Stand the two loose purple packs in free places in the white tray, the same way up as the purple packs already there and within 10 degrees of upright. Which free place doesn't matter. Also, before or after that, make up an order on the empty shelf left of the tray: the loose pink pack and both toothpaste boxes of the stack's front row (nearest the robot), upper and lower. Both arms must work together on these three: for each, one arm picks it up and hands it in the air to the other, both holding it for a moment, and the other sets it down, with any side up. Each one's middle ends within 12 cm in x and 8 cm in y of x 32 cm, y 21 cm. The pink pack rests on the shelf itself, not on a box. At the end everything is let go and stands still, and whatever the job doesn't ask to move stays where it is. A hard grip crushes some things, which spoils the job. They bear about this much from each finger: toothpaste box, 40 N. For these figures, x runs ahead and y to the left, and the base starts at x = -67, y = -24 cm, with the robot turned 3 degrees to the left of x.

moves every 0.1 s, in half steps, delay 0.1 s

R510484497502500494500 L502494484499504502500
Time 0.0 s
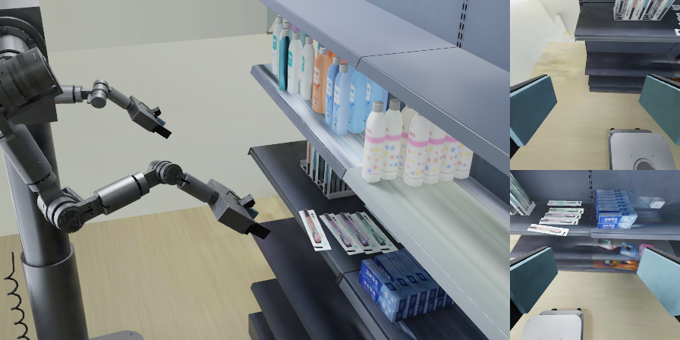C528 R501723598572565525532500405082e392688555 L417739784568568526534502406083e307691747 E500547

R515470501505500487500 L509486465499510504500
R532442493508500473500e502496460 L513472435500518506500
R547420487511498464500e506492449 L518460411501526509500
R547400487511494457495 L523448385500534513500
R543384492513490452495 L524440370499538515500
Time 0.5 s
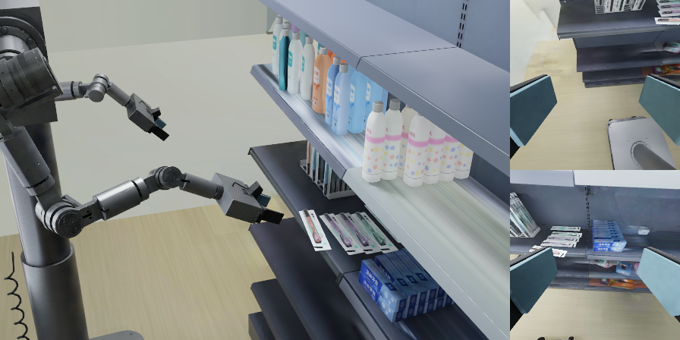C528 R513704595587540530534497406080e393687547 L419732764565575513516504401083e311691747 E500547

R524386504515484454494 L528436363498538512500
R507390515511478457495e504492459 L528436363498538512500
R483402530508470460495e508484443 L524438364498540510500
R465416538506464466500 L522438363497540509500
R446436544503458474495 L514444367494540504500
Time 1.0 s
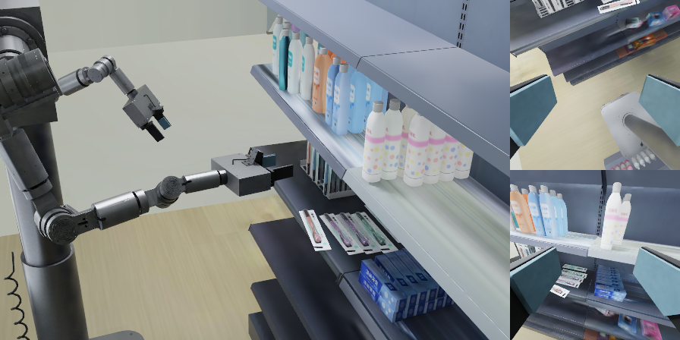C528 R514676599587502550550489414074e393685538 L423719733556583492483502401083e327690746 E500547

R431448549500454477500 L509448369492540497500
R412476549495450485495 L497458373490542492495e527492501
R400494547491448490500e521446414 L492460376486542486495e514496509
R388516538486446497495e524434411 L478468384483542481492
R378532530482444502500 L472472383479544475492
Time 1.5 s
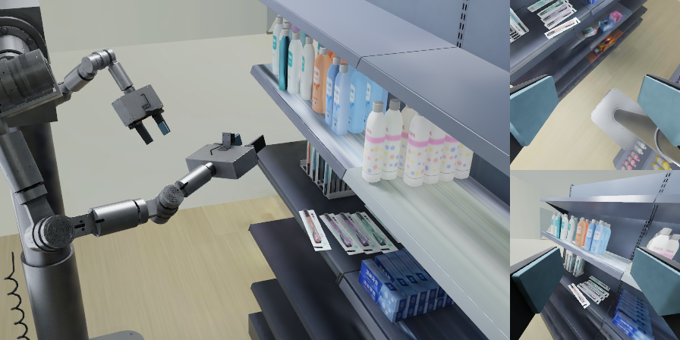C528 R489668611551494586582474450066e398672517 L423706696553575460444496418076e335688744 E500547

R373554511477444511495 L463480386475544474492
R367568497473446516500 L459484389476542472492
R364576476469448521495 L465486404479536475492
R362582458465448526500 L469488416482532481492
R380576450465456526495 L479492441486522484492e487504489
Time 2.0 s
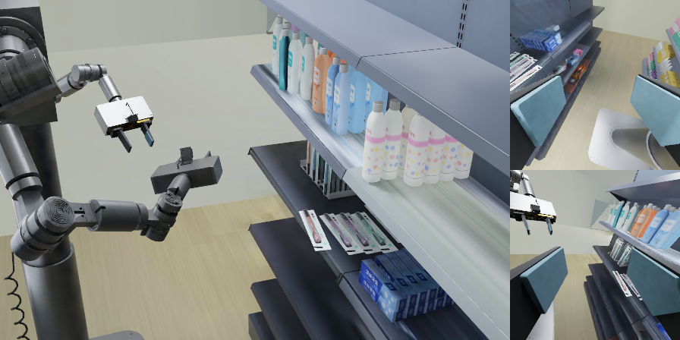C528 R453685609500522598598482504060e404654501 L413701668547551427417498445062e327690746 E500547

R398566446468464524500 L488494464491514490492e488504481
R427546461476476519500 L494494481495506496492
R451532476484486514500 L502496494499502497492
R474516490495492509500 L503496497498500499492
R489504500 L501496498500500500492e498502489
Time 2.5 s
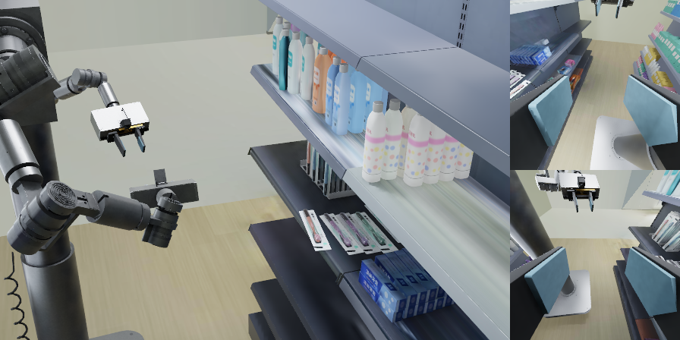C528 R437697599477538589597499526057e407645497 L411701664544546423413499450048e325691745 E500547

R494500504 L501496496501500498492
R492502504 L503496497499500497492
R492502504 L501498498500500500492
R494502504 L500498500500500500492
R497500503 L500498500500500500492
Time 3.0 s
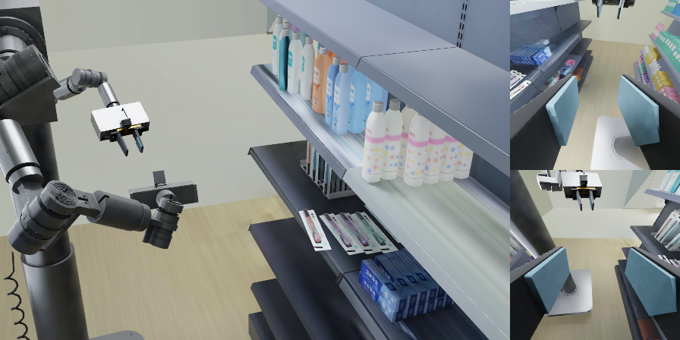C528 R437697599477538589597499526057e408645497 L411701664544546423413499450035e325691744 E500547

L500500500500500500492
L500500500500500500492
L500500500500500500492
L500500500500500500492
L500498500500500500492
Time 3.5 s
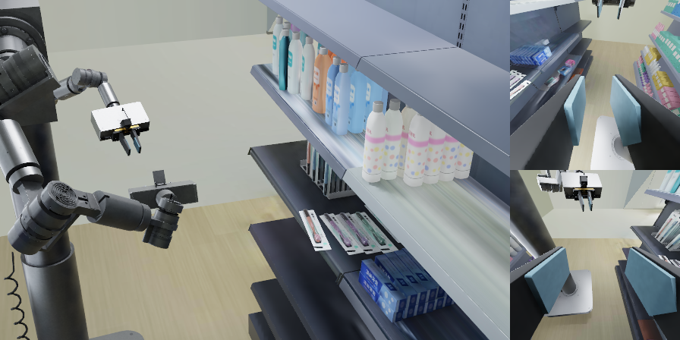C528 R437697599477538590597499526057e408646497 L411701664544546423413500450021e325691744 E500547

L500498500500500500492
L500500500500500500492
L500500500500500500493
L500500500500500500494
hold
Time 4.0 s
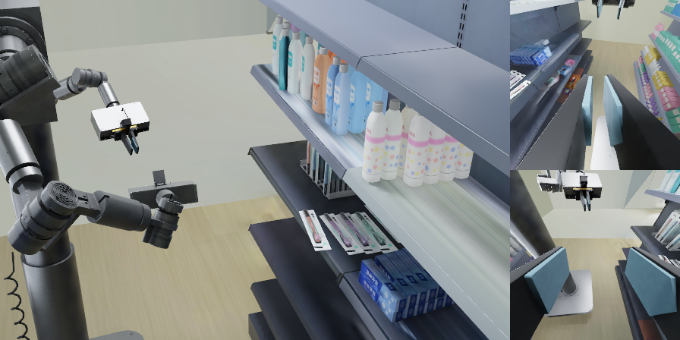C528 R437697599477538590597499526057e408646497 L411701664544546423413500450008e325691744 E500547

hold
hold
hold
R500514500e499512497 L500514500e500514500
R500528500e499526497 L500528500e502528501
R501538498e498534499 L500538500e499534502
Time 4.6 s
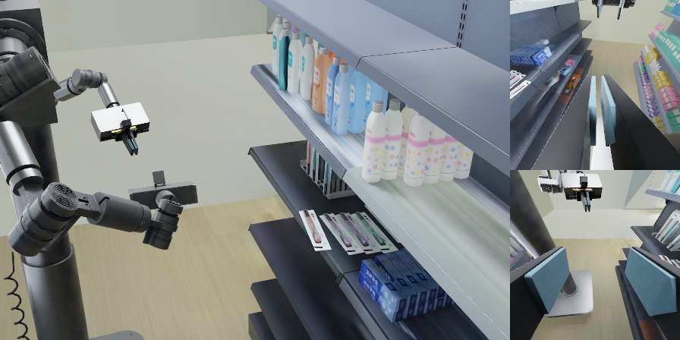C528 R436698599476538590597499526057e408647497 L411702664544546423413500450005e325692744 E500547

R500536500e498534499 L500536500e500534500
R500536500e498536499 L500536500e500536500
R500536500e498536499 L500536500e500536500
R500536500e498534499 L500536500e500536500
R500536500e498536499 L500536500e500536500
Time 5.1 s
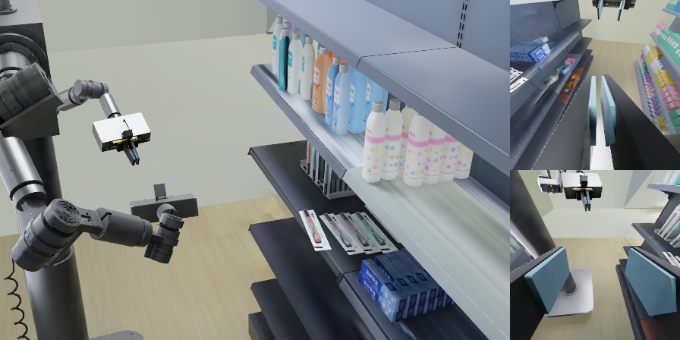C528 R437707599476538590597500526057e408656497 L411711664544546423413500450005e325701744 E500547

R500536500e498536499 L500536500e500536500
R500536500e498536499 L500536500e500536500
R500536500e498534499 L500536500e500536500
R500536500e498534499 L500536500e500536500
R500536500e498536499 L500536500e500536500
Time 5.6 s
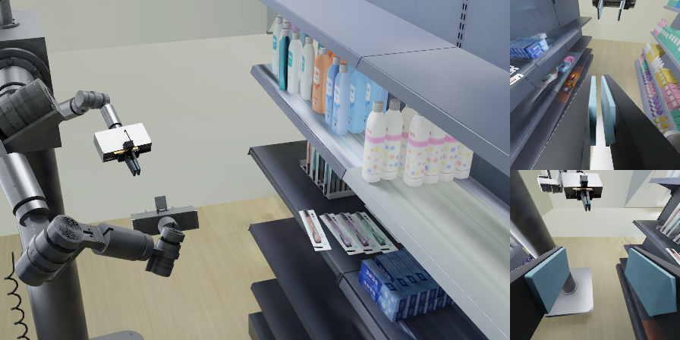C528 R436716599476538590597500526057e408665497 L411720664544546423413500450005e325711744 E500547

R500536500e498536499 L500536500e500536500
R500538500e499534497 L500538500e500536500
R500538500e499534497 L500536500e500536500
R498536499e498536499 L500536500e500536500
R500536500e498536499 L500536500e500536500
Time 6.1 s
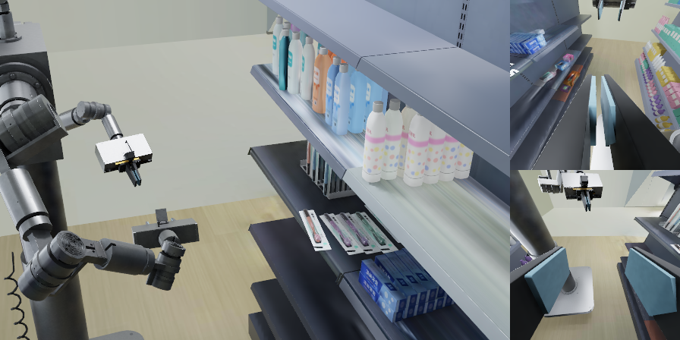C528 R436725600476538590597500526057e408674497 L411729664544546423413500450005e325719744 E500547

R500536500e498536499 L500536500e500536500
R500536500e499536497 L500536500e500536500
R500536500e499534497 L500536500e500536500
R500536500e499536497 L500536500e500536500
R500536500e498536499 L500536500e501536498
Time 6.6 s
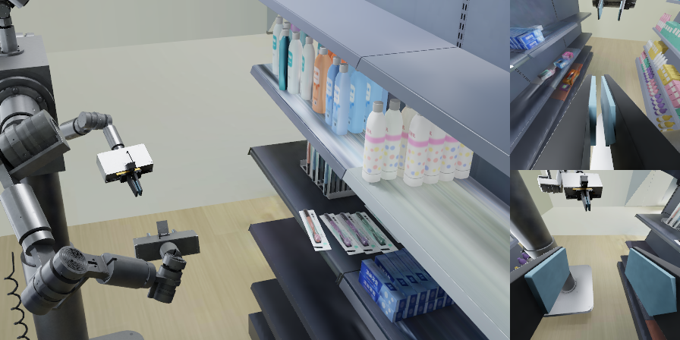C528 R436733599476538590597500526057e408682497 L411737664544546423413500450005e325727744 E500547

R500536500e498536499 L500536500e500536500
R501536498e498534499 L500536500e502536501
R500536500e499534497 L500536500e502536501
R500536500e498536499 L500536500e501536498
R500536500e498536499 L500536500e501536498
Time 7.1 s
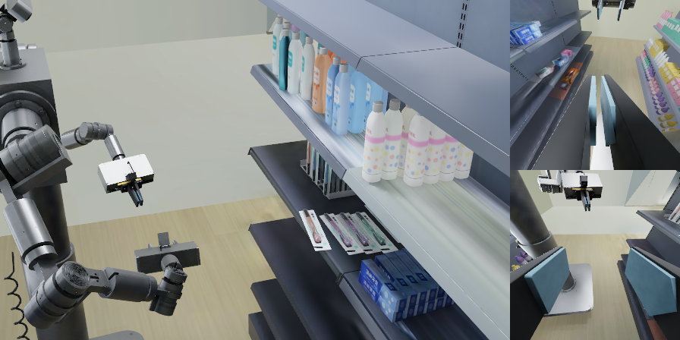C528 R436743599476538590597500526057e408692497 L411747664544546423413500450005e325737744 E500547

R500536500e500536500 L500536500e502536501
R500536500e498536499 L500536500e502536501
R500536500e498536499 L500536500e501536498
R500536500e500534500 L500536500e501536498
R500538500e500534500 L500536500e500536500
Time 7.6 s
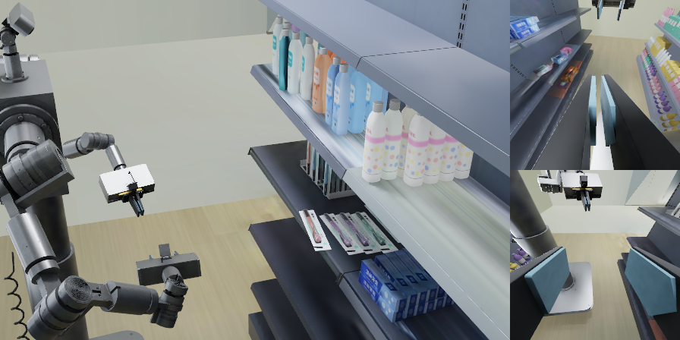C528 R436751599476538590597500526057e408699497 L411755664544546423413500450005e325744744 E500547

R500536500e498536499 L500536500e502536501
R500524500e498524499 L500524500e502524501
R500512500e498512499 L502512501e500512500
R500506500e498506499 L500506500e501506498
R500506500e501506498 L500506500e503508499
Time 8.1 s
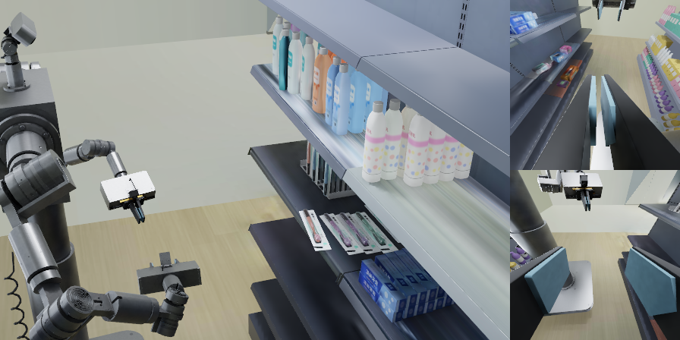C528 R436756599476538590597500526057e408705497 L411760664544546423413500450005e325750744 E500547

R500506500e501506498 L500506500e502510501
R500506500e501506496 L500506500e504512499
R501508498e501506498 L500506500e503510499
R501506498e499506497 L500506500e502508501
R500506500e499506497 L500506500e502508501
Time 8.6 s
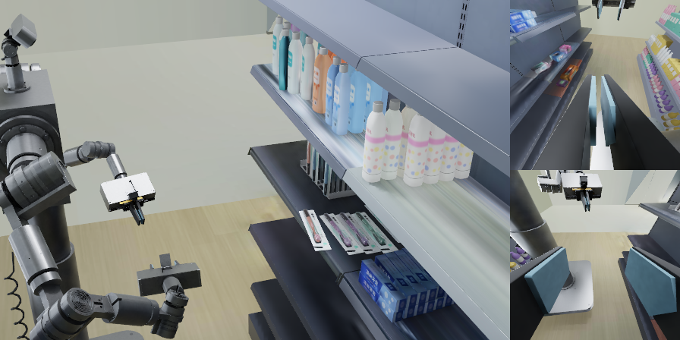C528 R436758599476538590597500526057e408707497 L411761663544546423413500450005e325751744 E500547

R499506502e501508498 L500506500e503510499
R500506500e501508496 L500506500e504512499
R501508498e499508497 L502508501e503510499
R500506500e499506497 L500506500e503508499
R500506500e501506498 L500504500e502510501
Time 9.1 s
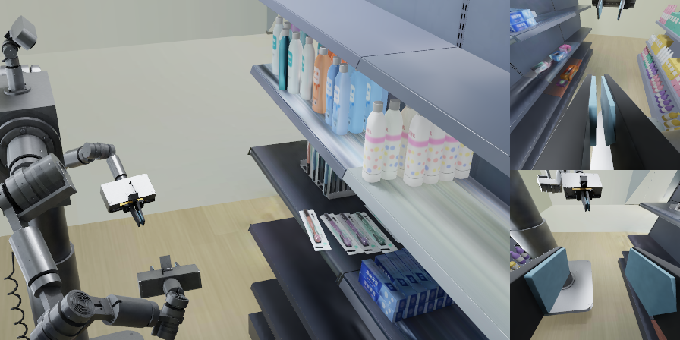C528 R436759599476538590597500526057e408708497 L411763664544546423413500450005e325753744 E500547

R500506500e501506496 L500506500e504512499
R500508500e501506498 L500508500e500510500
R500506500e498506499 L500506500e500506500
R500506500e499506497 L500506500e503508499
Re501504498 L500504500e503508499
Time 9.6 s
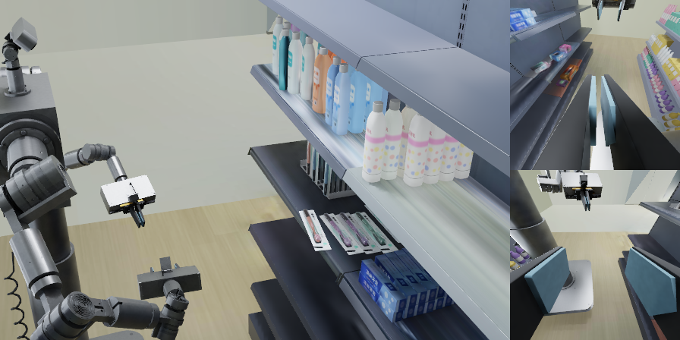C528 R436760599476538590597500526057e408709497 L411764663544546423413500450005e325754744 E500547

Re501502496 Le504508499
Re499502496 Le504508501
Re499504496 Le504508499
Re499502496 Le503508499
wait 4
B504497499
B509495499
B513493499
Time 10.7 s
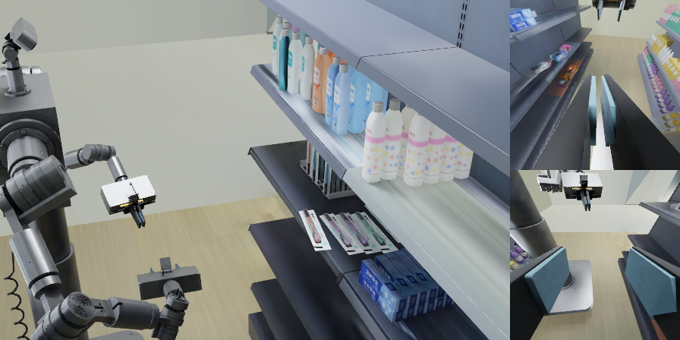C528 R437760599476538590597500526057e408709497 L412764663544546423413500450005e326754744 E500547

B516491499
B517491499
B517491499
B517491499
B517491499
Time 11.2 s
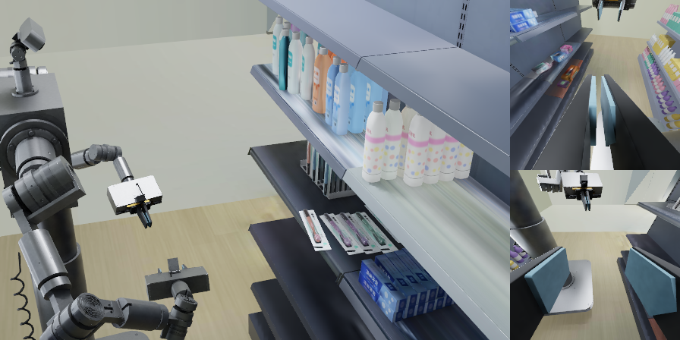C528 R442760599476538590597500526057e413709497 L417764663544546423413500450005e331754743 E500547

B516490499
B516490499
B516490499
B517491499
B517491499
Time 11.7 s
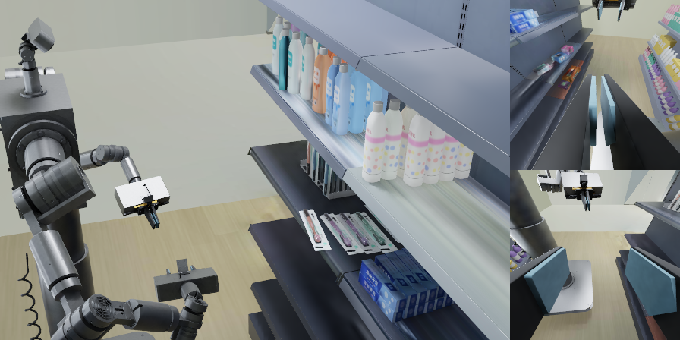C528 R449760597477538590597500525057e419709496 L424764661544546423413500450005e338754742 E500547

B517491499
B517491499
B517491499
B517490499
B517490499
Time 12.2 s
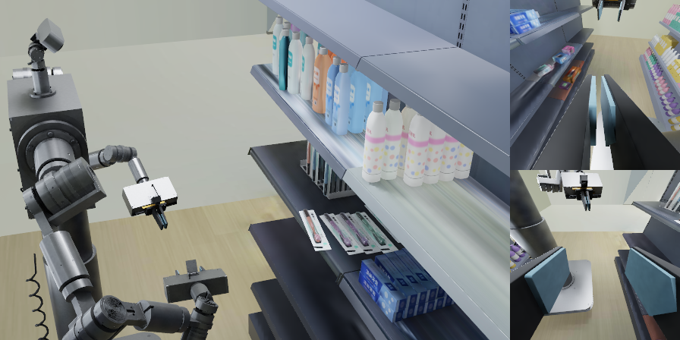C528 R455760596477538590597500525057e425709495 L430764661544546423413500450005e344754742 E500547

B517490499
B516491499
B516491499
B516491499
B517491498
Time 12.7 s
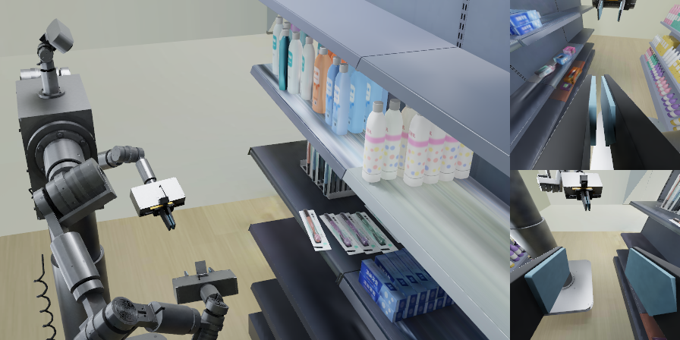C528 R460760595477538590597500525057e430709494 L436764660544546423413500451005e350754741 E500547

B517490498
B517490499
B517490499
B517491499
B517491499
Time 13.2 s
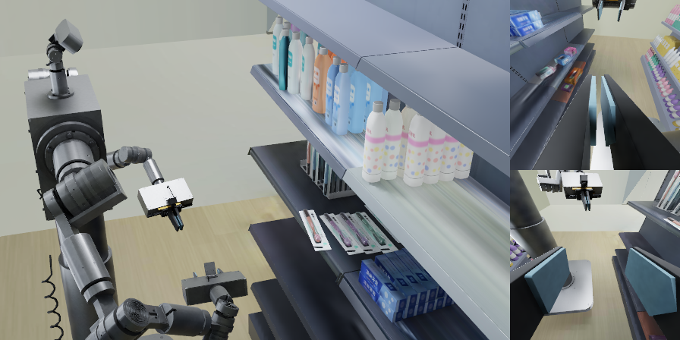C528 R467760594477538590597500525057e437709492 L442764658544546422413500451005e357754740 E500547

B517491499
B517491499
B516491499
B516490499
B516490499
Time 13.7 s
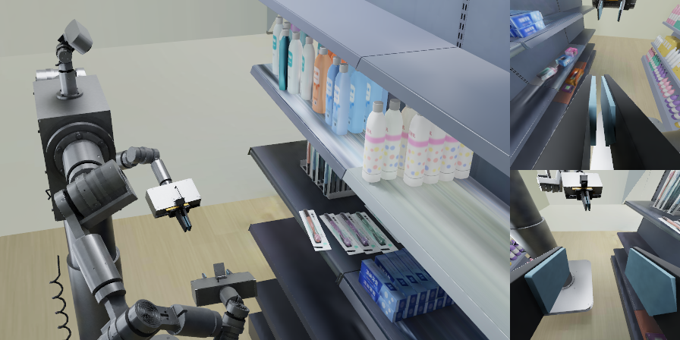C528 R472760593477538590597500524057e442709492 L448764657543546422413500451005e363754739 E500547

B517490499
B517491498
B517491498
B517491499
B517491499
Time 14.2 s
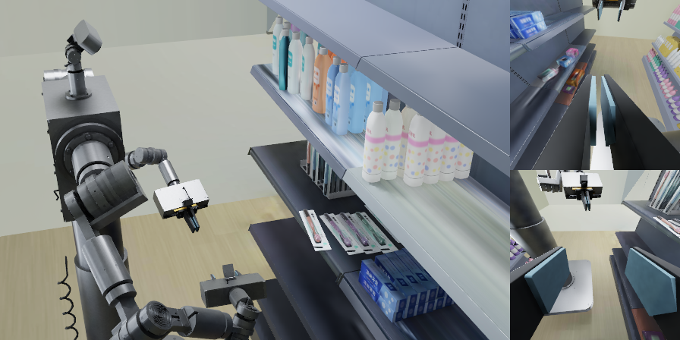C528 R478760592478538590597500524057e447709490 L454764656543546422413500451005e369754738 E500547

B517490499
B517490499
B517490499
B517491499
B516491499
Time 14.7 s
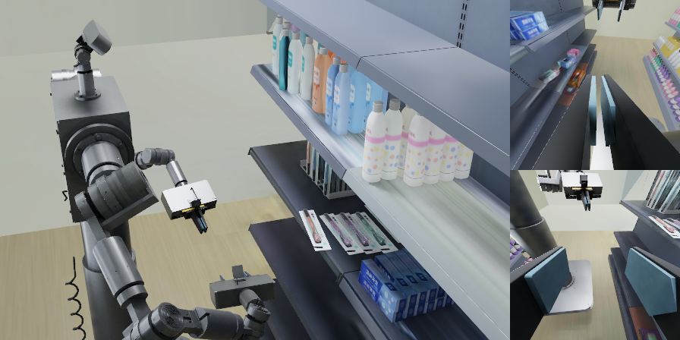C528 R485760590478538590597500524057e454709489 L461764655543546422413500452005e376754737 E500547

B516491499
B516491499
B517491499
B517491498
B517490498
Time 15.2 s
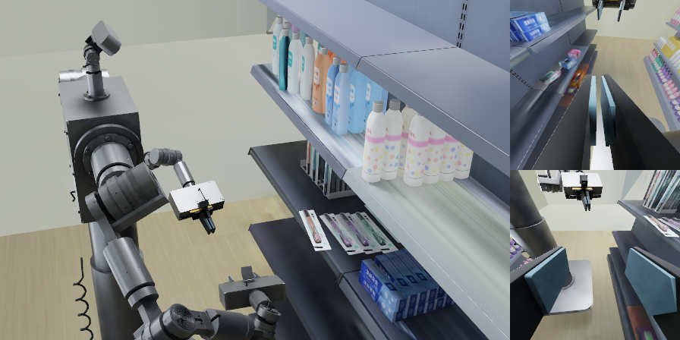C528 R491760589478538590597500524057e460709488 L467764654543546422412500452005e382754736 E500547

B517490499
B517490499
B517491499
B517491499
B517491499
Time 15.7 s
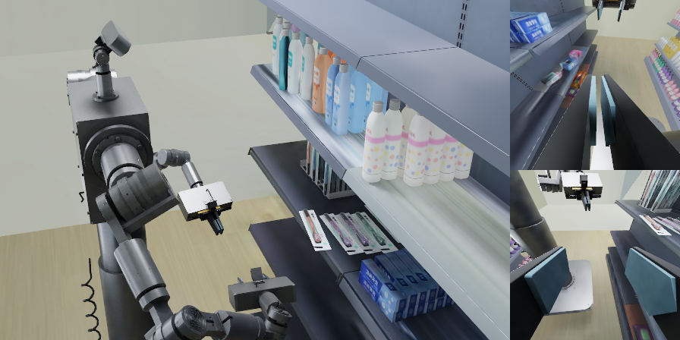C528 R497760588478538590597500523057e465709487 L473764653543546422412500452005e389754735 E500547

B516491499
B516490499
B516490499
B517490498
B517491499
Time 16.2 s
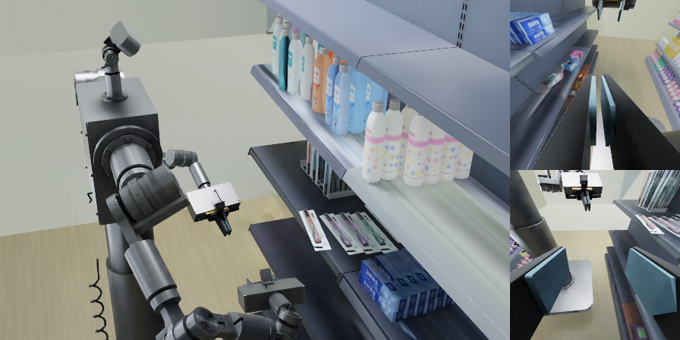C528 R502760587479538590597500523057e471709486 L479764651542546422412500452005e395754734 E500547

B517491499
B517491499
B517491499
B517490498
B517490498
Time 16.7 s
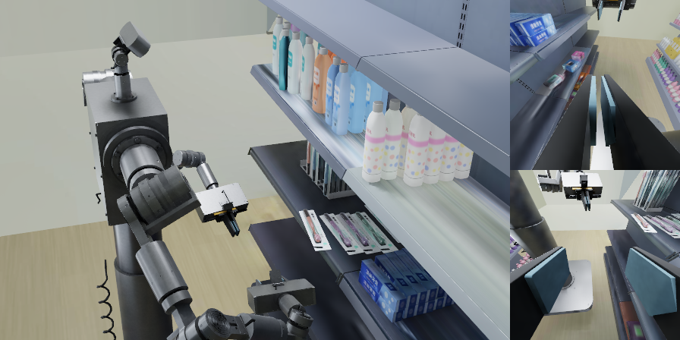C528 R508760586479538590597500523057e476709485 L485764651542546422412500452005e401754733 E500547

B517490499
B517491499
B517491499
B516491499
B516491499
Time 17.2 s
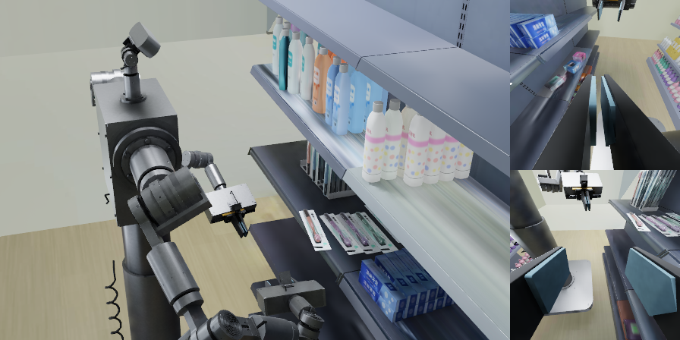C528 R514760584479538590597500523057e482709484 L491764649542546422412500453005e407754732 E500547

B516491499
B517491499
B517490499
B517490499
B517490498
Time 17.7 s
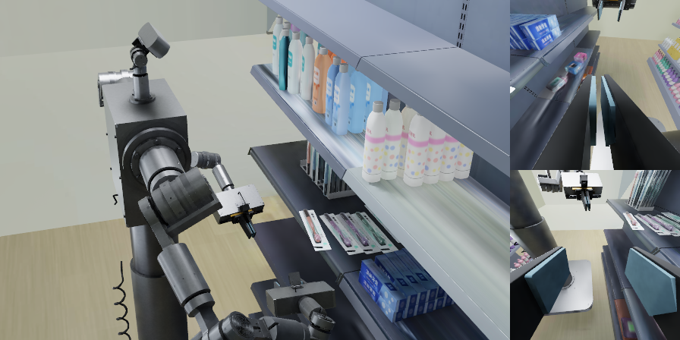C528 R520760583479538590597500523057e488709482 L497764648542546422412500453005e413754731 E500547

B517491498
B517491499
B517491499
B517491499
B517490499
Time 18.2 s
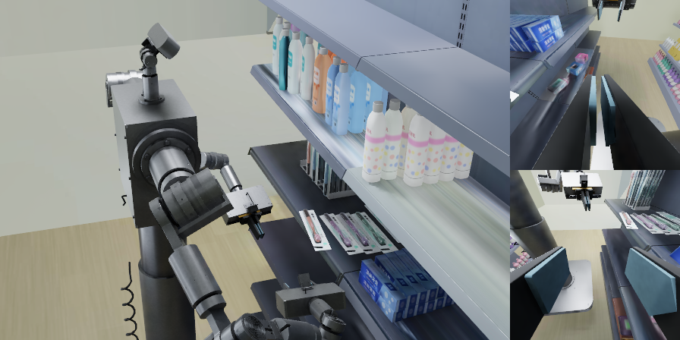C528 R526760582480538590597500522057e494709481 L504764647542546421412500453005e420754730 E500547

B516490499
B516490499
B516491499
B517491499
B517491499
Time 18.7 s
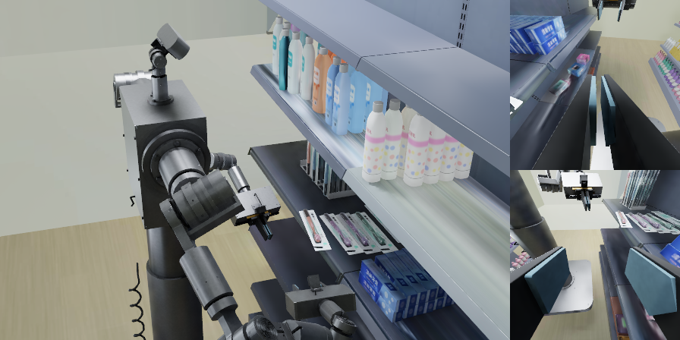C528 R532760580480538590598500522057e499709480 L509764645541546421412500453005e426754729 E500547

B517491499
B517491499
B517491498
B517490498
B517490499
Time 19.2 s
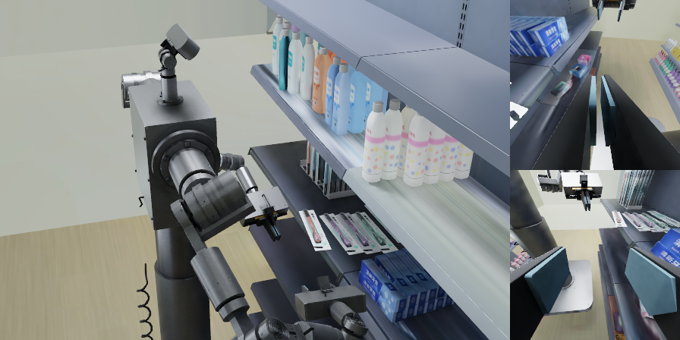C528 R538760579480538590598500522057e505709479 L515764644541546421411500454005e432754728 E500547

B517490499
B517491499
B516491499
B516491499
B516491499
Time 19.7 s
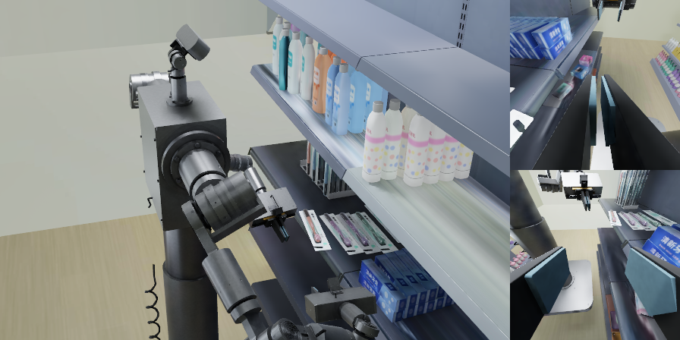C528 R544760578480538591598500522057e511709477 L522764643541546421411500454005e439754727 E500547

B517491499
B517491499
B517490498
B517490499
B517490499
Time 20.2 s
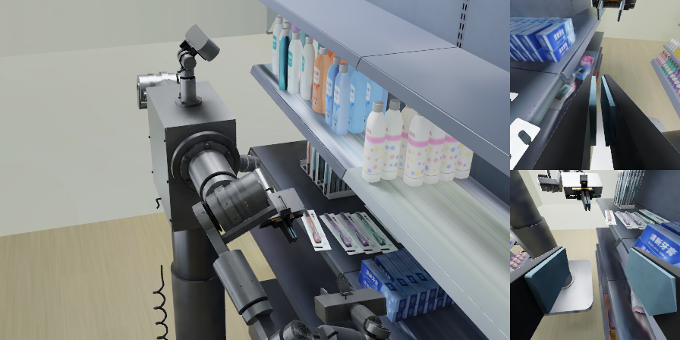C528 R550760576480538591598500521057e517709476 L528764642541546421411500454005e446754726 E500547

B517491499
B517491499
B517491499
B517491499
B517490499
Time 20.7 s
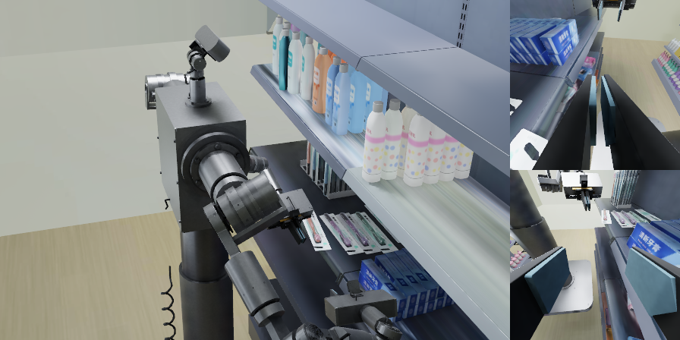C528 R556760575481538591598500521057e522709475 L534764640541546421411500454005e452754725 E500547

B516490498
B516490499
B516491499
B517491499
B517491499
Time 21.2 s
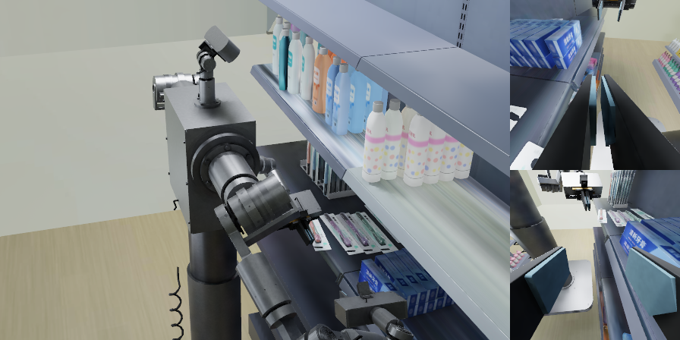C528 R561760574481538591598500521057e527709473 L540764639540546421411500454005e457754724 E500547

B517491498
B513493499
B508495499
hold
hold
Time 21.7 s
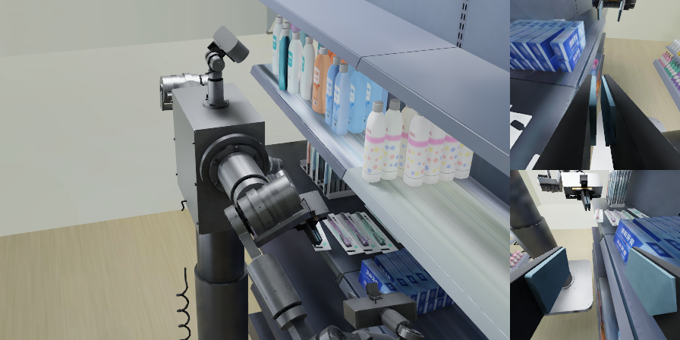C528 R566760573481538591598500521057e533709473 L545764638540546421411500455005e464753723 E500547

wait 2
R512504493496500499500 L513506498
R525504487 L525512493
R547506475492498498500 L552518487
R565510465487496496500 L572526482500502500500
R585512461485494495500 L590532479
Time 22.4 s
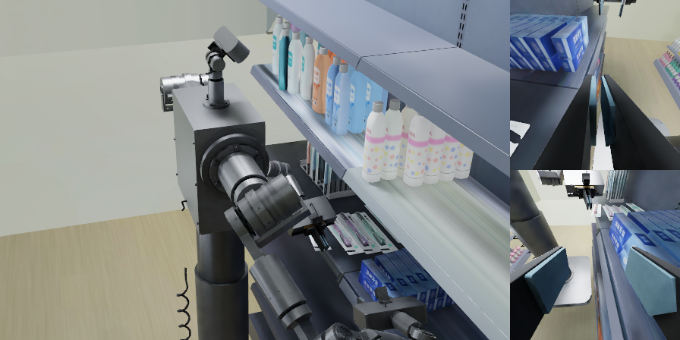C528 R573762568480542588598499522057e537709475 L552768636539546421411499455005e469752721 E500547

R599516457484492497500 L601536476500502500500
R596514473489490497500 L587530468
R585512490495488496500 L572522461
R559510499496490499500 L545512453
R539506503498492499500 L525506451e541474475
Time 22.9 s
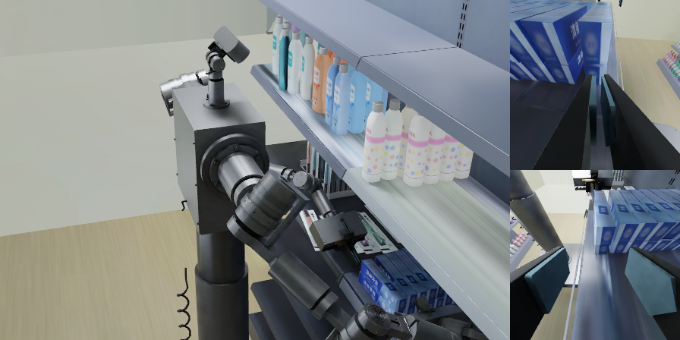C528 R595765560474551582595500531057e554709489 L574776627538546420410499456005e489743715 E500547

R520504504 L516502455e534476483
R507502504 L514502462
L513500464
L512500466
L509500471
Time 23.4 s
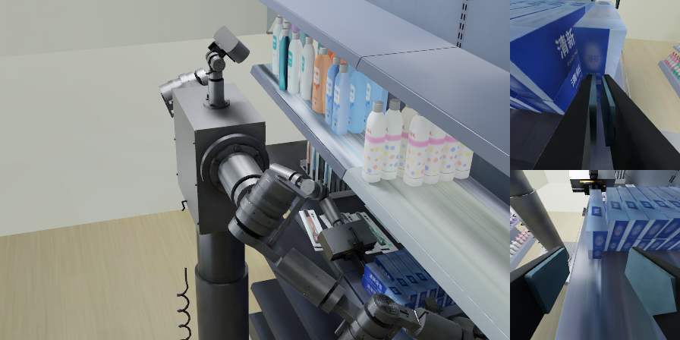C528 R599766561471552581594500534057e559710497 L578777617539546420410499456005e496738709 E500547

L508500475
L506500481e517486493
L503500489e515488498
L503502497
hold
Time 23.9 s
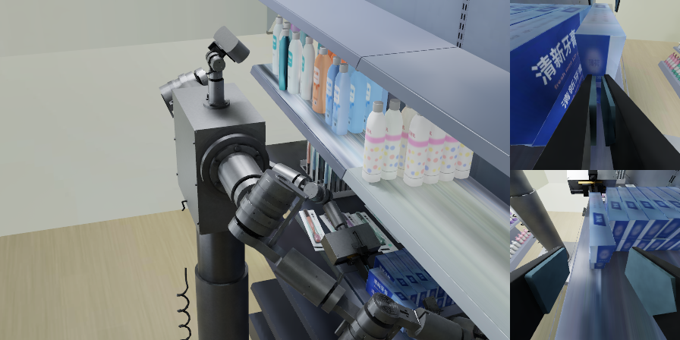C528 R599766561471552581594500534057e560710497 L580777611538546420410499456005e499735706 E500547

hold
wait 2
R498506508 L494498513
R497510516500498500500 L489498528
R493516529500494500500 L478498558500502500500
R492522539500492500500 L469494581
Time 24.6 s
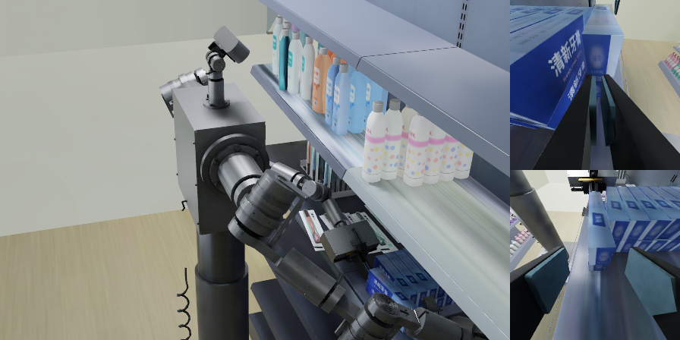C528 R599767563471552580594500535057e560710498 L578775616538546420410500457005e498736710 E500547

R489518543 L459490601502504501509
R487514544 L450486610502506501509
R489508528 L448484616502506501515e448520595
R491504516 L446484617502508501511e446512590
R496502507499500502495 L446482615500508500514
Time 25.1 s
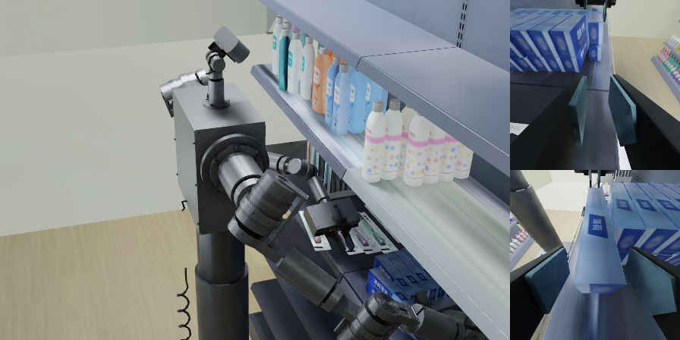C528 R596771572468552579593499538057e561713502 L566771643533547418408499462022e487742735 E500547

R499502502499500502495 L448482616500506500511
R500502500500500500492 L448484618502506501515
R500502500500500500492 L448484618502508501511
R500502500500500500492 L454484603502506499511
R499500502500500500492 L463488589502504499508
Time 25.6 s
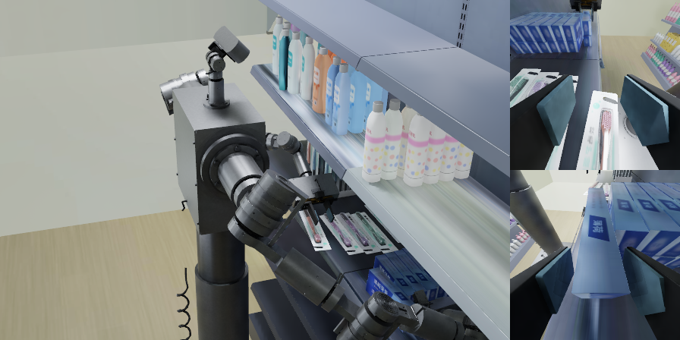C528 R596771572468552579593499538045e560713502 L551765675527547416405500469049e474737760 E500547

R500500500500500500492 L473494561502504501506
R500502500500500500492 L483496541
R500502500500500500492 L490496518
R500502500500500500492 L498502508
R500502500500500500492
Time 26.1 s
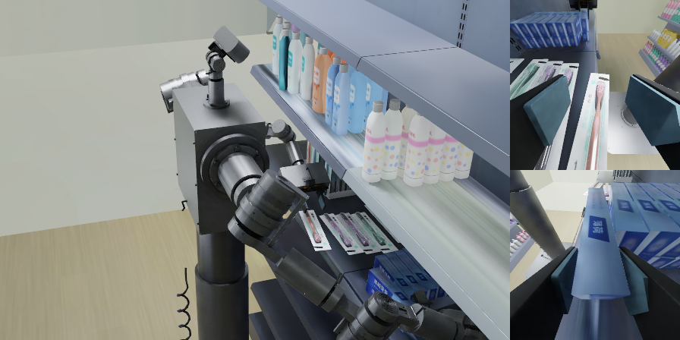C528 R596771573468552579593499538032e560713502 L546763685526548416404500471055e469733769 E500547

R500500500500500500492
R500500500500500500492
R500502500500500500492
R500502500500500500492
R500500500500500500492
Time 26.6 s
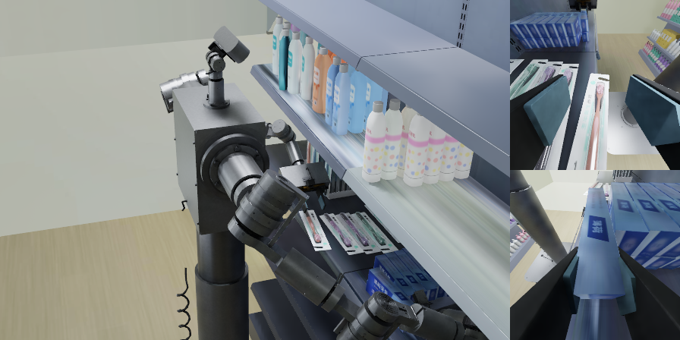C528 R596771573468552579593499538024e560713502 L546763685526548416404500471055e469733769 E500547

R500500500500500500492
R500502500500500500495
R494496498500500500495
R489492495500500500506
R472480489
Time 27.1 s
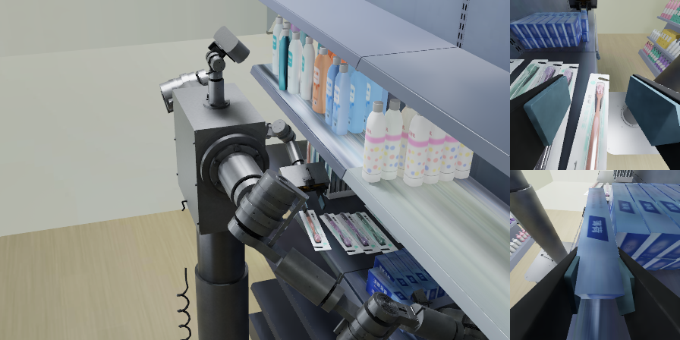C528 R595770572468552579592499538024e559712500 L546763685526548416404500471055e469733769 E500547

R458468485
R446478513500510500500
R436490545500518500500
R434496580499512502500
R441498605499506502500
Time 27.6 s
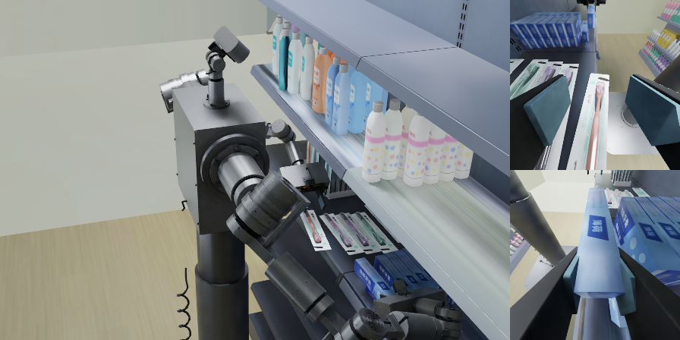C528 R581766581476553581596499529024e551712488 L546763685525548416404500471055e469733769 E500547

R449498622
R455500624
R457498625
R457498625
R456498627
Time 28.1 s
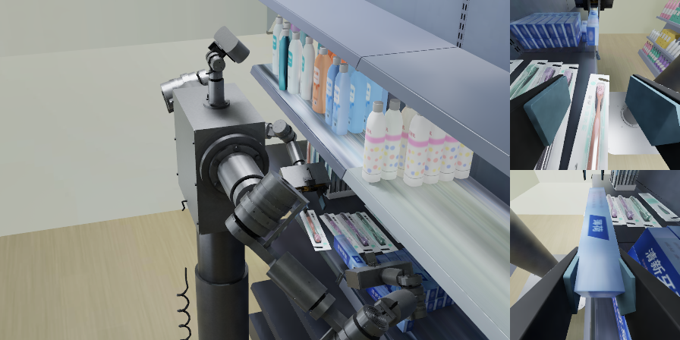C528 R569766613477553582596500527024e555716500 L547763684525548416404500471055e470733769 E500547

R458498627
R463498612
R467498597
R476500566
R483498543
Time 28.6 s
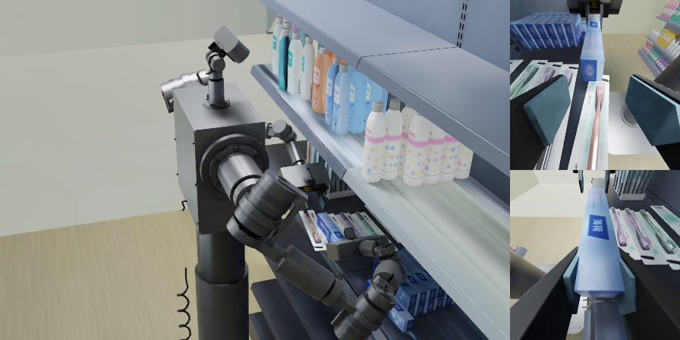C528 R561766639476552582596499528024e562719518 L547763684525548416404500471055e470733769 E500547

R494500521
R498500508
hold
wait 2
L502504492
L505508485
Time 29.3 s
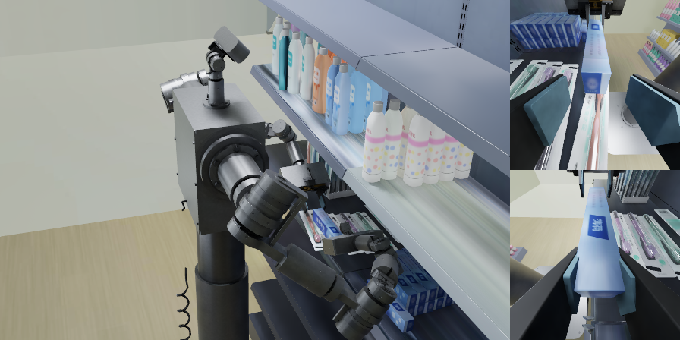C528 R559766643476552582596499529024e564719522 L547763684525548416404500471055e470733768 E500547

L510510472
L516514461500502500500
L515510448
L518504441
L513502448
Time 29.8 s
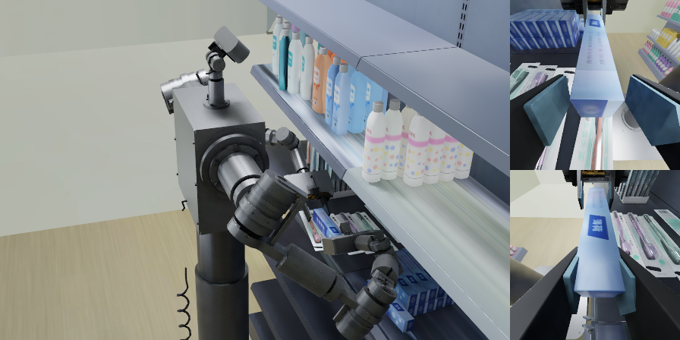C528 R559766643476552582596499529024e564719522 L549766675524548416404500472055e474736763 E500547

L510502459
L508502473
L505500485
L502500494500500500495
L501502498499500502495
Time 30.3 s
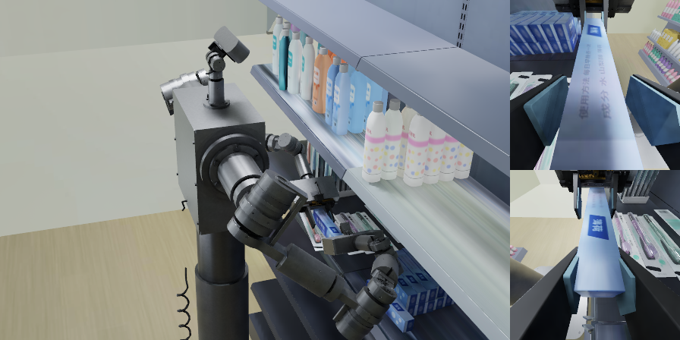C528 R560766643476552582596499529024e564719522 L552767667524548416404500473053e478738757 E500547

L500502500499500502492
L502500501500500500492
L502500501500500500492
L500502500500500500492
L500502500500500500492
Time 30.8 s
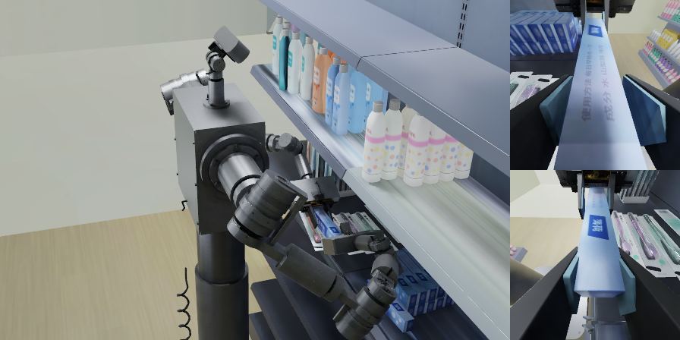C528 R560766643476552582596499529024e564719522 L552767667524548416404500472041e478738757 E500547

L500500500500500500492
L500500500500500500492
L500502500500500500492
L500502500500500500492
L500500500500500500492
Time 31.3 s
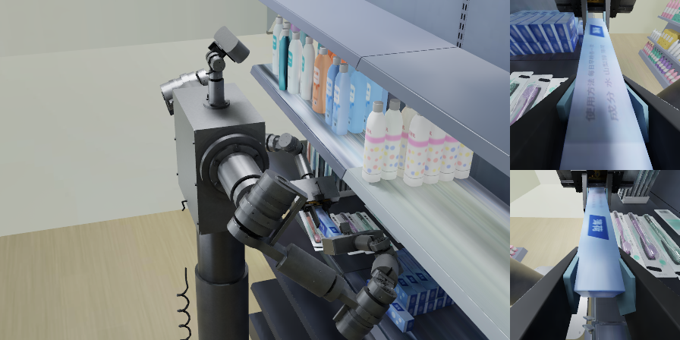C528 R559766643476552582596499529024e564719522 L552767667524548416404500472029e478738757 E500547

L500500500500500500495
R500502500500500500520 L500502500500500500495
R500500500500500500521 L500502500500500500506
R501502498500500500510
hold
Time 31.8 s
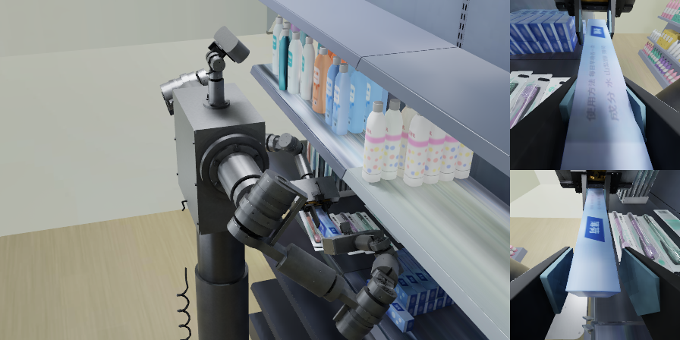C528 R560766643476552582596499528044e564719522 L552767667524548416404499472027e478738757 E500547

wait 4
R505500485
R509500469
R519502437 L494500515500498500500
R526502412 L489500530500496500500
R537502390 L478502560500490500500
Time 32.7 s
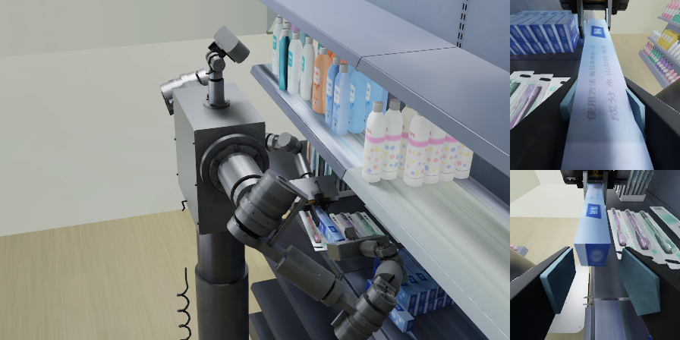C528 R563765633476552582596499529044e561718514 L551766669525548416404499471027e476737759 E500547

R543502377500504500500 L469502583500488500500
R544502371500504500505 L458506606500484500500
R543502371500502500505 L453504622500482500500
R544502371500504500500 L451506625502482501500
R544502371 L453504626502482501500
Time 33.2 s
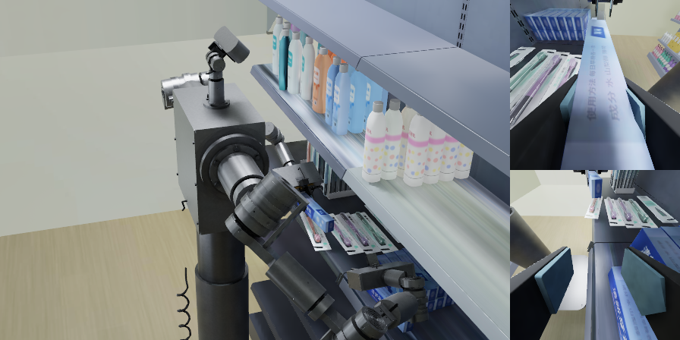C528 R573765600477552582596499527049e552715492 L542766694536547419409500459027e456732773 E500547

R544502371500504500505 L451504625499482502500
R544502371502504501505 L453506626501480502500
R548510381 L451506625501478502500
R555518391498500499500 L447506624500474500500e404474495
R561534435498494499500 L443506623502468501500e397484474
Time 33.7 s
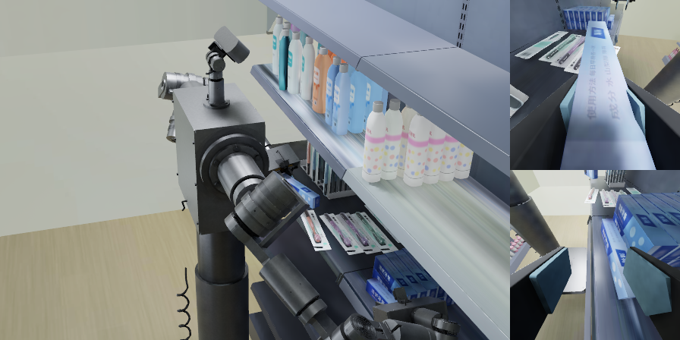C528 R586766564478551583597500526053e548711485 L528766731553547429419500441027e429720780 E500547

R566550474499490498500 L442504620501464502500
R551542496499490498500 L440504620499462502500
R536528504498492499500 L438506619499460502500
R517514505 L438504619499460502500
R505504504 L438504619500460500500e447516441
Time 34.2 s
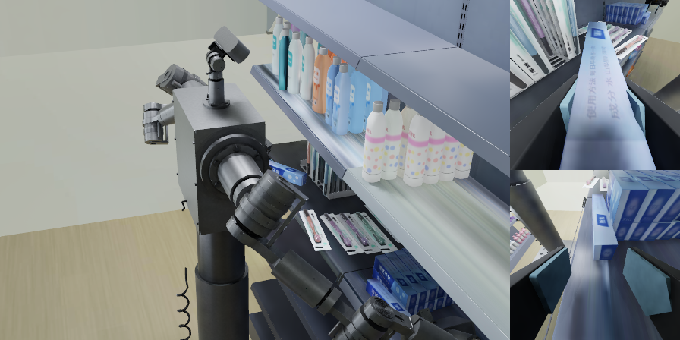C528 R597775560472552581595500533053e558714500 L514766760572548449442500418027e407717771 E500547

L445504615500458500500e457522439
L450502612500456500500
L461504603500450500500
L470506593500442500500
L475506582500442500500
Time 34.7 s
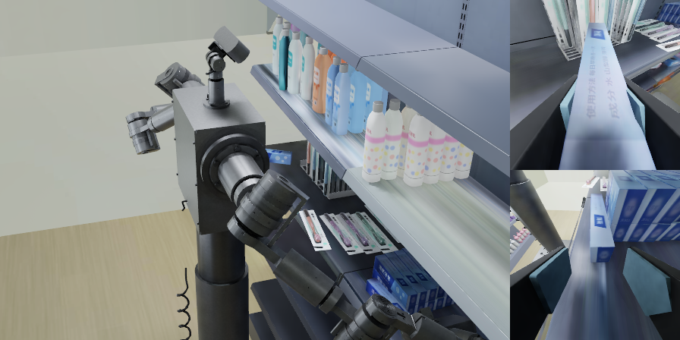C528 R598775561471552580594500533053e559714502 L501767791587548485483500401027e396719758 E500547

L479506575500446500500e479512452
L518508558500460500500e503514489
L558510543498474499500
L586512526500488500500
L601512518502494501500
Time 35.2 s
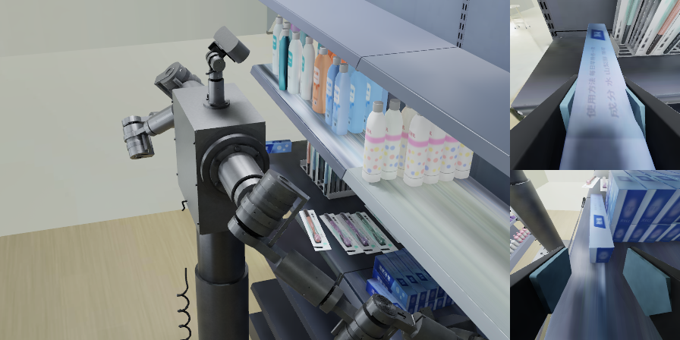C528 R598775562471552580594500534053e560714502 L505770808585549520523500403027e396723753 E500547

L606510517501496498500
L605508519501494496500
L595506518501494498500
L585504515
L559502512499498498500
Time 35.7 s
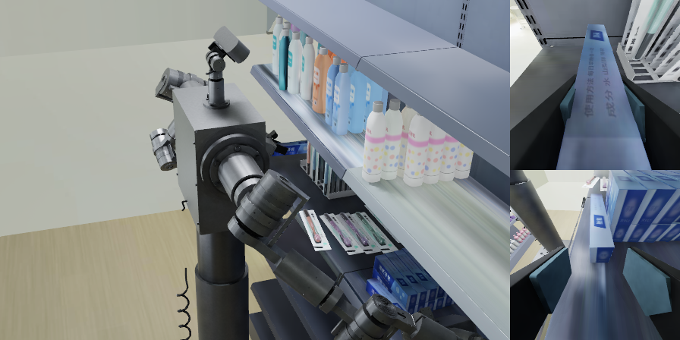C528 R598775562471552580594500534053e560714502 L531773812584548524527501404027e417736757 E500547

L538500507
L516502503
L504500501
hold
hold
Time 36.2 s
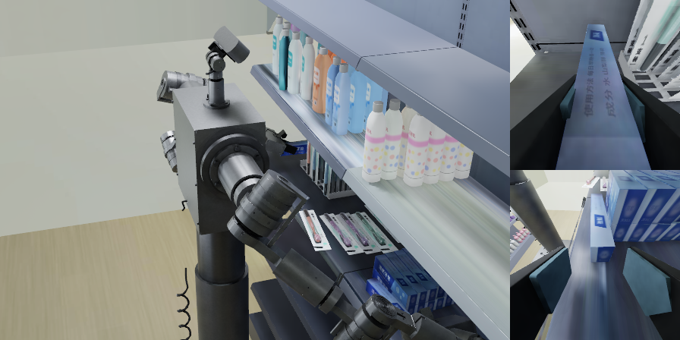C528 R598775561471552580594500533053e559715503 L538773814584548524527500404027e425739758 E500547

R500506508 L502508501
R497512516 L504514499
R496520528500496500500 L507522498
R495528536 L507526498
R491524543500496500500 L504526499
R487516542 L502526499
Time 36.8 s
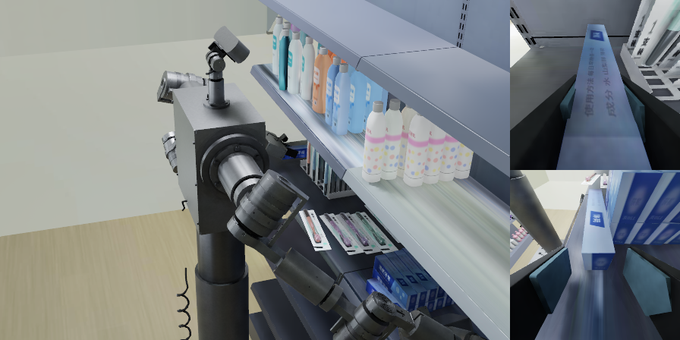C528 R597779567471552580594499535053e560717506 L539778814584548524528500404027e426740758 E500547

R489508530 L500518500
R491504516 L500510500
R496502507499500502495 L500506500500498500515
R499502502499500502495 L500504500500498500515
R500502500500500500492 L501502498500500500507
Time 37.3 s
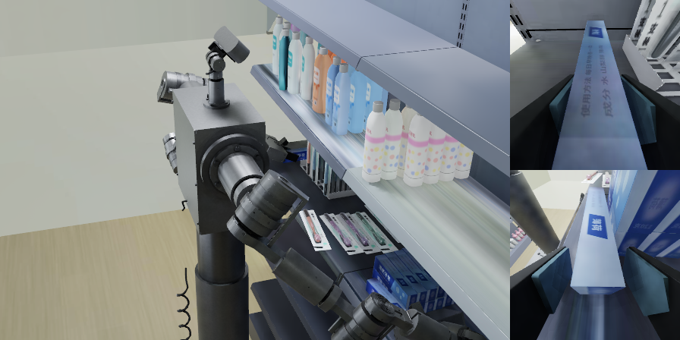C528 R595781573469552580593499536051e560718507 L539781814584547525528500404038e427740757 E500547

R500502500500500500492
R500502500500500500492
R500500500500500500492
R500500500500500500492
R500502500500500500492
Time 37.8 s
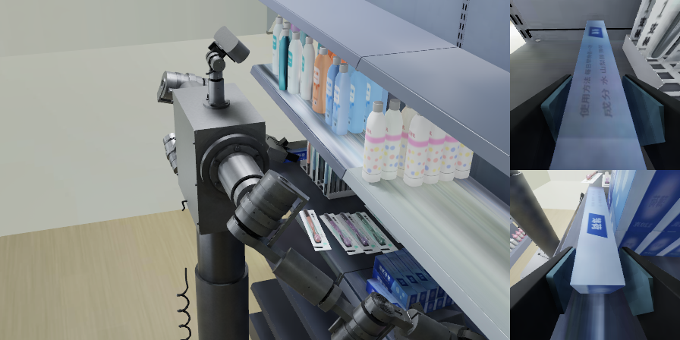C528 R595781573469552580593499536036e560718508 L539781813584547525528500404041e427740757 E500547

R500502500500500500492
R500500500500500500492
R500500500500500500492
R500502500500500500492
R500502500500500500495
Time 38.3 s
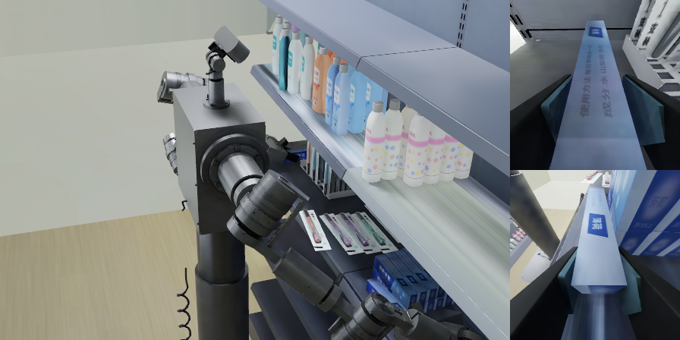C528 R595781573469552580593499536029e560718507 L539781813584547525528500404041e427740757 E500547

R494496498500500500495 L492494498
R487490496500500500506 L483486495
R472478488 L465474492
R458466485 L452464488
R452450508500508500500 L435454479500502500500
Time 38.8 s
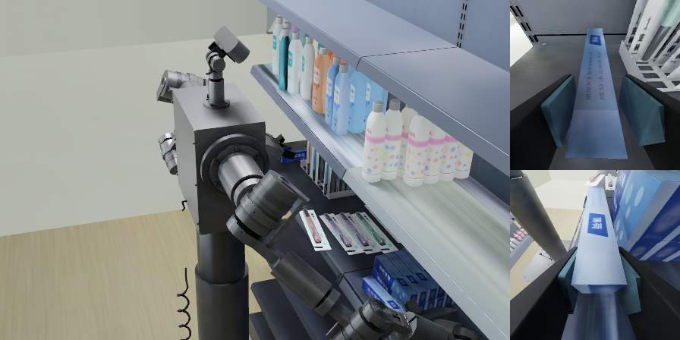C528 R590777572469553579593499537029e556715498 L533775812585547525528500404041e419736757 E500547

R445438536500514500500 L424444469500506500500
R443446566502510501500 L436462448501526502500
R444462592502506501500 L454482430501546502500
R450482612 L464494416501556504500e461402570
R455496622 L470490404499562502500e494466527
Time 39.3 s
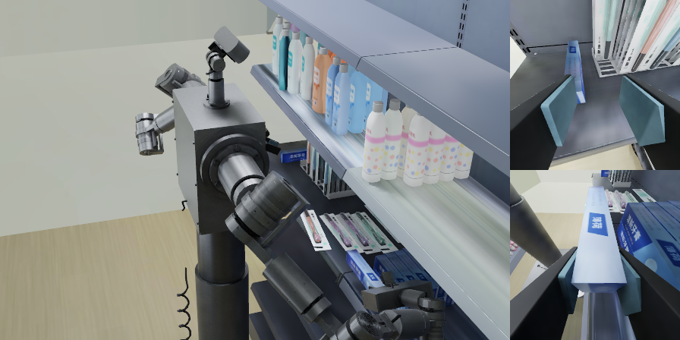C528 R578766588477553582596499528029e550713488 L520766798588547504505500400042e403722764 E500547

R456500629 L497486391499564498505
R456498627 L521490394501558498505
R458498627 L527498389500558500506
R457498629 L525498388501560498500e568512539
R460498613 L527498389501558498505e576514537
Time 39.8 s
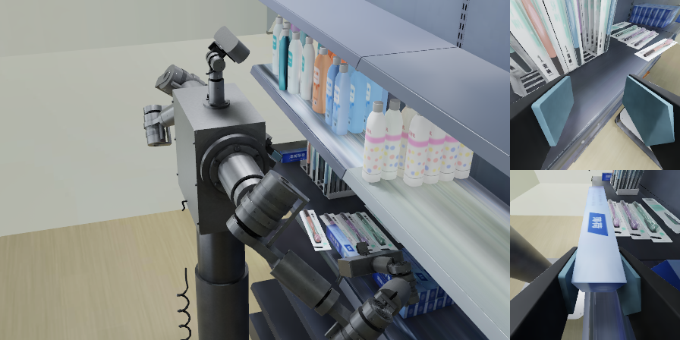C528 R566766626477553582596499528029e559718506 L521765765573548451444499417050e413718774 E500547

R464498598 L531498390501556498500
R477500570 L532496386500550500500
R484500545 L535494383500542500500
R494500521 L539494378501532498500e573530499
R496500505 L541494377501524498500e571540486
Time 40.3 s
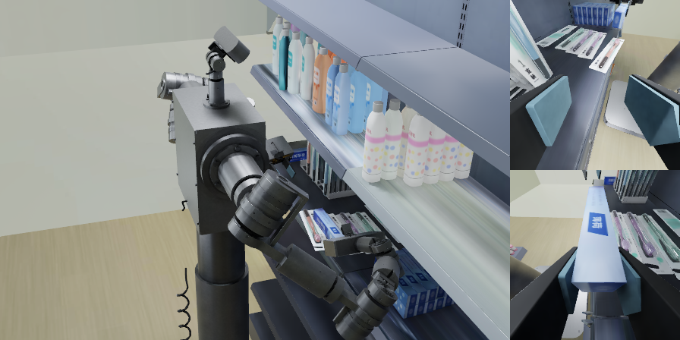C528 R560766642476552582596499529029e564719521 L529765734546548426415499447053e434722780 E500547

L542494375498520499500
L542494375498520499500
L542492373499520498500
L542492373501520498500
L538494388501518498500
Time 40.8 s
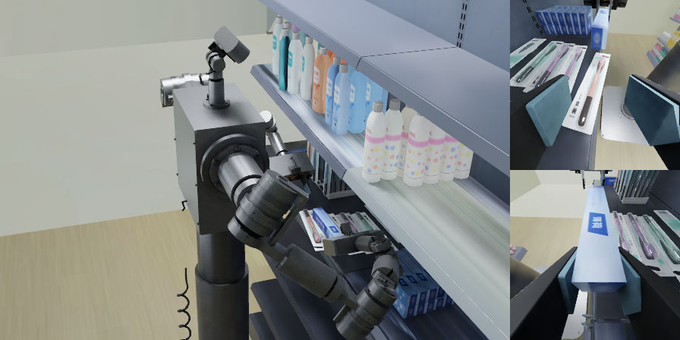C528 R560766642476552582596499529029e564719521 L540765701532548418407499464053e454731774 E500547

L533492403499514498500e574530449
L525494432498510499500e550522459
L516496455498506499500
L508500480
L502500494
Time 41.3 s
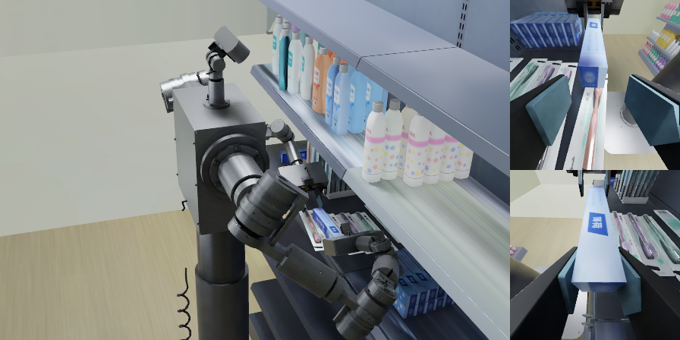C528 R560766642476552582596499529029e564719521 L545763685525547415404500471053e467736765 E500547

hold
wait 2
L504504493
L508506486
L515508471496500499500
L520510460494500498500
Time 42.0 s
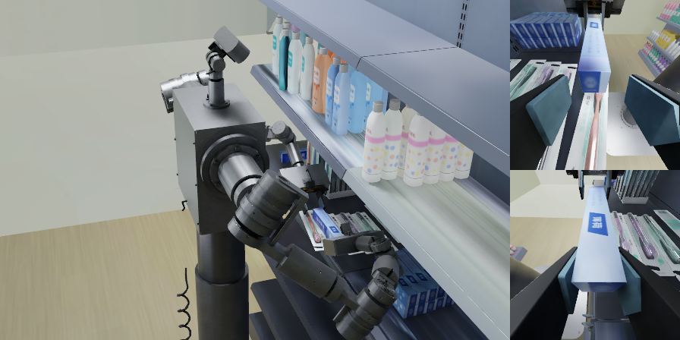C528 R560766642476552582596499529029e564719521 L547764683525547415404500471053e469737763 E500547

L520506448
L519502437
L515500444
L511500455
L508502473
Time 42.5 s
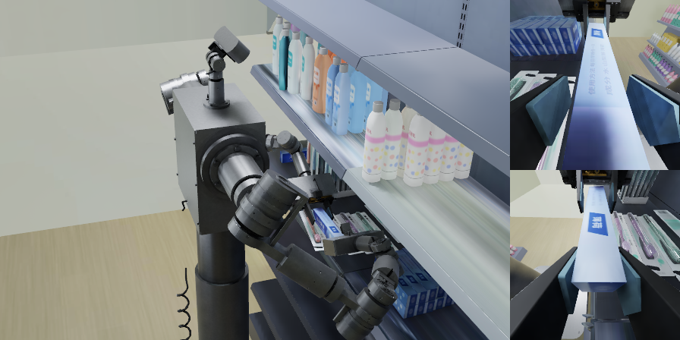C528 R560766642476552582596499529029e564719521 L552765668526545415404500471053e474741755 E500547

L505502485
L502500494498500499495
L501500498498500499495
L500500500500500500492
L500500500500500500492
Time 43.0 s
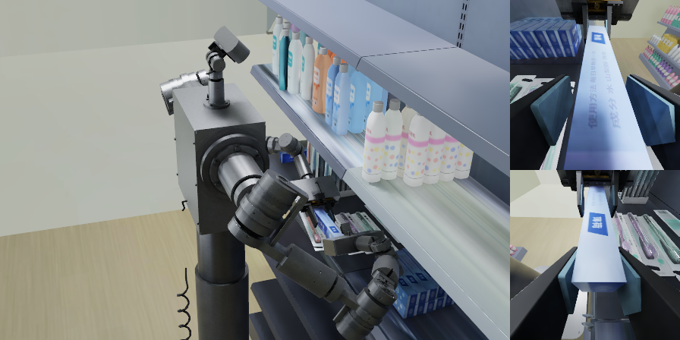C528 R560766642476552582596499529029e564719521 L553765667526544414404500471046e476741752 E500547

L500502500500500500492
L500502500500500500492
L500500500500500500492
L500500500500500500492
L500502500500502500492
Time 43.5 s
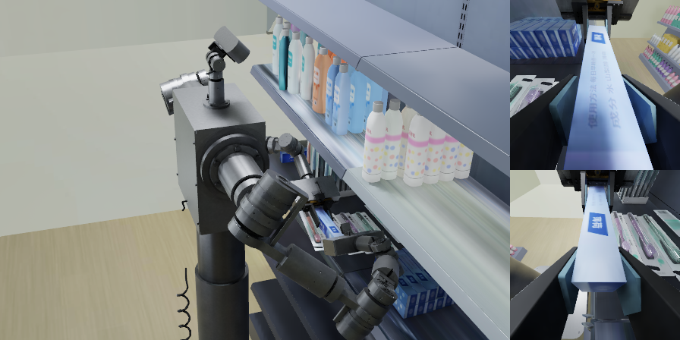C528 R560766642476552582596499529029e564719521 L553765667526544414404500471034e476741752 E500547

L500502500500500500492
L502500501500500500492
L500502500499500502492
L500500500500500500495
L500500500500500500506
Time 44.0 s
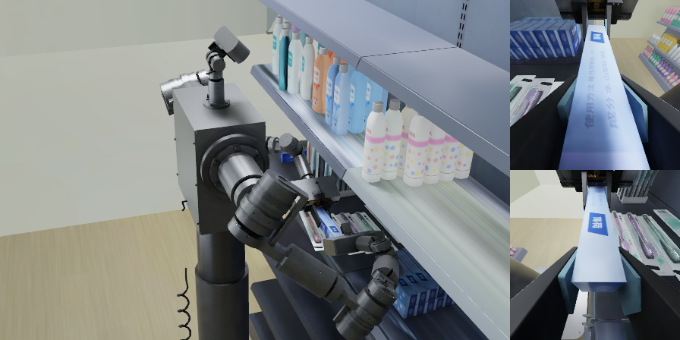C528 R560766642476552582596499528029e564719521 L553766667526544414404500471029e476741752 E500547

hold
hold
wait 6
R500500500500500500516
R500500500500500500516
R500502500499500502507
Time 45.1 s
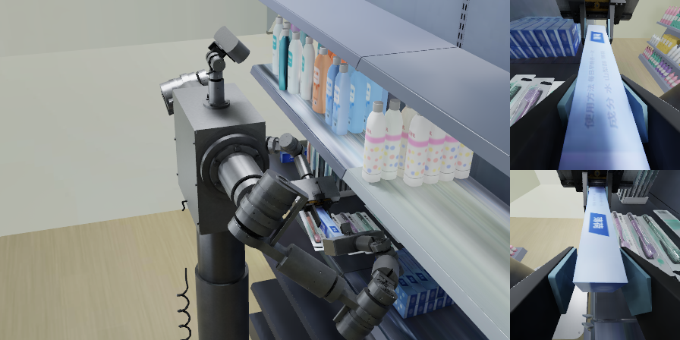C528 R560766642476552582596499529044e564719521 L553766667526544414404499471029e476741752 E500547

R502502501
hold
hold
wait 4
L494502513
L488502528502496501500
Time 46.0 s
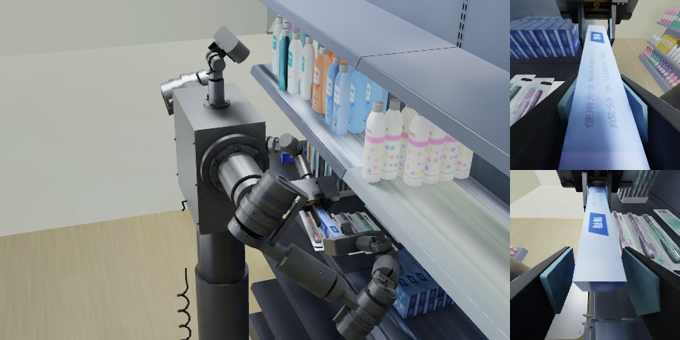C528 R560766642476552582596500529044e564719522 L553765667526544414404499471029e473741754 E500547

L479502556502492501500
L469502576500490500500
R490506520500504500505 L462504599502486501500
R482512539500508500505 L455504614502484501500
R467520567500514500513 L452504619501482502500
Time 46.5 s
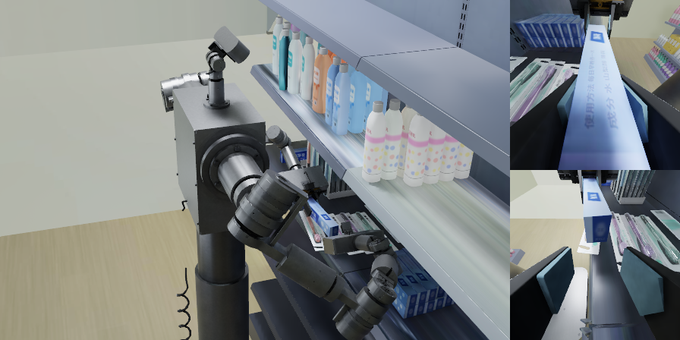C528 R559767646479552583597499525049e565718526 L544765689535545418408500461029e459737765 E500547

R457526589500520500512 L452504619503482503500
R459520573500514500510 L452504619504484501500
R471512550500506500506 L452504619502484501500
R489506524 L454504620501480502500
R496502507 L452504619503478503500
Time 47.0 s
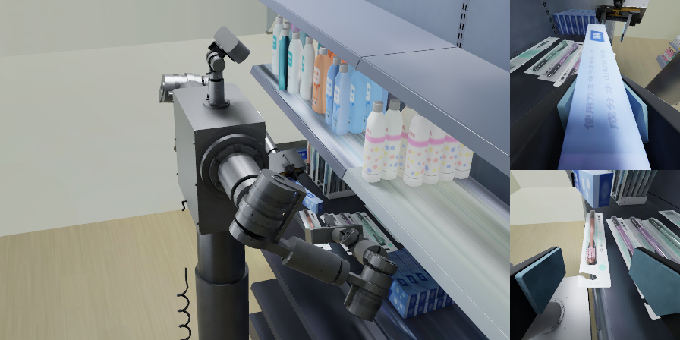C528 R551771662488552585599499515066e568715540 L532765720547546425416500446029e435728776 E500547

L450504619502476501500e415478491
L448504618502474501500e419488476
L449504616499470502500
L449502616499468502500
L449502616500466500500
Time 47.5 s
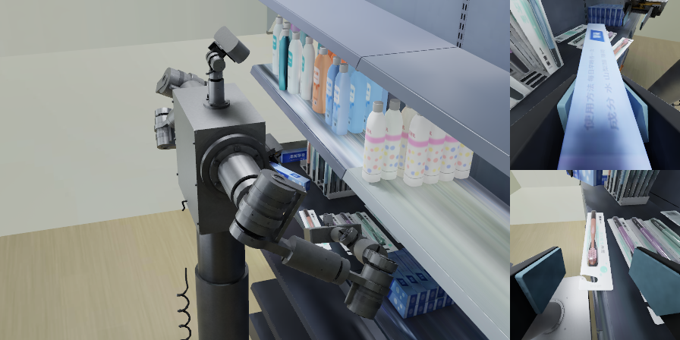C528 R551771662488552585599499515066e568715541 L519765752564547440432500427029e416722773 E500547

L449502616500466500500
L447502616500468500500
L446502618500468500500e476512468
Re491514495 L451502617500464500500e484514470
Re491516495 L456498614500462500500
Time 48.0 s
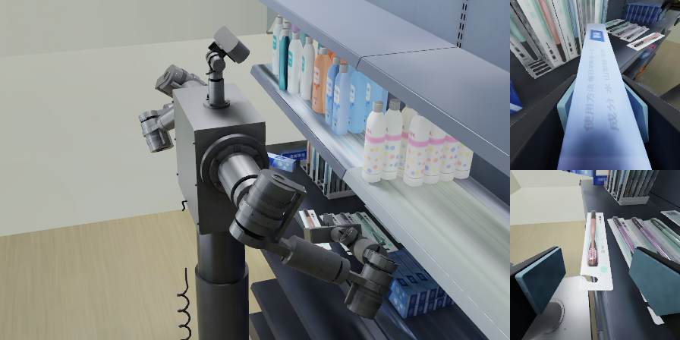C528 R551771662488552585599499514066e568715541 L506765781578548460455500411029e406722766 E500547

L464500606500458500500
L476502601500452500500
L483502593500448500500
L486500588500446500500e487524454
L510502570500454500500e502526471
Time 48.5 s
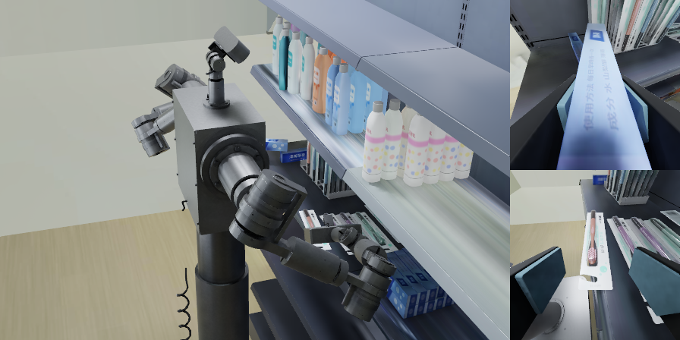C528 R551771662488552585599499515066e567717540 L498766811587549503503500400029e402724759 E500547

Re491514495 L535502558501464498500
Re489516495 L565508540501480498500
L590510527500490500500
L599508524500492500500
L598508521500494500500
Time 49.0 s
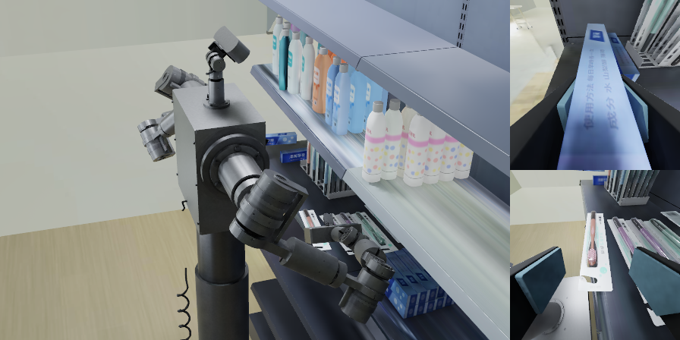C528 R551771663488551585599499515066e566718540 L512768822585548521524500403029e408728760 E500547

L587508518501494498500
L574504516502494499500e565528511
L553502512
Re490514497 L535500508
Re490514497 L515502505
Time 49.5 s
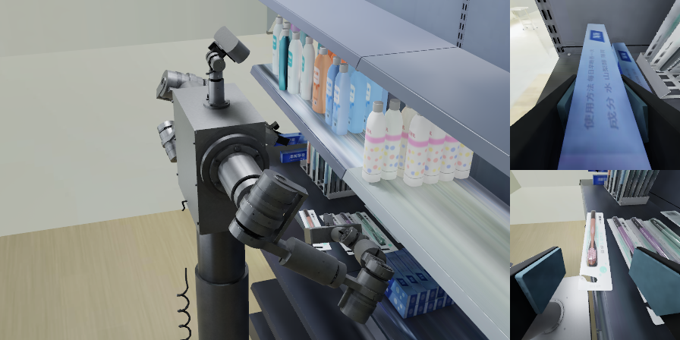C528 R551771662488552585599499515066e566718540 L532770826584548524528501404029e422732766 E500547

L506500500
hold
hold
hold
hold
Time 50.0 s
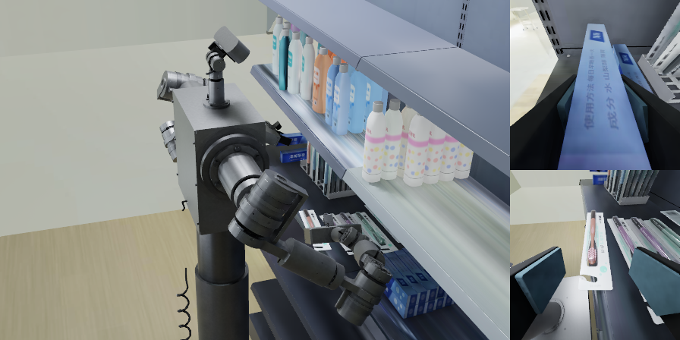C528 R551771662488552585599499514066e565720539 L533769826584548525528501404029e424732767 E500547

hold
hold
R499506504 L502510501
R498510508 L504518501
R495516515 L508530500
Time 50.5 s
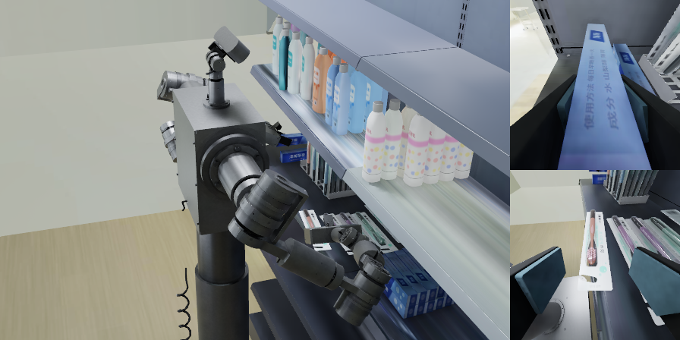C528 R551772663488552585599500514066e564721540 L533771827584548525528501404029e424732767 E500547

R494520519 L510538501
R493526517 L508538500
R494532515 L504536501
R496528507 L502524501
R498522501 L502512501
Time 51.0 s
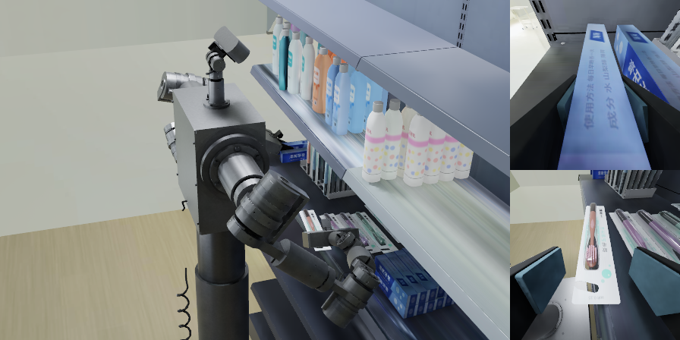C528 R550779667488552585599499514066e559727543 L534780827584548525528500404029e427734767 E500547

R500516500 L502506501500500500514
R498510499 L500502500500498500513
R500504500500498500495 L500500500500500500506
R500502500500498500495
R500502500500500500492
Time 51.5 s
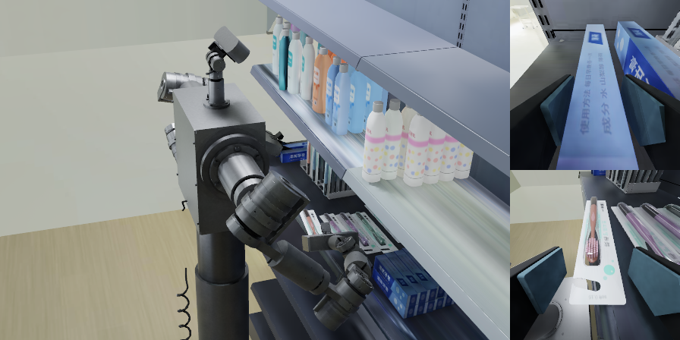C528 R550781667487552585599500515062e556730543 L535780827585547525528500404042e428734766 E500547

R500502500501500498492
R500500500501500498492
R500500500500500500492
R500502500500500500492
R500502500500500500492
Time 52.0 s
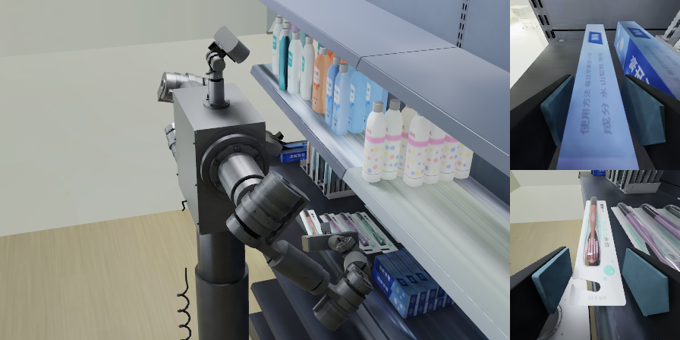C528 R550781667488552585599499515049e556730543 L535781827584547525528500404042e428734766 E500547

R500500500500500500492
R500500500500500500492
R500500500500500500495
R500502500500500500495
R500502500500500500506
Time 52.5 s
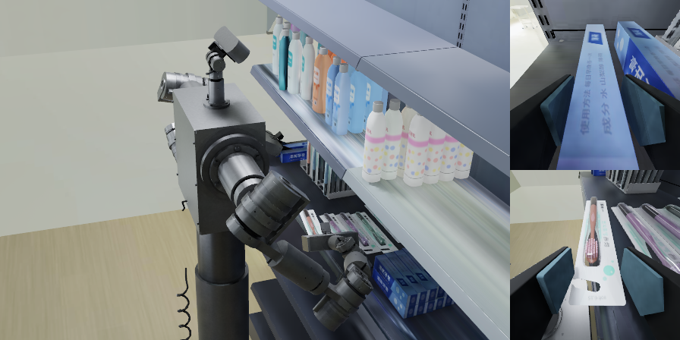C528 R550781667488552585599499515047e556730543 L535780827585547525528500404042e428734766 E500547

hold
hold
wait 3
R500496500 L490496497
R500490500 L483488495
R502478501 L467476490
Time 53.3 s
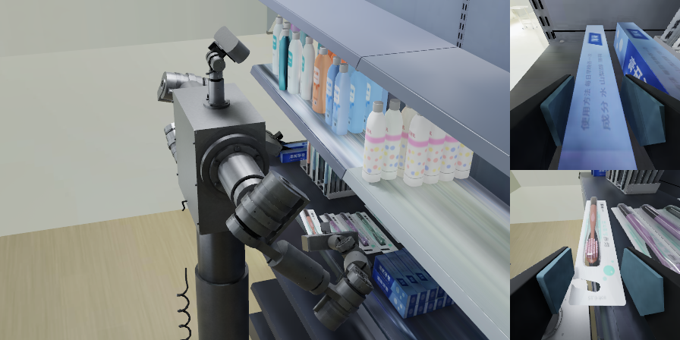C528 R550780667488552585599499515047e557729543 L534779826585547525528500404042e425733765 E500547

R502468499 L456466487
R512464489498492499500 L437454479
R518466480498486499500 L424444475500502500500
R523472478502486499500 L436464454500522500500
R523480478502486501500 L455482434499542502500
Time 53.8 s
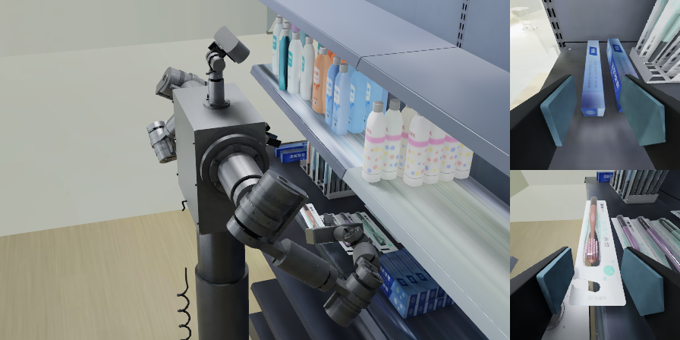C528 R553771663481552583597499523047e561724541 L519767818587546518520500402042e412729763 E500547

R518486482500492500500 L465488423499550502500
R514490489500494500500 L473486415500554500500
R506496493 L496490401500552500506
L518494391501548498506
L526500378501550498509e530510513
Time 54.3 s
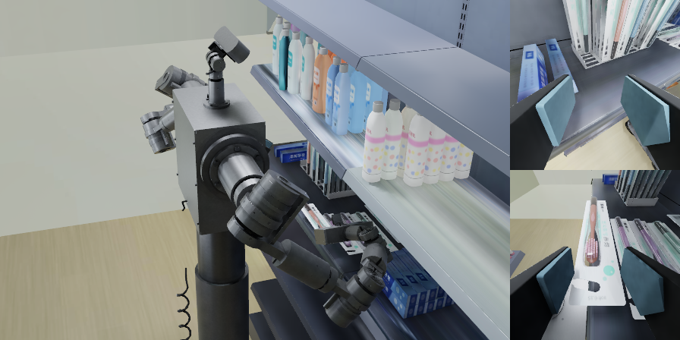C528 R555770660476552582596500528047e561725539 L514766796585548479477499403046e409723767 E500547

L529500375500550500507
L532498378500550500508
L530498378500552500506
L530498378501550498508e562514523
L532498378501548498506e572520517
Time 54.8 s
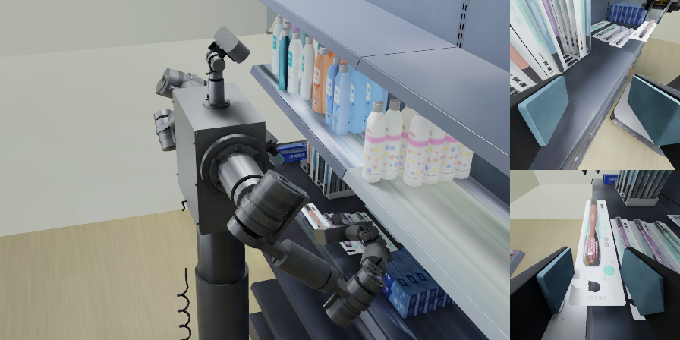C528 R555770660476552582596500528047e561725539 L521766762566548442434499425061e420724773 E500547

L539500378500544500500
L541502379500542500500
L542502379499538498500
L546502382499534498500
L540504395500528500500
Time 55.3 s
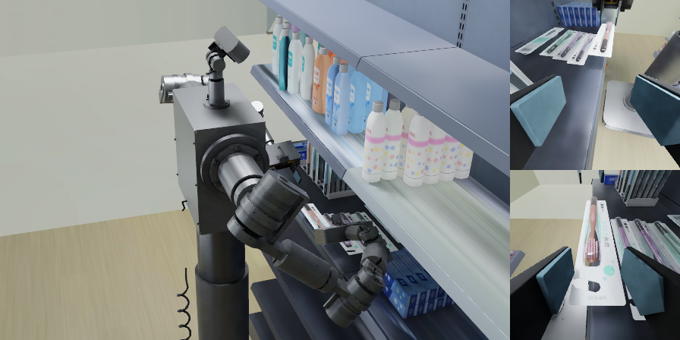C528 R555770660476552582596500528047e561725539 L532767726536547420409500459065e442729775 E500547

L535502410500524500500e579528472
L525500437500518500500e558522474
L520498460499510498500
L510502482
L502500494
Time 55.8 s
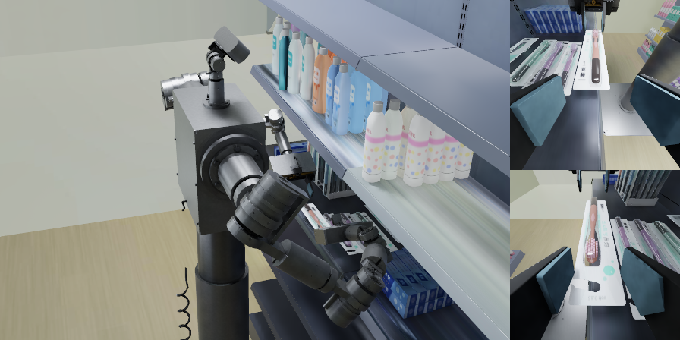C528 R555770660476552582596500528047e561724539 L538767712525547415404500471065e457733771 E500547

hold
hold
L506504493
L514506488
L519504470
L522502454
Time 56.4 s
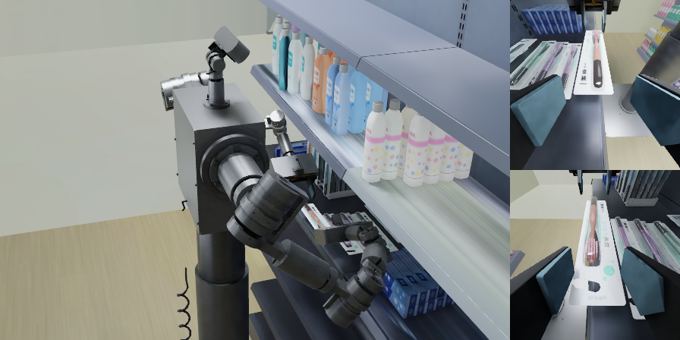C528 R555770660476552582596500528047e561724539 L541768709525547416404500471065e460735769 E500547

L521502437
L522502427
L520500425
L520500427
L515502442
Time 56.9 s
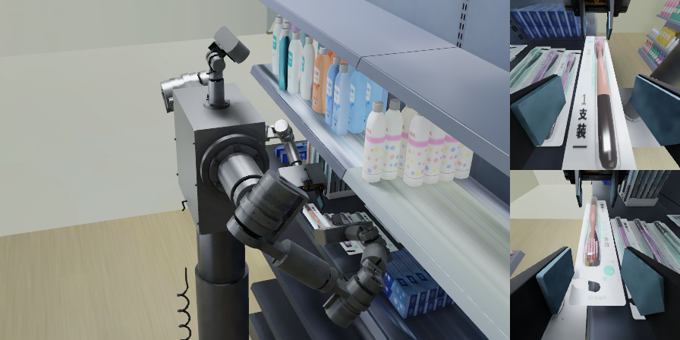C528 R555770660476552582596500528048e561724539 L546769693525548416404500471065e465739762 E500547

L512504453
L507504471
L503502482
L502502492499502502495
L501502496499502502495
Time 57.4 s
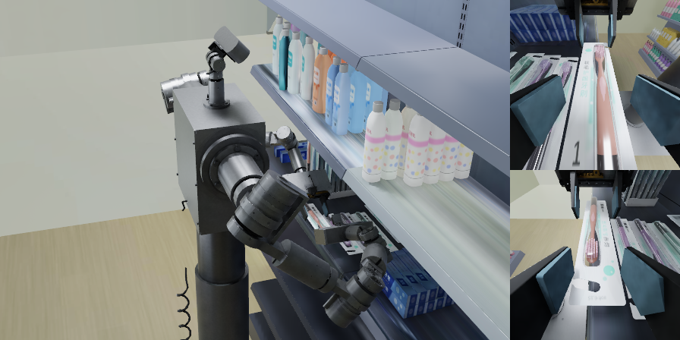C528 R555770660476552582596500528048e561724539 L548770684525547415404500472064e468741757 E500547

L502500501500500500492
L500500500500500500492
L500500500500500500492
L500500500500500500492
L500502500500500500492
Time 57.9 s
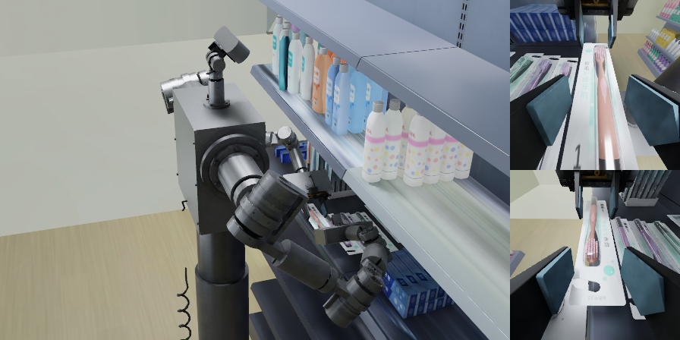C528 R555770660476552582596500528048e561724539 L549770684524547415404499472051e469741757 E500547

L500502500500500500492
L500500500500500500492
L500500500500500500495
L500500500500500500495
L500500500500500500506
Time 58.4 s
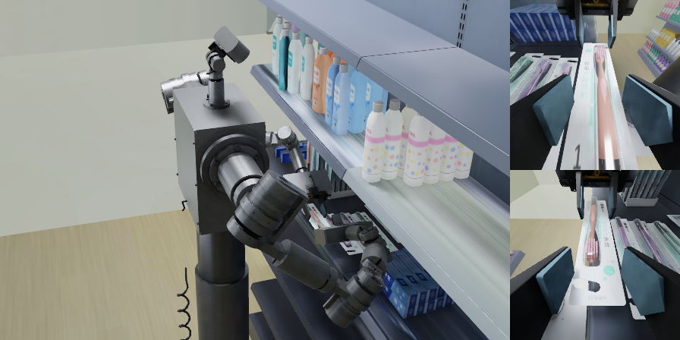C528 R556770660476552582596500528048e561724539 L549770684524547415404499472048e469741757 E500547

hold
hold
hold
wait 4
R500500500500500500519
R500500500500500500519
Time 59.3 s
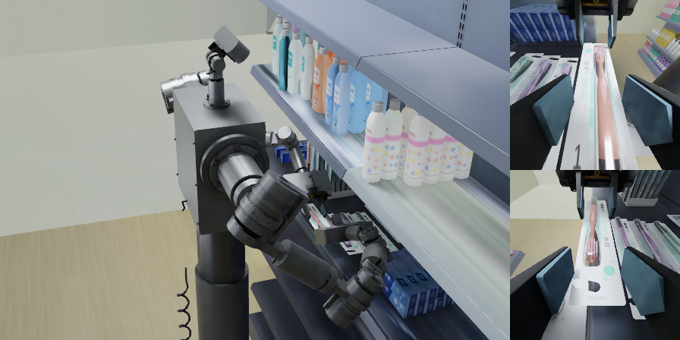C528 R555769660476552582596500528057e561724539 L549770684524547415404499472048e469741757 E500547

R499502502500500500508
hold
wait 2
L494500515500498500500
L487500530500496500500
L477500558500490500500
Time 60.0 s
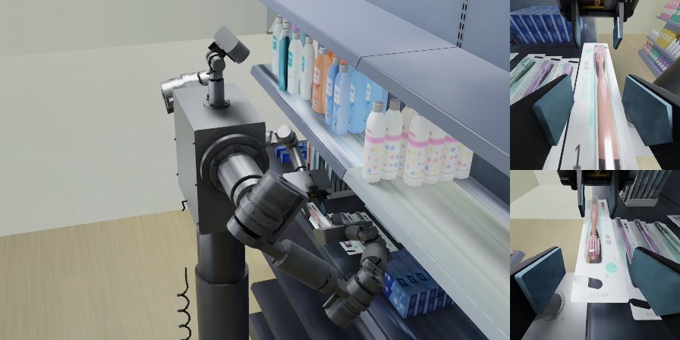C528 R555769660476552582596500528066e561725539 L548769686525547415404499471048e465740760 E500547

L466500580500486500500
R518502495 L455500602502484501500
R538504492 L449498616502482501500
R567506491 L448498620500480500500
R589508487 L448498620500480500500
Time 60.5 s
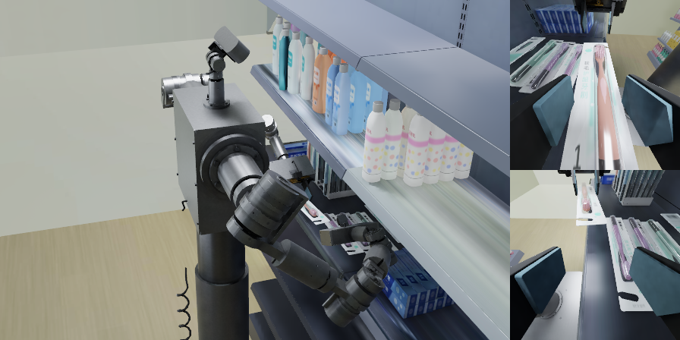C528 R563770658476552582596500529066e561724540 L536768713538547420410499457048e446735769 E500547

R576506489 L445498622502480501500
R552504494 L447500622501478502500
R526502497 L448500620501474502500e424482494
R508500500 L446500620502472501500e428488483
L446500620500470500500
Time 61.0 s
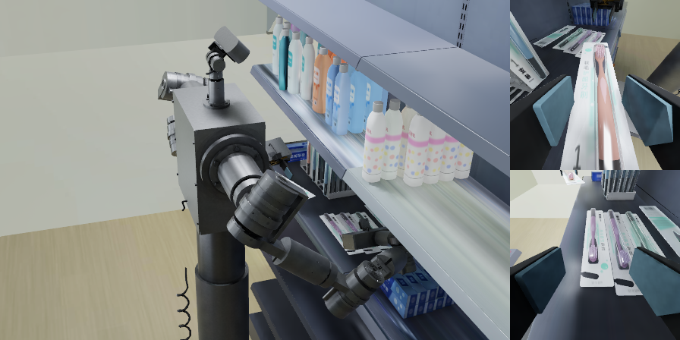C528 R575771657476552582596500528066e561723543 L523766745555547431422500438048e426728772 E500547

L445500622499468502500
L446500620500468500500
L446498620500468500500
L446498620499466502500
L446498620500466500500e485500487
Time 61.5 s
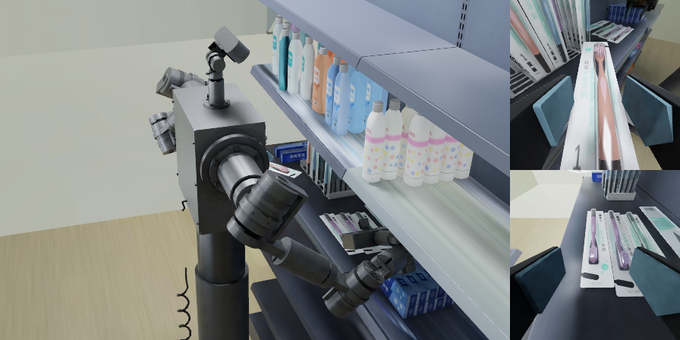C528 R575771657476552582596500528066e561723543 L510765774571547448441500419048e414725769 E500547

L454498622500462500500e493506488
L465498625500458500500
L477500629500452500500
L484500631500444500500
L488500626500444500500
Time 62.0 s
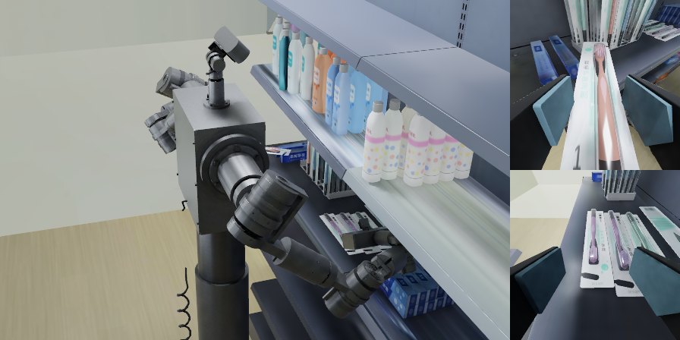C528 R575771657476552582596500528066e561723543 L500765809586547480478500403048e412725767 E500547

L492502619500448500500
L525506593500458500500e528522496
L555508568500468500500e543526502
L582506545501478498500
L595510531501486498500
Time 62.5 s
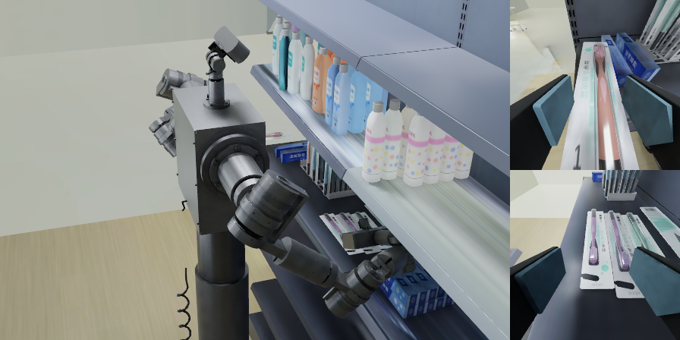C528 R575771657476552582596500528066e561723543 L505766835586548517519500402048e416728766 E500547

L589510523500490500500
L576508519500492500500
L553506512500494500500
L535504508
L517502505
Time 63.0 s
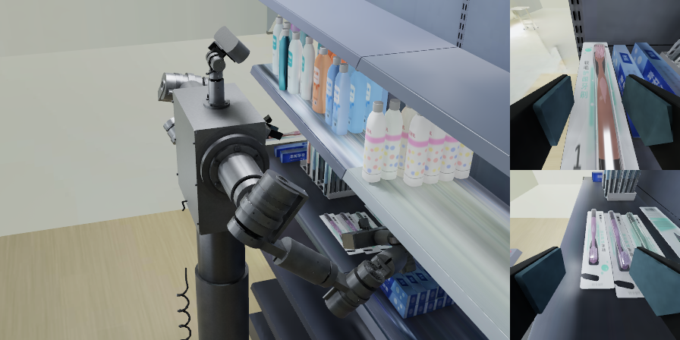C528 R575771657476552582596500528066e561723543 L525769840584548524527500404048e428730770 E500547

L504500501
Le502508492
hold
hold
hold
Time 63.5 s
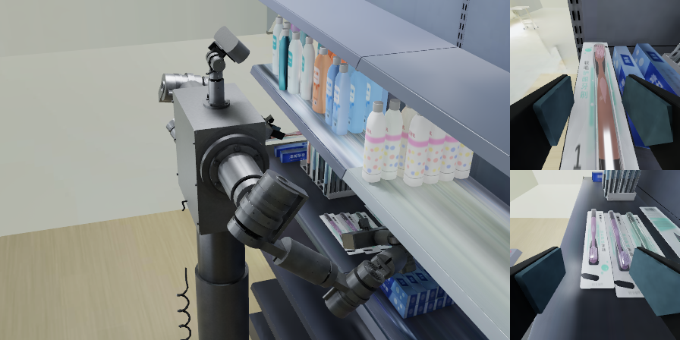C528 R575771657476552582596500528066e561724543 L526769841584548524528500404048e430730770 E500547

hold
R493504504 L502506501
R487508509498502499500 L504512501
R476512518 L506524500
R466518523496504499500 L506530500
R463522527496504499500 L509536498
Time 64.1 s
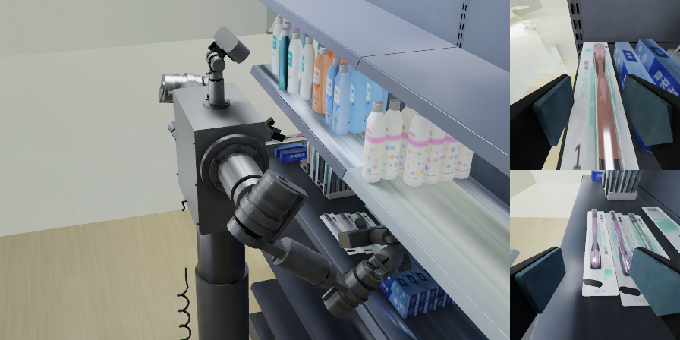C528 R572773660479554582597499526066e560724545 L527773841584548524528500404048e432731770 E500547

R463522525496504499500 L509538498
R475522515 L506530500
R490524505 L504522499
R498518501 L502514499
R498510501 L500510500
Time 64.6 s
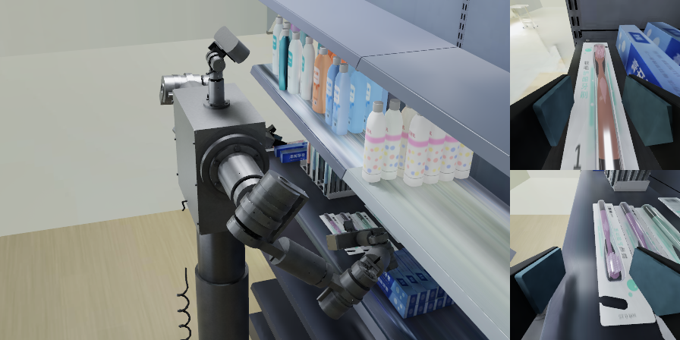C528 R566778664480555581597499524066e558726547 L528780841584548524528500404048e436733769 E500547

R500504500 L500504500501498498514
L500500500501498498513
L501502498500500500506
hold
hold
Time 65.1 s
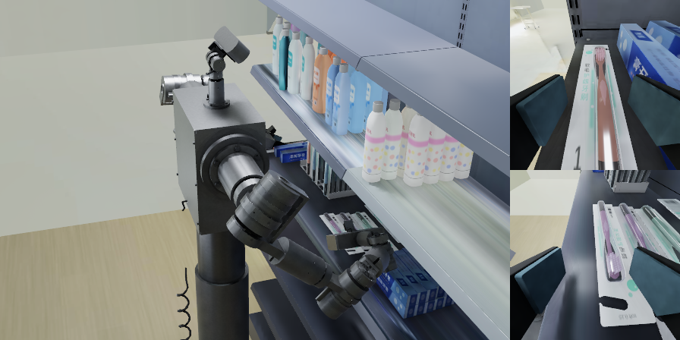C528 R567778664480555581597498525066e558727547 L528780841584547525528500404061e436733769 E500547

hold
R492502498
R487502496
R478502491
R472502490
R478504491
R483500495
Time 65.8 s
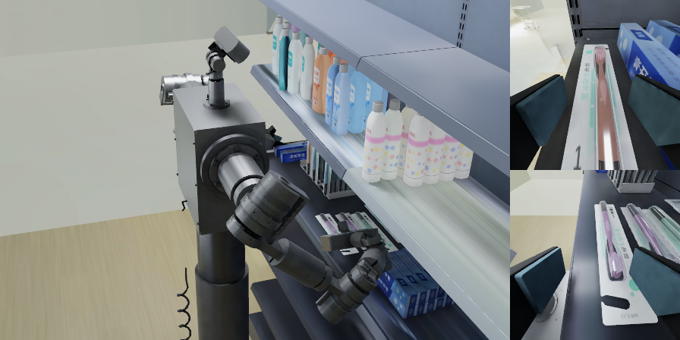C528 R561778663480555581597498525066e558727544 L528780841584547525528500404061e436733769 E500547

R490500497
hold
R500496500
R501490498
R506480500
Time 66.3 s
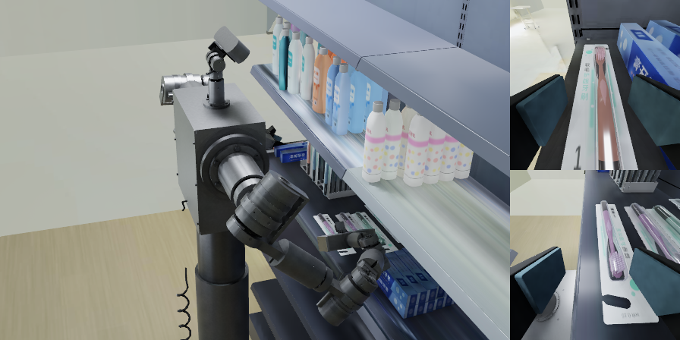C528 R559778662480555581597499524066e558727543 L528780841584547525528500404061e436733769 E500547

R510470503502498501500
R523480507504496501500
R535494510506494502500
R531496509504496499500
R521498506502498499500
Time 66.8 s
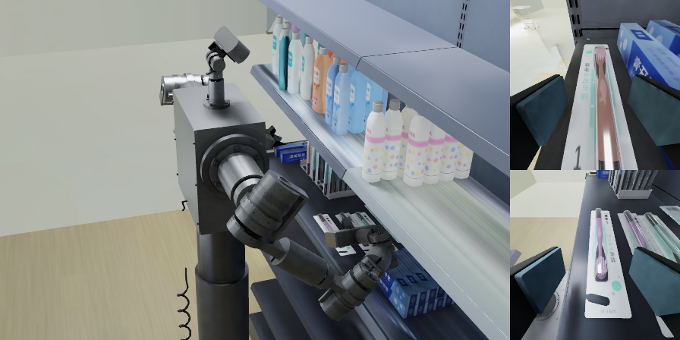C528 R565775663477553581596500527066e559726545 L528780841584547525528500404061e436733769 E500547

R510498503
R503498503
hold
hold
hold
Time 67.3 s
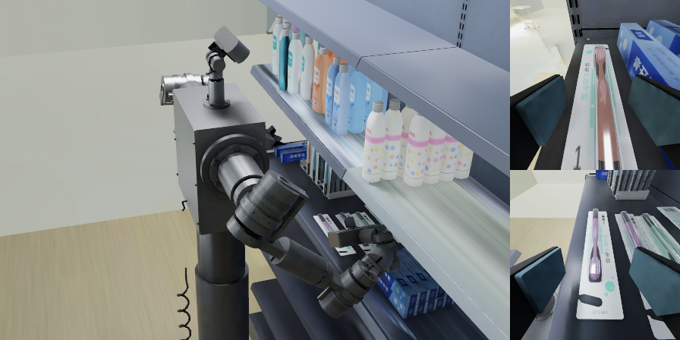C528 R566774664476553582596500528066e558726547 L528780841584547525528500404061e435734768 E500547

hold
R504506501 L492492498
R506512502 L487484496501500498500
R504522501 L473468494502500492500
R500530500 L463454491503500490500
R498524499 L462452468503502490500
R499516502 L468452447505504491500
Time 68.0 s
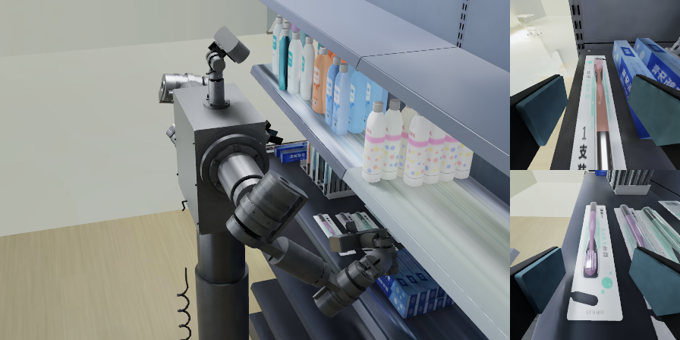C528 R567779664477553582596499528066e557728549 L523772838587542525528500404061e429735765 E500547

R499508502502500501495 L484472414504508493500
R500502500502502501495 L502490386504512495500
R501502498500502500492 L511496372506514495500
R498500499500500500492 L512494368506516495500
R500500500499500502492 L517496372511524493500
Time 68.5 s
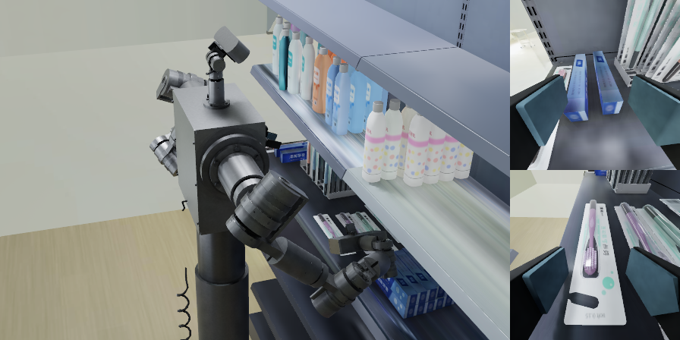C528 R567780664477552582596499528058e555729549 L522765811592535518518504402061e417740749 E500547

R500502500499500502492 L524500376514530489500e498520443
R500502500500500500492 L530502377515532490500e506520452
R500500500500500500492 L532500378516534488500
R500500500500500500492 L533500376516534488500
R500502500500500500492 L533500376518534489500
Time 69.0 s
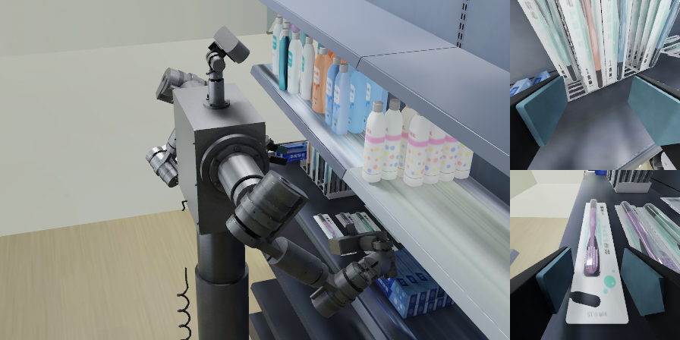C528 R567780664477552582596499528047e555729549 L530765774597525492487520403061e416745735 E500547

R500502500500500500495 L533502374520530487500
R500500500500500500495 L533504376520526487500
R500500500500500500506 L533510376525520487500
L534512377527512485500e528520406
L534514377527508485500e527514395
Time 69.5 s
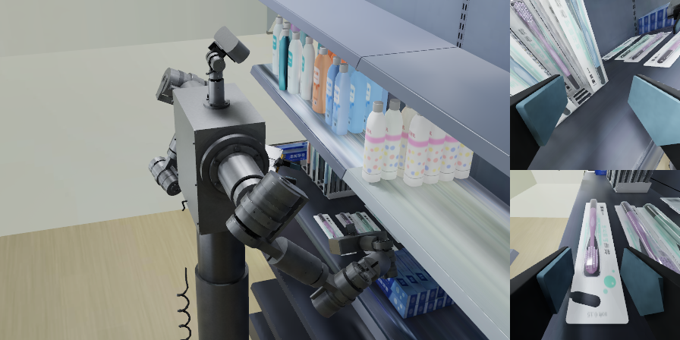C528 R567780664477552582596499528047e555729549 L539767741595517475470544416061e420748720 E500547

L534514379530506484500
L524514390534502485500
L519512401537496488500
L509512415541488489495e476476420
L501510425545482490495e463470435
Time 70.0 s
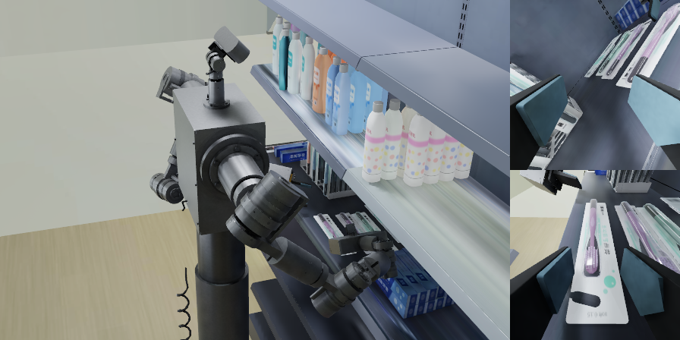C528 R567780664477552582596499528047e556729549 L545770713598512483479575437058e421747698 E500547

L494512429548482493492
L492508435548480491493
L492510437548478491492e452534667
R502504499e496494505 L489516430550480492494e486530631
R498494501 L486498427556482487494e514514550
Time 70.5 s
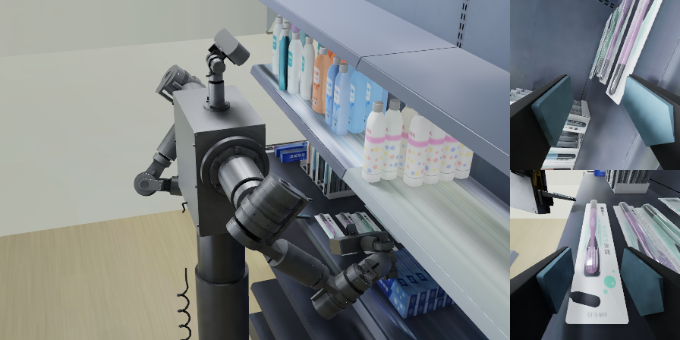C528 R567780664477552582596500527047e556730549 L544774700599511508491596473047e413746695 E500547

L487492425550484486500e523506480
L495496453529492492500
L499500477518494497500
L499500489509496498500e505494476
L499500496e499494483
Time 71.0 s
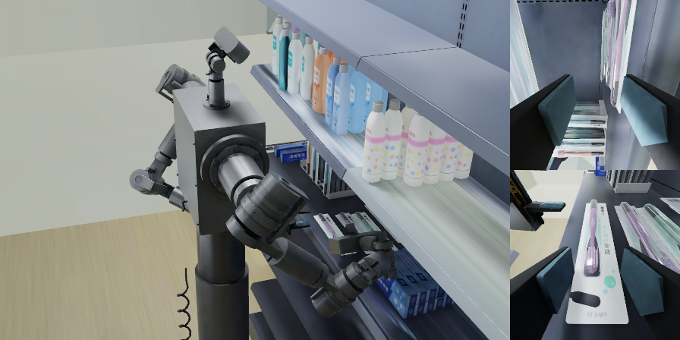C528 R567780664477552582596500527047e556729549 L543773689598500518500600501044e417747697 E500547

hold
hold
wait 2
R500492500
R500486500
R500474500
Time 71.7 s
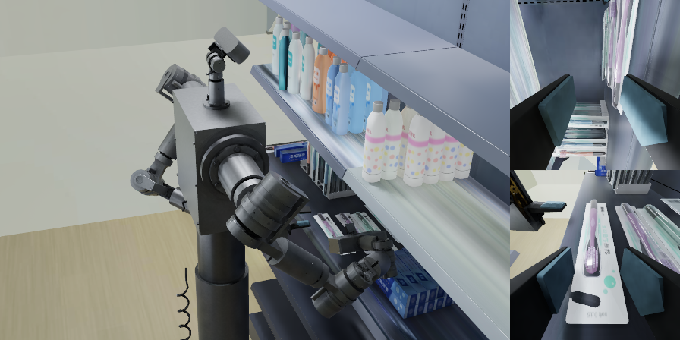C528 R567779664477552582596500528047e557728549 L543773689598500518500600500044e417747695 E500547

R499464502
R493466508
R487470517
R487480517
R490486514
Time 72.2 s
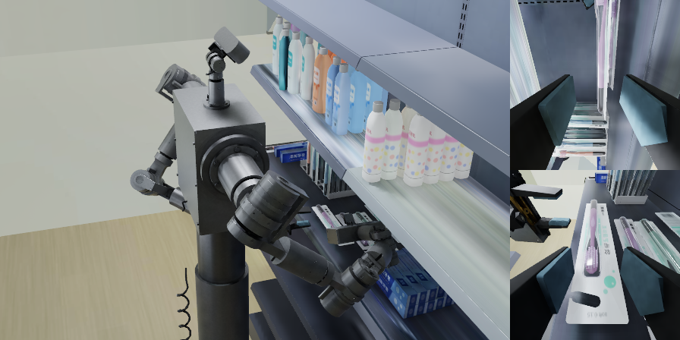C528 R565772666477552582596500527047e559725548 L543773689598500518500600500044e417747695 E500547

R494492507
R498496501
hold
hold
hold
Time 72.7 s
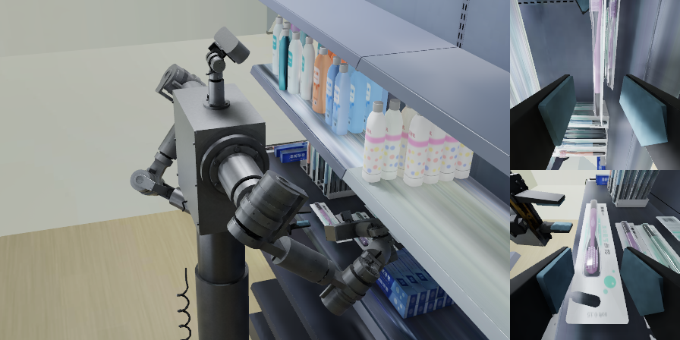C528 R564771668477552582596500527047e560725549 L543773689598500518500600500044e417747695 E500547

hold
L510498503
L517500505
L529500509
L538498511500502500500e524502482
L541496510e528500477
L538498511
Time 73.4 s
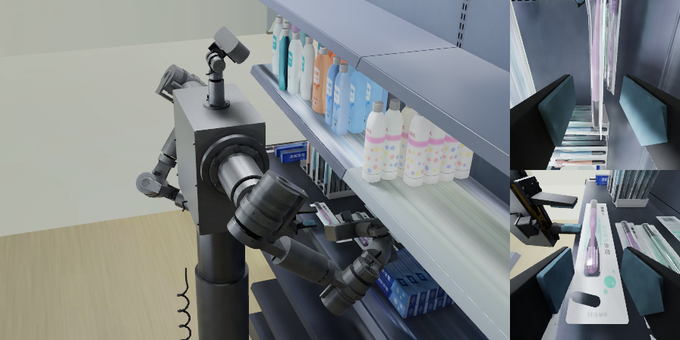C528 R564771668477552582596500527047e560725549 L549774691599500517500600500044e421748693 E500547

L527498506
L518498503
L508498502500500500495
L502498501500500500495
L500498500500500500492
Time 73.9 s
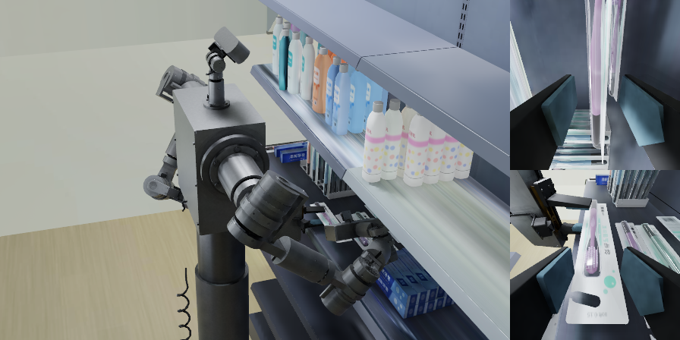C528 R564771668477552582596500527047e560725549 L554774692599500517500600500040e426749692 E500547

L500498500500500500492
L500498500500500500492
L500498500500500500492
L500500500500500500492
L500500500500500500492
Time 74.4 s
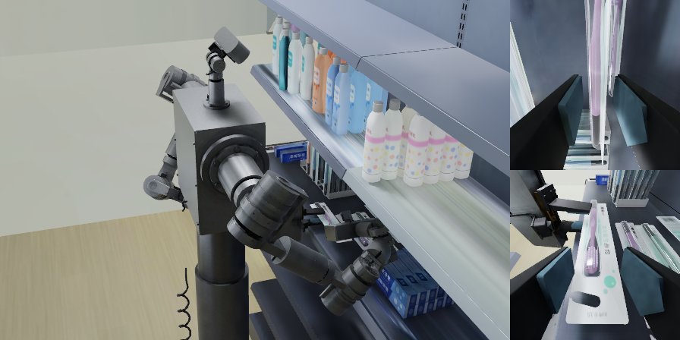C528 R564771668477552582596500527047e560725549 L554774692599500517500600500026e426748692 E500547

L500498500500500500492
L500498500500500500492
L500500500500500500492
L500500500500500500492
L500498500500500500493
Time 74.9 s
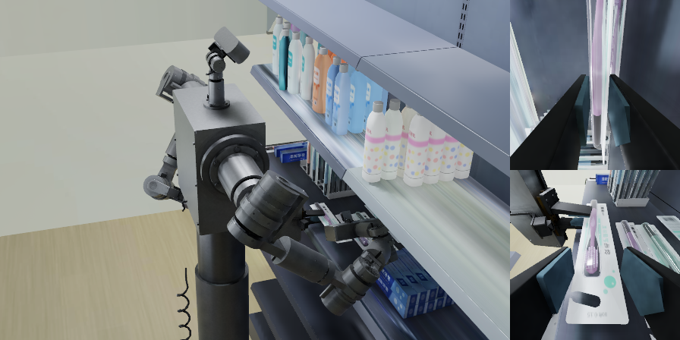C528 R564771667477552582596499527047e560725549 L554774692599500517500600500015e426748692 E500547

L500498500500500500495
L500498500500500500495
L500498500500500500506
hold
hold
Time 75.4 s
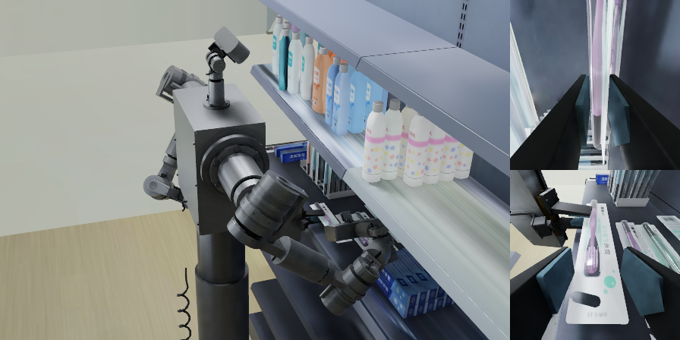C528 R564771667477552582596500527047e560725549 L554774692599500517500600500015e426748692 E500547

hold
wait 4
R500500500500498500519
R500500500500498500519
R500498500500500500508
hold
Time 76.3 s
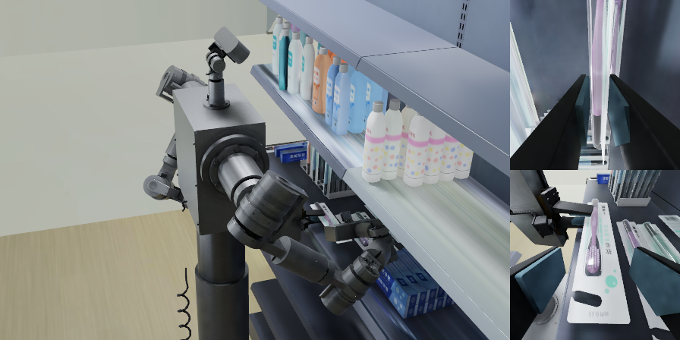C528 R564771667476552582596500528066e560725549 L554774692599500517500600500015e425748692 E500547

hold
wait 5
L496496513496500499500
L492490527492500500500
L485484550486498498500
L479478569478498496500
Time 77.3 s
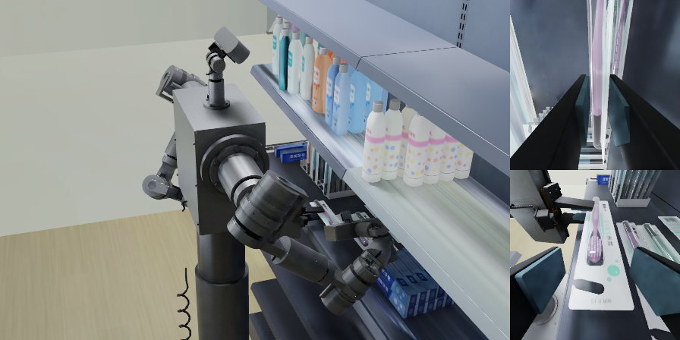C528 R564771668476552582596500528066e560725548 L553772698598500518501600493015e423748695 E500547

R520498489500504500500 L477474577467500492500
R539498480500508500500 L477472579457500489500
R571500465500514500500 L479474571453500488500e472498552
R594498451500518500500 L481476563450500487500e478498554
R577498458499514498500 L482478561448500486500
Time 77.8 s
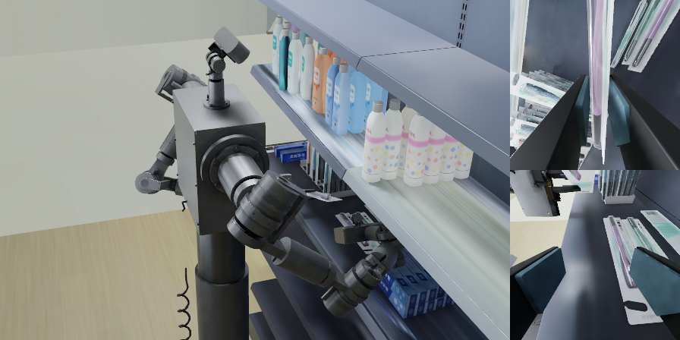C528 R577771661484552584598500519066e561724545 L548765717598498518510588453015e415748708 E500547

R554498472499510498500 L482476561448500486500
R527500487 L482476559448500485500
R506500495 L484476560448500485500
L485478558450502487500e483488549
L482478559450500485500e483486543
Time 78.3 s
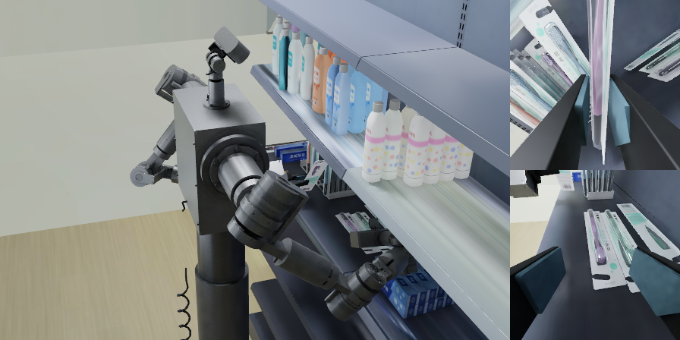C528 R584771657488552584599499514066e562723541 L543760732598495520520555419015e411747723 E500547

L482488559450498485500
L483496556451498483500
L484502545458496486500
L487508536466496488500e501494519
L492506527474496490500
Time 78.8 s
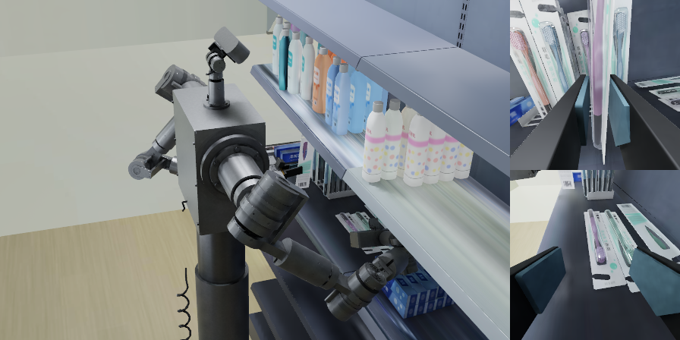C528 R584771657488552584599499514066e562723541 L538759747596491527528507404015e410744735 E500547

L495504517485498495500
L498502508492498498500
hold
hold
hold
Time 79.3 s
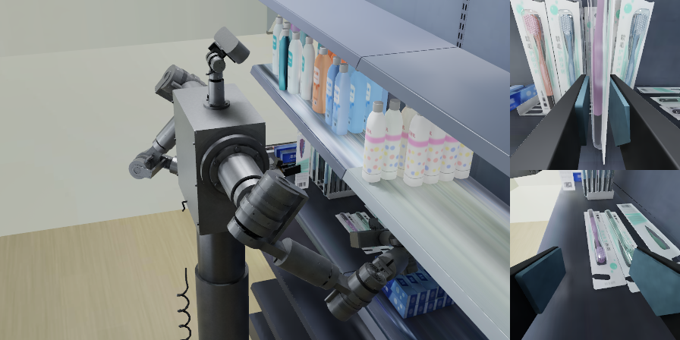C528 R584771657488552584599499514066e562723542 L538759749595491529529500404015e411744736 E500547

hold
R498502506 L508498502
R495504511 L515500505
R489508522 L527502508
R487512530498498499500 L538502511
R481516536496498501500 L546498514
R479516542 L549498517
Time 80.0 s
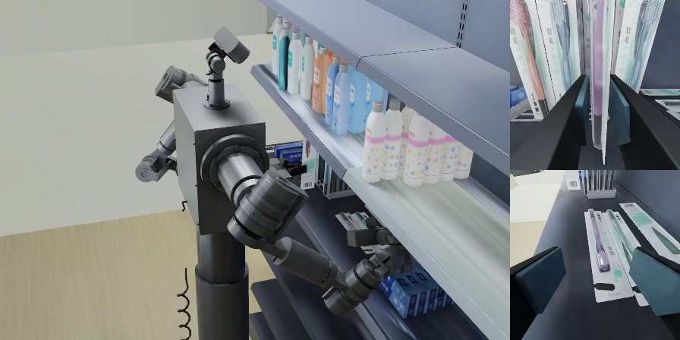C528 R582774663487554583599499515066e560724547 L546760751595491529529500404015e417747736 E500547

R483516535498498499500 L549496517
R486518527 L548496514
R492518514 L542496513
R494516505 L540496512e534510489
R499510502 L526504510e526506491
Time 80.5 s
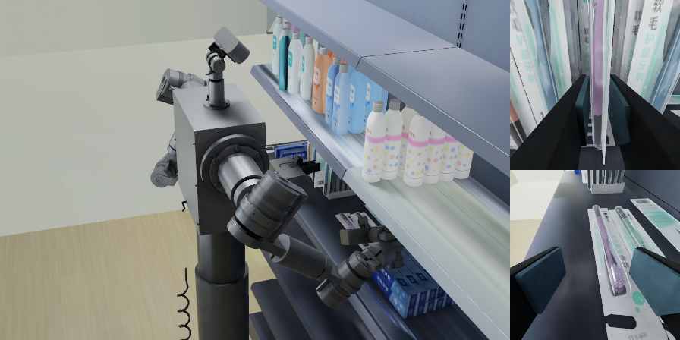C528 R579778669487554583599499516066e558725554 L557760755595491529529500404015e426750737 E500547

R500506500 L515512506
L506514502
L502512501
R494502498 L500510500
R490502497 L500508500
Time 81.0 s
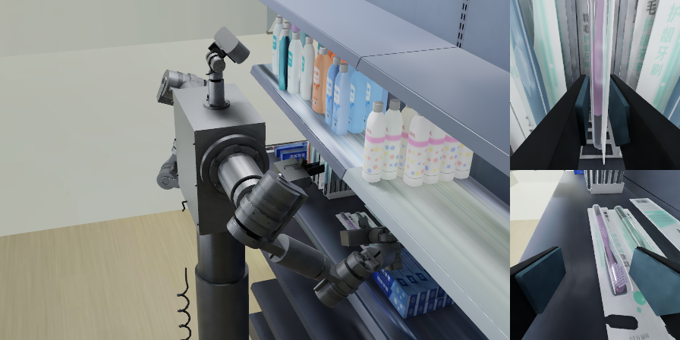C528 R579778669487554583599498516066e557726554 L560762756595490530530500405015e430751737 E500547

R483502493 L501502498500502500514
R478500491 L501500498500502500512
R470502489
R464502487
R468500488
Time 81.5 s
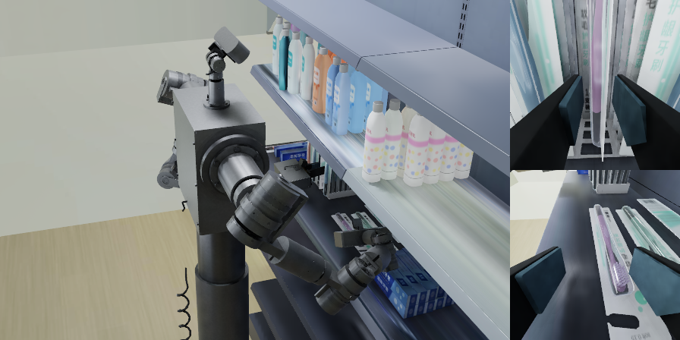C528 R573778667488554583599498516066e557727550 L560763756595490529529499404028e431751737 E500547

R474502488
R481502492
R487502494
R493502496
hold
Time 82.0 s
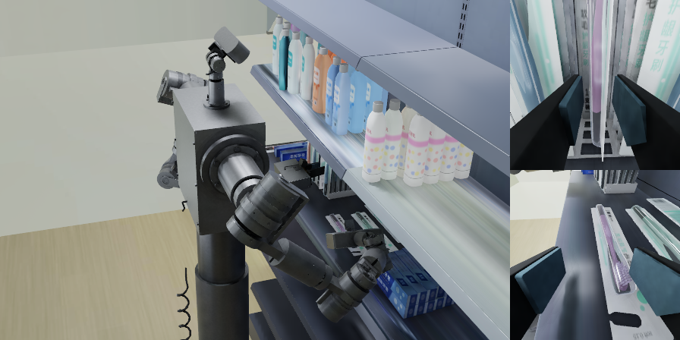C528 R568778666487554583599498516066e558727546 L560763756595490529529500404028e431751737 E500547

R500496500
R500490500
R504478501500498500500
R510468501500494500500
R526478504502488501500
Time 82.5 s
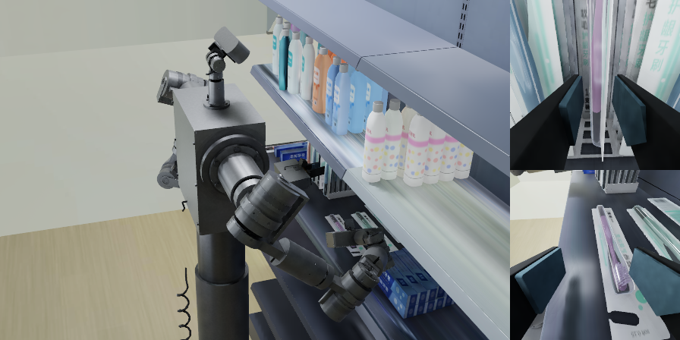C528 R568776665485555582598500518066e559726547 L560763756595490529529500404028e431751737 E500547

R538490507504484499500
R529494509506488502500
R521496506504492501500
R511498505
R503496503
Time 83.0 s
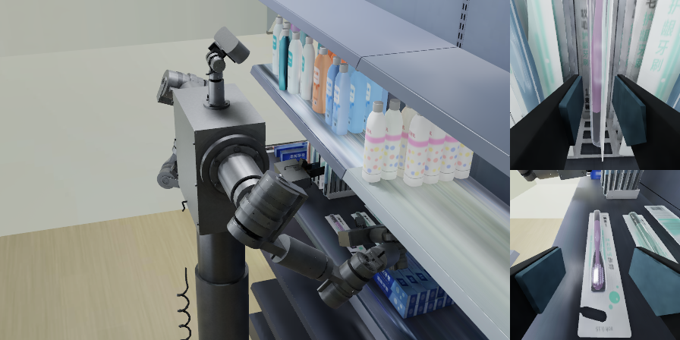C528 R574775666476552582596500528066e559724553 L560763756595490529529499404028e430751737 E500547

hold
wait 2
R505502504 L496500499
R510506503 L490500497
R506516502 L479502494
R502526501 L469504491
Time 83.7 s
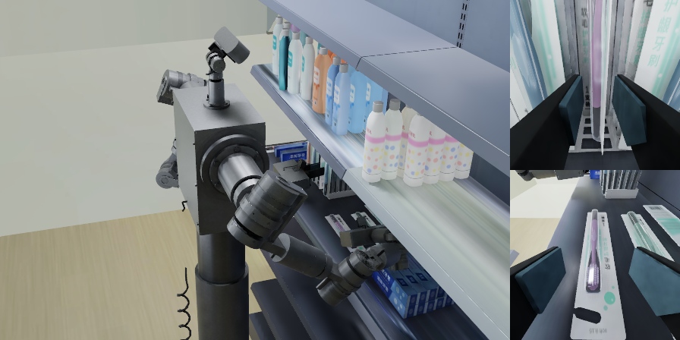C528 R576776666477552582596500528066e558724555 L558764755595490529529500404028e429750737 E500547

R499522502 L450506485
R499516502 L435508481
R500506500500502500495 L432510468507500504500
R498500499500502500495 L434510455515502506500e441484472
R500500500500500500492 L460512438533506510500
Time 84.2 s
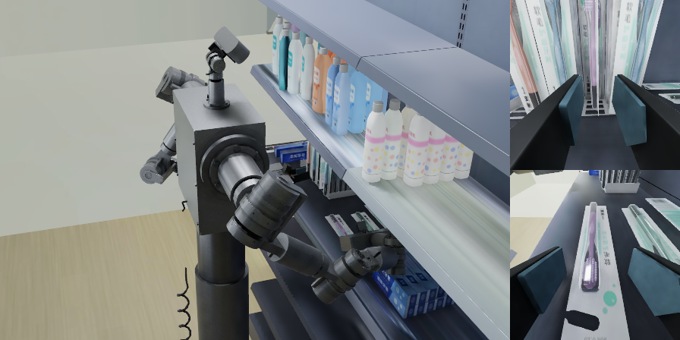C528 R576780667477552582596499527063e556725558 L544765749596490528528504404028e418748735 E500547

R500500500500500500492 L487512425545508516500
R500500500500500500492 L497510420549508517500
R500500500500500500492 L495510417552508515500
R500498500500500500492 L497510418552506515500
R500498500500500500492 L499510420552502515500e490498407
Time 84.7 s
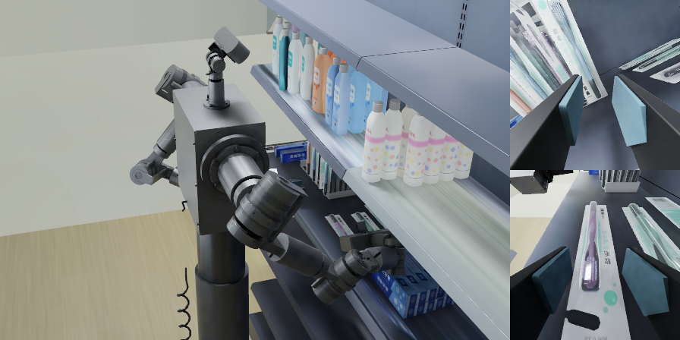C528 R576780666477552582596499527050e556725558 L540768729598494517518550415028e411747723 E500547

R500500500500500500492 L502508423552498513500e497496397
R500500500500500500492 L505510428554496514500
R500498500500500500495 L507510427555498512507
R500498500500500500495 L507510427553496512507
R500500500500500500506 L508510425553496512507
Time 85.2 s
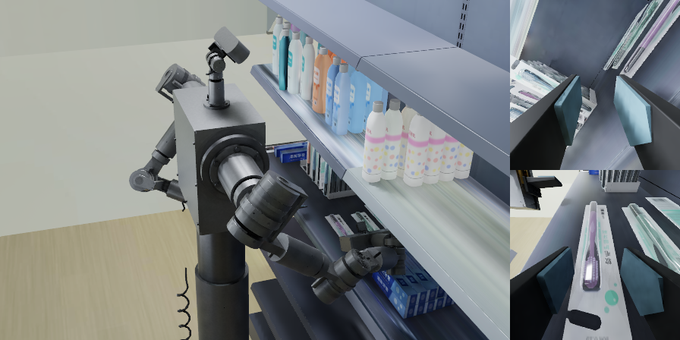C528 R576780666477552582596499527047e556725558 L541771706599498516509590457034e412745698 E500547

L508510425553496512500
L508508438545496511500
L508506446539496509500
L505504462527498506500e510496482
L503502476515500505500e503502503
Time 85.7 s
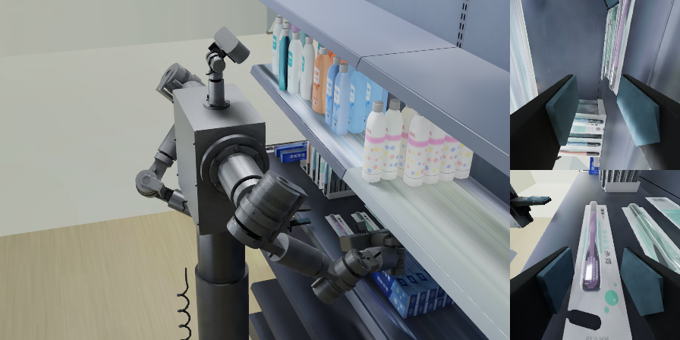C528 R576780666477552582596499527047e556725558 L543773691598500518501600494038e416741683 E500547

L502500488508500502500
L499500498
hold
hold
hold
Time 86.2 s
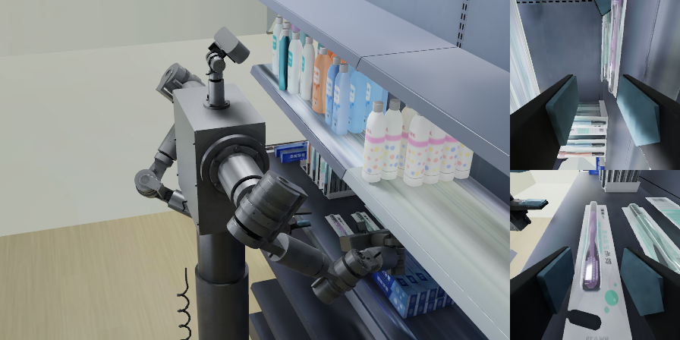C528 R576780666477552582596499527047e556725557 L543774689598501518499600500038e417741683 E500547

R500492500
R500486500
R498474501
R498466501
R479470506
R459476513
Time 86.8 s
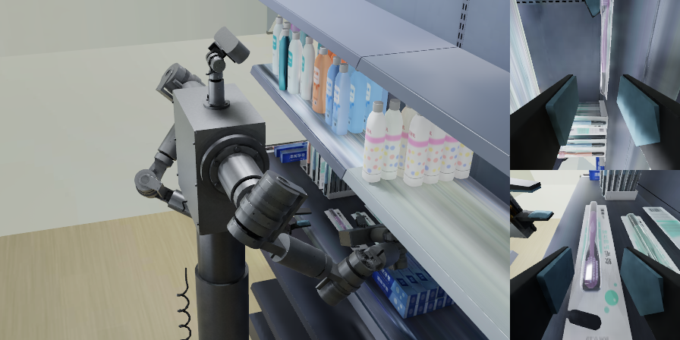C528 R574775667477552582596499527047e558724555 L543774689598501518500600500038e417741683 E500547

R452482515
R454488514
R466492511
R479494506500498500500
R491496503
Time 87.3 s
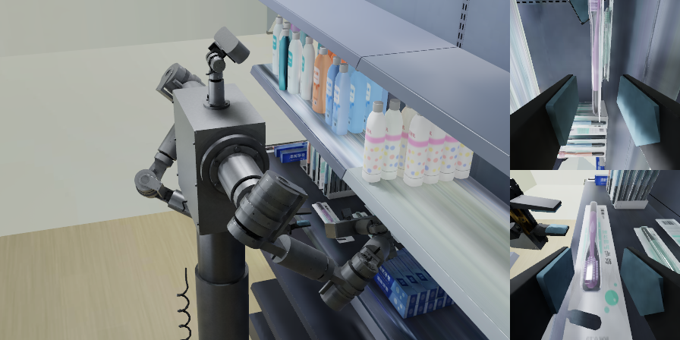C528 R564771671477552582596499528047e559724552 L543774689598501518500600500038e417742683 E500547

hold
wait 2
L510498501
L518498503
L529496507
L539496509e528518517
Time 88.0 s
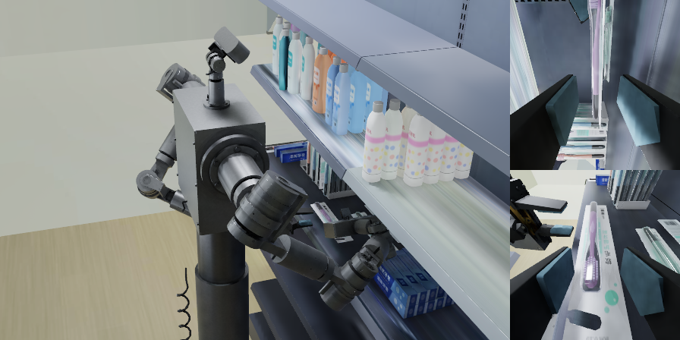C528 R564771671477552582596499528047e559724552 L545774690598501518499600499038e419742683 E500547

L541496510e532520520
L539496508
L527498506
L518498503
L508498500500500500495
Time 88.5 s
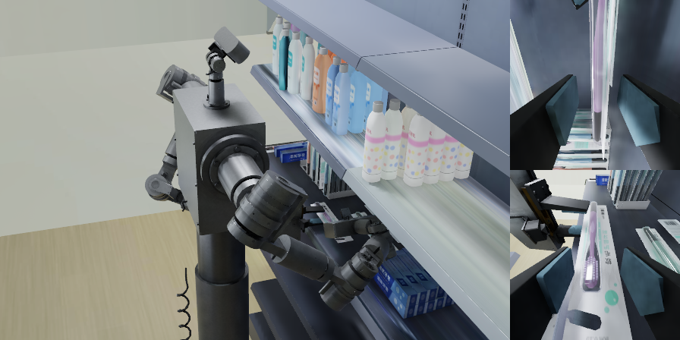C528 R564771671477552582596499528047e559724552 L554773692598501518500600500038e425746685 E500547

L502498501500500500495
L500500500500500500492
L500500500500500500492
L500500500500500500492
L500498500500500500492
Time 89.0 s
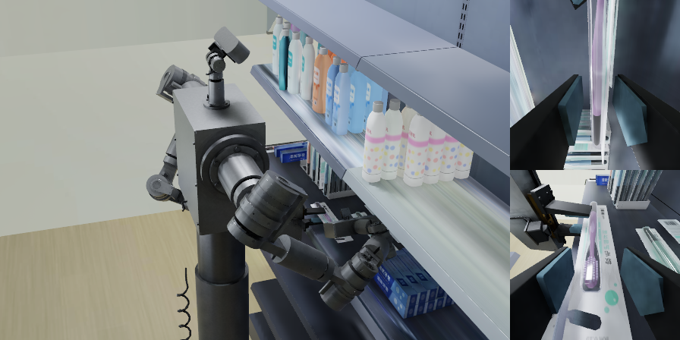C528 R564771671477552582596499528047e559724552 L555773692598501518499600499027e426746685 E500547

L500498500500500500492
L500498500500500500492
L500500500500500500492
L500500500500500500492e500504508
L500498500500500500493
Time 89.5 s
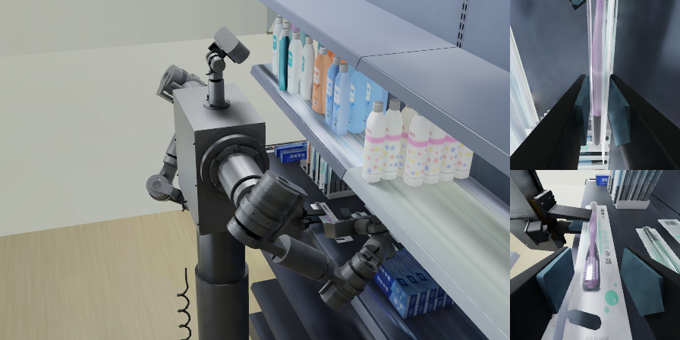C528 R564771671477552582596499528047e559724552 L555774691598501518499600499015e426746685 E500547

L500498500500500500495
L500498500500500500495
L500500500500500500506
hold
hold
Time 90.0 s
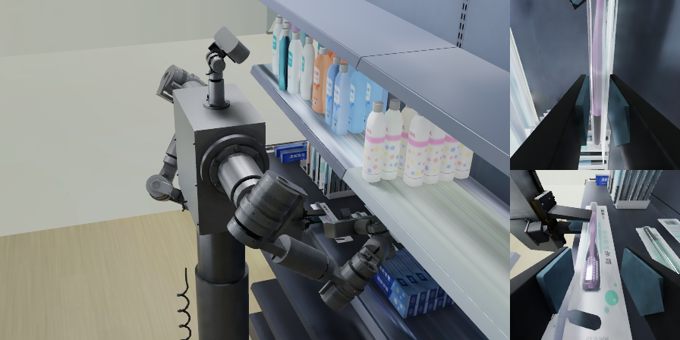C528 R564771671477552582596500528047e559724552 L555774691598501518499600499015e426746685 E500547

hold
hold
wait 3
R500500500500500500519
R500500500500500500519
R500498500500500500508
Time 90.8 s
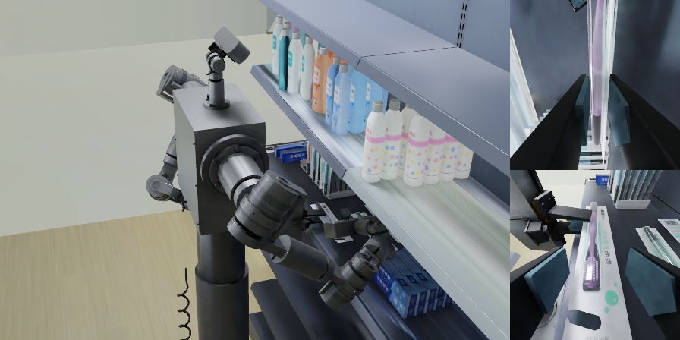C528 R564771671477552582596500528061e559724552 L555774691598501518499600499015e426746686 E500547

hold
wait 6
L495494515496500499500
L491490531492500498500
L483480558482500497500
L477474579475500495500
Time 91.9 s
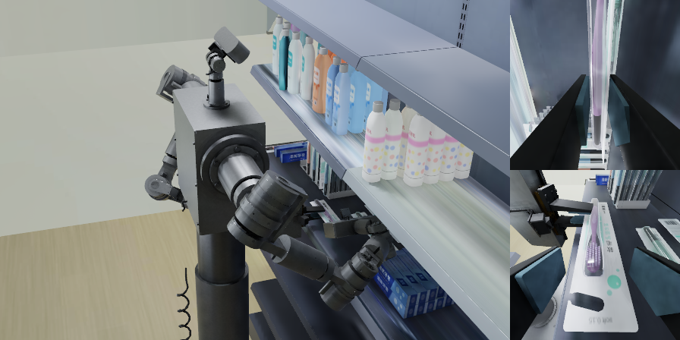C528 R564771671477552582596499528066e559724551 L554771696598500518501600494015e424747689 E500547

R491498483502500501500 L472472586461500491500
R481496465504500501500 L473472584450500487500
R467492436507500504500 L476474581446500486500
R455488413511500505500 L478476575444502485500
R465494427507502504500 L478474573444502485500
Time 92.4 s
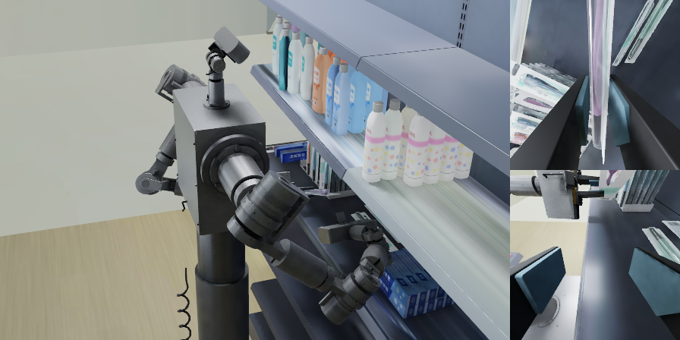C528 R556769659475547585596499529066e559727540 L546764720598498519512584447015e415747706 E500547

R476496449506502502500 L478474573444500485500
R488496476 L478474573444500483500
R498502493 L479476571444500483500
L477482579450500487500
L473484590456500487500
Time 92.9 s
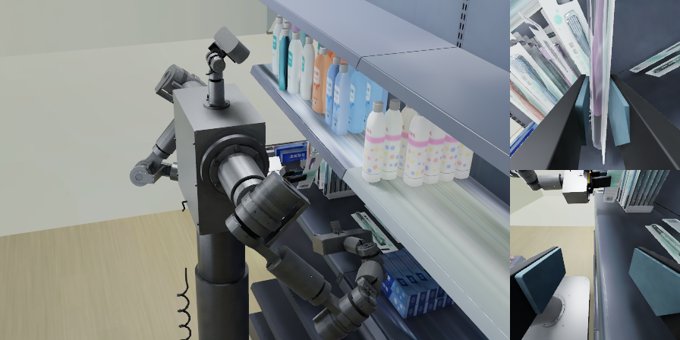C528 R553768652475544586596499528066e556730529 L541758741597494522522542412015e409744728 E500547

L468492607466498488500
L465502617474498490500e483460585
L462504622475498493500e487458578
L460504626477496493500
L467504611479498492500
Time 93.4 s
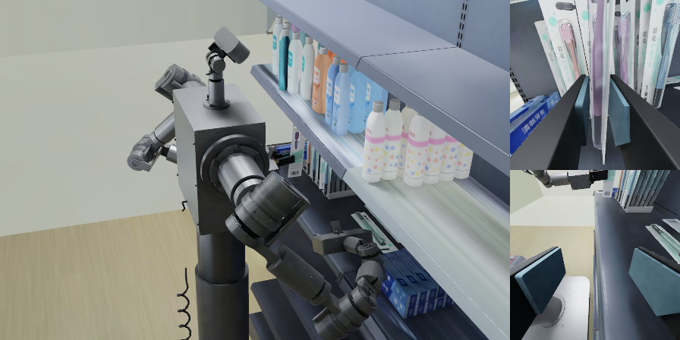C528 R553768652475544586596499528066e556730529 L532757769596491526527513405015e406736748 E500547

L472506596483498493500
L480504567488498497500e502478530
L487500544492500498500e498488512
L494500521
L498500506
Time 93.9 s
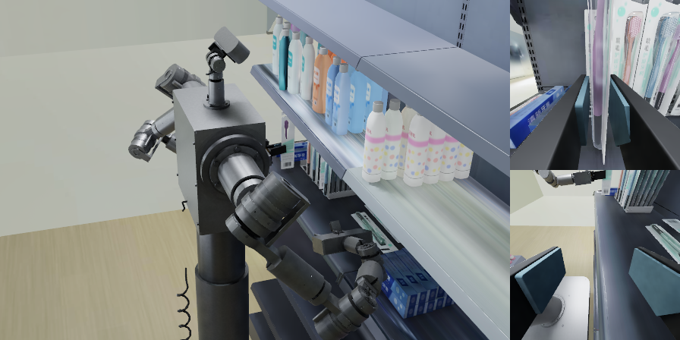C528 R553768652475544586596499528066e556730529 L527758788595490529529499404015e406729760 E500547

hold
hold
L508502502
L513502504
L527502508
L538504511
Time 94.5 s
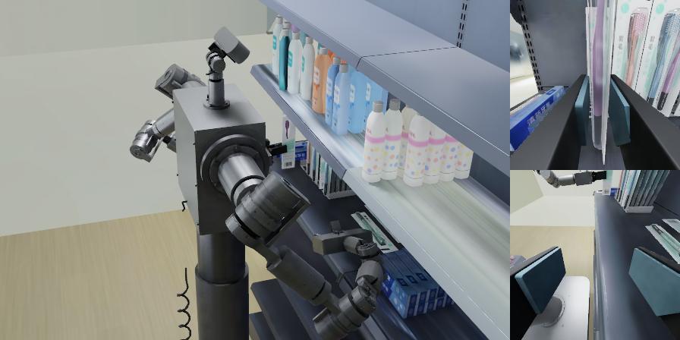C528 R553768653475544586596499528066e556730529 L528759789595490529529499404015e408730761 E500547

L546500514
L548500514
L548498514
L546496514
L542498513e535518496
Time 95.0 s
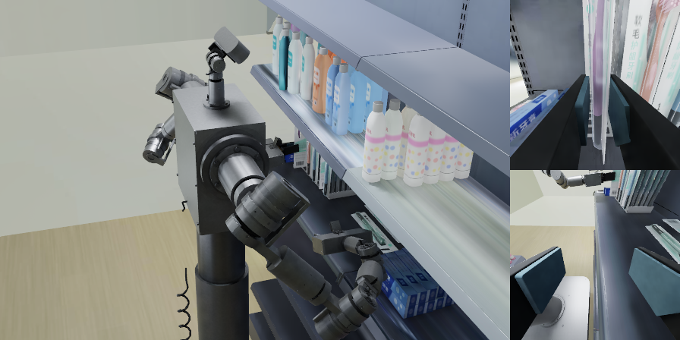C528 R553768653475544586596499528066e556730529 L541760793595490529529500404015e418734763 E500547

L540498512e533516495
L527504508
L515512505
L506516502
L502512501
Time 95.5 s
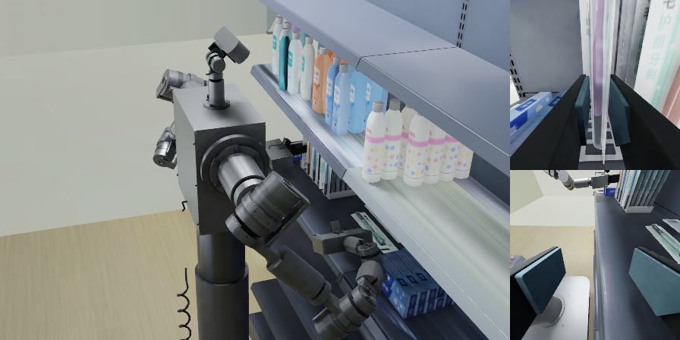C528 R553768653475544586596499528066e556730529 L547762795595490529529500404015e425737763 E500547

L500510500
L500506500
L500502500500500500515
L500502500500500500515
L500500500500500500506
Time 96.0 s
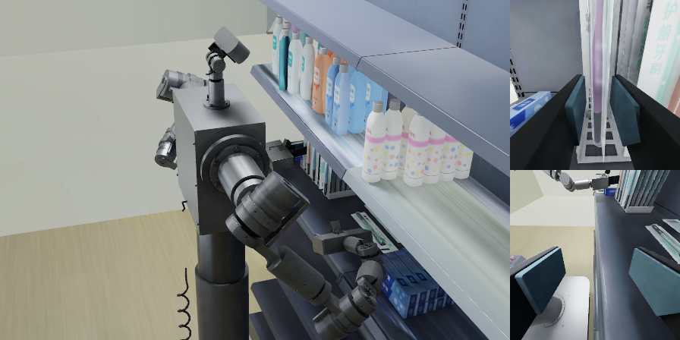C528 R553768653475544586596499528066e556730529 L548763796595490529529500404029e426737763 E500547

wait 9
L496500499
L492500498
L483502493
L476502491
L460504488
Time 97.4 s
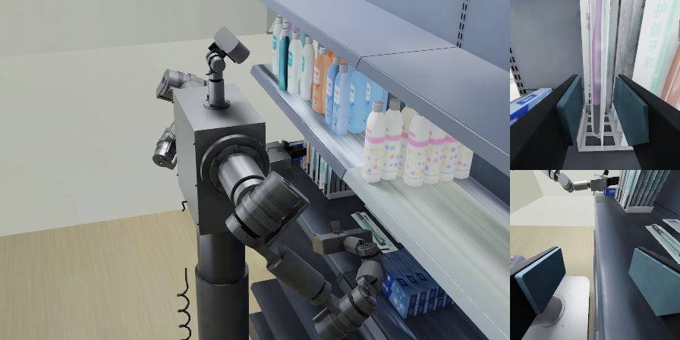C528 R553768653475544586596499528066e556730529 L545764795595490529529500404029e423737762 E500547

L448502485
L435502481
L427500478
L433502480
L441502482e451484477
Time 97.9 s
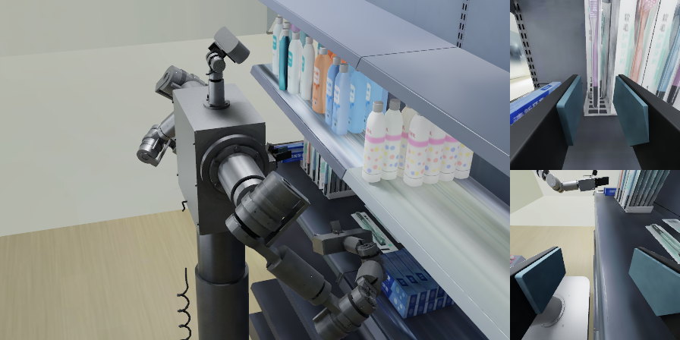C528 R553768652475544586596499528066e556730529 L530764790595490529529500404029e412733760 E500547

L458500487e465490479
L471500491
L487500496
hold
hold
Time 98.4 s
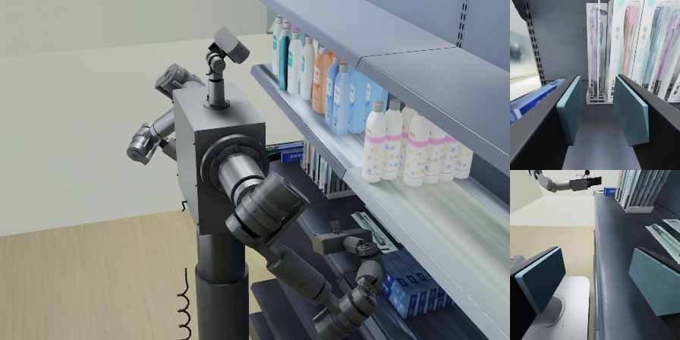C528 R553768653475544586596499528066e556730529 L521764787595490529529500404029e405731757 E500547

hold
hold
hold
hold
hold
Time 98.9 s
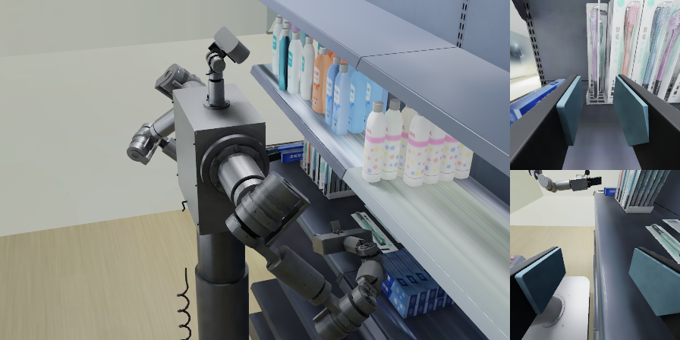C528 R553768653475544586596499528066e556730529 L521764787595490529529500404029e405731757 E500547

hold
hold
hold
hold
hold
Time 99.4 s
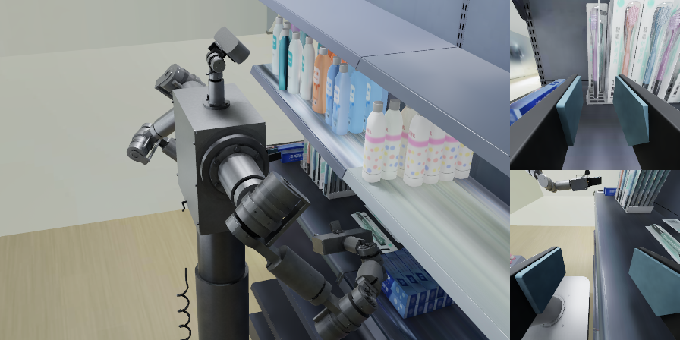C528 R553768653475544586596499528066e556730529 L521764787595490529529500404029e405731757 E500547

hold
hold
hold
hold
hold
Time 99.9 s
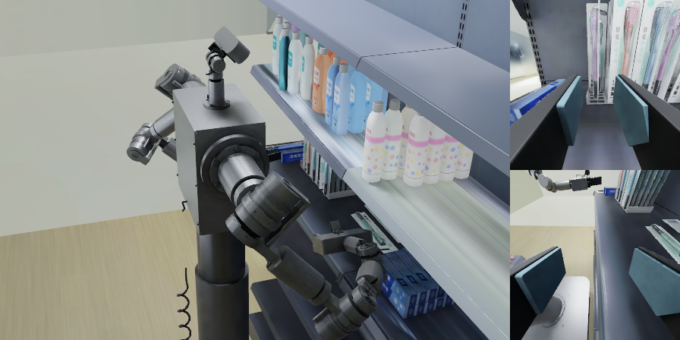C528 R553768653475544586596499528066e556730529 L521764787595490529529500404029e405731757 E500547

done
